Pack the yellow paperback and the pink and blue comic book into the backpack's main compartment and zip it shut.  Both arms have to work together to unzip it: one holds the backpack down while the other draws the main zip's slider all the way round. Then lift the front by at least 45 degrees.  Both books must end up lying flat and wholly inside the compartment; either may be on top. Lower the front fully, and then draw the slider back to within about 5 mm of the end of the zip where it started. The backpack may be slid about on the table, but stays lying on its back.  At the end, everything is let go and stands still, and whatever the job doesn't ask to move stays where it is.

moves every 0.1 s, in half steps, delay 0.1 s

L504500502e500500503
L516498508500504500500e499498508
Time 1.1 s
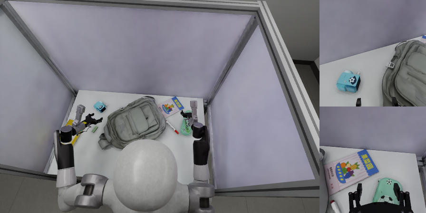C561 R555772389493559581600502507070e563763263 L391770376537558572590498456070e382746253

L533494516502508499500e496496518
L550488521502514499500e493494527
L561488527500516500500e491490536
L573484529500520500500e490488544
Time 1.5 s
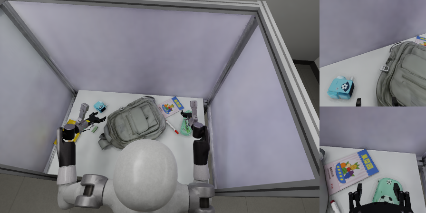C561 R555772389493559581600502507070e563763263 L399769378543558570586497450070e381745256

L580484529500522500500e489484547
L586484527501524502500e487478551
L586486524501526504500e487474554
L580488519497526507500e485468555
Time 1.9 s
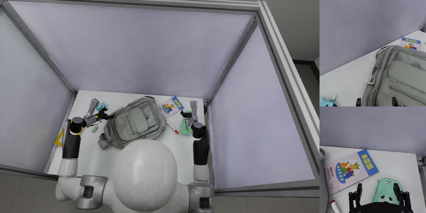C561 R555772389493559581600502507070e563763263 L415767383553558561577497437070e379741266

L575490515496524508500e484462556
L564494511495524511500e484456553
L551502506495522513500e483452549
L536504502495520513500e483448544
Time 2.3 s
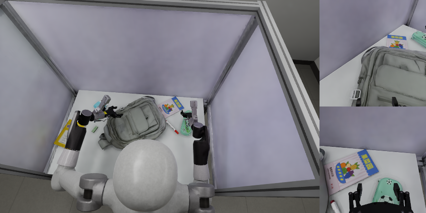C561 R555772389493559581600502507070e563763263 L432767385560565547563498423070e375733277

L517510500494516516500e482446540
L497512500491512519500e483442534
L482514498491508519500e482440530
L466514497491504519500e484440522
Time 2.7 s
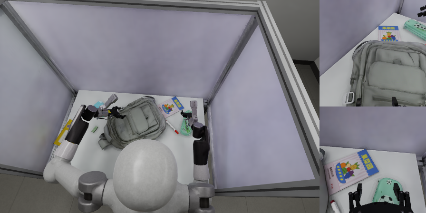C561 R555772389493559581600502507070e563763263 L434771384556574537556499417070e372722284

L450518496492502520500e483442514
L438516495491498519500e484444509
L429514494490494517500e483446504
L422510494492492516500e484450499
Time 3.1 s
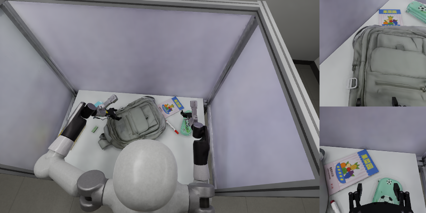C561 R555772389493559581600502507070e563763263 L425775382548582532556500417070e369712287

L418508492493492515500e485454493
L419508489492490513500e486458490
L422506487494488512500e487464489
L427504488494488509500e489468488
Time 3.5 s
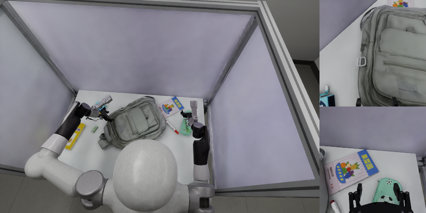C561 R555772389493559581600502507070e563763263 L409778379538588529560500420070e367704286

L433504489494490509500e492474489
L444502491495490506500e493480490
L456500490498492504500e495484489
L465500493500494503500e495488489
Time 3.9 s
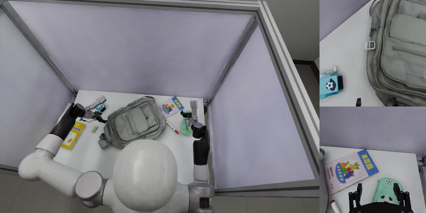C561 R555772389493559581600502507070e563763263 L397779376531591527566500425070e365699283

L478498496e497494495
L491498501e500498500
L497498502
hold
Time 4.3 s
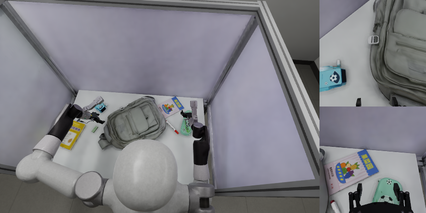C561 R555772389493559581600502507070e563763263 L394779375530591528567500426070e364698282

hold
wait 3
R472510505501506509490 L500502500498500501478
R445522510502510520490 L500504500498500501478
R428530510501510526492 L500504500500500500485
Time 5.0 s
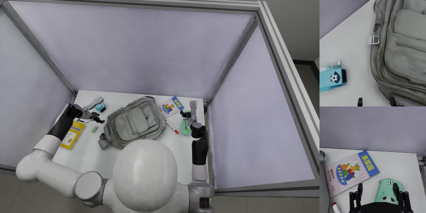C561 R550773391493557582600508503062e557764263 L394779376530591527567500426051e364698283

R441526508499512530488 L499506498500500500474
R447522506500514537489e448504496 L499510498500500500476
R470514502496514540483e466502500 L498514497498500501466
R486512498492512537488 L498514497498498501478
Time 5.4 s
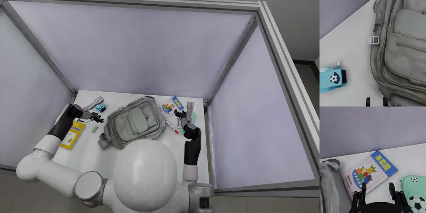C561 R539777392486555582595532494047e544765263 L394780376530591528567500426019e365698283

R499504498490512537483 L499536498500500500482
R501500502487510537488 L499556498499500498493
R502496506484512536483e476488535 L500570493
R499494508483512534488e474486539 L501570492
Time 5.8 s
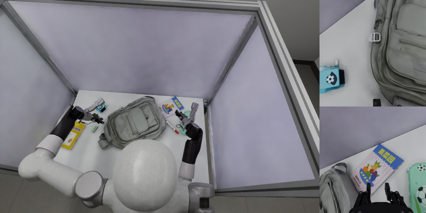C561 R539778391479558579584552485029e538764266 L394787376531591528567500426000e365700284

R494500512481512531483 L510550473
R484502516481514531489 L517528458
R470504524479516530488 L517512448498498501500
R467512526477518526493 L516508444498494501500
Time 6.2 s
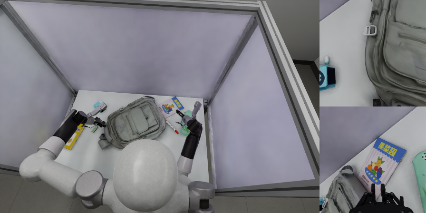C561 R537779393472564572568566468010e533761274 L396794372530591529568501427000e365701283

R453516531475520523491 L517510438496494501500
R447520533475520520500 L518510436496494501500
R440520536477520516500 L517510438496492501500
R438522537479522515500 L519512440494494499500
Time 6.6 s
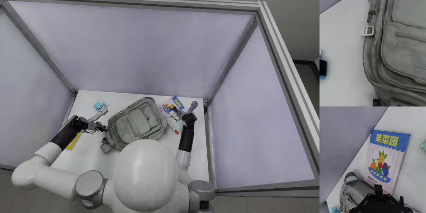C561 R527784400472572564548568444000e533757282 L400794362528591531572501431000e362699275

R453514527485514510500 L515512455
R454516525486514508500 L498490484
R449522532483520507500e508474539 L485470506
R451518528485516506500 L481460521
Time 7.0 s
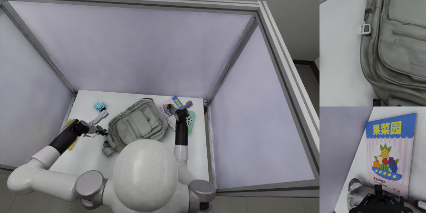C561 R518788405474577559535564432000e533753287 L401793357528591529573499431000e361698271

R477530512494506502500 L473452524502496503500
R486544500 L465444520502496506500
R493544490e531510492 L471452518503498505500
R492532489e535510494 L458482520504496509500
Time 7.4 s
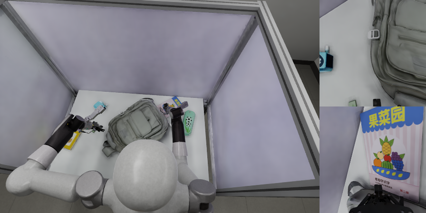C561 R512794407475578557530562428000e533751291 L396784361526592530574501432000e360696271

R497528490 L439504521505494514500
R489528488 L429510524503494515500
R493520490 L456508514501496509500
R486508488e526504496 L459508515501496509500
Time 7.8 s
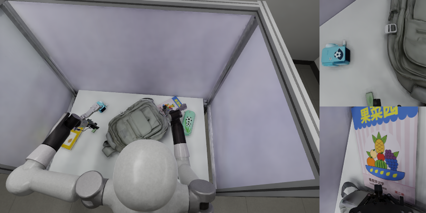C561 R511799405475579557531562428000e538753289 L384784366516593533576510435000e360696271

R480502485e531506495 L444510518505496514500
R482504481 L430512523504494517500
R485504486 L457510511501496509500
R482504486 L458510513501496509500
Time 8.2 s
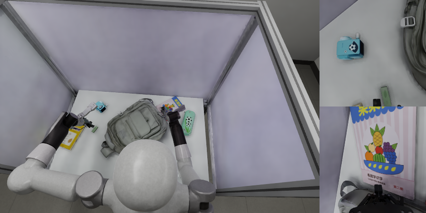C561 R507799403476578557531562428000e541754288 L373785370507593536576518438000e361697273

R478502484e522504496 L441512518503494515500
R472504478e529504496 L429514521503494518500
R488504487 L458512510501496509500
R486502488 L458512510501496509500
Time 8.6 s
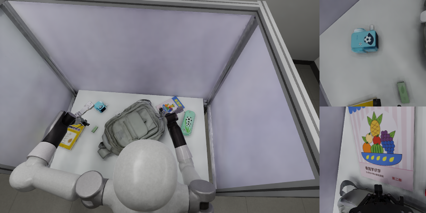C561 R504799401475578557531562428000e544755287 L363787373498592538576526441000e362698275

R480502482 L441514518502496513500
R472502478e518502497 L429514521502494516500
R480504485e526496506 L457510511501496512500
R487502489 L457510511500498510500
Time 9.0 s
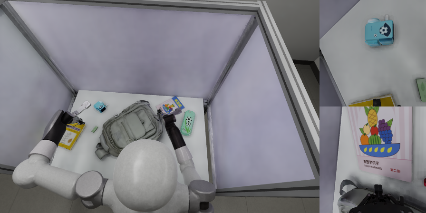C561 R500800397475579557530562427000e545755286 L352788377489591540576534444000e363699278

R485498489 L441514518501496512500
R476498483 L431516520502494513500
R480502485e515498504 L457512511500498510500
R501490502e528488515 L457510511500498510500
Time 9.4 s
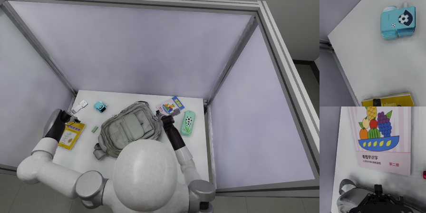C561 R497800395475579557531562428000e547755286 L341790381481589541574540446000e364701282

R528476519 L444512518502496513500
R533468526 L435514519503494515500
R520478518 L458512510500496510500
R517474513 L466510507500496507500
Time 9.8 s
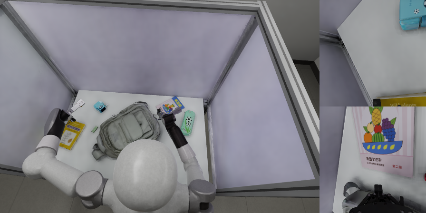C561 R501795398475578557531562428000e551753289 L329792385472586542572548449000e367703287

R513468508e524482520 L465508510500498507500
R513462511e527480520 L466508507500498507500
R514470512 L475508506500498507500
R509478509 L478508504499498506500
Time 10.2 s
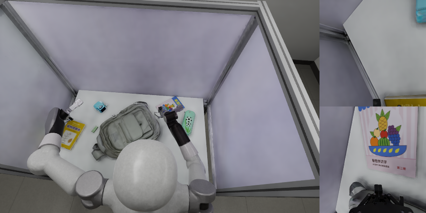C561 R503790399475579557531562428000e554751291 L323793387467584542570552451000e370705291

R505482504 L482508503
R505482504 L486506500500498503500
R505482507e518486512 L486506500
R505482507e520484515 L487506502501498504500
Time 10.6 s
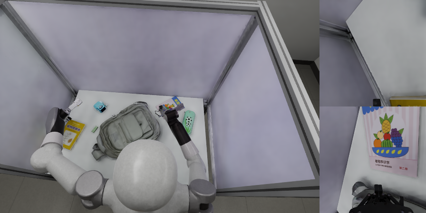C561 R503787400475579556531562427000e555749293 L320793388465584542570553452000e371707293

R510484507 L487506502
R505490504 L492506499
R500496500 L496504498
L499504496
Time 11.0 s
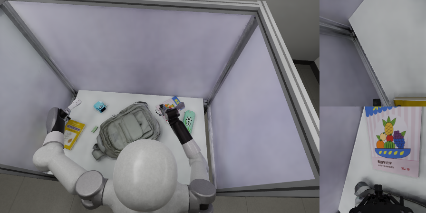C561 R504785401475579557531562428000e558748294 L318793388464583543569555453000e372707294

L500504497
L499504496
L499504496
L500504497
hold
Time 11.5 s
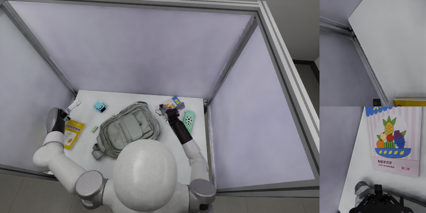C561 R504785401475579557531562428000e558748294 L318794388464583543569555453000e373708295

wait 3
L499520498
L497540500
L500548500
L502544499
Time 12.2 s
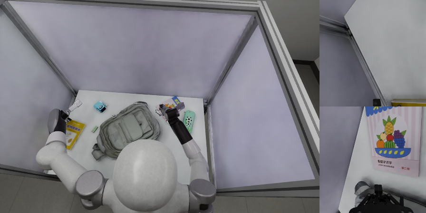C561 R504785401475579557531562428000e558748294 L317799388464583542569555453000e374710296

L501530477
L500500500500500500500
L500500500
L502504499
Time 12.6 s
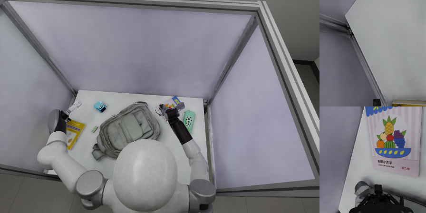C561 R504785401475579557531562428000e558748294 L317799388463583543569555454000e375711296

hold
hold
hold
L505480497495512506500
L511460495489524513500
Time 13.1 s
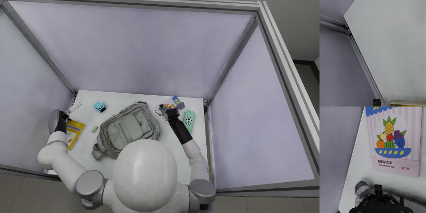C561 R504785401475579557531562428000e558748294 L317799387463583542568555451000e374710296

L509462499486528515514
L507478503486530515506
L507488507486532515505
L503490505484530516500
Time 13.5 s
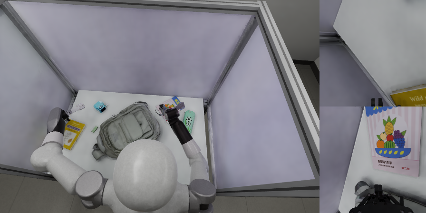C561 R504785401475579557531562428000e558748294 L319794387463583541550555433006e371706294

L502492503484530516507
L506494505483532514507
L502494503483532514521
L499494506484530516518
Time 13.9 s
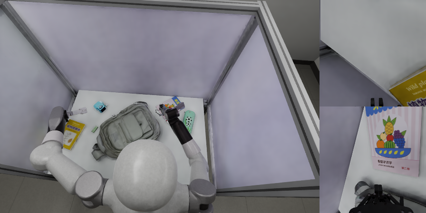C561 R504785401475579557531562428000e558748294 L319793386463584539526550418013e372704295

L498496504484530516528
L499498506486532515519
L498498504486530515527
L495498503484530516518
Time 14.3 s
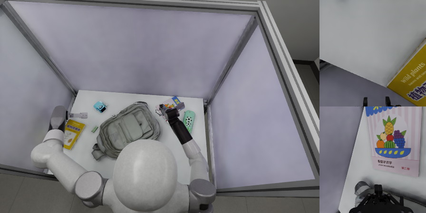C561 R504785401475579557531562428000e558748294 L318793386461584538498540408048e373703297

L499502506486528515522
L501506504488526514513
L503508505490520510508
L502502506496510505500
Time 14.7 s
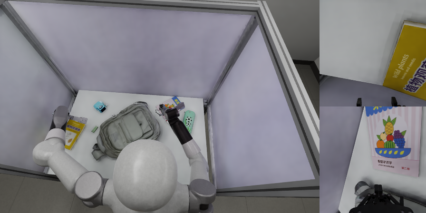C561 R504785401475579557531562428000e558748294 L318795386460584536478530407068e374703298

L502498506
hold
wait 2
L498510501
L498520501
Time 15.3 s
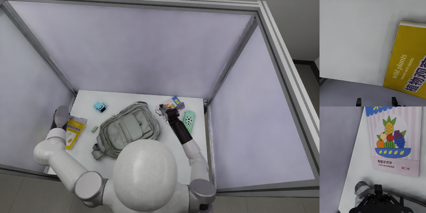C561 R504785401475579557531562428000e558748294 L318795387460584537477530407069e375704299

L503528493
L503524488
L503514470
L505504455
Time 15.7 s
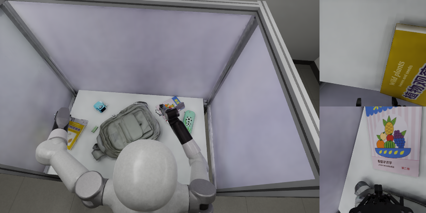C561 R504785401475579557531562428000e558748294 L318799385460584537476530408069e375705298

L503498449
L504498450
L503500449
L503500449
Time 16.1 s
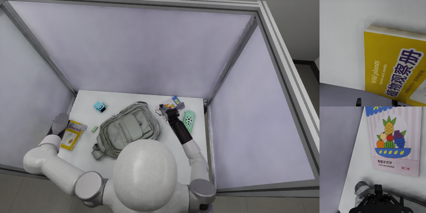C561 R504785401475579557531562428000e558748294 L318800375460584537476530407069e368700289

L500500448
L501500450
L500500448
L501500450
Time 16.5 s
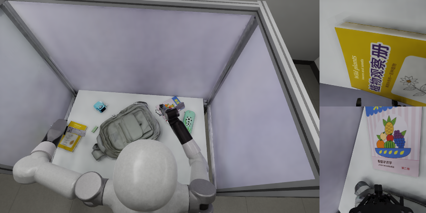C561 R504785401475579557531562428000e558748294 L318800365460584537476530407069e363697279

L498500450
L498500450
L503500449500498497500
L508500450
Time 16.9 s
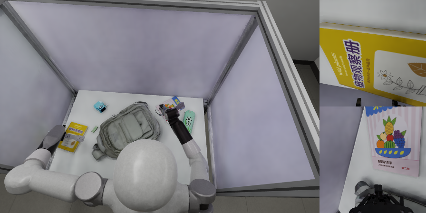C561 R504785401475579557531562428000e558748294 L318800354460584537477530407069e360695270

L513498449501494492500
L516498450502490486500
L517498451504486482500
L521498453505484479500
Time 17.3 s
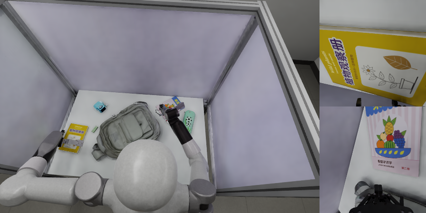C561 R504785401475579557531562428000e558748294 L320799344464586536484533407069e359694260

L523498454504480475500
L526498457506478474500
L528500463506478474500
L529500465503476473500
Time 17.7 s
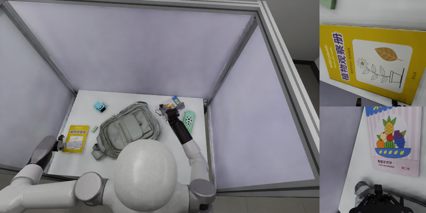C561 R504785401475579557531562428000e558748294 L325800335474590535504537407069e359692251

L510464483501486484500
L491428501
L496442540505488494492
L511472563508476487492
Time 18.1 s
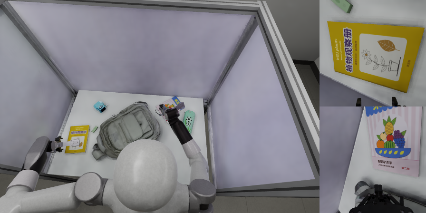C561 R504785401475579557531562428000e558748294 L326792332480592533517536408068e359692245

L517488562507482490494
L515492556507478490490
L514496557510470486491
L515498556511468485487
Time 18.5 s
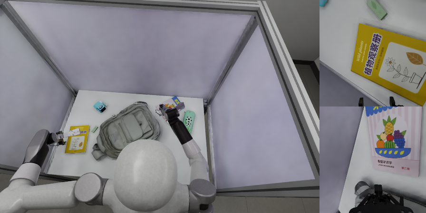C561 R504785401475579557531562428000e558748294 L329790343482592534536539415057e359693252

L510498545510468483492
L507498534510468483488
L505498531510466486492
L505500524508466484489
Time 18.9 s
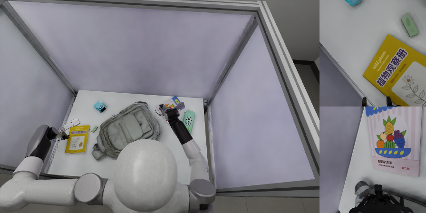C561 R504785401475579557531562428000e558748294 L331790352484592537563538432041e359693259

L505498524510468483492
L501498519511468485489
L503500518510468486492
L502502516508466484489
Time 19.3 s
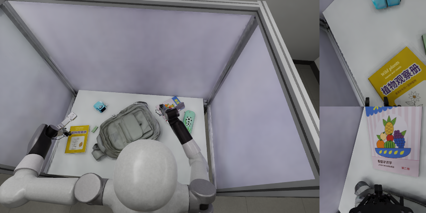C561 R504785401475579557531562428000e558748294 L332790356486590540581534453029e359693261

L500502514508466484492
L499504513508466484489
L499504513508468484492
L500504514508468484490
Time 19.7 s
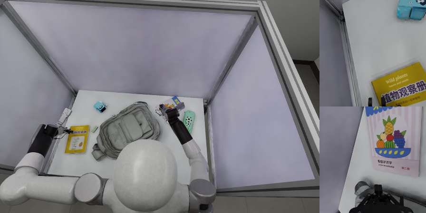C561 R504785401475579557531562428000e558748294 L333790358487589543593526474018e359694263

L500504514508466484493
L502506520508466484493
L502508523508468484500
L506510533508468484493
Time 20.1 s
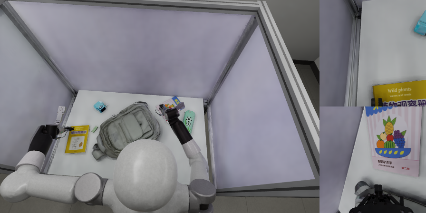C561 R504785401475579557531562428000e558748294 L333791362487588545599514503004e360694267

L506512540507466485500
L511510539505476489500
L510510535503486493500
L507508527502490496500
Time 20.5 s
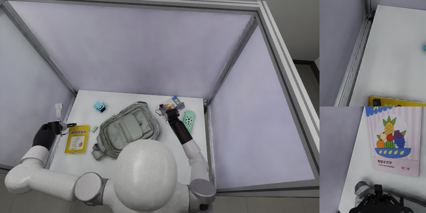C561 R504785401475579557531562428000e558748294 L335793369486588546598505522000e361695273

L506506523502492496500
L506504518502494496500
L503504518502494499500
L504504517502494499500
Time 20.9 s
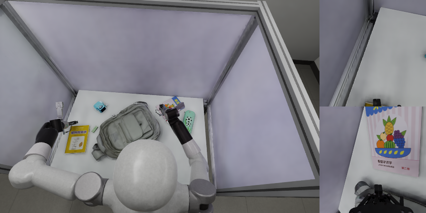C561 R504785401475579557531562428000e558748294 L335794373485587546596502527000e362696277

L506504515500496497500
L503504515500496497500
L503504510
L502502506
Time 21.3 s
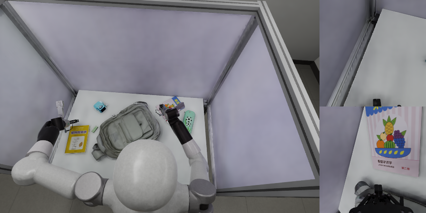C561 R504785401475579557531562428000e558748294 L336795375485588546596501529000e363697279

hold
hold
hold
L494514502
L485528503
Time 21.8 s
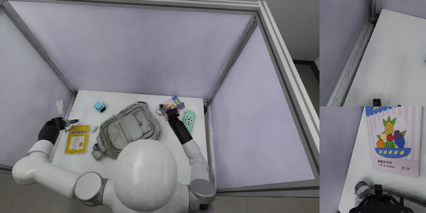C561 R504785401475579557531562428000e558748294 L336796376485587546596500529000e364698281

L489542498
L497544495
L494532475
L487516455
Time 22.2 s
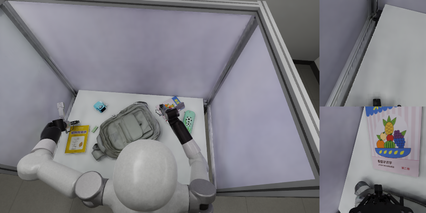C561 R504785401475579557531562428000e558748294 L334803375485587546596500529000e364699282

L480506441499502498500
L481502435497506500500
L483504431494508499500
L487502433494508499500
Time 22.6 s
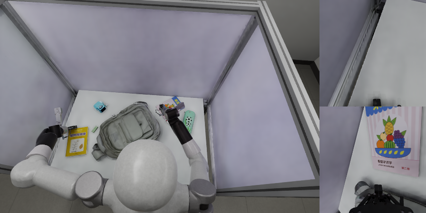C561 R504785401475579557531562428000e558748294 L331803363488588546597501525000e362698274

L488500435496508498500
L489500434496508498500
L491500433494508499500
L497502434494510499500
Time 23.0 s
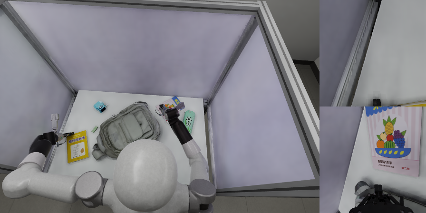C561 R504785401475579557531562428000e558748294 L329803350491589544598501519000e359695265

L499502434494510499500
L499502434494510499500
L503502432494510499500
L504502430494510499500
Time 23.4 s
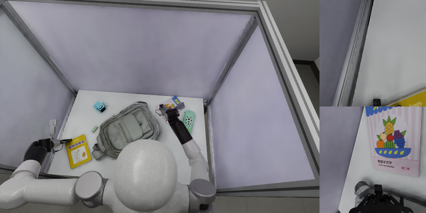C561 R504785401475579557531562428000e558748294 L329803340494591542599501512000e359693258

L507502431493510497500
L508502433493512497500
L502470469497506500500
L498440504
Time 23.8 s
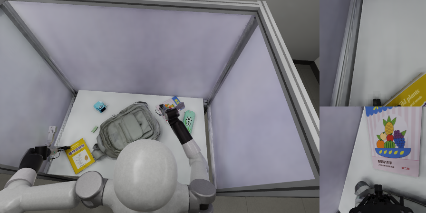C561 R504785401475579557531562428000e558748294 L330803327497593538600501504000e359690249

L528448529502510499519
L560472529502518499519
L561488520500518497516
L557492518500518500529
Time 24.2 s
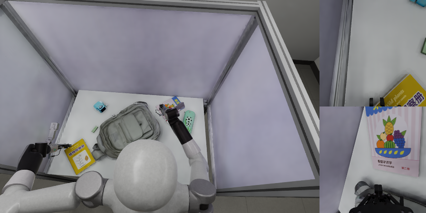C561 R504785401475579557531562428000e558748294 L336795330501593537600501497017e359689245

L566496519498520501526
L572498522497522500517
L572500522499524498528
L574500521499524498525
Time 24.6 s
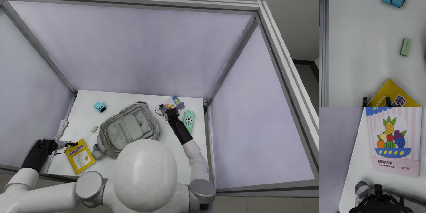C561 R504785401475579557531562428000e558748294 L349795334506593536598501482047e359689246

L569502517497520500517
L545500512498514501500
L534500510500512500500
L533502508500510500500
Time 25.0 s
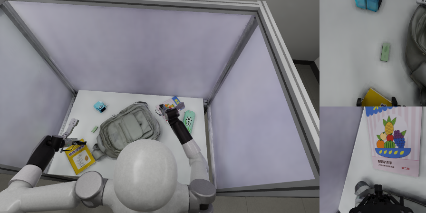C561 R504785401475579557531562428000e558748294 L360795337510594534595501470068e359690249

L536502509499510498500
L527502507498508501500
L523500505498508501500
L520500503500506500500
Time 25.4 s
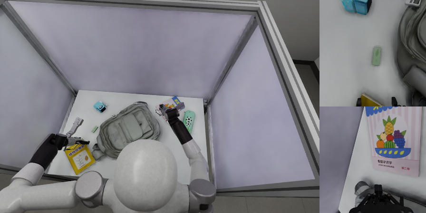C561 R504785401475579557531562428000e558748294 L366795339512594533594501465068e359691251

L517500503500504500500
L515500504500504500500
L516500506500506500500
L516500506
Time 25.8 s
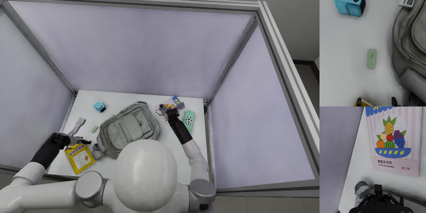C561 R504785401475579557531562428000e558748294 L369795339513594532592501461068e359691252

L511500502
L506500501
hold
hold
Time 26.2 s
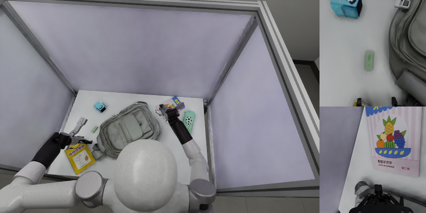C561 R504785401475579557531562428000e558748294 L370795340513594532592501460068e359691252

L502500499500516500500
L502500496500532500500
L499500496500536500500
L499500496497534500500
Re512490506 L500500497497534500500
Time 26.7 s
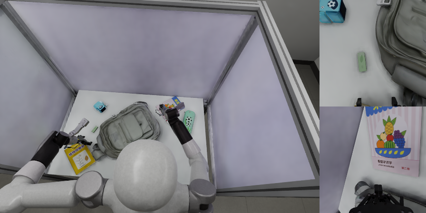C561 R504785401475579557531562428000e558747294 L371795339521594527579500439068e359691254

Re515488507 L502500499500536500500
R504498502 L500510497500530500500
L500516497500526500500
L499536496500514500500
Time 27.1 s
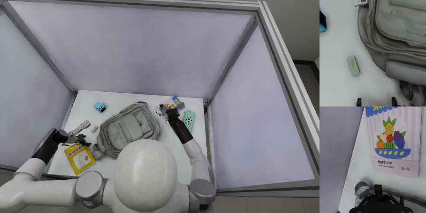C561 R505785401476579557531562428000e559746295 L371796339526594523565501424068e359692257

L499554496
L487544482498490501500
L474526474497478500500
Re513490508 L462510464497470500500
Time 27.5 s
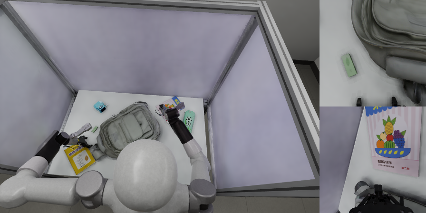C561 R504785401475579557531562428000e560746295 L369804337525594524568500427068e359693258

Re513488508 L458504459498466501500
R505498504 L457502454498466501500
L459504453498466501500
L459504453498466501500
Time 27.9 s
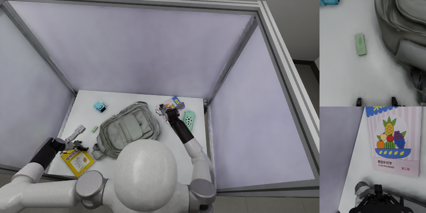C561 R504785401476579557531562428000e561745296 L361804330519594530584501445068e359690252

L461502452498466501500
L462502451498466501500
L464502450499468498500
L469502453499478498500
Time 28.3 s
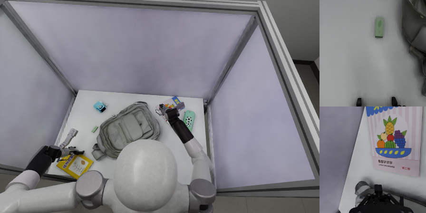C561 R504785401475579557531562428000e561745296 L355804322512594533593501464068e359687245

Re511490505 L474502460498490501500
Re512490506 L478500466
L481502467
L492474486
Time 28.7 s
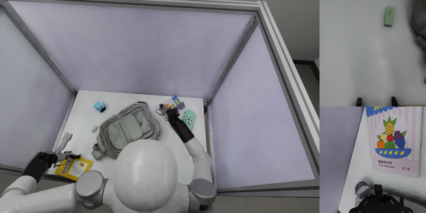C561 R505785401476579557531562428000e562744296 L350804315510594533596500471068e360685240

L504444502
L508444514
L521454526504510499500
L537456535503522498500
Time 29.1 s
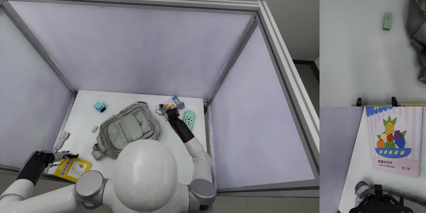C561 R504785401475579557531562428000e562744296 L351796315510594532595500470068e361683236

L538460536503522498500
L542468534502522499494
L552470534500524500494
L557470538500526500495
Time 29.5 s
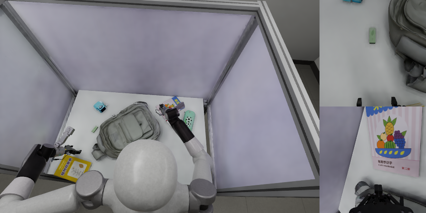C561 R504785401475579557531562428000e563744297 L360788323516594531588500453064e361683237

L560472536500528500494
L563474533500528500495
L567474531500528500500
L540484518500516500500
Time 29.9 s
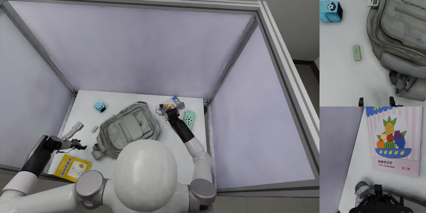C561 R504785401475579557531562428000e563744297 L372782330522594527578500437059e360685241

R495498496504492495514 L543486516500516500500
R491496494507484490508 L556484516501522502500
R489494495508480487506 L573478524500528500500
R495494496506488491500 L545486515500516500500
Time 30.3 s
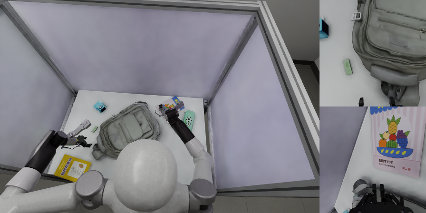C561 R503784400475578557539562432007e564743297 L381780332524594524570501428059e360686244

R493494497507488493505 L547486513501516502493
R489494495507482490505 L559486510501522502493
R488494494508478487500 L578482516500528500495
R493494497506486491500 L547490511500516500500
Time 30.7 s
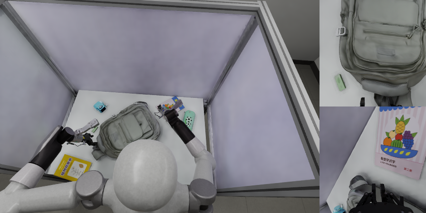C561 R501783399474577558552562441011e565742297 L393777335527594520557501418052e359688249

R492496496506488491507 L550490508501518502500
R488494494507484490507 L561490503501522502500
R485492493509480489505 L580488505500528500500
R493494497507486493500e513488505 L548492505500516500500
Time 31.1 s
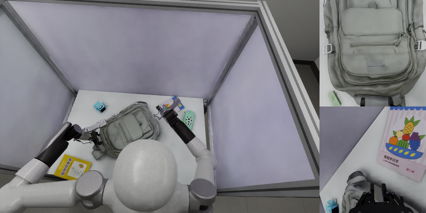C561 R500783398473576559562561450017e567741297 L405775335528595515544501410052e359690255

R492494496506486491509 L551492503501518502493
R489494495508482487509 L560494499501522502493
R484492494511480487506 L579492497501528502495
R483492493509480489510 L575494495501528502500
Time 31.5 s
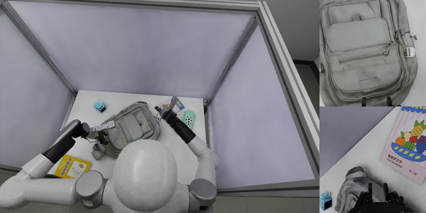C561 R497782397471575560571558461026e569739298 L416774335529595512531502405046e359693262

R483492493508478487509 L579494493501530502500
R484490494510478486507 L573496492501528502500
R483490493510478486511 L575498491502528503494
R480490492510478486510 L575500488502530503494
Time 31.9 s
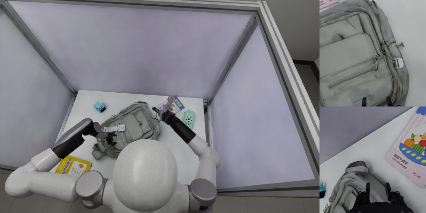C561 R494780396469574560582553476037e570737300 L430774334528596507512504401044e361696271

R481488494509480489507 L568500486501528502500
R479488491511478487511 L566502485502528503500
R476490490511476485509 L569504483502530503500
R479492491508480487506 L562504483501526502500
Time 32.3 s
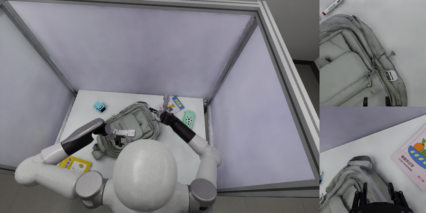C561 R490779394467573560589546493051e571735301 L444775331527596502491505401040e364700282

R477490489509478489510 L558504481502528503495
R470490485511474485509 L564508476503534505495
R479494488509482489506e495500503 L548504481502526503500
R474492484509480489508e494500502 L545506480503526505500
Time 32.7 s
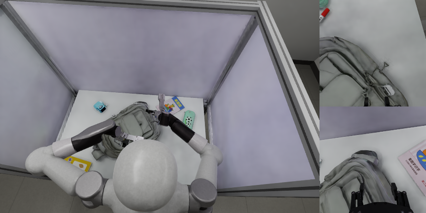C561 R486777392465572560592537509060e571732302 L455776327525597499472506404036e370702292

R465496476511472485507 L550510477505534507500
R456498470513468483507 L557512469503542508500e545484563
R456500470513468483500 L549512472505540507500e547474562
R454504464514468482500 L536510479509540509500
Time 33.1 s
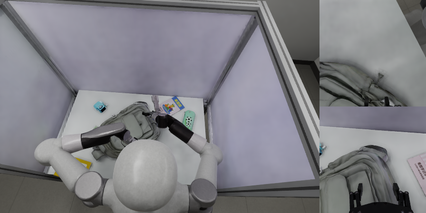C561 R480777388462571559592527528068e570732303 L464779322520598496451507413036e376702301

R453504462514468482500 L530510476509540509500
R454508459513470483500 L519510474506538508500
R463508465510474486500 L510510480506530508500e531468529
R468508469507478490500 L504508485505524507500e527462525
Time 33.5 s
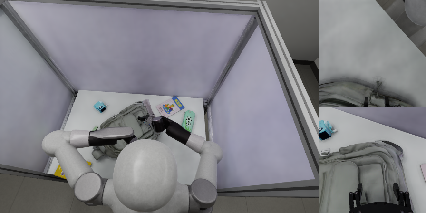C561 R471778381458571557586513549068e569730305 L469781317514599496430507429036e383699309

R475504479509484491500 L501504492505520507500
R479506481507486493500 L498502494503516505500
R482504481504488495500 L498502494502514503500
R485504486502492496500e492506499 L499502496502510503500e511474509
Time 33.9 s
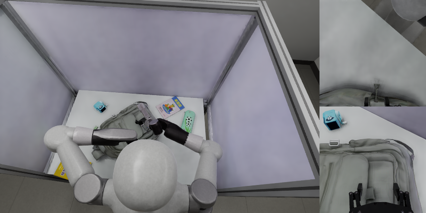C561 R467780377455571555581505559068e568729306 L469782315510599497420506440036e388693313

R486502488504492495500e492508499 L499502496502508503500e515468511
R485504486502492496500 L497500500504510502500
R485504486502492496500 L498502497502510503500
R488504487502494496500 L500502497501508502500
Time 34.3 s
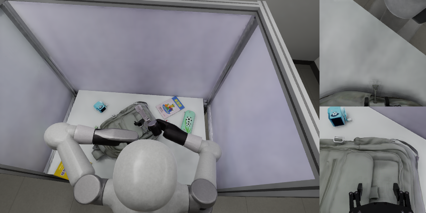C561 R465781375455571554578501563068e567729306 L469783314508600498417506444036e389690314

R493500493
R496498498 Le505484504
R499498498 Le505484504
R499500498 L498498504
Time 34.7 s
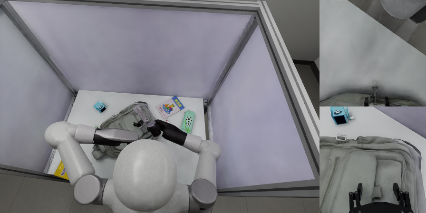C561 R464781374455571554577500564068e566729306 L469783314508600498416505446036e390689314

hold
hold
hold
hold
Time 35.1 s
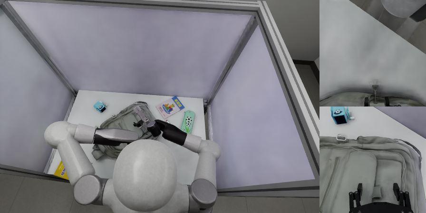C561 R464781374455571554577500564068e566729306 L469783314508600498416505447036e391688315

hold
hold
hold
R499524498 L502524499
R500548500 L504548499
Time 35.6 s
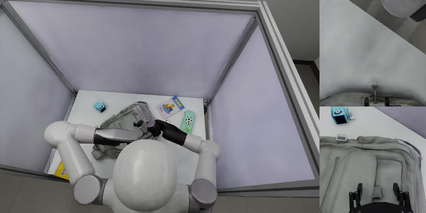C561 R463781374455571554577500564068e566729306 L469784314508600498416506447036e391689315

R502552499 L502562496
R502538499 L501564494
R500518500 L501556494
R502510499 L501548494
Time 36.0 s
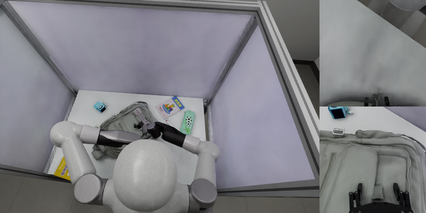C561 R463788374455570554577500564068e565731305 L470794314508600499416506447036e394694317

R503508498 L500536497
R503508498 L499530498
R503508498 L499518498
R503508498 L499508498
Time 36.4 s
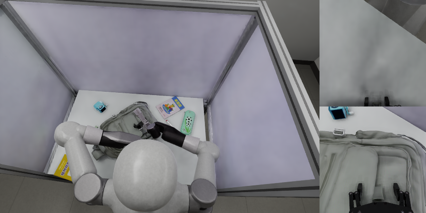C561 R463788374454570555577500564069e565732305 L470801314508600498416506447036e396698318

R503508498 L500502500500500500495
R503508498 L500502500500500500495
R503508498 L500502500500500500495
R503508498 L500502500500500500495
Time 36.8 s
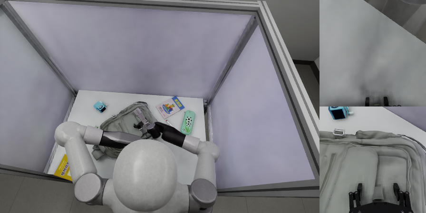C561 R463788374454570555577500564069e565732305 L470801314508600498416506447031e396698318

R503508498 L500502500500500500495
R503508498 L500500500500500500495
R503508498 L500500500500500500495
R503508498 L500500500500500500495
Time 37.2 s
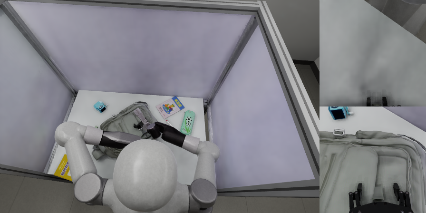C561 R463788374454570555577500564069e565732305 L470802314508600498416506447025e396698318

R503508498 L500500500500500500495
R503508498 L500500500500500500495
R503508498 L500500500500500500495
R503508498 L500500500500500500495
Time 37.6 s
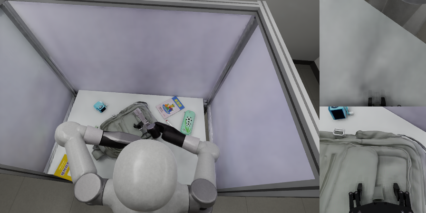C561 R463788374454570555577500564069e565732305 L470802314508600498416506447020e396698318

R503508498 L500500500500500500495
R503508498 L500500500500500500495
R503508498 L506484491497500500508
R503508498 L510468483492500499500
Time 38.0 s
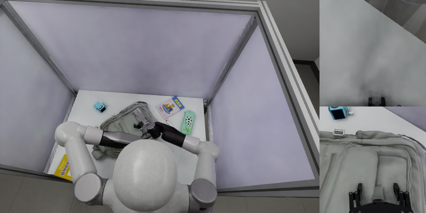C561 R463788374454570555577500564069e565732305 L470801313508600498416505447020e396698318

R503508498 L510456486492500499500
R503508498 L505452494490500497500
R503508498 L501450504492502496500
R503508498 L496452515493500497500
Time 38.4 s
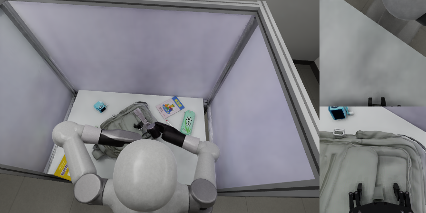C561 R463788374454570555577500564069e565732305 L471792311509599490415502447020e394694317

R503508498 L490456524493500497500
R503508498 L486460532493500497500
R503508498 L482470537493498497500e489464491
R503508498 L484480536e494466495
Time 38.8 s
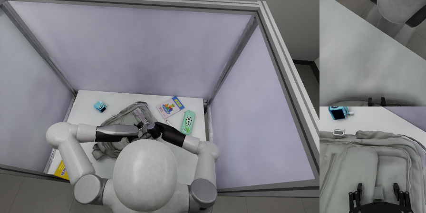C561 R463788374454570555577500564069e565732305 L469786313511598483415500448020e390691315

R503508498 L484486536500498500500
R503508498 L491492521
R503508498 L491496519497498500500
R503508498 L491496519
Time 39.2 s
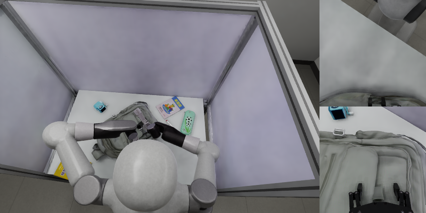C561 R463788374454570555577500564069e565732305 L467784318512598481415500447020e390687314

R503508498 L490498520e504480499
R503508498 L492498516497498500500e507476503
R503508498 L491498519
R503506498 L490500520
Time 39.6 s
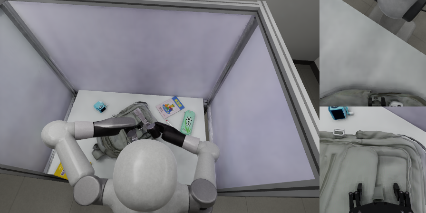C561 R463788374454570555577500564069e565732305 L466783321512597479415499447020e390684314

R503506498 L492500513500500500500
R503508498 L494500509
R503506498 L496500505e504488502
R503506498 L497500502e504488502
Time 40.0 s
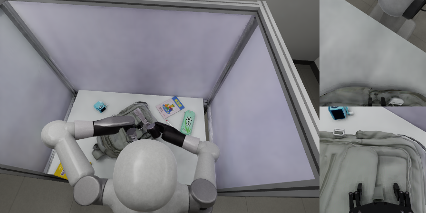C561 R463788374454570555577500564069e565732305 L465783322513597478415499447020e390684314

R503508498 L497498502
R503508498
R503506498
R503506498
R503508498
R503508498
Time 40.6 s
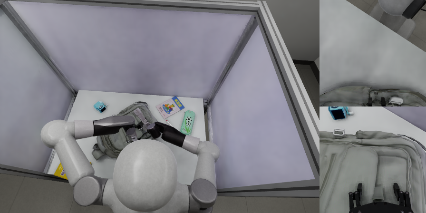C561 R463788374454570555577500564069e565732305 L465783323512597479415499447020e390683313

R503506498
R503506498
R503508498
R503508498
R503506498 L480498490497500500490
R503506498 L460496479494502502490
R503508498 L445498475491500501490
R503506498 L446498472493500500490
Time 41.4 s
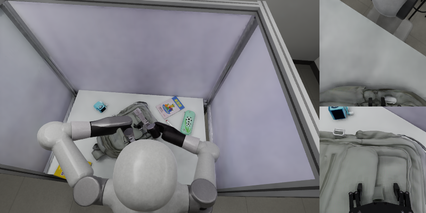C561 R463788374454570555577500564069e565732305 L460783320512596476415498447019e387682311

R503506498 L443500472493500500490e460490462
R503508498 L444500474493500500490e462492461
R503508498 L442500480493500497490
R503506498 L439498480495500496490
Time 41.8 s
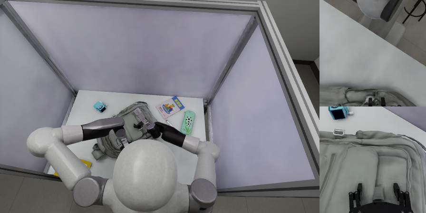C561 R463788374454570555577500564069e565732305 L449782315513595471414496448019e379681303

R503506498 L438496485497498495490
R503506498 L436496489499496496490
R503508498 L437494498502496496490
R503508498 L437494505505496497490
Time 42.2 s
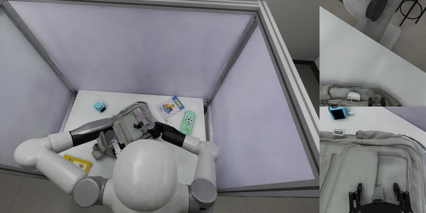C561 R463788374454570555577500564069e565732305 L436782311517594470415498448019e369683290

R503506498 L440492516508496497490
R503506498 L443490524510496497490
R503506498 L447490528513496501490e475524441
R503508498 L449490532514496502490e482524447
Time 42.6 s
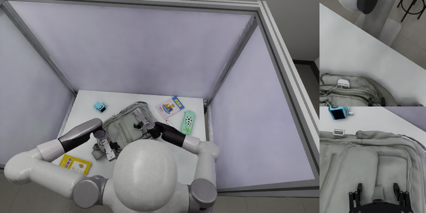C561 R463788374454570555577500564069e565732305 L426780314519595475415503447019e363686279

R503508498 L451490531513496501490
R503506498 L447492533511496502490
R503506498 L446492538511496505490
R503506498 L445492540512498506490
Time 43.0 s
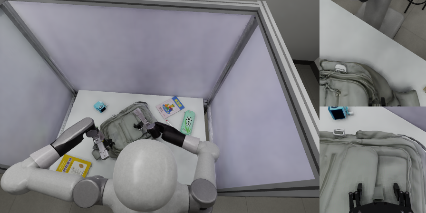C561 R463789374454570555577500564069e565732305 L418777320519597483416507446019e361689271

R503506498 L446494541512498506490
R503506498 L449496542512496506490
R503506498 L453498544511496509490
R503504498 L458502545510498507490
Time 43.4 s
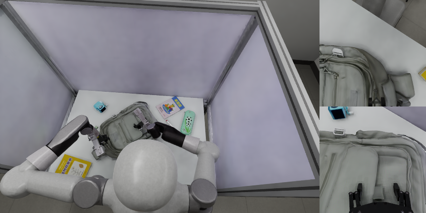C561 R463789374454570555577500564069e565732305 L408776329515599492416509446019e360690269

R503504498 L467506546509500506490
R503506498 L473508549509500506490
R503506498 L477510551506500505490
R503506498 L478510552506500505490
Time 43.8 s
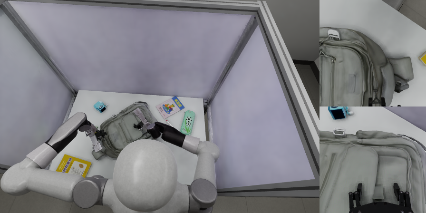C561 R463789374454570555577500564069e565732305 L402777338512599498416509446019e361689272

R503506498 L477510551508500504490
R503506498 L476510549508500504490
R503506498 L473508549508500504490
R503506498 L475506547506500505490
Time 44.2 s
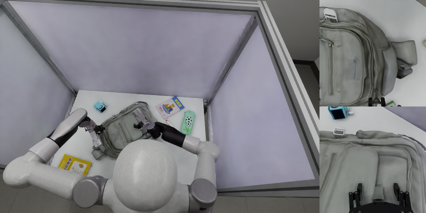C561 R463789374454570555577500564069e565732305 L396778349508600504416509447019e363687278

R503506498 L476506549509500506490
R503506498 L479504550511500505490
R503506498 L489504550510500503490
R503506498 L497506551510500503490
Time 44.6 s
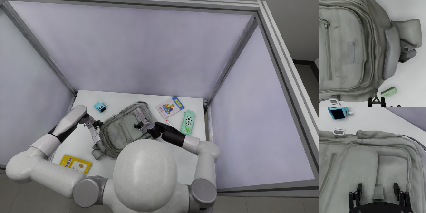C561 R463789374454570555577500564069e565732305 L392779359504599510416509447019e365686283

R503506498 L510512552507502503490
R503506498 L519516548506502501490
R503506498 L530518542506502501490
R503506498 L536520536504502499490
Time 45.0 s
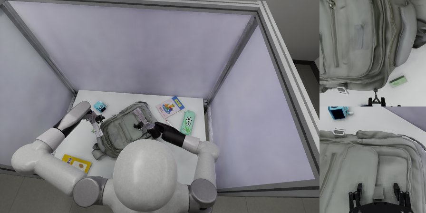C561 R463789374454570555577500564069e565732305 L394779370502598517415511448019e368685290

R503506498 L542518534503502498490
R503506498 L543514533504502495490
R503506498 L548510532504502495490
R503506498 L550506533504502495490
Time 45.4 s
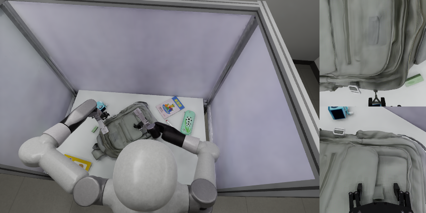C561 R463789374454570555577500564069e565732305 L401782379504598521416515448019e373685297

R503506498 L555504532505504494490
R503506498 L555504532507504493490
R503506498 L537502518504502495490
R503506498 L535502514502502496490
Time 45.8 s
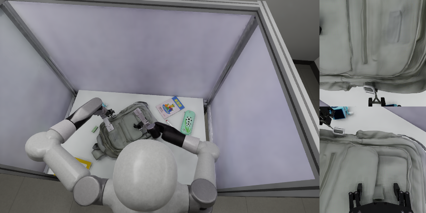C561 R463789374454570555577500564069e565732305 L410783384507597525415519450019e377686302

R503506498 L536502516502502496490
R503506498 L540502518503502493490
R503506498 L527500510501502494490
R503506498 L523500508
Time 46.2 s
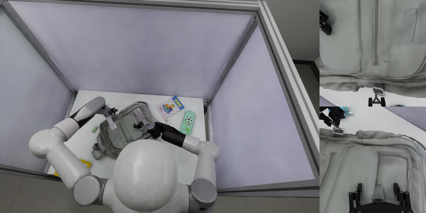C561 R463789374454570555577500564069e565732305 L414783387509596526416521451019e379687305

R503506498 L525500507502502496490
R503506498 L526502509e503510505
R503506498 L523502505
R503506498 L522502506502502496490
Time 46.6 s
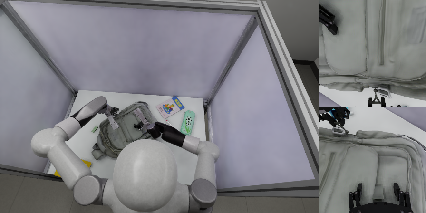C561 R463789374454570555577500564069e565732305 L417783389510596527416523451019e380687306

R503506498 L522500506
R503506498 L522500506
R503506498 L518500504
R503506498 L513500501
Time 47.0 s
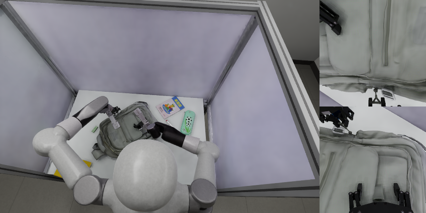C561 R463789374454570555577500564069e565732305 L419783390510595528416523452019e381688307

R503506498 L513498501
R503506498 L513498501
R503506498 L513498501
R503506498 L513498501
R503506498 L510498500
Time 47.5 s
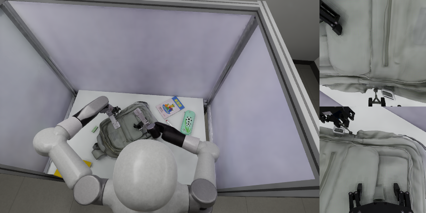C561 R463789374454570555577500564069e565732305 L419783390510595528416524452019e381688307

R503506498 L506500498
R503506498 L503502498
R503504498
R503504498
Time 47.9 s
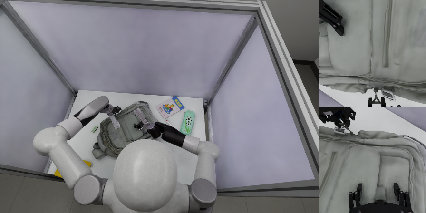C561 R463789374455570555577500564069e565731305 L420783390511595528416524452019e381688307

R503504498
R502504499
R502474499 L500500500499500498514
R502444499 L500500500499500498510
R498430504 L491500501501500502506
R515432521501508509500 L488498501501498502510
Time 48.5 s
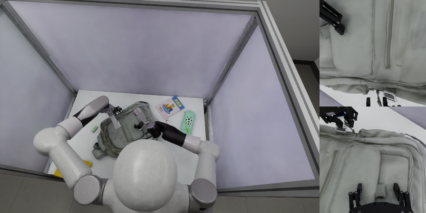C561 R464783373456572553577500564069e567730305 L422783390513595528415525453028e381688307

R539446526498514511500 L492496499501498502510
R558466537494524512495 L493472493501500502513
R562482535489528515495 L488450487500500500508
R544490527494520512495e519518479 L490454493
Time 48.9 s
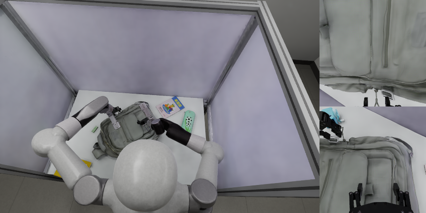C561 R474779377458573554585511552066e571730303 L421779388513595528415525453042e378687304

R541490527494522512495e514522478 L483472473504500492500
R542492524490526517495 L476482446506502484500
R534490523495520513495 L474490457504500485500
R526488519495518511495 L477496457506500484506
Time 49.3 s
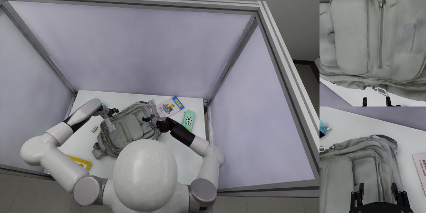C561 R481779381460573555590519540060e574733300 L418775382520593530417532454043e372686296

R522486516494520512495 L476498446508502480506
R524486520494522512495 L465502434506500478500
R523488518492522513495 L468498434505502477500
R522486516493522515495 L467496433505502477500
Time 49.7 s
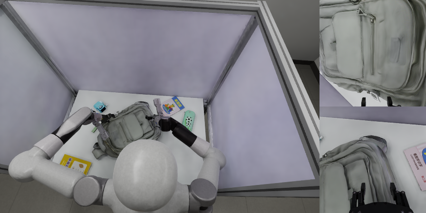C561 R486780382462574556593528526054e575735298 L414775371534588534422546458048e364689280

R522486516495522513495 L465496434506500478500
R520490515494522512495 L468496432508500477506
R519488513492522513495 L470496431507500475506
R518488512493522515495 L469498429505500477500
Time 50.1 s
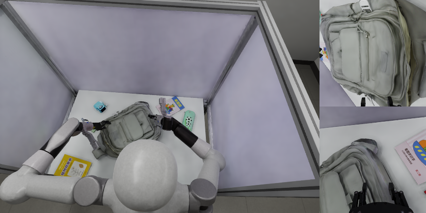C561 R491780384465575556592538507047e575738296 L409773356551577538432563463053e359694260

R519490513493524515495 L473504428506500478500
R521492512492524513495 L478508425505500477500
R521492512492522513495 L481510425505500477500
R521494512492522513495 L483518428506500478500
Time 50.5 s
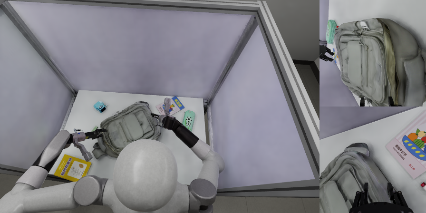C561 R495781385467576556589545492042e575740294 L406773343562567541441574468054e359696246

R524496513494522512495e493516487 L488524428505500477500
R525496514494522512495 L492526427505500477500
R529502513490528517495 L491518457501498487500e502482489
R538504515488532518495 L492510486e497476507
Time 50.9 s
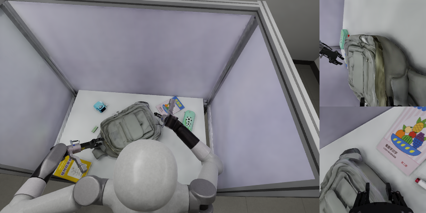C561 R501783387470577556581552472034e574743292 L404776330572553544455585472054e361697237

R545510515487532517495 L498506497
R548512515487534517495 L498504497
R552514517486534518495
R550516516486534518495
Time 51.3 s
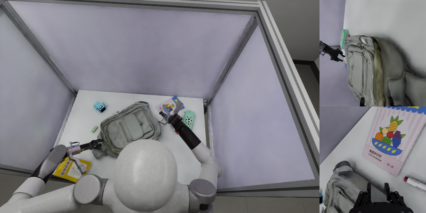C561 R509787388473580554568555451029e574745289 L404777329573554543454584472054e360695238

R552516517489532515495 Le497488507
R542516514490526514495 Le497486507
R537512513493522510495
R529506513494518509495e506496501
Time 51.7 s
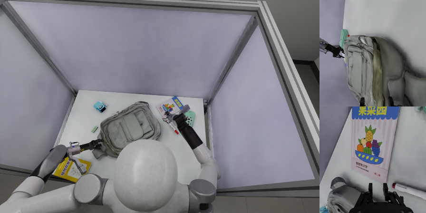C561 R518793389475583551551556434023e574746288 L404777329572554543454584471054e360694239

R523502511496514508500e507494503
R524496513498512504500
R517494513501510504500
R515494511501510504500
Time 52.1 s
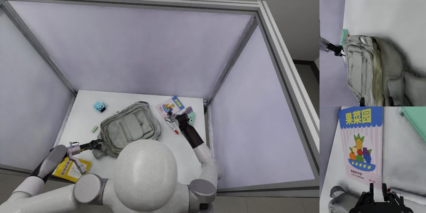C561 R522796390476584549542555427019e575746287 L404777329572554543454584471054e360694239

R514496510498508504500
R514496510498508504500
R514492512501508504500
R508490511502506503500
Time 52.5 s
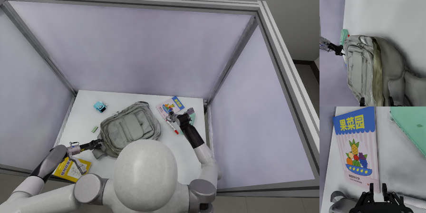C561 R524797390477584548538554424019e575746287 L404777329572554543454584471054e360694239

R504490509
R501486509
R501486509
R501486509
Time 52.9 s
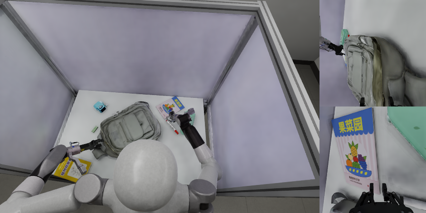C561 R525798391477584548536554424019e575747287 L404777329572554543454584471054e360694239

R500488507
R501492504
R500496503
hold
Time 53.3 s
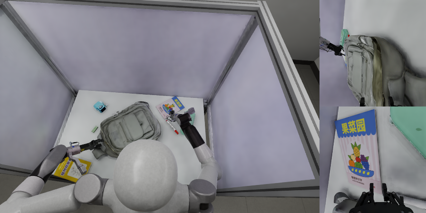C561 R525796391477584549536555424019e575746287 L404777329572554543454584471054e360694239

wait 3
L517502510
L534504520
L544504520
L541502520
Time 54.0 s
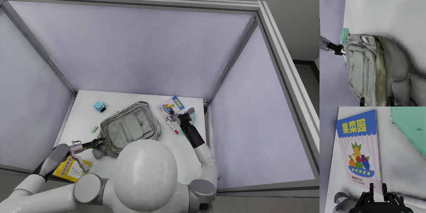C561 R525796392477584550536555424019e575746287 L409777332572554544454584471054e360694242

L534492517500502503500
L529486513497502507500
L529458516495502513500
L533434518491502519500
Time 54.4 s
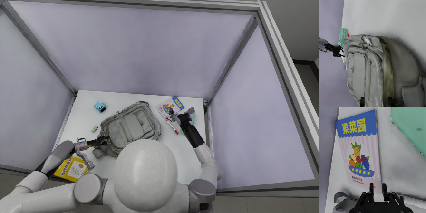C561 R525796392477584550536555424019e575746287 L414776335570558542451581469054e359694243

L540422521491504519500
L542426521492506520500
L546432523491508521500
L553436526491510521500
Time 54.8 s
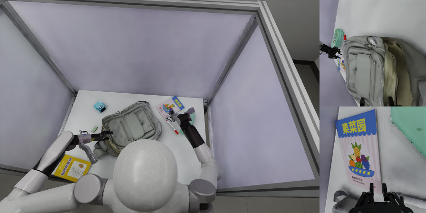C561 R525796392477584550536555424019e575746287 L420763338561572534439570463054e359693244

L558444530492510520500
L561448530492510520500
L564454531491510521500
L567460531494510522500
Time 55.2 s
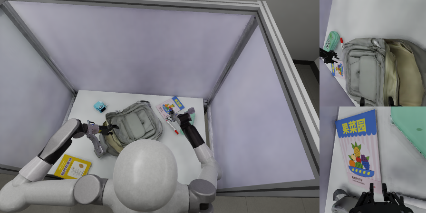C561 R525796392477584550536555424019e575746287 L431753344550583525428556460054e359693259

L544476520498508514500
L544482520497508512500
L547484525492504516500
L545484522495506513500
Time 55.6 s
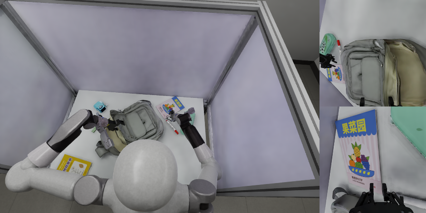C561 R525796392477584550536555424019e575746287 L442748349540590518419544461054e362690277

L537490518497504512500
L532494517495502511500
L533496516497504510500
L524498513497502510500
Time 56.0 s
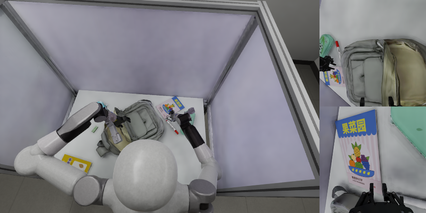C561 R525796392477584550536555424019e575746287 L449746353534593515416537461054e368687289

L519498509497502507500
L516500508497502507500e519470523
L512502506497500507500e518466519
L510500507
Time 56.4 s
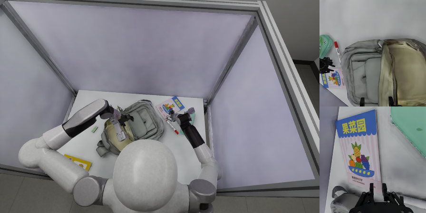C561 R525796392477584550536555424019e575746287 L452746354531594513414533461054e371684295

L510498507498500504500
L510500507
L506500505499500506500e515472511
Le511474505
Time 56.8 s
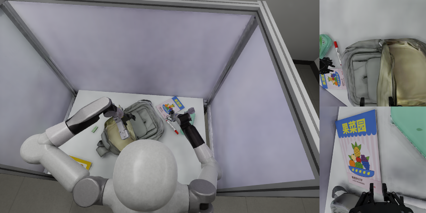C561 R525796392477584550536555424019e575746287 L455746355528595512413530460054e374680298

hold
hold
hold
hold
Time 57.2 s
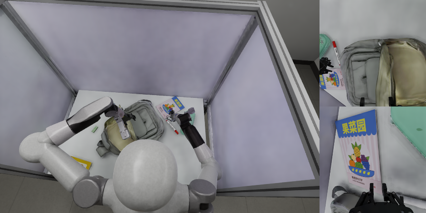C561 R525796392477584550536555424019e575746287 L454746356527596512413529461054e376678299

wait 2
L514500510500500497500
L526500519
R477500516500498500500 L532502521
R452500532501496502500 L533504518500500503500e535472529
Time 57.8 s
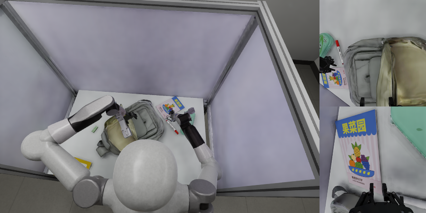C561 R525796392477584550535555424019e574746288 L458746358528595512413531461054e378677301

R435496539504492502500 L534506517497500507500e546462533
R436498538503492500500 L529508516495502513500
R438500537503494500500 L510478507496502508500
R437500535504494502500 L492450496
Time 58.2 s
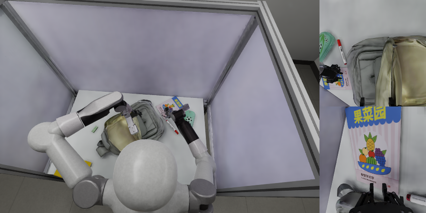C561 R512796401474582551538557427019e565744295 L464745361523597509412525460054e385671306

R446508514 L468446496505498497500e475466461
R457514494 L451462493510496493500e458472444
R470514485 L434490491513494491500
R476510483 L433512489515494487500
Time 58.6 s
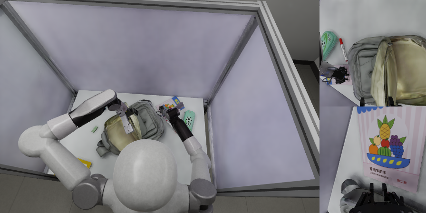C561 R504798402473581551538558428019e559744298 L456738360527595516414531460054e379669298

R480504485 L430524484514492485500
R485502489 L455514488507496490500
R485504489 L458518486509496489500
R483504487 L450524484514496485500
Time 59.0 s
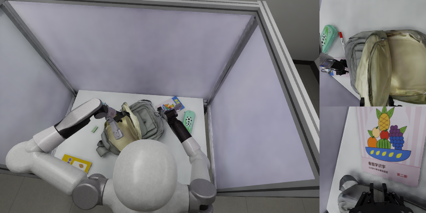C561 R501797401473581551538558428019e558745297 L445741359534590525418542461054e367677285

R478504484 L435534475512494482500
R485504489 L458524483506496488500
R481504487 L460526482505496487506
R478504484 L453532479510498480506
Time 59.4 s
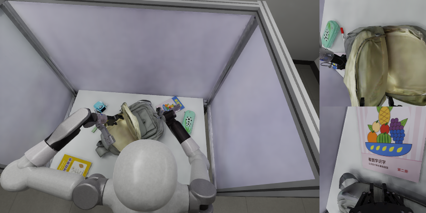C561 R499797399473581552538558428019e557745297 L436746356543584533424553463056e361687270

R474504481 L439542473511496477500
R482506486 L460528479505496487500
R504498495 L462528481505496487500
R520488503 L453532479509498481500
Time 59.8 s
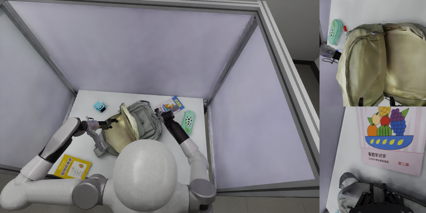C561 R496797397473582551539558428019e557746296 L427751352552575539431565467059e359697255

R530482511 L437544474506494478500
R520484508 L458530483502496486500
R534494496499502498500 L459530480502496486500
R550500487 L450532479504498482500
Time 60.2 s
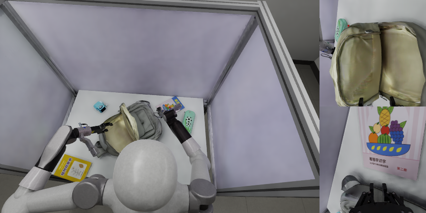C561 R501794399473582551539558428019e560745296 L418757349561566544441574470059e360703244

R564506483497504500500 L436542472502494479500
R542506487 L458528483501496487500
R541504488497502500500 L458524483502494489506e500484486
R550504484497502500500 L450524479502494486506e499476488
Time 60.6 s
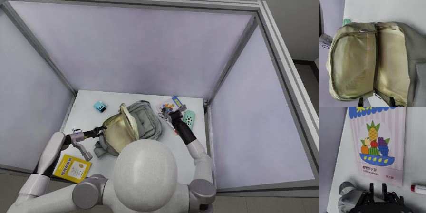C561 R511795396474582550537557426019e566746293 L408761346567557548451582471061e361705239

R566506482 L434544466497494485500
R542506487498502497500 L458528479497496490500
R536508489 L458524479497494492500
R536508489497502500500 L449522473497492490500e498478497
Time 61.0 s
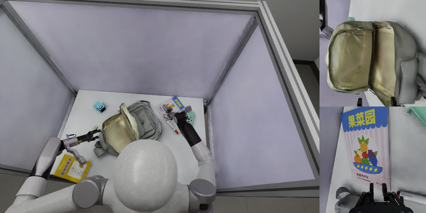C561 R520795394476583550537555425019e572746290 L399767341570551549459586469065e361702237

R548514485 L434530466495490489500e496470501
R530510491 L459528473495496496500
R511516495 L462522471493492497500
R500524497 L453520462493490497500
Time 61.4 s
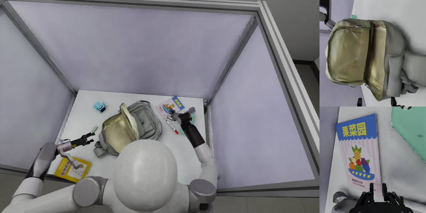C561 R526797393477584550536555424019e574746288 L390771336570549552465587465065e361700237

R499534496 L440526454490486497500e500472490
R498524494e488512494 L463518470493490497500e495462506
R495514493e488510494 L466522460491492501505
R497510495 L458522451490490503505
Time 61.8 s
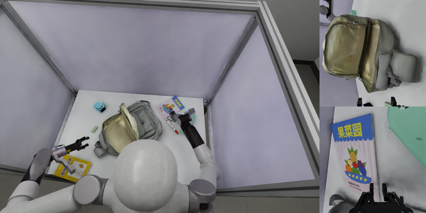C561 R526801393477584550536555424019e573747287 L381774329567550555470586459066e361696235

R499512496 L446524445490486503500
R500510497 L467514464494490502500e502468496
R499510498 L471514459493488505500e501458494
R498510497 L466522443487488507500
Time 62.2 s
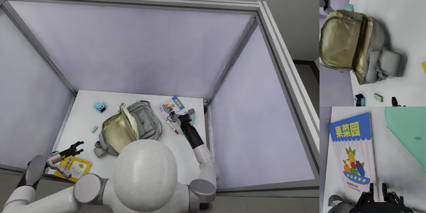C561 R527802393477584550535555424019e573748286 L373777322562553559472584454069e362693231

R498510497 L457524433487484507500
R499510496 L473514458493490505500
R499508496 L476514456492490506500e505464497
R499506496 L472518444491488509500e505454497
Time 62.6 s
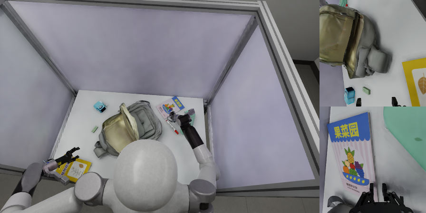C561 R527803393477584550535555424019e572748286 L366780312553559561474580446069e364687227

R499504496 L466524426487486509500
R499504496 L478514452492490506500
R498504497 L479514454492490506500
R498504497 L475516444491486509500e507462503
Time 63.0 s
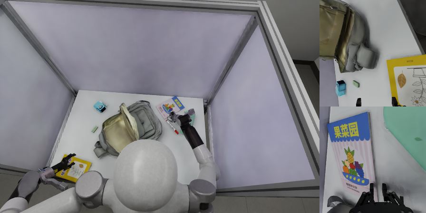C561 R526803393477584550535555424018e572748286 L361783303546564561474576440069e366682225

R499504496 L468520427490484510500e506452508
R499504496 L483516446489492505500
R499504498 L484516447492490506500
L480518441493488510500
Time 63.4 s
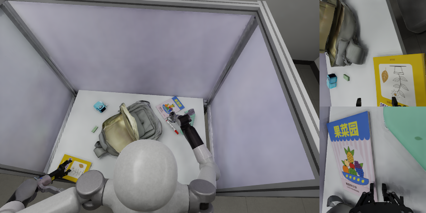C561 R526803393477584550536555424018e572748286 L356786293537570562475571434069e367676225

L477520430491486511500e504464517
L485512452493490507500e496466535
L495516452491494504500
L493512459493494505500
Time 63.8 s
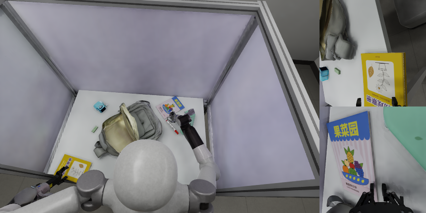C561 R526803393477584550536555424017e572748286 L352789283527574562476567430069e367671227

L490510463493492505500e496484525
L491506470495494503500e491484536
L498510470494498502500
L496508478497496502500
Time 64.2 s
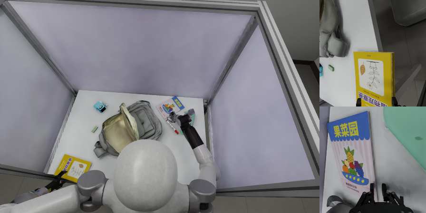C561 R526803393477584550536555424017e572748286 L350791276522576561478564427069e367668231

L494506482e492492530
L497504485497498502500e490492541
L499508478494498502500
L499504481497498502500
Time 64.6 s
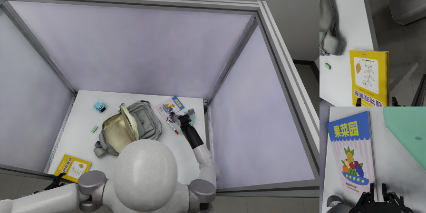C561 R526803393477584550536555424017e572748286 L348792274519578560478563426069e365668236

L499502488e494498529
L501502494e494498529
L504506492
L501500494
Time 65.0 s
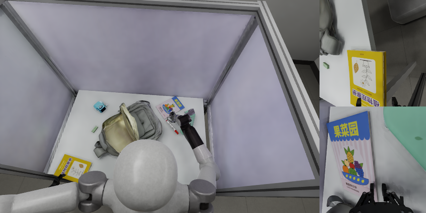C561 R526803393477584550536555424017e572748286 L348792272518578560478563425069e365667239

hold
hold
hold
R500504497
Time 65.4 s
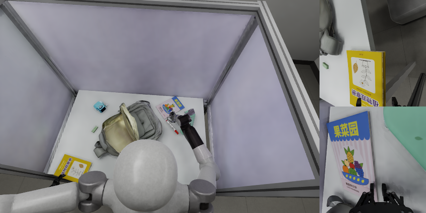C561 R526803393477584550536555425017e572748286 L348792272518578560478562425069e364668240

R500506497
R500506497
R500506497
R500506497
R500506497
R500506497
R500506497
R500506497
R500506497
R500506497
R500506497
R500506497
R500506497
R500506497
R498500501 L504516512
R496496505 L506532523
R492496513 L510538527
R488496521 L509534526e486526535
R482496523 L506532525e487524537
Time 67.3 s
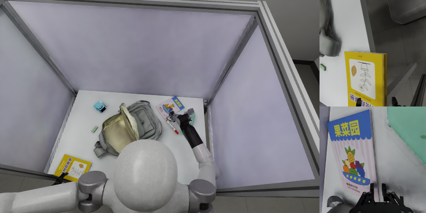C561 R525803394477584549536554424017e571748288 L349797276517578560478563425069e363671242

R478496521 L510534520
R476496517 L505532521
R476496517 L506532525
R474496519503502500500 L503520515500498500483
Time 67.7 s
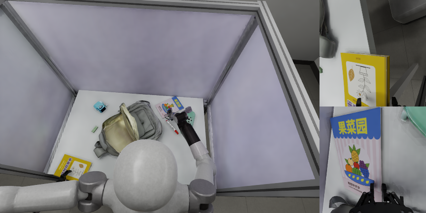C561 R520803398477584549536554424017e566747292 L351804281518578560478562425069e361676247

R473496517 L501508504500498500483
R473496517 L498492494498500501471
R474496519 L497482492500500500480
R474496519 L495468493503500500472e506476498
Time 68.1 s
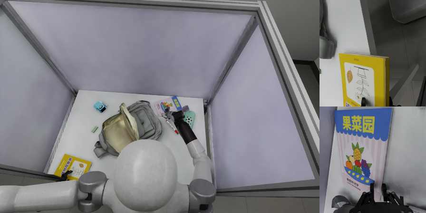C561 R516803400477584550536555424017e563746294 L351804281518578560479562425047e361676247

R474496519503500500500 L497464495503500500476e509472499
R500500500500500500500 L500500500500500500481
R500500500500500500500 L500500500500500500485
R511500505 L502500499498500501486
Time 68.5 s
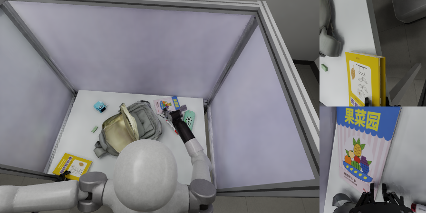C561 R513803401476584550536555425017e561746295 L351799281518577561479564426035e361673247

R503500508 L500498497500500500486
R502500503 L500502497500500500487
R504500502 L500504497
R504500502 L500504497
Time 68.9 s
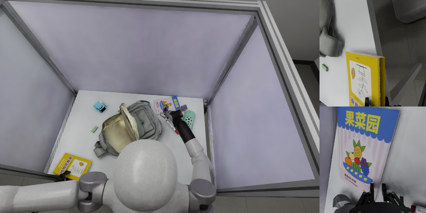C561 R513803401476583550536555425017e561746295 L351799281518577562479564426034e362673247

hold
R504496502 L499498496496500501490
R504492502 L500492493
R501492504 L500474497500500500490
R497492507498504501500 L501460504506500498490
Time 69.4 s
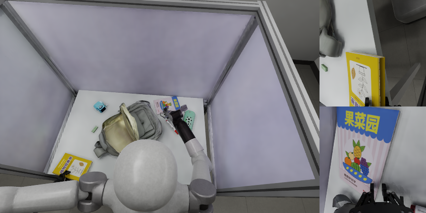C561 R513803401477584550536555425017e561745295 L351798280518577561479563426033e362671246

R493492510 L500452514509500499469
R488492514 L504448522510500497472e511468502
R484492516503500500500 L507448530513500498475e510472507
R483492514 L509452533514500495478
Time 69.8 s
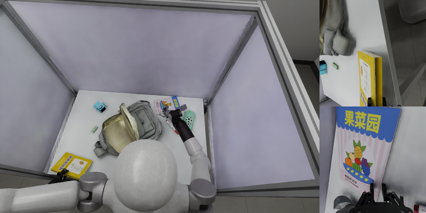C561 R512803402477584549535554423018e559745297 L352789283519573565480568429022e364666245

R483492514 L504470522509500499481
R483492514504500502500 L500488510504500499482
R483492514 L500496503503500500483
R483492514 L498496501500500500484e498500521
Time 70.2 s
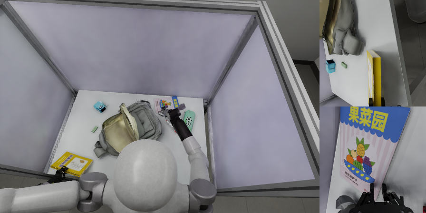C561 R509803405477583550535555424018e556744299 L353784286520570569481571433018e365663245

R483492514 L500496503e497498524
R483492514504500502500 L498500501
R484492516
R484492516
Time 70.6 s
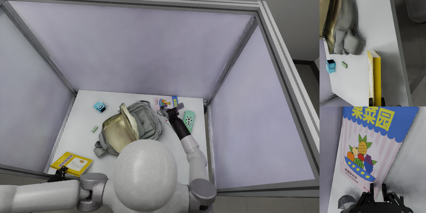C561 R506803407477583551534556425018e553742300 L353784287520570568481571433017e365663247

R483492514
R483492514 Le496502522
R483492514 Le497502524
R485492513
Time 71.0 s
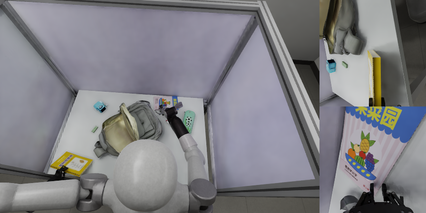C561 R504803409477583551534556425018e551741302 L353784287520570569481572433017e365663249

R487492512e498486511
R488492514e499486513
R493492515
R492494513
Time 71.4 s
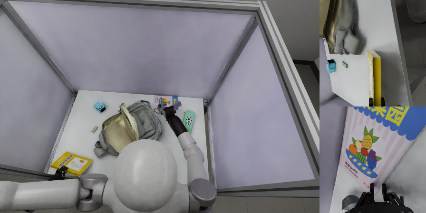C561 R502803411477583551535556425018e549738304 L353784287520570569481571433017e365664250

R491494509 Le499502516
R495492506 Le499502516
R504486492
R514478478
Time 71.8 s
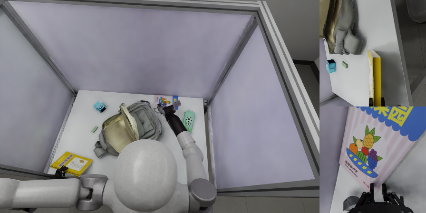C561 R501803411477583551535556425018e549738304 L353784287520570569481571433017e365664252

R542482483501496502500
R564490493500494500500
R564494501
R562492500500496500500
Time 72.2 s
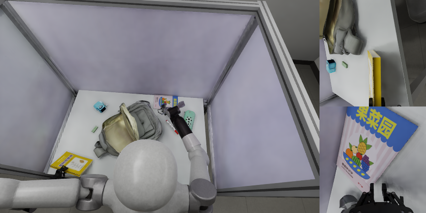C561 R510801408476583550537555426018e557740301 L353784287520570569481571433017e365664252

R560492499498494501500
R564490503 Le499502516
R534488503 Le497502517
R524490503500498500500e504504495
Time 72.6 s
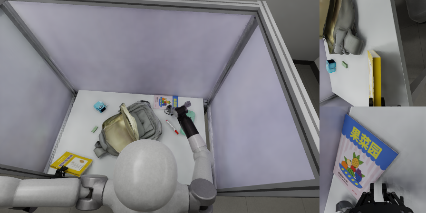C561 R522801407475584548539554426018e564740300 L353784287520570569481571433017e364664253

R524492503e502504496
R525492504
R524492503500498500500
R520492503
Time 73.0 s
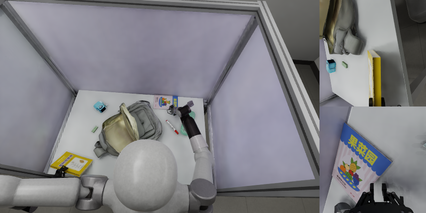C561 R526802406474585546541553426018e565740299 L353784287520570569481571433017e364664254

R516490506
R513488505
R513488505
R512490503501498502500
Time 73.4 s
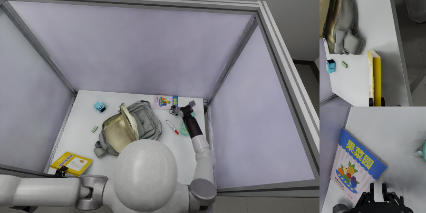C561 R530802406475585546542552426018e566740299 L353784287520570568481571433017e364664254

R510492503
R506490505
R500488507e493504500 Le500502510
R499488508e493504500 Le500502510
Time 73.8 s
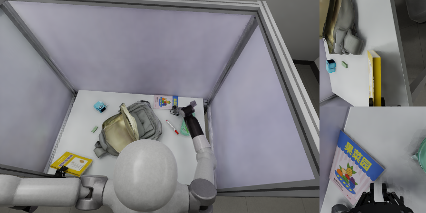C561 R532801406475585546543552426018e567740298 L353784287520570568481571433017e364664254

R493492505
R498492504
R501492504
R500494503
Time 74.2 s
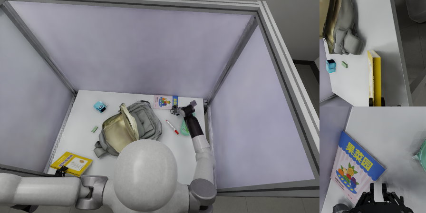C561 R531801406474585546542553426018e567740298 L353784287520570569481571433017e364664255

R500496503
hold
hold
hold
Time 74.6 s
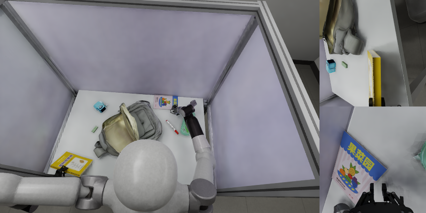C561 R531800406474585546542553426018e567740298 L353784287520570568481571433017e364664255

L501470512503502498490
L499442523507506495490
L495440528509504496490
L496456550513508491490
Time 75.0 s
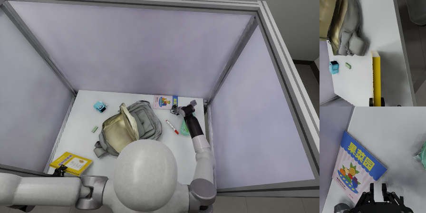C561 R531800406474585546542553426018e566740298 L353777289524568569481573434016e366661255

L503466569517514486490
L501470578520514486490
L514472574520514486490
L526472575520516486490
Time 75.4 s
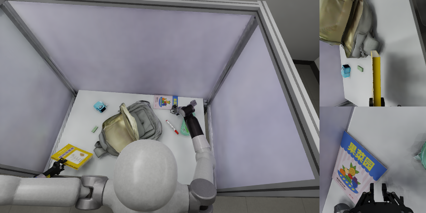C561 R531800406474585546542553426018e566740298 L355773300537559571483580442016e365663254

L533472577520516486490e490526483
L541472571519516489490e492520479
L548472567517516490490
L554474562516516491490
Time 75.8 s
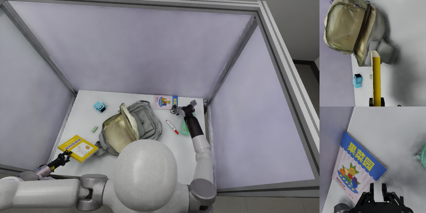C561 R531800406474585546542553426018e566740298 L363770312550549571483586452016e363667253

L536480543511510495490
L540480538509510496490
L554482540509514499490
L568478550510518497490
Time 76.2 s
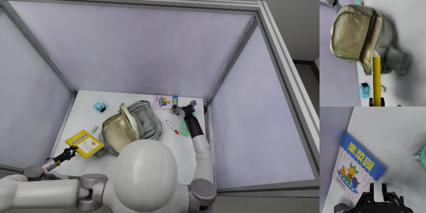C561 R531800406474585546542553426018e566740298 L371768318556546569481588456016e363669252

L544480537509512499490
L544480535507510500490
L556482536505514504490
L569476544505518504490e500504486
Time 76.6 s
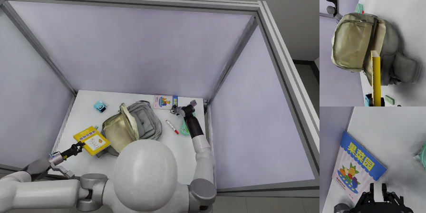C561 R531800406474585546542553426018e566740298 L381768324562545564476589460016e362669252

L543478533504512502490e500504486
L544476535505512504490
L555482539503518510490
L570476546503520510490
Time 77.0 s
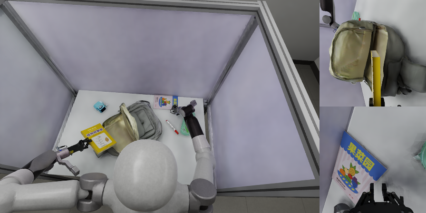C561 R531800406474585546542553426018e566740298 L391767329566550556467587462016e362670251

L546478533503512505490
L548478532503512505490
L557482538500514510490
L573474546500516510490
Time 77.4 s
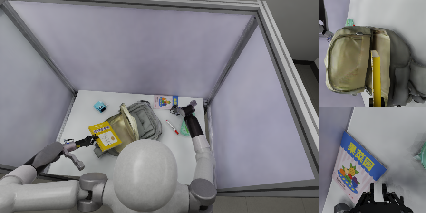C561 R531800406474585546542553426018e566740298 L401766335567556548457583464016e362671251

L550478533502512506490
L551486530504510502490
L559496534501508504490
L563492533502508503490
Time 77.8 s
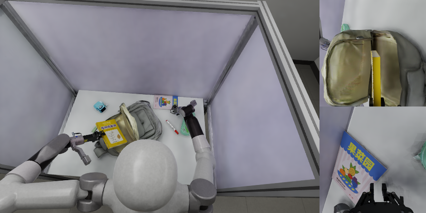C561 R531800406474585546542553426018e566740298 L411766340567562541448578466016e361675253

L551512530504504499490
L540538528504502499490
L527528517
L524520517
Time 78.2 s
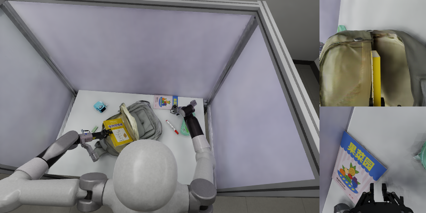C561 R531800406474585546542553426018e566740298 L420772344567563539445577468016e359684257

L524528523502500499490
L530534521500500500490
L527528520
L516516516497500510517
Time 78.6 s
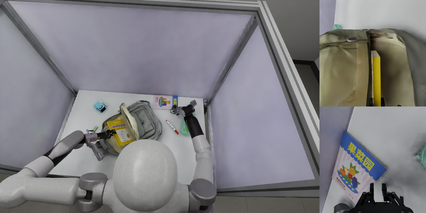C561 R531800406474585546542553426018e566740298 L425780347566564539445577467016e359692261

L506512508490500520517
L507508507487500524527
L513498515491500521517
L519500516490500520522
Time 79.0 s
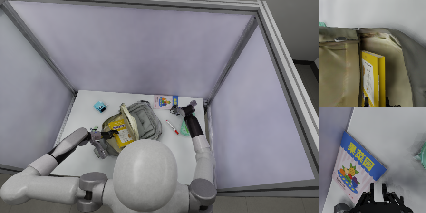C561 R531800406474585546542553426018e566740298 L424785347555577532434563460039e359697263

L521502519490502520515
R511504505500496500500 L524508520491502519521
R520510510500494500500 L522512521493500517514
R520508510 L517520517493500515508
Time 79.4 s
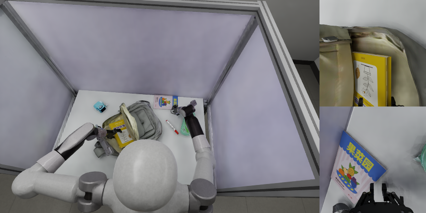C561 R532802407472585545543553427018e566740299 L427789348541588523424547455064e361705269

R513506508502498499500 L515526514494500512500e517528537
R505506504 L508514511497500507500e509510523
R503506500 L504498512
R501504502 L497466510
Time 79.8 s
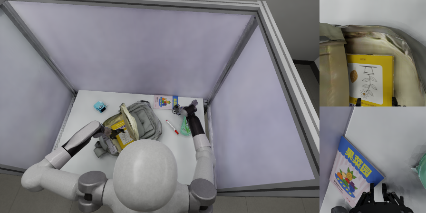C561 R534803408472585546544553428018e566739300 L429794349534592519421538453069e364710274

R500508500 L496442505
R500506500 L493422507508500494500
R500506497 L493424505509500491500
R500506497 L492442506507500493500
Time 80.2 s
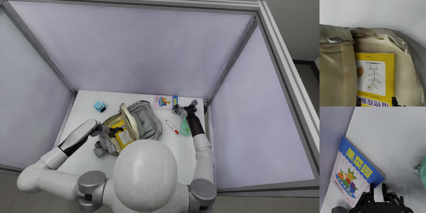C561 R534803408472584546544554428018e566738300 L428784349536591520422541453069e362706272

R500506497 L495452506509500491500
R500506497 L496456505509500491500
R502506496 L495460503507500493500
R502506496 L498466504507500493500
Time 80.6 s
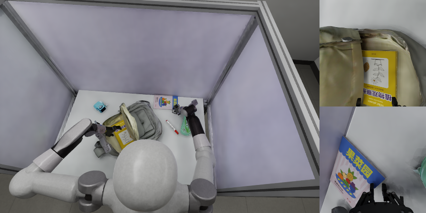C561 R534803408472584546544554428018e566738300 L427775348541588523424547455069e360700268

R500506497 L497470507505500494500
R500506497 L498476504504500495500
R502506496 L497476507507500495500
R502506496 L499476506507500495500
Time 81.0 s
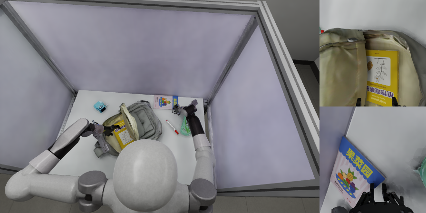C561 R534803408472584546544554428017e566738300 L427772348544587525426550456069e360697266

R502506496 L498478504504500495500
R502506496 L501480504
R502504496 L499484506
R500504497 L500488507
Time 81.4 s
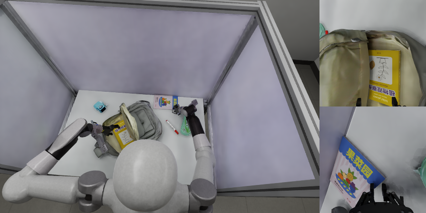C561 R534803408472584546544554428017e566738300 L426769348545585526427552456069e359696264

R500504497 L499492506
R502504496 L502492506
R502504496 L502492506
R500504497 L502492506
R500504497 L501494504
R500504497 L500496503
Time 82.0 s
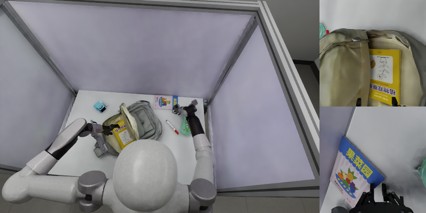C561 R534803408472584546544554429017e566738300 L426768349546585526427553457069e359696264

R500504497
R500504497
R500504497
R500504497
R500504497
R502502499 L512476513494496499500
R502500499 L525454529487494499500
R502498499 L535440542489494498500
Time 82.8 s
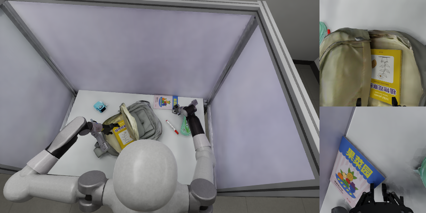C561 R534803408472584546544554429017e566738300 L427765350545586524428551453069e360697267

R501498502 L539440544489492498500
R501498504 L537442542486492498500
R502498506 L542442541488494497500
R502498506 L541444544489492498494e530500572
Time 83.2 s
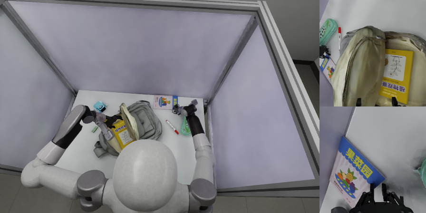C561 R534803408472585545545553428017e566738300 L434754358544588517431546444069e364705279

R502498506 L544446545489490498494e527462569
R501498509 L540448545490490500500
R502498506 L541454547491488501495
L545460549494486502500
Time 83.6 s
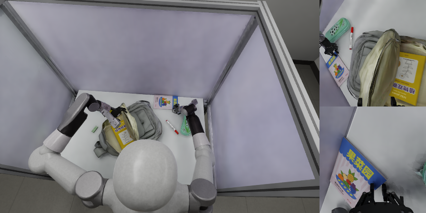C561 R534803409472585545545553428017e565737301 L442745366545588513437542435063e370700293

L547464548494488502500
R502494503 L551476547496486501495
R502492503 L552484549498482501500
R500488503 L557490548498482501500e543464543
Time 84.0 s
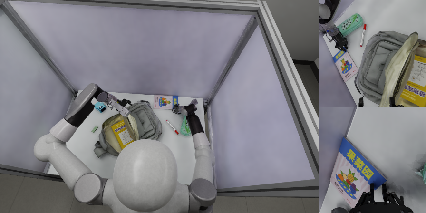C561 R534803409472585545545553428017e565737301 L453738377543589515446539425057e379692304

R501482504 L557502548502482499495e541462537
R500476507 L551510550507482503500
R500472510 L551518544506480501500
R498466511 L555526542507480500495
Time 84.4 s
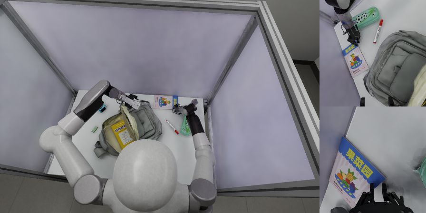C561 R535802408473585544545552428018e566737301 L462739387541588523456541420053e385688311

R498462514 L551538540508482501495e536496526
R499460516 L550546536508482501500e537498525
R499458516 L546544536513482501495
R500456517 L545550532514482500500
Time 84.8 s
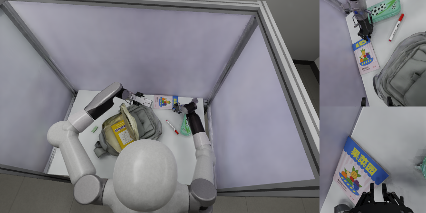C561 R535798409473586544545552428018e566736302 L473745397537585538470549418047e394690316

R500456517 L544560527513484501500
R500456520 L545562525513484501495
R500458520 L541564527514484500495
R498458521 L540566525513484498500
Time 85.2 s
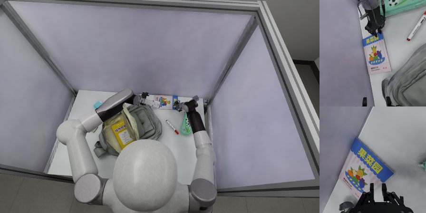C561 R535792411473585544545552428018e566734303 L481755405531579552481559422041e401696320

R497460520 L538568522513484498495
R496460522 L537568520514486500495
R498462521 L534566517514486500500
R497468517 L524546510507492500500
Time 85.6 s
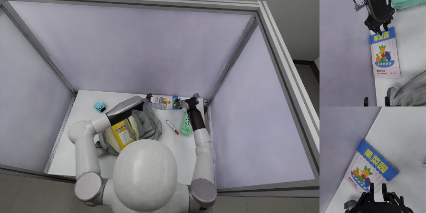C561 R535787414473585544545552428018e565731305 L488767411525572565491569428036e408705322

R498474514 L519540506504494499500
R497478512 L514534512509492499500
R495478513 L518540504507494500500
R497478512 L514534502506496501500
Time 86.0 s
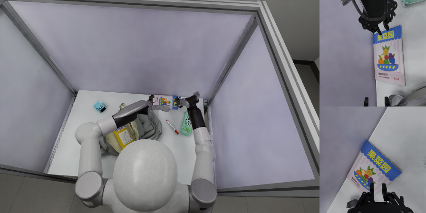C561 R535786415473585545545552428018e565730307 L491773413523568570495573431036e413711322

R497480512 L511526502504496499500
R497480510 L508522501503496500500
R497482510 L508520501503498500500
R497482510 L508518501503498500500
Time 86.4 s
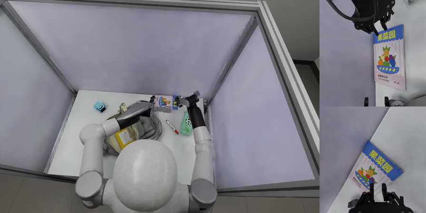C561 R535785416473585544545552427018e564729307 L492776414521565573497575434036e416715322

R495482511 L506518501
R495480511 L506510498
R495478513 L503504498
R497480512 L503504498
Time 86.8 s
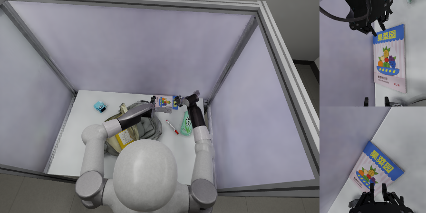C561 R535784416473585544545552427018e564728308 L493778415520565573497575434036e418716322

R497482510 L502504496
R497486507 L502504496
R497486507
R497486507
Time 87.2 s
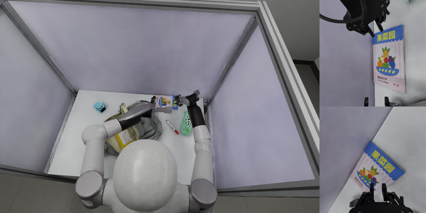C561 R535783417473585544545552427018e563727308 L493778415520565573497575434036e418716322

R497486507
R497488507
R498492504
R500496503
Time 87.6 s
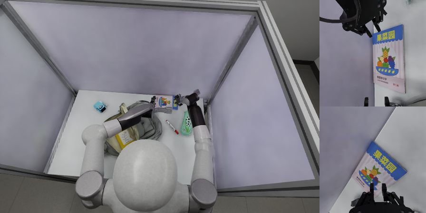C561 R535782417472585545545553428018e564727308 L493778415520565573497575434036e418716322

hold
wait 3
R497524482
R496548464
R500556458
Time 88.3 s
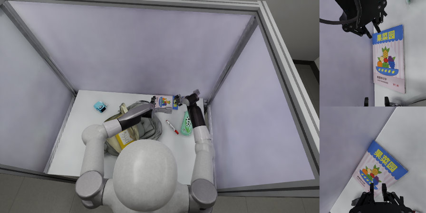C561 R534785415472584546545554429018e565730306 L493778415520565573497575434036e418716322

R502556462
R499550468
R501550467497502500500
R502532479
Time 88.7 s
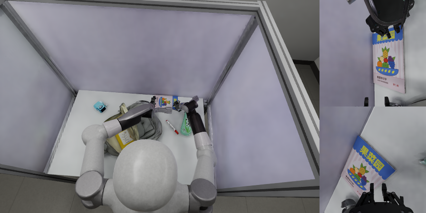C561 R534794409472584546544554428018e567736301 L493778415520565573497575434036e418716322

R501528492
R503528500
R500530500
R499524498
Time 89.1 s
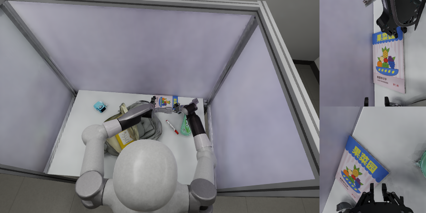C561 R534798408472584546544554428018e567738300 L493778415520565573497575434036e418716322

R498518501
R500512500
R500510500
R500512500
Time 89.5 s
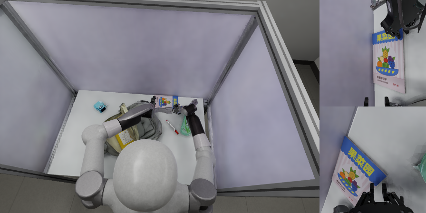C561 R534801408472584546544553428018e566738300 L493778415520565573497575434036e418716322

R500516500
R500514500
R500508500
Re492506499
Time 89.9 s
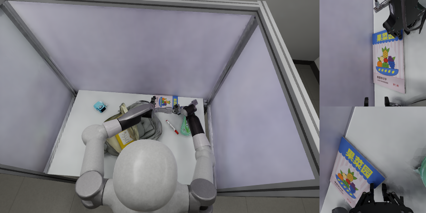C561 R534803409472584546544554428018e565738300 L493778415520565573497575434036e418716322

R499504498e492506499
R497504495
R499504496
R500504497
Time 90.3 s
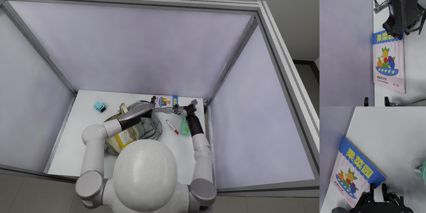C561 R534803409472584546544553428018e565739300 L493778415520565573497575434036e418716322

R502504499
hold
R502504499
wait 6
R501502502
R502502506
R502502506
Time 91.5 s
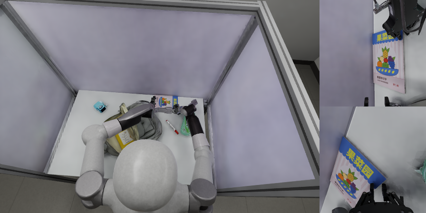C561 R534803409472584546544554428018e564738301 L493778415520565573497575434036e418716322

R500502507
R502502506
R502502506
R501498504
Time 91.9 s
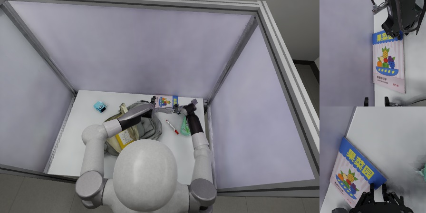C561 R534803409472585545544553428018e564737302 L493778415520565573497575434036e418716322

R501496504
R501492504
R502488506
R502482506
R500476507
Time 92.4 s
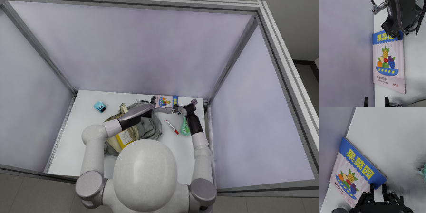C561 R534803409473585544544552427018e564737302 L493778415520565573497575434036e418716322

R497468510
R497462510
R498456511
R498456514
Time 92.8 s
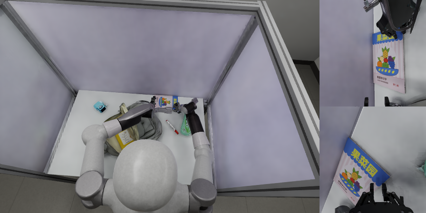C561 R534799410473585544544552427018e564736302 L493778415520565573497575434036e418716322

R500454517
R498452518
R498450521
R496452522
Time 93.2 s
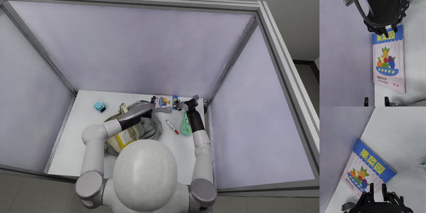C561 R535791412473585545544552427018e564734304 L493778415520565573497575434036e418716322

R495456523
R495458523
R495464521
R495468521
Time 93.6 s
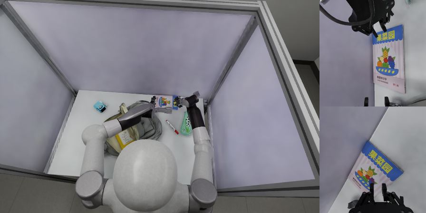C561 R535784416473585545544552427018e563729307 L493778415520565573497575434036e418716322

R497480512
R496486508
R495492503
R495492503
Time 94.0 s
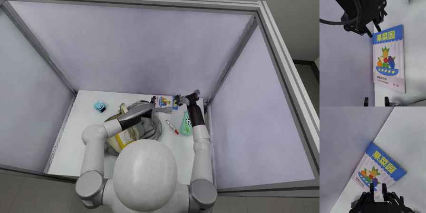C561 R535783418473585545544552427018e562727309 L493778415520565573497575434036e418716322

R495492503
R495492503
R495492503
R497494502
hold
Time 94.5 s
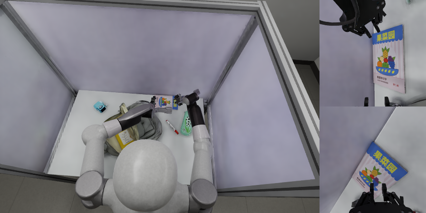C561 R535782418473585545544553427018e562727309 L493778415520565573497575434036e418716322

hold
hold
R500524486
R499550471
R504572460
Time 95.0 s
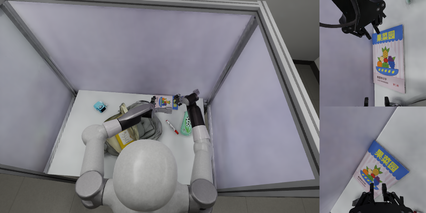C561 R534785416472584546544554428018e563730307 L493778415520565573497575434036e418716322

R504572460
R503546473
R503542476
R503538480
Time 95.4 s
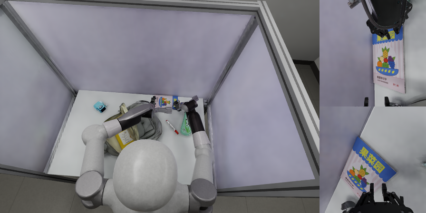C561 R533794411472584546544554428018e565736302 L493778415520565573497575434036e418716322

R504544475
R504532482
R503526490
R504524495
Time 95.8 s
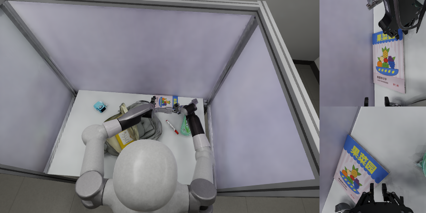C561 R534800408472584546544554428018e566739300 L493778415520565573497575434036e418716322

R504520495
R502518499
R501518502
R502512506
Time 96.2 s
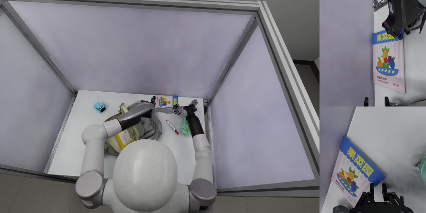C561 R534802408472584546544554428018e565739300 L493778415520565573497575434036e418716322

R501506509
R501502512
R503502510
R503502508
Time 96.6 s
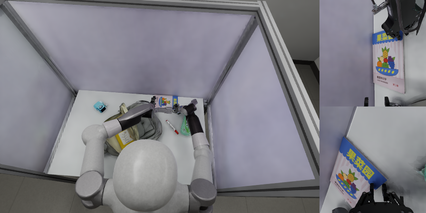C561 R534803410471585544545553428018e564738302 L493778415520565573497575434036e418716322

R505502507
R500500500500500500500
R500500500
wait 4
R502502496499502498500
R504502495500504497500
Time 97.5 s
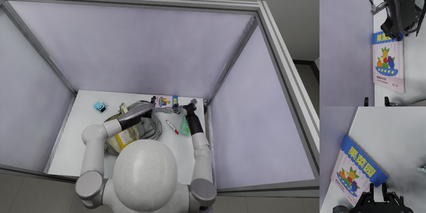C561 R533802409471585545545553428018e564738301 L493778415520565573497575434036e418716322

R505506494
R507508493
R506506498
R504504499
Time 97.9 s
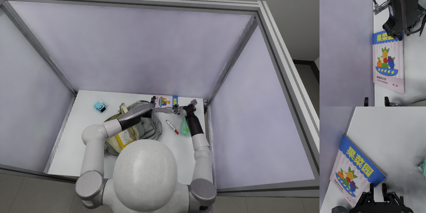C561 R533803408472585545544553428018e564739300 L493778415520565573497575434036e418716322

R504504502
R501502504
R501500504
R500500503
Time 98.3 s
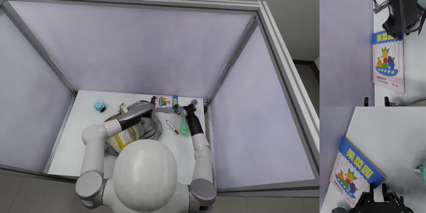C561 R534803409472585545544553428018e564738301 L493778415520565573497575434036e418716322

R500500503
R500502503
hold
hold
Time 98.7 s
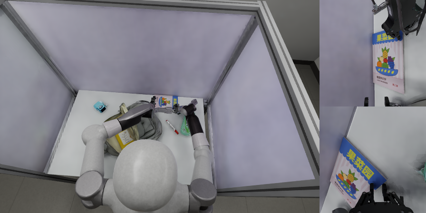C561 R534803410472585545544553428018e564738301 L493778415520565573497575434036e418716322

hold
hold
R500500503
hold
R501500504
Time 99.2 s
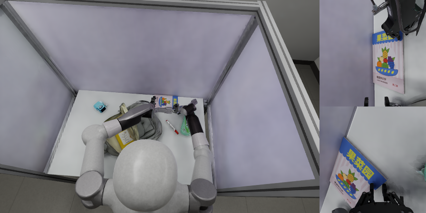C561 R534803410472585545544553427018e564738302 L493778415520565573497575434036e418716322

R501498504
R500496503
R500494503
R501492504
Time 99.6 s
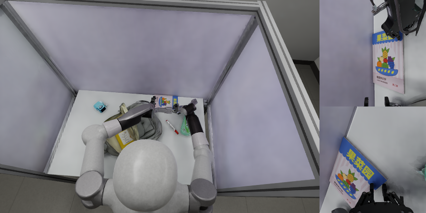C561 R534803410473585545545552427018e563737302 L493778415520565573497575434036e418716322

R501492504
R501488504
R501486504
R501484504
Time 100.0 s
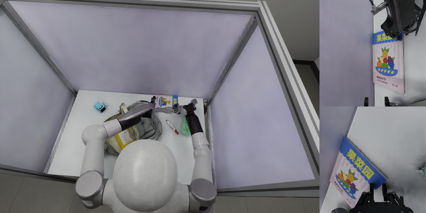C561 R534803410473585545545552427019e563737302 L493778415520565573497575434036e418716322

R501484504
R501488504
R501492504
R501492504
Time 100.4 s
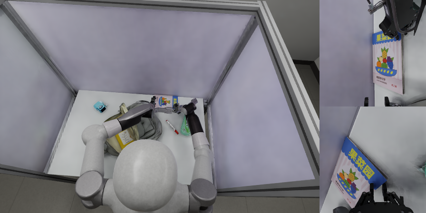C561 R534801410473585545545552427019e564737302 L493778415520565573497575434036e418716322

R501492504
R501494504
R501494504
R501496504
R501496504
R501496504
R501496504
R501496504
R500496503
R501496504
R501496504
R500496503
R501488504
R501482504
R500476507
R501474509
R501468512
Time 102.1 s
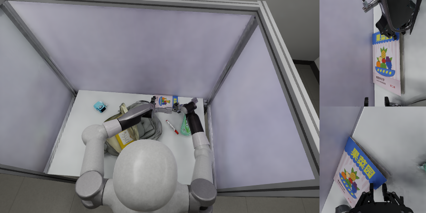C561 R534798410473585544545552427019e564736302 L493778415520565573497575434036e418716322

R501464512
R502464516
R502464516
R501464519
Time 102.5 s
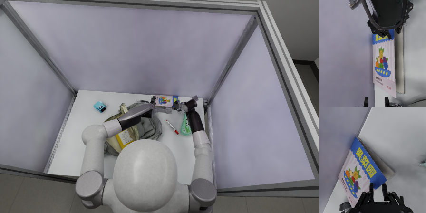C561 R534793411473586544545552427019e564734304 L493778415520565573497575434036e418716322

R502464520
R504466522
R503466525
R503472525
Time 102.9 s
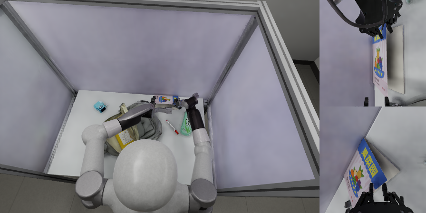C561 R534787413473586544545552427020e564732306 L493778415520565573497575434036e418716322

R504478522
R503488518
R502494513
R503500510
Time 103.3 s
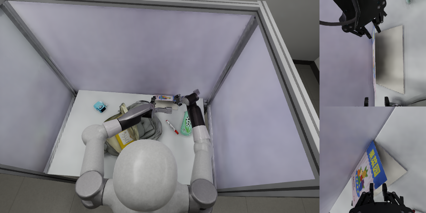C561 R534781417472585545544553428019e562728308 L493778415520565573497575434036e418716322

R502506506
R501512502
R502516496
R501518494
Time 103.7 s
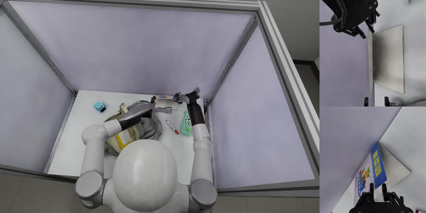C561 R534779420472584546544554428018e561725310 L493778415520565573497575434036e418716322

R501520492
R501520492
R501520492
R501520492
R500520493
R501520494
R503520493
R501520492
R501520492
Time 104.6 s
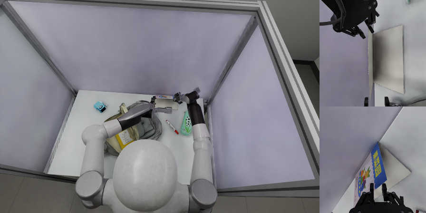C561 R534779420472584546544554428018e561725310 L493778415520565573497575434036e418716322

R501520492
R501520492 L500500514497500500500
R501520492 L501500529492502499500
R501520492 L500496534490502500500
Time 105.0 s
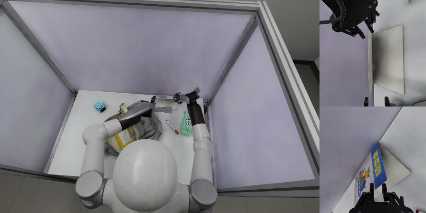C561 R534779420472584546544554428018e561725310 L493779416521566572497574433036e419716322

R501520492 L498494536491502501500
R501520492 L501496522
R501520492 L502502516
R501520492 L505512514
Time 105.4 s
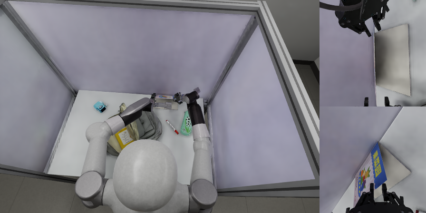C561 R534779420472584546544554428018e561725310 L494779421522570568496570429036e424713324

R501520492 L504514512
R501520492 L502510506
R501520492 L500508507
R501520492 L501510509
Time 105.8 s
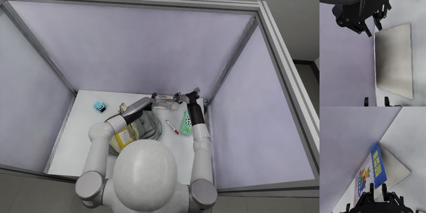C561 R534779420472584546544554428018e561725310 L494781423522570568496570429036e427714324

R501520492 L501512509
R501520492 L504512509
R501520492 L502508506
R501520492
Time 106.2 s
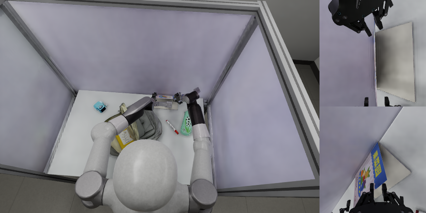C561 R534779420472584546544554428018e561725310 L495783425522570568496570429036e430715324

R501520492
R501520492 L498500501500500500464
R501520492 L498500501500500500464
R501520492 L498500501500498500477
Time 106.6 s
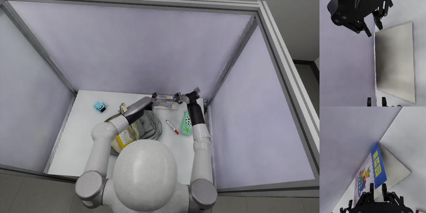C561 R534779420472584546544554428018e561725310 L495783425522570568496570429005e431715323

R501520492
R501520492
R501520492
R501520492
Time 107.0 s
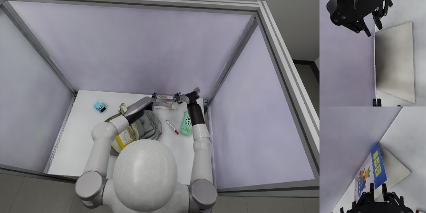C561 R534779420472584546544554428018e562725310 L495783425521570568496570429002e431715323

R501520492
R501520492
R501520492
R501520492
R501520492
R501520492
R501520492
R501520492
R501520492
R501520492
R501520492
R501520492
R501520492
R501510494
R501498494
R508486487
R514472482
R539482472
R558492464
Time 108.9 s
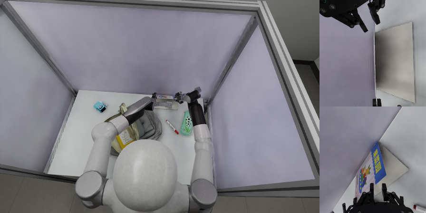C561 R537773417472584546544554428018e565727308 L495783425521570568496570429002e430715323

R548504471
R543502471 L498470494503500500499
R544498466 L496440488504502499499
R549500469 L497434490506502498499
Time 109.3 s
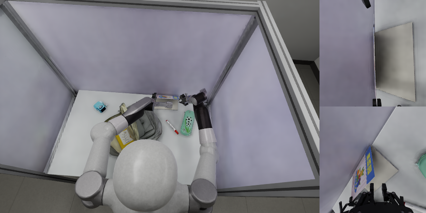C561 R545772412472584546544554428018e571729304 L495780424521570568496570429002e428714324

R526506481 L493436483509504499499
R507508490 L495434472512506499499
R501508494 L491440474512506499499
R501508494 L493446466512506499499
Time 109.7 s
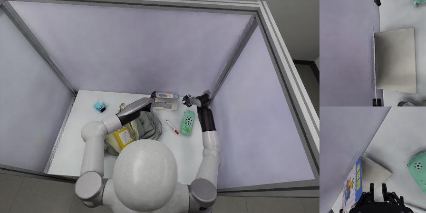C561 R550771409473584546544554428018e575731301 L494769419524566572494574434002e418710324

R502508496 L490446455513506498499
R502508496 L493452459510506497499
R500506497 L489460454509508499499
R500504497 L488460445510508497499
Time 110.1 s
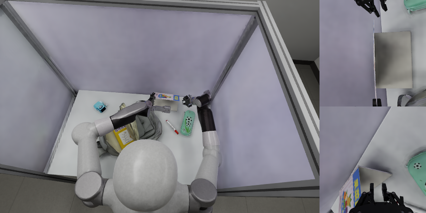C561 R550772409473585546544553428018e575731301 L492759409528560575491580440002e406708321

L487468450509508499499
L488480445509508499499
L486484436510510497499
L487492440508508497499
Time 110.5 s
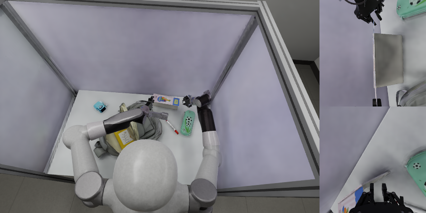C561 R550772409473585545544553428018e575731301 L490754397534554577489584446002e397707317

L487472485503510498499
L490450520499514498499
L462440530503508498499
L438446520505504494499
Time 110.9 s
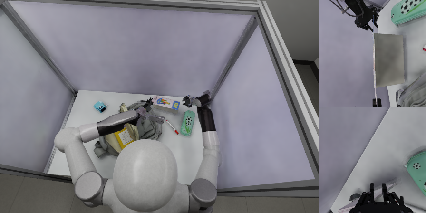C561 R550772409473585545544553428018e575731301 L487748397541553574486584448002e389704312

L431462510504504492499
L436458524505498494499
L445454537507494495499
L450450543508494497499
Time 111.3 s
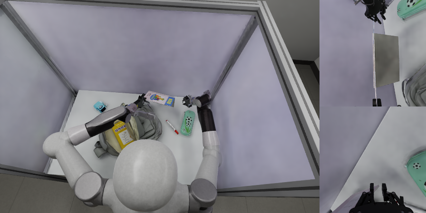C561 R550772409473585545544553428018e575731301 L475741400543549576489586450002e382701307

L468466528506496498499
L471468531502500499499
L466462542
L451450555501500502499
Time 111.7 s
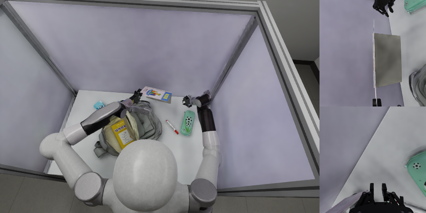C561 R550772409473585545544553428018e575731301 L469737406544548576489587451002e380699305

L468464535
L461466518498506504499
L446466507493512505499
L423456513495512506499
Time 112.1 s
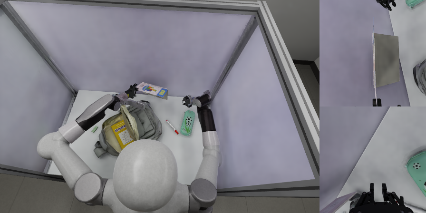C561 R550772409473585545544553428018e575731301 L462731411546551573485585449002e378696304

L427466494495512506499
L429472477495510506499
L432478467492510506499
L459480480497506502499
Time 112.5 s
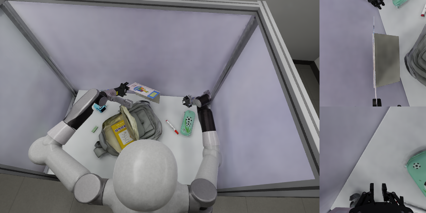C561 R550772409473585545544553428018e575731301 L448727407549558565476581446002e373692298

L459482477497506502499
L454488459495510503499
L439484455496510505499
L460488472497506502499
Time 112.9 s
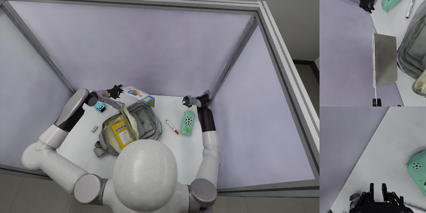C561 R550772409473585545544553428018e575731301 L439726401552562559470578445002e369691292

L465488471497506502499
L459490456495510503499
L444490449495508503499
L462490468
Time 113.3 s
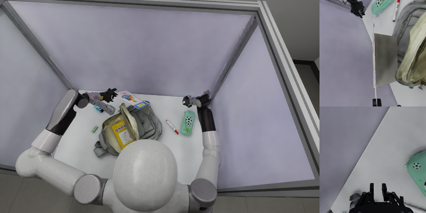C561 R550772409473585545544553428018e575731301 L430726392553566553464574444002e365691285

L467490467497506502499
L462492454495510503499
L448492448496508505499
L466492466
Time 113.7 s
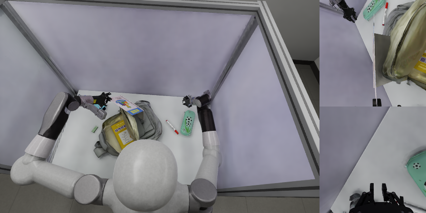C561 R550772409473585545544553428018e575731301 L421726382554570547458571443002e362691278

L470492465498506501499
L464496450497508502499
L450496444495508503499
L469496463
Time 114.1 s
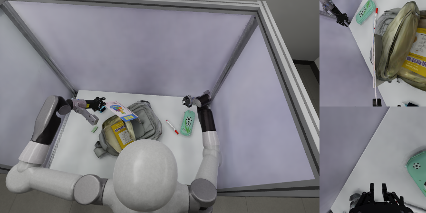C561 R550772409473585545544553428018e575731301 L414726373555573541453568443002e360691271

L468494466498504501499
L462496451497508502499
L454496447497506502499
L468496466
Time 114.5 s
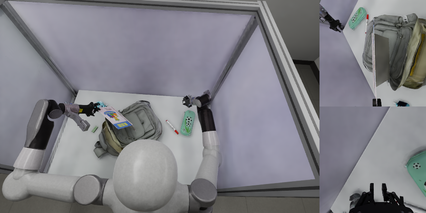C561 R550772409473585545544553428018e575731301 L408726365556574537450566444002e359692265

L475496471498504501499
L478494469498506501499
L477494475500504503499
L480494480
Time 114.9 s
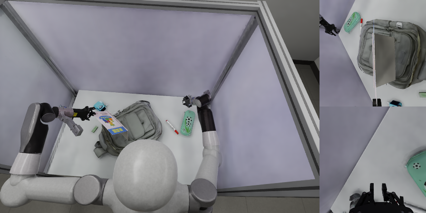C561 R550772409473585545544553428018e575731301 L402727358556576534447564444002e359692260

L486494483500502500499
L488496487
L490496490500502500499
L490496490
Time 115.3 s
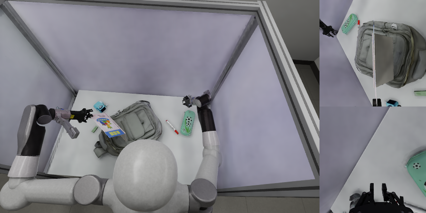C561 R550772409473585545544553428018e575731301 L400727355556577532446563444002e359692258

L490494490
L489494488500502500499
L494494492
L497494500
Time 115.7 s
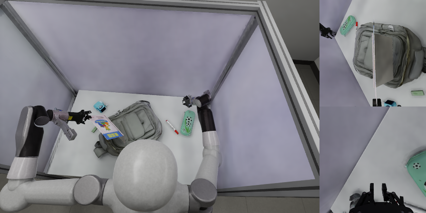C561 R550772409473585545544553428018e575731301 L398727353556577530444562445002e359692256

L500494500
L500494500
L500494500
L500494500
hold
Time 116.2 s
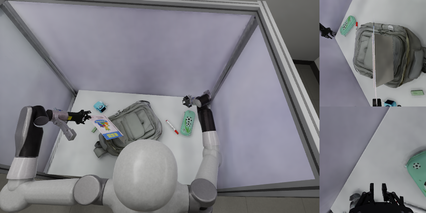C561 R550772409473585545544553428018e575731301 L397727353556577531445562445002e358692256

hold
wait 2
R476502500507490495500 L494472492507496495499
R454506501513482488500 L490442485513494488499
R450508499513482488500 L487440485513494488499
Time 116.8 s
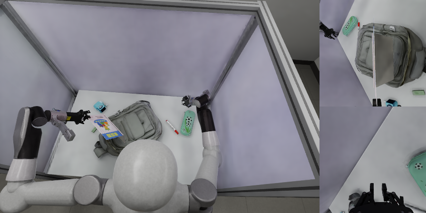C561 R548772409473584547549554431018e575732301 L397723352558574534447566446002e359693254

R446508497512480489500 L486442483513494488499
R443506496515478487500 L486436480515494487499
R447504494513480488500 L486442483516494488499
R445506488513480488506 L487442485516494488499e505490462
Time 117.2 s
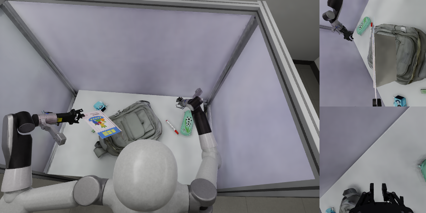C561 R536774408474581552564555446018e574735299 L394709348563564544456576452002e359694246

R439504487515478487506 L487434482517494486499e505486459
R445504485512480489505 L484450482511494487499
R444502484512482489500 L486448483511492487499
R440500481515480487500 L486438483515492487499
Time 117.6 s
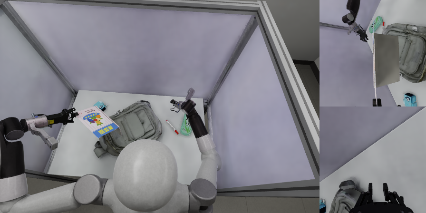C561 R527774406474579556574553459024e574737297 L392698345566554552465584458002e360693240

R442502480515480490500 L487440485516494488499
R443502475513480488505 L491470491508496494499e505482479
R439500470515478487505 L497490500e503476488
R444498474512480489500 L498506501
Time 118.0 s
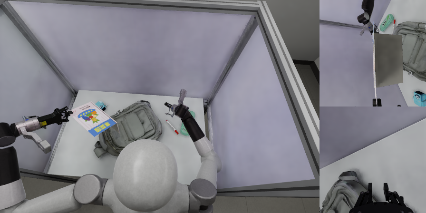C561 R516774402473575560583550476027e573739295 L390689342567545558471589464002e361692235

R447500471513480488500 L500504500
R440498467517478486500
R444502466512480489500
R448500466513482491506 Le502482496
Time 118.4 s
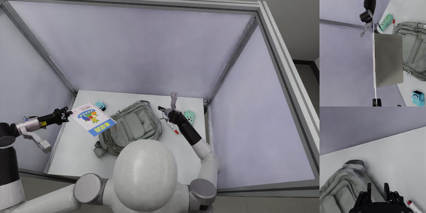C561 R503774396470572563590542495029e573741294 L390689342567546558471589464002e361690234

R443496462516478488506 Le504480495
R448500461512480489500 L498504501
R450498462513480488500
R447496457515478487500
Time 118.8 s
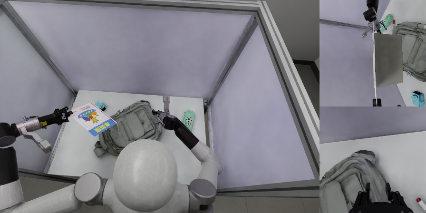C561 R494774389468567566593534511034e574742293 L390689342567546558472589463002e362689234

R451500459512480489500
R454500459513480488505
R449498453515478487505 Le504484495
R454498457513482491500e494510492 Le504482495
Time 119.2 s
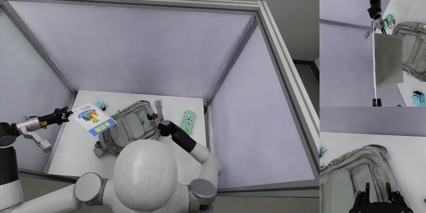C561 R484773380464564568593523528038e574743292 L390689342567545558472589464002e362688234

R456498455513480491500e496510491
R450500447515476487500
R459500456512480489500
R460498455513480491506
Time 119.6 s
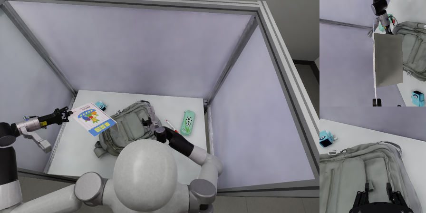C561 R476774371459561568590512542039e573744291 L390689342567546558472589463002e362687233

R457494450518476487506
R465498458512480489500
R470496458513480491500
R464494450520476486500
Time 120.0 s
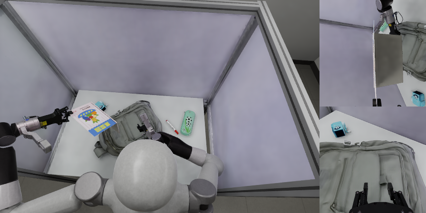C561 R469773364455557568584502554044e574743291 L390689342567546558472589463002e362687233

R473498458513482491500
R473496458513480491500
R468494449520474486500
R462496434521468485505e502496503
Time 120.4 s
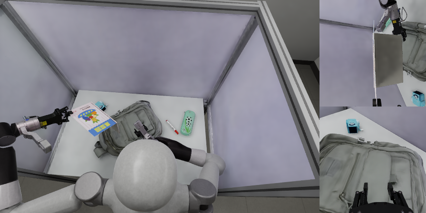C561 R462773353448553567572485567044e574742292 L390689342567546558472589463002e362686233

R466496436521470485505e502496503 Le502488496
R471500435520470483500 Le502488496
R472498437523470484500
R477494440524470485500
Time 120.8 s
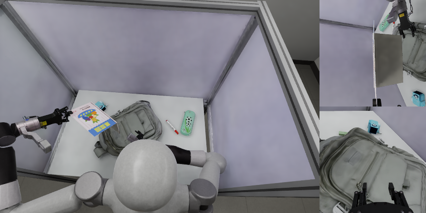C561 R456772340440549563554466577048e575740294 L390689342567546558472589463002e362685233

R479496439521470485500
R482494441523470484500
R482492441523470484500
R484492440523470484500
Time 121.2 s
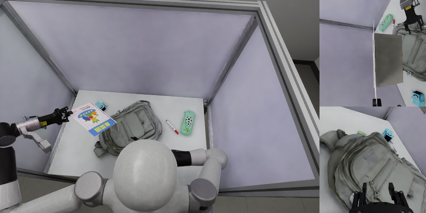C561 R453772328433547557532449580048e576735298 L390689342567546558472589463002e362685233

R485492442524468485500
R483500446521472488500e494482516
R484504457516480491500e488494511
R487506468508488494500
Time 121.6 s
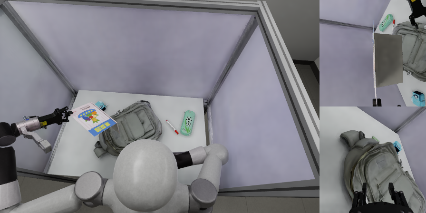C561 R450772318427545552514437576048e575731301 L390689342567546558472589463002e362685233

R486512480503494498500
R485514489
R486518490
R487514492
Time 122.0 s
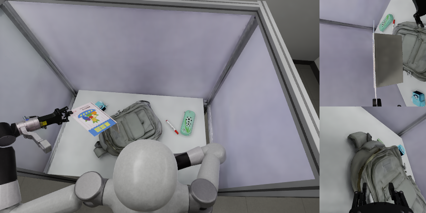C561 R447775314426546550510434575048e572732302 L390689342567546558472589463002e362685233

R488512494
R488510494
R490510493
R490510493
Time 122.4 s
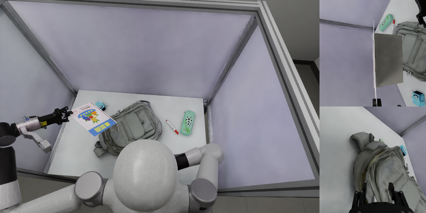C561 R446777314426546550510434575048e570734302 L390689342567546558472589463002e362685233

R492506496
R496502498
hold
hold
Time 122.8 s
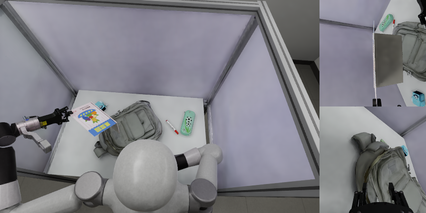C561 R445778313426546550510435575048e569735302 L390689342567546558472589463002e362685233

hold
R496514501
R497528502
R497534502
R496530505
R497516512
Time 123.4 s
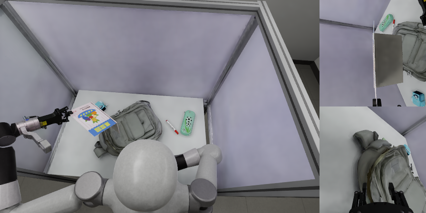C561 R444784314426545550510434575048e568736301 L390689342567546558472589463002e362685233

R497506517
R496500522
R497498524
R499492523498502501500
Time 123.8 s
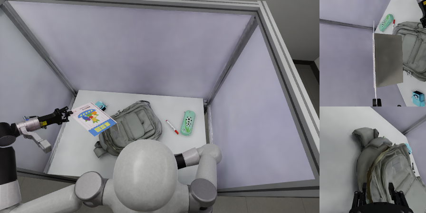C561 R444785317426546550510435575048e568736301 L390689342567546558472589463002e362685233

R501488522494506502500
R506478523486514505500
R512468521480520507500
R517460520480522510500
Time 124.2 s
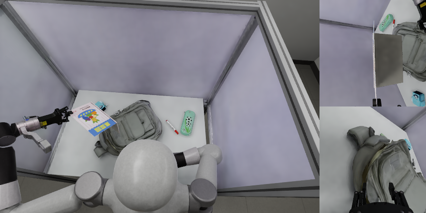C561 R445783320429549550516441579049e569736301 L390689342567546558472589463002e362685233

R520458520480522510500
R524462520480524510500
R526462519480524510500e511530467
R527466517480524510500
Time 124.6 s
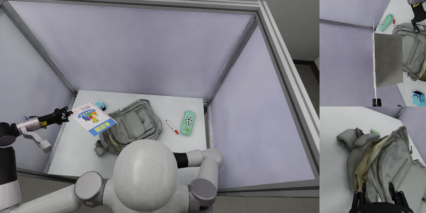C561 R449776323434553553532455584049e571740296 L390689342567546558472589463002e362685233

R530470518480524510500
R525478514485518506500
R518486512491514504500
R514490510493510505500
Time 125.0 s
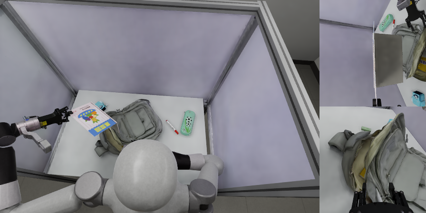C561 R454772325439557555545468583049e573745291 L390689342567546558472589463002e362685233

R513490508493510505500e506496501
R514488510492510503500e503494505
R510488510497506502500
R506492508
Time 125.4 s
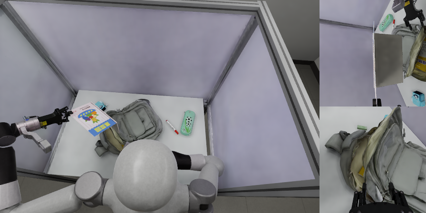C561 R456770326441559555551474582049e573745290 L390689342567546558472589463002e362685233

R503494505
R502496506
R501496504
R501496504
R501496504
R501496504
hold
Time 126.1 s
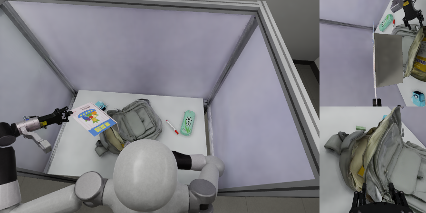C561 R457770326441558556552474582049e574745289 L390689342567546558472589463002e362685233

hold
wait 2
R512492506492508503500
R522486514487516507500
R528486515485520510500
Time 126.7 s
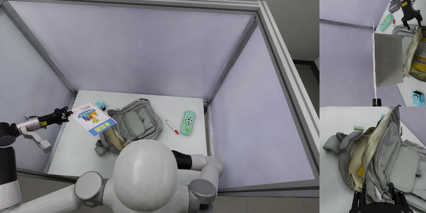C561 R459768328443559557557479579049e574746288 L390689342567546558472589463002e362685233

R529488513483520510500
R531494512481520511500e512502489
R531494512481520511500e514496492
R532494514483518510500
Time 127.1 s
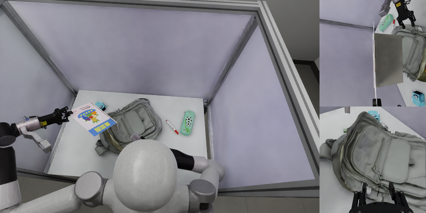C561 R466766332448562558570492571049e575748284 L390689342567546558472589463002e362685233

R528496512483518510500
R516502506489510505500
R511502502492508506500
R516504501490510507500
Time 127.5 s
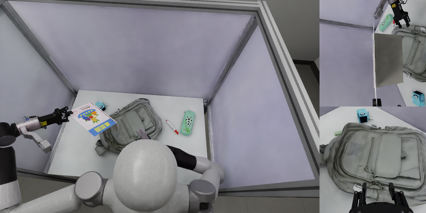C561 R470765335450564558576501565049e577749282 L390689342567546558472589463002e362685233

R516506501489508505500
R512506499491506504500
R510504500492506503500
R510506500491506504500
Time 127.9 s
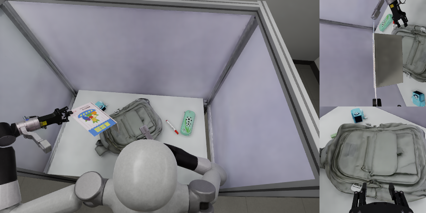C561 R474765336452566558580507559049e578749280 L390689342567546558472589463002e362685233

R506504498495504503500
R506506498495504503500
R507506495492504503500
R505504497494504502500
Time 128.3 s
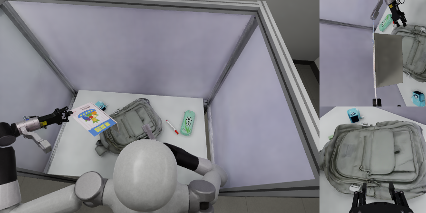C561 R476765337453567557582511556049e578749279 L390689342567546558472589463002e362685233

R499504496
R495504493
R495504493
R495504493
R495504493
R497502495
R497502495
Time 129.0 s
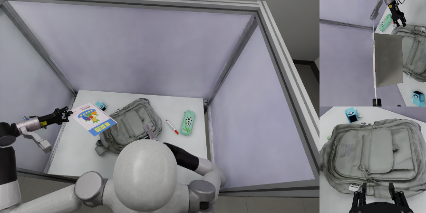C561 R476766337453567557583512555049e578750279 L390689342567546558472589463002e362685233

R498502497
hold
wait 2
R473514500512492499500
R447528498525484497500
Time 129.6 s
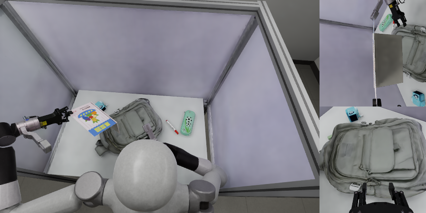C561 R474766337452565559582510557049e578750279 L390689342567546558472589463002e362685233

R453532492519486496500
R454530491521484495500
R448528496530480493500
R450530489532480489500
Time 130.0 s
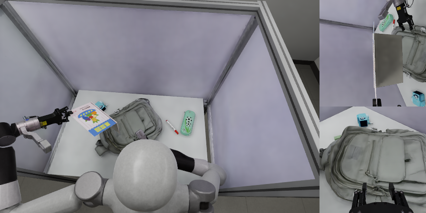C561 R463772336446555564574496567049e576750281 L390689342567546558472589463002e362685233

R458522486533480491500
R464514481533480491494
R473512483535480490494
R477504482535480490494
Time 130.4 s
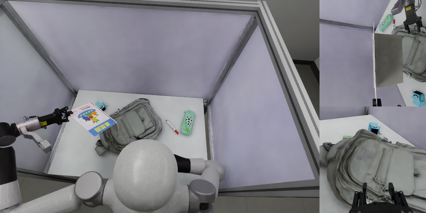C561 R455775333439542568563474573045e575748285 L390689342567546558472589463002e362685233

R486502483533482488500e503490510
R490496483533484488500e504490509
R493496480533484488500
R496494481533482488500
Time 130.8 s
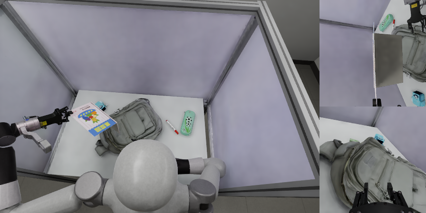C561 R452774328433529568551452571042e575746288 L390689342567546558472589463002e362685233

R498492484535482487500
R498492484535484487494
R496492481534484486494
R494496477534484486495
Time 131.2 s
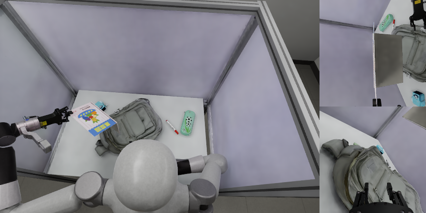C561 R451772324427519566538431562038e576742292 L390689342567546558472589463002e362685233

R493500476534484486500
R493514466533484484500
R493520459533484484500
R495516472520488490500
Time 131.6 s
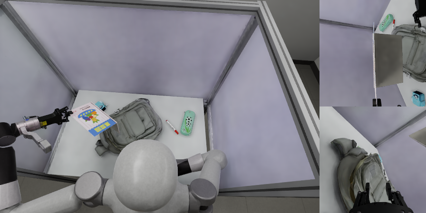C561 R450773318422512561525416549036e575739295 L390689342567546558472589463002e362685233

R493520487511494495500e493508497
R493524493509496496500e493514493
R491530491505498497500
R495518496
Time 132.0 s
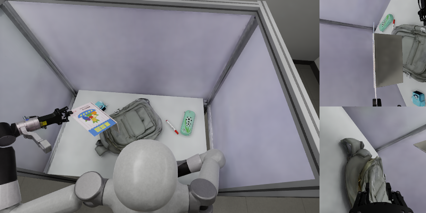C561 R448778314419511558518411542036e573741295 L390689342567546558472589463002e362685233

R496512501
R495512503
R495514503
R495514503
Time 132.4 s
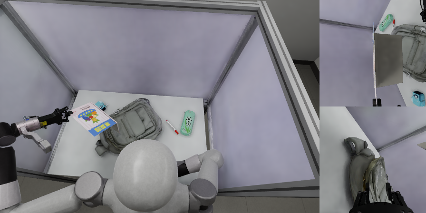C561 R447781314419511558518411542036e571742294 L390689342567546558472589463002e362685233

R495514503
R495512503
R497508502
R500502503
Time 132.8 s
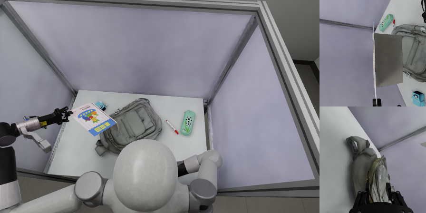C561 R446783315419511558518411542036e570743294 L390689342567546558472589463002e362685233

R500500503
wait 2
R482494506501500502500
R464490508501498504500
R472492505
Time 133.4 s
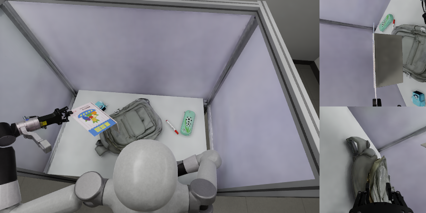C561 R443783315419510557519411542036e568744294 L390689342567546558472589463002e362685233

R477494506498500504500
R474496509
R473492507
R488500511
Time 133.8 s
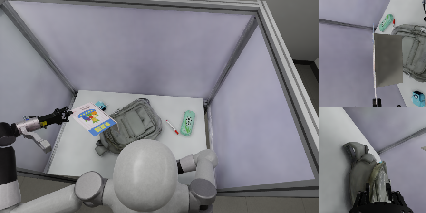C561 R438782316418509557521412543036e564745295 L390689342567546558472589463002e362685233

R499506516
R500506514
R500504514
R499504516
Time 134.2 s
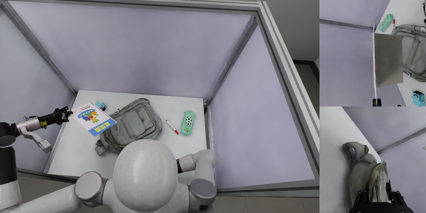C561 R437783318418509557521412543036e563745295 L390689342567546558472589463002e362685233

R500506517
R500504517
R501502512
R501502509
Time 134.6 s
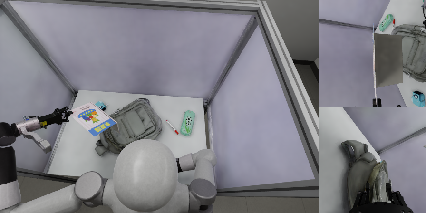C561 R437784320418508557521412543036e563745296 L390689342567546558472589463002e362685233

R501502504
R501502504
R501502504
R501502504
R502502503
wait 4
R502504506
R501506509
R503498510492502503500
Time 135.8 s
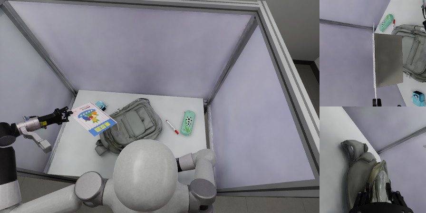C561 R437784321418508557521412543035e563744296 L390689342567546558472589463002e362685233

R505488507486502505500
R507476507480504507500
R507464507477504509500
R509454509475504513500
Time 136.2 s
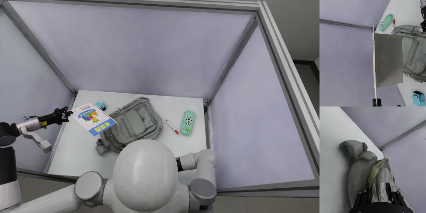C561 R439782323419513558524419553035e565744296 L390689342567546558472589463002e362685233

R513454511472506515500
R515456514470508514500
R516456516470510514500
R519458516469514512500
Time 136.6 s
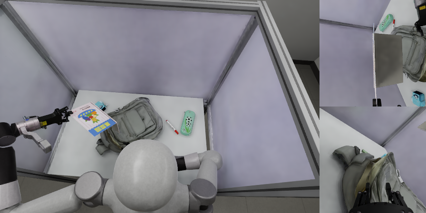C561 R442775326421521558534437569036e571742294 L390689342567546558472589463002e362685233

R520462515467516509500
R519464513469516508500
R519466513471516508500e510518473
R519470513474516509500e507518473
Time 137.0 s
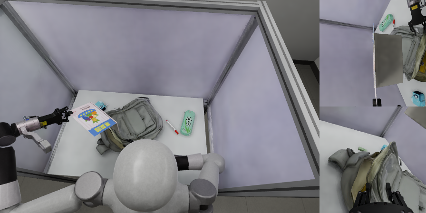C561 R446769329427531561545456577036e574744291 L390689342567546558472589463002e362685233

R519474513475514510500
R511482509487508507500
R503490505
R500494500
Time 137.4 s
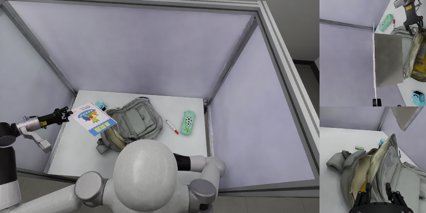C561 R449767330429536561551467579036e575746288 L390689342567546558472589463002e362685233

R500494500
R500494500
R500494500
R500494500
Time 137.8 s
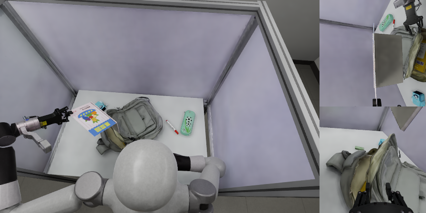C561 R449767331429536561552466579036e575746288 L390689342567546558472589463002e362685233

R500496500
hold
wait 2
R495504506
R491510511
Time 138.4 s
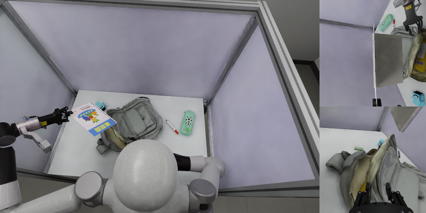C561 R448766331429535561552466579036e574746288 L390689342567546558472589463002e362685233

R490514517502500499508
R491514519502500499508
R490514514500500500506
R491512511
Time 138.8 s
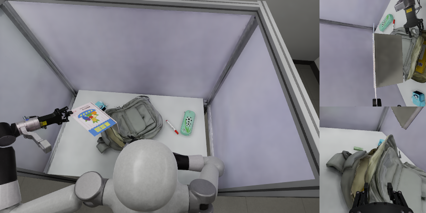C561 R447768333429535562552466579043e573746289 L390689342567546558472589463002e362685233

R493510507
R494506499502500499490
R494506495502500499490
R493506490499500498482
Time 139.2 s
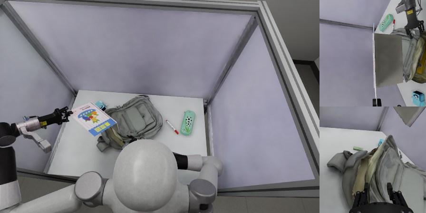C561 R445770334429534562552466578039e572746289 L390689342567546558472589463002e362685233

R493508490499500498487
R494506492500500500468
R497508492500500500474
R499506496499500498485
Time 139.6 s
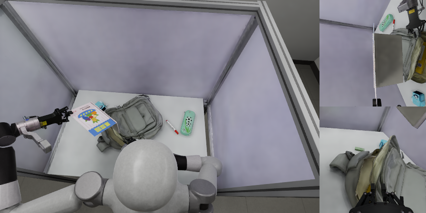C561 R444770332429534562552466578012e571747289 L390689342567546558472589463002e362685233

R499506498499500498491
R499504498499500498491
R500502500500500500491
hold
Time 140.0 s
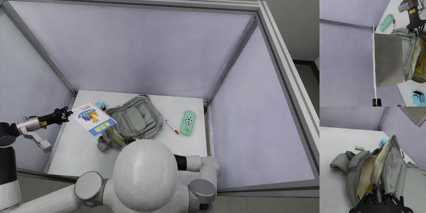C561 R444771332430535562552466578009e570748288 L390689342567546558472589463002e362685233

hold
R502498499498500501491
R504494499497502502491
R509488499493504505491
R512484499492506506491
R513480498491506509491
R515480497491506509491
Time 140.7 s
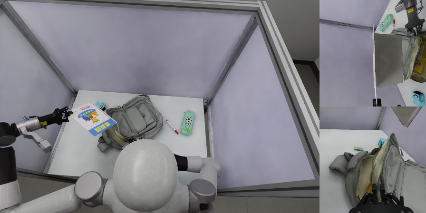C561 R447768332431536563556472578009e572748287 L390689342567546558472589463002e362685233

R515478497490506510491
R514478500490506510492
R514478500491506509492
R516480501490506507492
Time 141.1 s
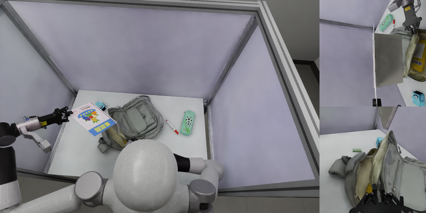C561 R450766332432536563561481577008e574749284 L390689342567546558472589463002e362685233

R517480500489506508492
R517480500490506510493
R516482501491504509493
R512486503492504506493
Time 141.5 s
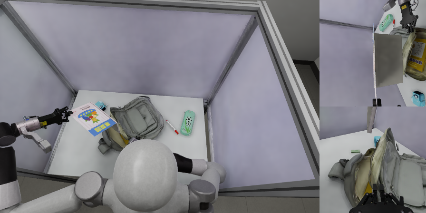C561 R453763333432538563564489576007e576749282 L390689342567546558472589463002e362685233

R511488505493504505493
R511488505493502505493
R511490505493502505493
R510490507495502506493
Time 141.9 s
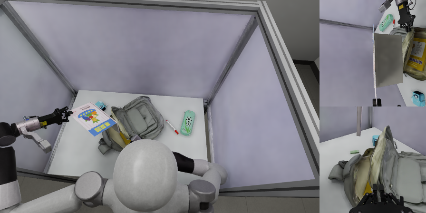C561 R455762334433539563567495575007e577749281 L390689342567546558472589463002e362685233

R506492505
R504494502
R501496502
R500496500
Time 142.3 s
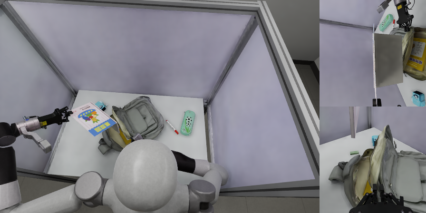C561 R457761334432539562567498574007e579749280 L390689342567546558472589463002e362685232

R500496500
R500496500
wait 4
L481520487495498503499
L463542475490496507499
L453550472487494507499
L454548474487494507499
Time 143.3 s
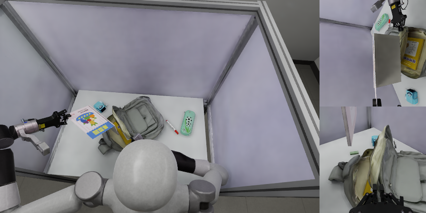C561 R457761334432539562567498574007e579749280 L386694339565550557470586459002e363684230

L453550472489494508499
L454548474489494508499
L453550472489492508499
L453550472489492508499
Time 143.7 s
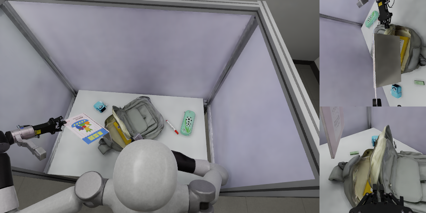C561 R457761334432539562567498574007e579749280 L377704334560558556467581452002e365683227

L456546473487494507499
L466556480487496507499
L473568487490496507499
L481560491492498506499
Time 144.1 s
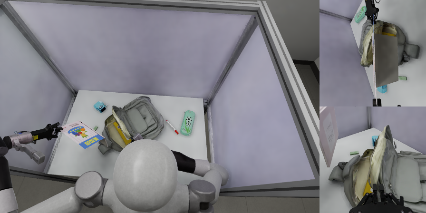C561 R457761334432539562567498574007e579749280 L368715329554566553464574444002e365683225

L491558494492500503499e498502504
L496566501492500503499e496506508
L497566500491502504499
L518540519497508502499
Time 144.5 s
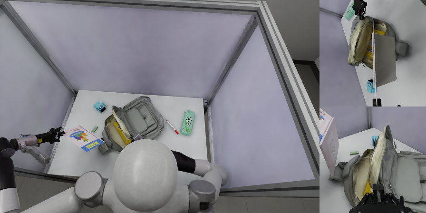C561 R457761334432539562567498574007e579749280 L366729328551571549462569439002e365684226

L536522536500512500499
L545514546502514499499
L545514546502516499499
L545514546503516498499
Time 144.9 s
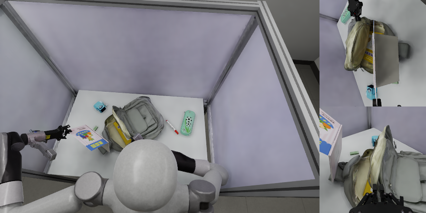C561 R457761334432539562567498574007e579749280 L372734335554572544457569441002e362687233

L544514545503514498499
L545518542502512496499
L544524540504510495499
L542528539505510497499
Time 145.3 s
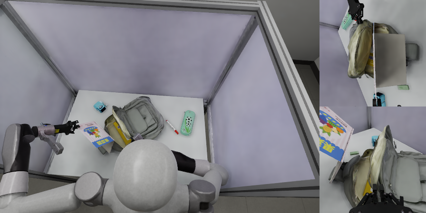C561 R457761334432539562567498574007e579749280 L381738344560569540453571448002e360689242

L541530537505510497499
L541534537504510495499
L539536534502508496499
L539538531502508496499
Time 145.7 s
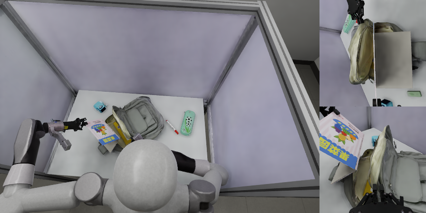C561 R457761334432539562567498574007e579749280 L388744351564567539452574452002e359691249

L537540530504508495499
L535544529502508496499
L534548527503506498499
L522530516
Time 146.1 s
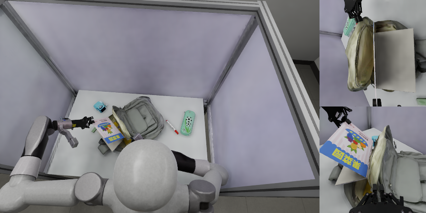C561 R457761334432539562567498574007e579749280 L396753358568563538452577458002e359692258

L518526512499504498499
L519528516
L523532515500504497499
L513520508
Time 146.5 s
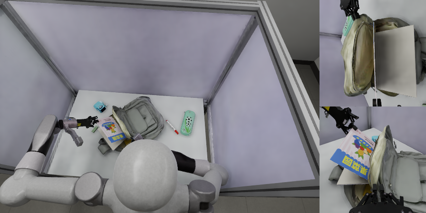C561 R457761334432539562567498574007e579749280 L399758360569562537452577459002e359693262

L509516506
L510516507500502500499
L513516508
L510514507
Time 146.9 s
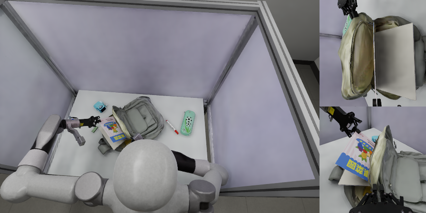C561 R457761334432539562567498574007e579749280 L402761362570562536452578460002e359694265

L509512506500502500499
L509514506
L509514506500502500499
L506510505
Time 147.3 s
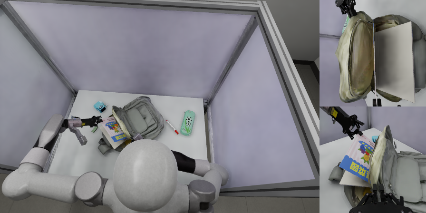C561 R457761334432539562567498574007e579749280 L403763363570561536452578460002e360694267

L504506502
hold
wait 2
L509516506500502500499
L519528513500504497499
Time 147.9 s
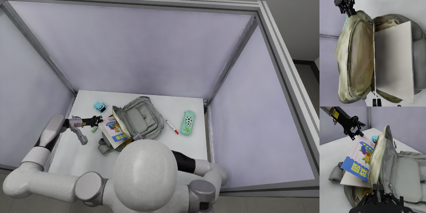C561 R457761334432539562567498574007e579749280 L404764364571561535452578461002e360695269

L524534517
L522534516502504499499
L522534516
L523534518500504497499
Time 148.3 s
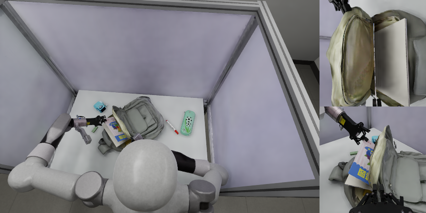C561 R457761334432539562567498574007e579749280 L408771368572560534452580463002e362697276

L526532519
L523530515500502497499
L516520508
L512516506
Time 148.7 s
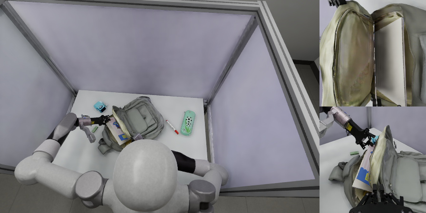C561 R457761334432539562567498574007e579749280 L413776371574558534453581465002e364699281

L511514509502502499499
L513512511
L509510506
L509506506
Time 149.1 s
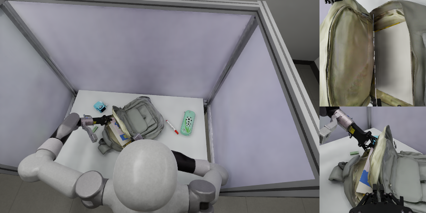C561 R457761334432539562567498574007e579749280 L415778372575557533453581466002e365701283

L507508507500500497499
L509508509
L509510506502502499499
L508504504
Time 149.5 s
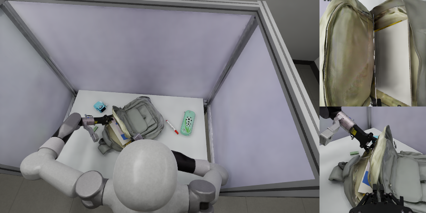C561 R457761334432539562567498574007e579749280 L416780374576556533454582466002e366702285

hold
hold
hold
L498506501505506514514
L497510500511512529511
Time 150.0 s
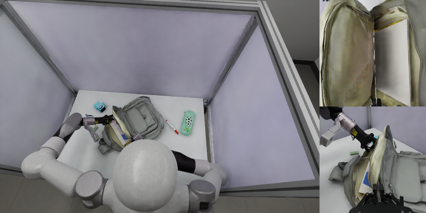C561 R457761334432539562567498574007e579749280 L417781374574558533450581468004e366702286

L496506498505510528518
L492500496497502520511
L488500494493500517513
L485502493493500517508
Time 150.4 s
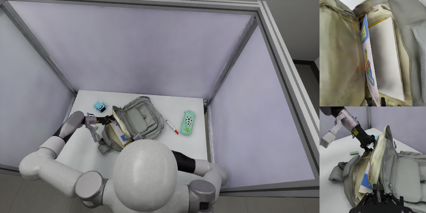C561 R457761334432539562567498574007e579749280 L415783373565569530437572471021e366700285

L485498493495500513505
L484494492497500510500
L476486487
L470480482
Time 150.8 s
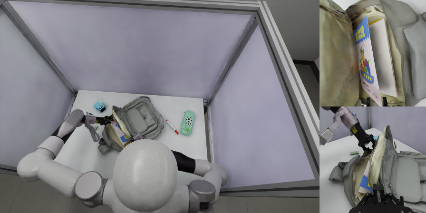C561 R457761334432539562567498574007e579749280 L412782371559576527431565468027e365698283

L450462479500498503500
L439446480499498506500
L443454492503496508518
L457470499503496508518
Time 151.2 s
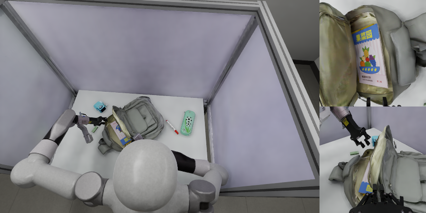C561 R457761334432539562567498574007e579749280 L402774367556578528430563467033e362696277

L469482498501496509512
L476484500500496507500
L481488501
L484490502501498504500
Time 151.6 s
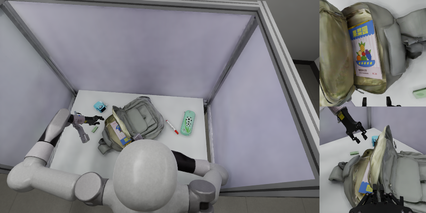C561 R457761334432539562567498574007e579749280 L397772367552580529428560466044e361695274

L483490500
L486490500502498503500
L486492500
L487492499501498504500
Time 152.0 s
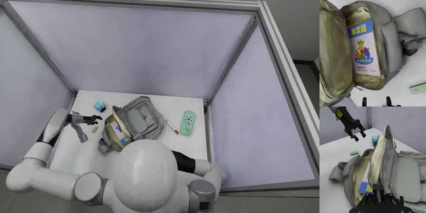C561 R457761334432539562567498574007e579749280 L394770367550581530427559465044e361694273

L490494500
L498496501
hold
hold
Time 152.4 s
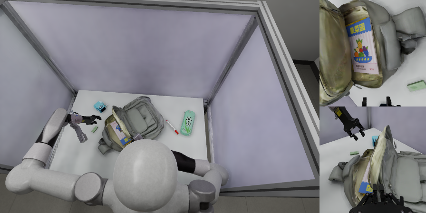C561 R457761334432539562567498574007e578749280 L393770367549582531426557464044e361694272

R488506494510500493494
R477514485521500488493
R468524479526498484494
R469538473524496483500
R467542474528496480500
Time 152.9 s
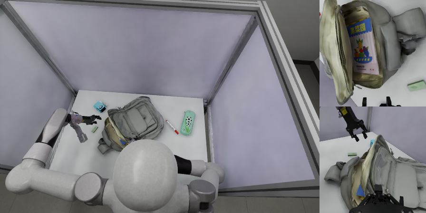C561 R451762332435532569566478572000e574751282 L393770367549582531426557465044e361694272

R500500500500500500500
R500500500500500500500
R503498508509502496500
R495522489501498494500
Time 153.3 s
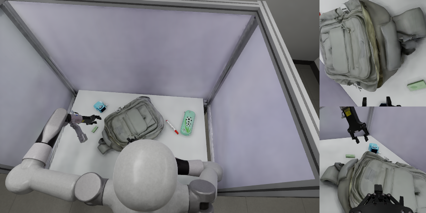C561 R449762331435529571565472571000e572751283 L393769367549582531426557465044e361694272

R502514499
R503514498
R503514498
R503514498
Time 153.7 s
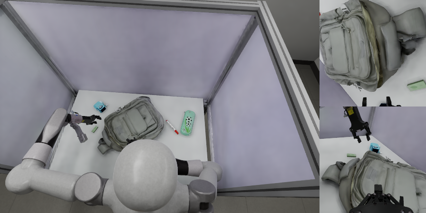C561 R449762331435528571565472571000e571751283 L393769367549582531426557465044e361694272

R503512500
R502508499
R502504499
hold
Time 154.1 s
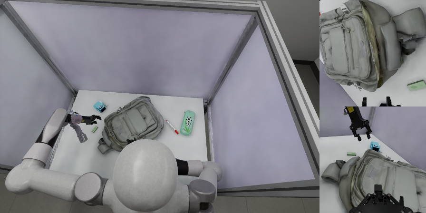C561 R450763331436530571565472571000e571751283 L393770367549582531426557465044e361694272

hold
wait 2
R511506526492504499515 L522502521500498503500
R523514553485506496515 L544506540499498506500
R529510568485508496513 L558506547499502506500
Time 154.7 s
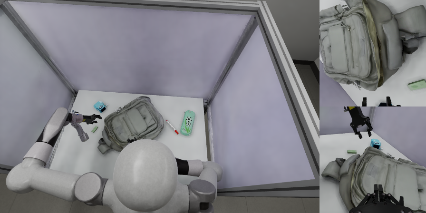C561 R451765333437534570565475572006e572751283 L395770370547583531426556463044e361694274

R530508569485508496518 L555506549498498511500
R530508569484508494516 L554504552498494514500
R530508569487508495511 L558502550499496513500
R530508569485508496518 L557504548502496516500
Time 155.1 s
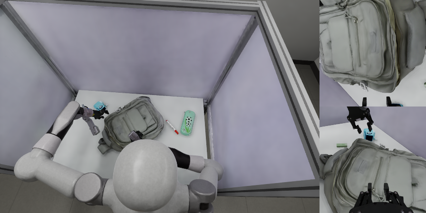C561 R457769347442546567568482571029e572748286 L406771381538587532422548459044e366695286

R530510569482508496515 L558504550502494520500
R527506569485508496511e488496514 L559502549501494519500
R522510568488508497511e483496514 L561502545501494519500
R519516568486506498509 L560502546502492520500
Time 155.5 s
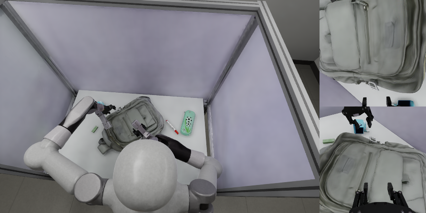C561 R462772358446555564571488570045e571746289 L415772389524591534419538455044e371695295

R521516566488506497506 L563502543504494519500
R521514571488508497510 L539502526503498510500
R517518569486506498509 L516502508
R517514564489506498506
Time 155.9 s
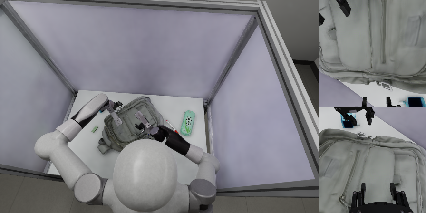C561 R466778372450564558573495568059e568744294 L424773396514592536418531453044e378695304

R513506542493504497500
R508504531494502499508
R506506533494502499508
R508504536496504498506
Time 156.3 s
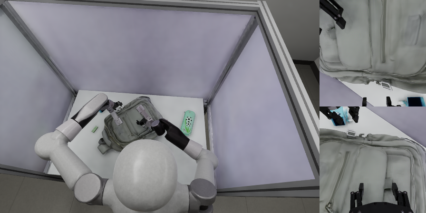C561 R468780378452568556574497567065e566741298 L424773396514592536418531453044e379695304

R505502528496504498500
R504500522
R503500518497502500500
R503500518
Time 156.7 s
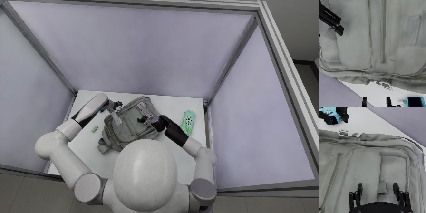C561 R470782383454570555576498565068e564739300 L424773396514592536417531453044e379695305

R503500518497500500500
R503500518497502500500
R503500515
R500498507e501488509
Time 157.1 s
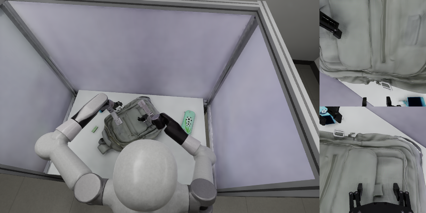C561 R470783386455572553576499565068e562738302 L424773396514592536417531453044e379695305

R499496506e503488508
R502496506
R501496504
R501496504
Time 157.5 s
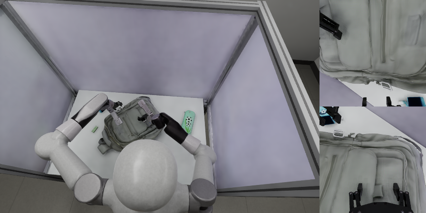C561 R470783386455572553576499565068e563737303 L424773396514592536417531453044e379695305

R501496504
hold
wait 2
R498518501500500503500 L494522512499498506500
R498536501 L489544525497496512500
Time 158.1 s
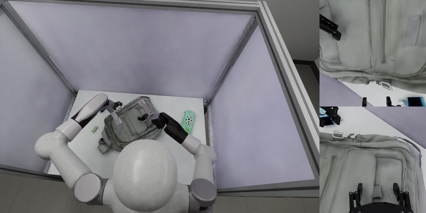C561 R470783387455571554576500565068e562737303 L424773397513592536417530452044e380695305

R500542497 L492556530495496513495
R499534496 L492554530495498513495
R498518497 L489556530495498513495
R499510496 L492556530497496512495
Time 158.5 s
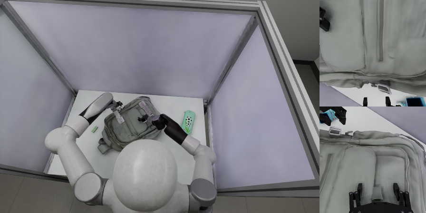C561 R470788387454570554576500564068e562738302 L420785403501594533416519449040e389699313

R501510494 L497558527497498507495
R501510494 L501560522
R501510494 L500556517
R501510494 L500550514
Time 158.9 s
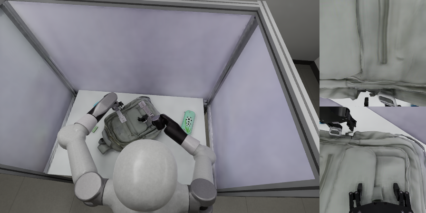C561 R470788387454570554576500565068e562738302 L420796408498595532416516449036e397705317

R502510496 L501538512
R502508496 L501530509
R502508496 L502514506
R502508496 L501504502
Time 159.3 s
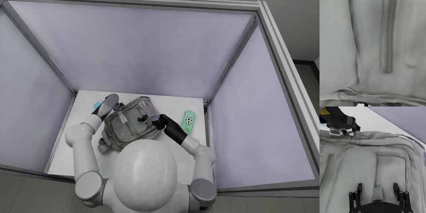C561 R470788387454570554576500565069e562738302 L420802410498595532416516448036e402708319

R502508496 L501500502500500500495
R502508496 L501500502500500500495
R502508496 L503500500500500500495
R502508496 L500500500502500499495
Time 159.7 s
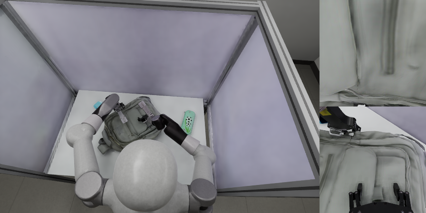C561 R470788387454570554576500565069e562738302 L420802410498595532416515448031e403709319

R502508496 L500500500500500500495
R502508496 L497500500500500500495
R502508496 L502500499500500500495
R502508496 L500500500500500500495
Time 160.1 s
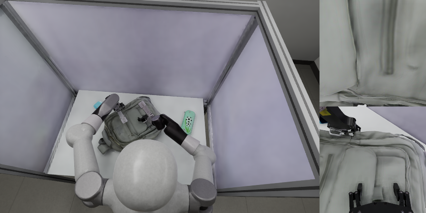C561 R470788387454570554576500565069e562738302 L420802410498595532416516449025e403709319

R502508496 L500500500500500500495
R502508496 L500500500500500500495
R502508496 L502500499500500500495
R502508496 L500500500500500500495
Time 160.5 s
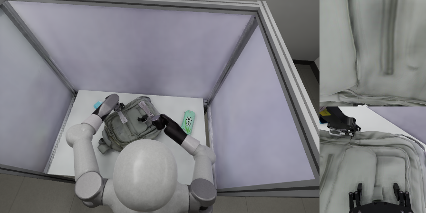C561 R470788387454570554576500565069e562738302 L420802410498595532416516449020e403709319

R502508496 L500500500500500500495
R502508496 L500500500500500500495
R502508496 L493482507500500497508
R502508496 L486464515501502494500
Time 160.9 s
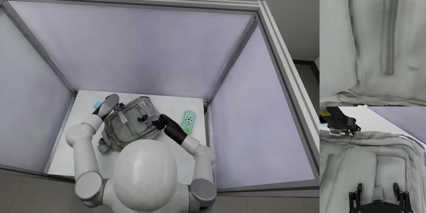C561 R470788387454570554576500565069e562738302 L420802410499595532415516449020e402708319

R502508496 L483450514504500492500
R502508496 L485446510505500494500
R502508496 L491444501504500495500
R502508496 L500446493503500493500
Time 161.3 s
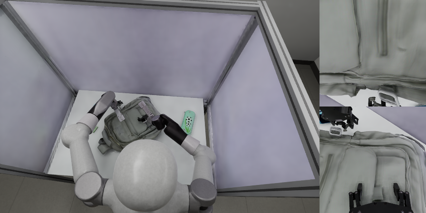C561 R470788387454570554576500565069e562738302 L418793411503594533416520450020e397704317

R502508496 L510452483504502492500
R502508496 L514458478504502492500
R502508496 L510474486
R502508496 L511482485
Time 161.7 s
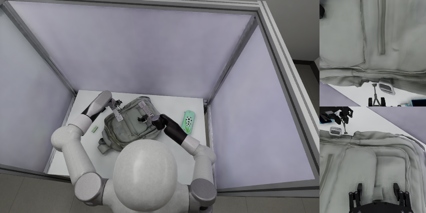C561 R470788387454570554576500565069e562738302 L419786407507594534416525451019e390701314

R502508496 L515486480502500496500
R502508496 L515484480503502493500
R502508496 L505488489
R502508496 L507492493
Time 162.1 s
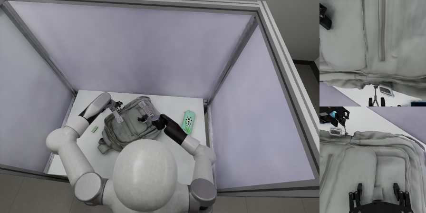C561 R470788387454570554576500565069e562738302 L421785403510593535417527452018e386700311

R502508496 L509496491
R502508496 L509496489500500497500
R502508496 L506496488
R502508496 L506498488502500499500
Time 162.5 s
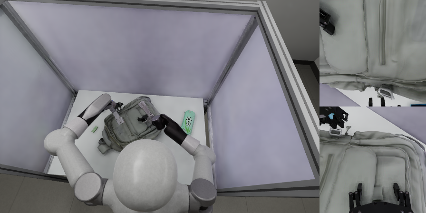C561 R470788387454570554576500565069e562738302 L423784401511593535417528452018e384699310

R502508496 L506500488502502499500
R502508496 L503500493
R502508496
R502508496
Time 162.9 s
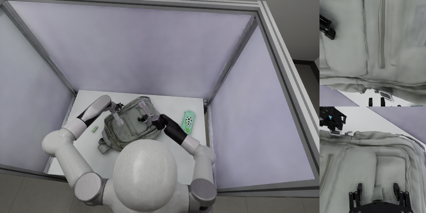C561 R470788387454570554576500565069e562738302 L424784399512593536417529453018e383699309

R502508496
R502508496
R502508496
R502508496
R502508496
R502508496
R502508496
R502508496
R502508496
R502508496
R502508496
R502508496 L489508515498496511514
R502508496 L477516529494492522508
R502508496 L485530530492494520513
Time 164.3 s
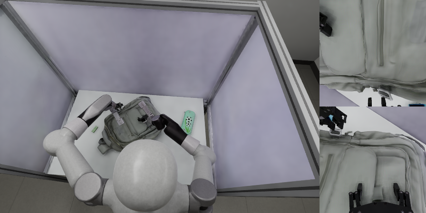C561 R470788387454570554576500565069e562738302 L422785401507594535417524451024e385700310

R502508496 L492538530496498515507
R502508496 L495548521499500508505
R502508496 L500548514
R502508496 L497540510
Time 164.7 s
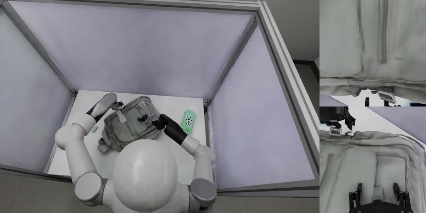C561 R470788387454570554576500565069e562738302 L420794407498594533416517449033e395703316

R502508496 L499532508
R502508496 L500526507
R502508496 L501522504
R502508496 L500518503
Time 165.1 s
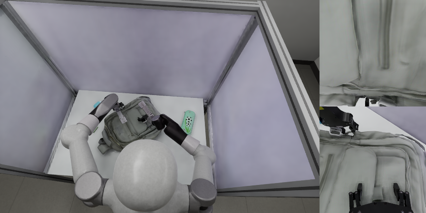C561 R470788387454570554576500565069e562738302 L420798409498594533416516449033e398706318

R502508496 L500512503
R502508496 L500512503
R502508496 L501514504
R502508496 L500516503
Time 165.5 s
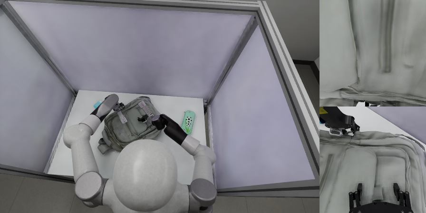C561 R470788387454570554576500565069e562738302 L420801410498594533416516449033e400708318

R502508496 L501512502
R502508496 L500506500
R502508496 L502504499
R502508496
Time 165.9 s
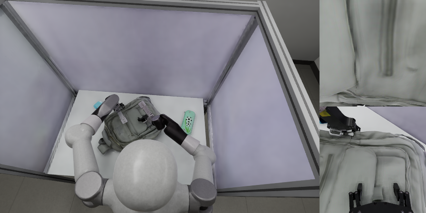C561 R470788387454570554576500565069e562738302 L420803410498594533416516449033e402709319

R502508496
R502508496
R502508496
R502508496
R502508496
R502508496
R502508496
R502508496
R502508496
R502508496
R502508496 L502502496
R502508496 L504502495
R502508496 L501502494498500501495
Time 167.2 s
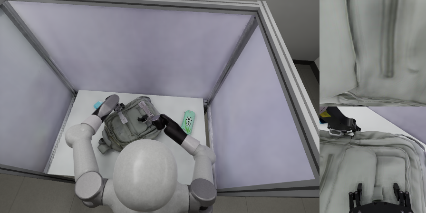C561 R470788387454570554576500565069e562738302 L420803410498594533416516449033e402709319

R502508496 L499502496498500501495
R502508496 L500502497499500498494
R502508496 L500502497499500498494
R502508496 L499500498500498500494
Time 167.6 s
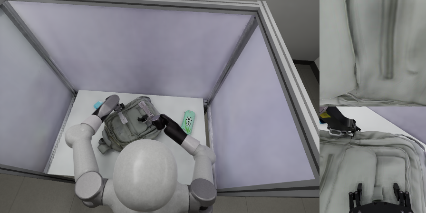C561 R470788387454570554576500565069e562738302 L420803409498595532416516449026e402709319

R502508496 L500500500500500500494
R502508496 L502500499500500500494
R502508496 L500500500500500500494
R502508496 L502500499500500500494
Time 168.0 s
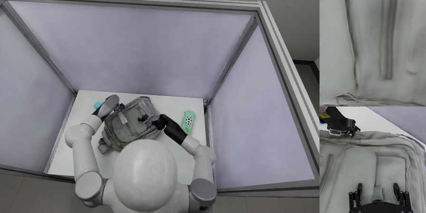C561 R470788387454570554576500565069e562738302 L420803409498595532416516448020e401709319

R502508496 L500500500500500500494
R502508496 L500500500500500500495
R502508496 L500500500500500500495
R502508496 L496490505500500500507
R502508496 L492480513
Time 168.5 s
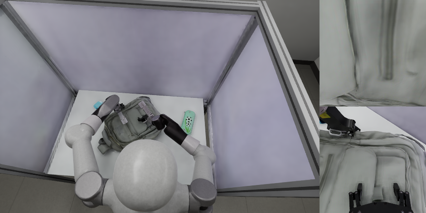C561 R470788387454570554576500565069e562738302 L420803409498595532416516449019e401708319

R502508496 L489468515
R502508496 L492462516
R502508496 L492456513
R502508496 L495454511
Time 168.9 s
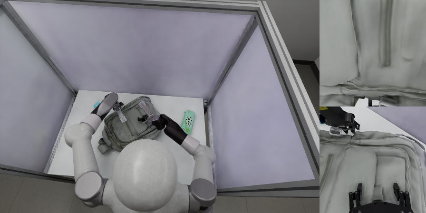C561 R470788387454570554576500565069e562738302 L419798410498595531415515449019e401706319

R502508496 L497454507
R502508496 L502456503
R502508496 L503470505
R502508496 L505482507
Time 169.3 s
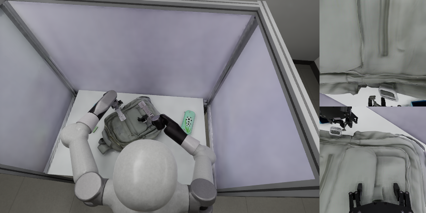C561 R470788387454570554576500565069e562738302 L418792410497595531416515448020e399704318

R502508496 L503490505
R502508496 L503490505
R502508496 L502492506
R502508496 L502492506
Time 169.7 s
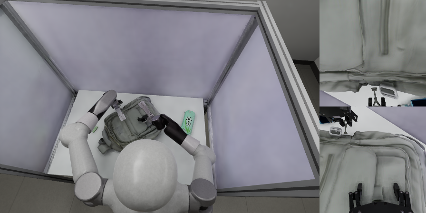C561 R470788387454570554576500565069e562738302 L419791410498595532416515449019e398703318

R502508496 L502494503
R502508496 L502496503
R502508496
R502508496
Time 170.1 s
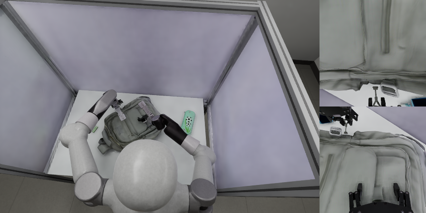C561 R470788387454570554576500565069e562738302 L419791411498595532416516448019e397702318

R502508496
R502508496
R502508496
R502508496 L503488493502500496500
R502508496 L506474484501502492500
R502508496 L505470477502502489500
R502508496 L505476472501502492500
R502508496 L505486469501502492500
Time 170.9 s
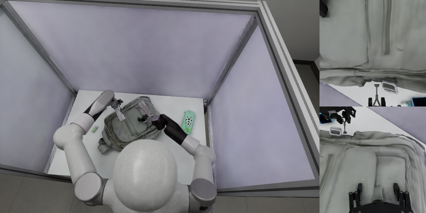C561 R470788387454570554576500565069e562738302 L421786408504594534416522450020e392701315

R502508496 L506492471501502494500
R502508496 L503496476501502494500
R502508496 L500500486
R502508496 L498502487
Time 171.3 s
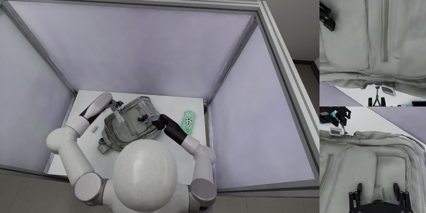C561 R470788387454570554576500565069e562738302 L423783403510593535417527452019e386699311

R502508496 L498504484499500498500
R502508496 L500504483500500497500
R502508496 L499504481500500497500
R502508496 L500508480500502497500
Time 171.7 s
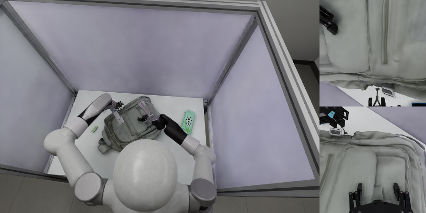C561 R470788387454570554576500565069e562738302 L424783402511593536417529452019e384699309

R502508496 L497508485
R502508496 L496508491
R502508496 L495508493
R502508496 L494508495
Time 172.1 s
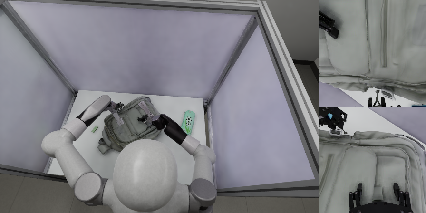C561 R470788387454570554576500565069e562738302 L424783400513592537417531453019e383699308

R502508496 L495508493
R502508496 L494508495
R502508496 L494506495
R502508496 L495504496
R502508496 L496504498
R502508496 L499502498
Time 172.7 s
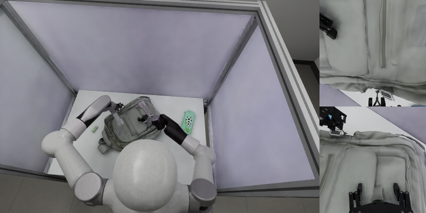C561 R470788387454570554576500565069e562738302 L424784400513592536417530453019e382699308

R502508496
R502508496
R502508496
R502508496
R502508496
R502508496
R502508496 L481498487497500502490
R502508496 L463494475493498505490
R502508496 L449492470493496505490
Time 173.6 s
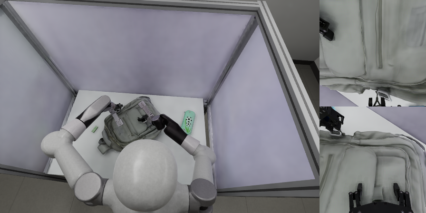C561 R470788387454570554576500565069e562738302 L420784397511593534417527452018e381699306

R502508496 L453494469493498505490
R502508496 L454496467493498505490
R502508496 L457496467493498505490
R502508496 L456496463492498506490
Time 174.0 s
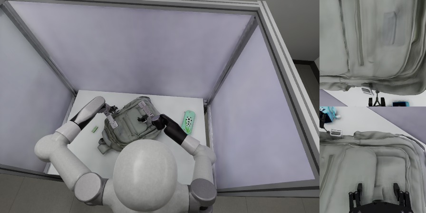C561 R470788387454570554576500565069e562738302 L411783390507595530417522449018e376697302

R502508496 L456496460491498504490
R502508496 L460496458492498503490
R503506498 L460496455491498504490
R503506498 L464496450490498503490
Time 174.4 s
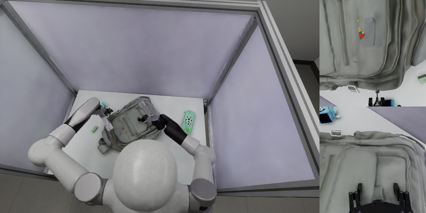C561 R470788387454571554576500565069e562738302 L404781384504596526417518448018e372696297

R503506498 L469496446488498501490
R503506498 L477498440487500499490
R503506498 L487500438487500499490
R503506498 L503502439489500498490
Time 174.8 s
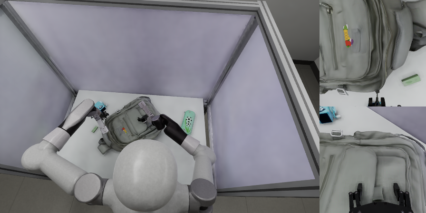C561 R470788387454571554576500565069e562738302 L399779374504598519417514446018e369694291

R503506498 L512504442488500497490
R503506498 L522504445488500494490
R503506498 L527502449488500494490
R503506498 L531498451488500494490e495484489
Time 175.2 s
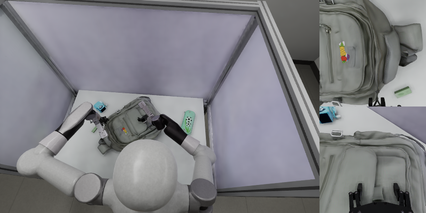C561 R470788387454571554576500565069e562738302 L403779362507599510418511445018e366693286

R503506498 L531496453491500494490e496482491
R503506498 L528492453492500496490
R503506498 L526490450491500494490
R503506498 L526490450491500494490
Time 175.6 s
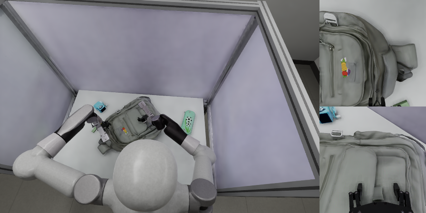C561 R470788387454571554576500565069e562738302 L408777352510599503418510444018e365692284

R503506498 L524492451492500496490
R503506498 L527494451492500496490
R503506498 L528496450492500496490
R503506498 L535502453491500494490
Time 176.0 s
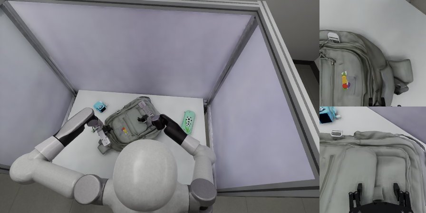C561 R470788387454571554576500565069e562738302 L413776343513599498418510443018e363691281

R503506498 L541506454491500494490
R503506498 L542512455489500495490e504486509
R503506498 L542516455488502497490e507484517
R503504498 L539516462490502500490
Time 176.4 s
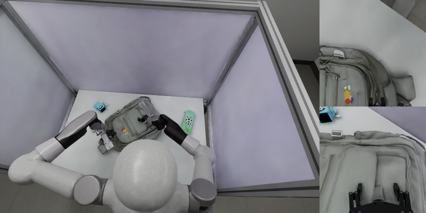C561 R470789387454571554576500565069e562738302 L421776335517598493418510443018e363690281

R503504498 L541516468490500500490
R503504498 L544516469489500498490
R503506498 L547514469489500498490
R503506498 L549514469490502500490
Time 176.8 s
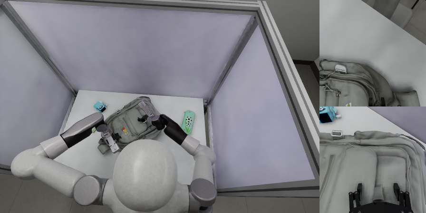C561 R470788387454571554576500565069e562738302 L431779328518597485418506442018e366689287

R503506498 L552512470490502500490e523484543
R503506498 L556512475493502500490e531478549
R503506498 L556508485495502503490
R503506498 L560508494
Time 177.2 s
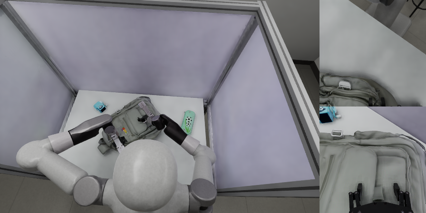C561 R470788387454571554576500565069e562738302 L441781323516596479418501443018e372687295

R503506498 L564506501500504503490
R503506498 L561506510
R503506498 L563504516503500500490e553480553
R503506498 L561502523506498501490e551478547
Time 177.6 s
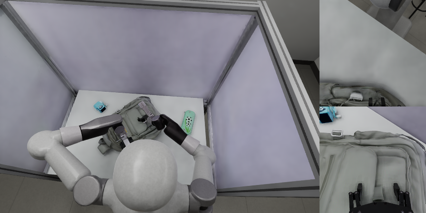C561 R470788387454571554576500565069e562738302 L451782324515596478417500444018e379686304

R503506498 L553502529508500501490
R503506498 L554500530509500499490
R503506498 L555500529508500497490
R503506498 L537500520
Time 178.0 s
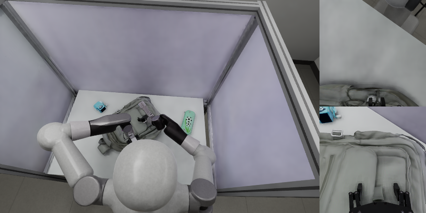C561 R470788387454571554576500565069e562738302 L462783329514597482418501443018e387684312

R503506498 L533498518e527488517
R503506498 L535498522505498497490e531486519
R503506498 L535498524506500498490
R503506498 L522498514
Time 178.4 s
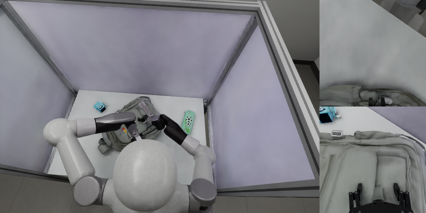C561 R470788387454571554576500565069e562738302 L468783332515598484418503443018e394682316

R503506498 L521498512
R503506498 L522498514503498498490
R503506498 L522498514
R503506498 L521498512
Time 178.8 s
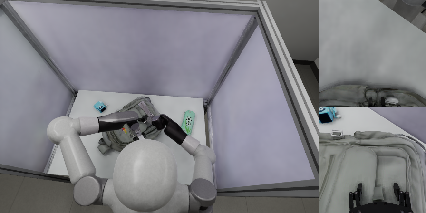C561 R470788387454571554576500565069e562738302 L471783334514598485418504443018e397682317

R503506498 L521498512503498498490
R503506498 L521496512
R503506498 L521496512504500495490
R503506498 L515496511
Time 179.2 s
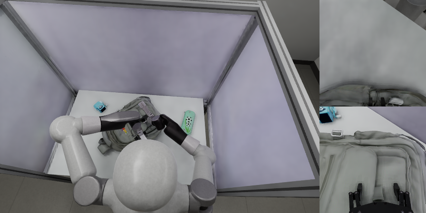C561 R470788387454571554576500565069e562738302 L474783335515598486418505443018e398683318

R503506498 L510498507
R503506498 L507496507e507492503
R503506498 L507496507e507490503
R503506498 L507494507
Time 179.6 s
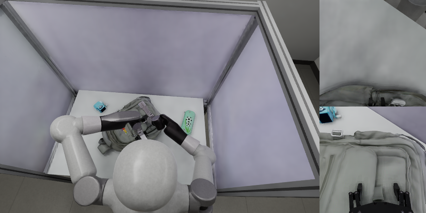C561 R470788387454571554576500565069e562738302 L474784335516598486418505443018e399683319

R503506498 L507496507
R503506498 L507496507
R503506498 L505496504
R503506498 L502498503
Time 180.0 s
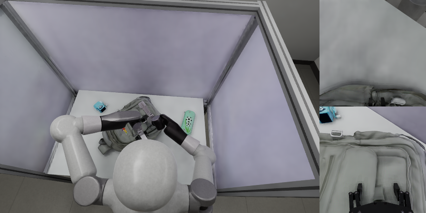C561 R470788387454571554576500565069e562738302 L475783336516598487418506443018e399682319

R503506498
R503506498
R503506498
R503506498
R503506498
R503480498 L500500500500500500514
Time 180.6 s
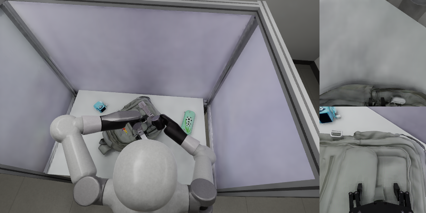C561 R470788387454571554576500565069e562738302 L475783336517598487418507443018e399682319

R503452498 L500500500500500500511
R501428504 L497498500500500503518
R494410512505500504500 L496496498500500503511
R495412511505500504500 L493474500498500501512
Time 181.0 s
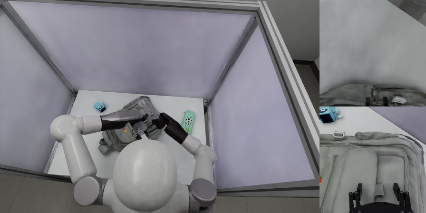C561 R471780385455573552576501565069e563736303 L475783337516598488418507443036e399681318

R497412510505500504500 L490454503498500501506
R497440510505500504500 L492440506500500500506
R495466511505500504500 L495442503
R497482507e510480510 L495458503
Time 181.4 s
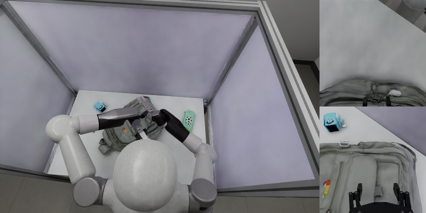C561 R470772386455572552576501565069e563734304 L474774337516598487418506443043e397677317

R497482507e511478512 L496466501e500468490
R503482510 L496470498e503466490
R497484507 L498472501
R494488502 L498480497
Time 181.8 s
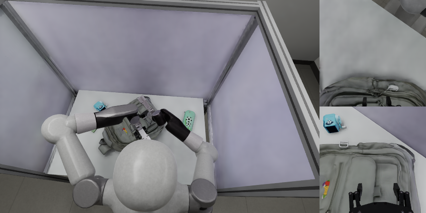C561 R471771387454571553576501565069e564732305 L474766338517598487418507443044e397672315

R496492501 L497484495
R498496501e509480509 L496484498
Re510480510 L498484497e507472493
R505498504 L499486498e510470493
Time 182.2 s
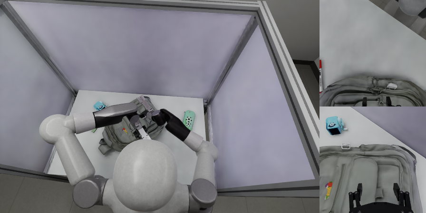C561 R470770387454571554576501565069e565731306 L474763337517598487418507443044e397669314

L496486501
L497492500
L496498498
L498502497
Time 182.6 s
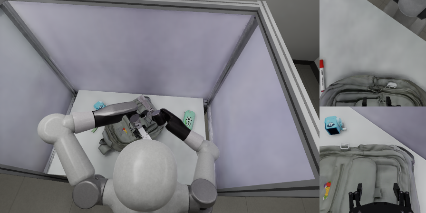C561 R470769387454571553576501565069e565730306 L474761338517598488418507443044e398666313

L498502497
L498502497
L498500497
L498500497
hold
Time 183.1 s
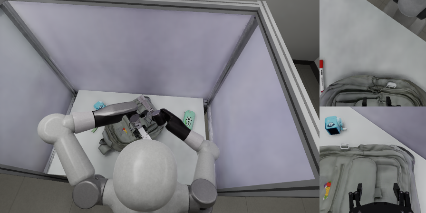C561 R470769387454571554576501565069e565729306 L474761338516598487418506443044e398666313

hold
hold
hold
hold
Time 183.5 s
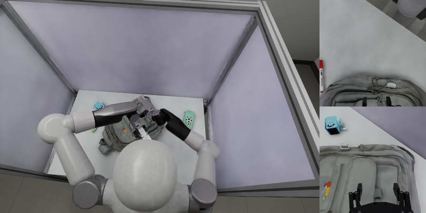C561 R470769387454571554576501565069e565729306 L474761338516598487418506443044e398666313

hold
hold
hold
hold
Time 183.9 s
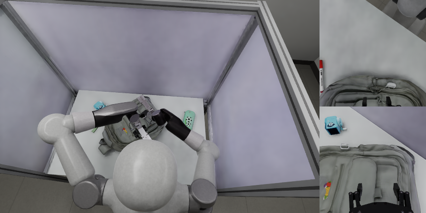C561 R470769387454571554576501565069e565729306 L474761337516598487418506443044e398666313

hold
hold
hold
hold
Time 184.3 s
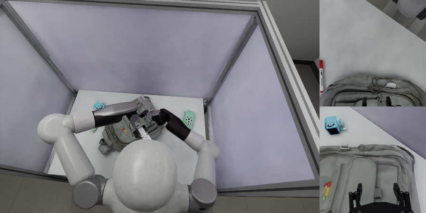C561 R470769387454571554576501565069e565729306 L474761338516598487418506443044e398666313

done
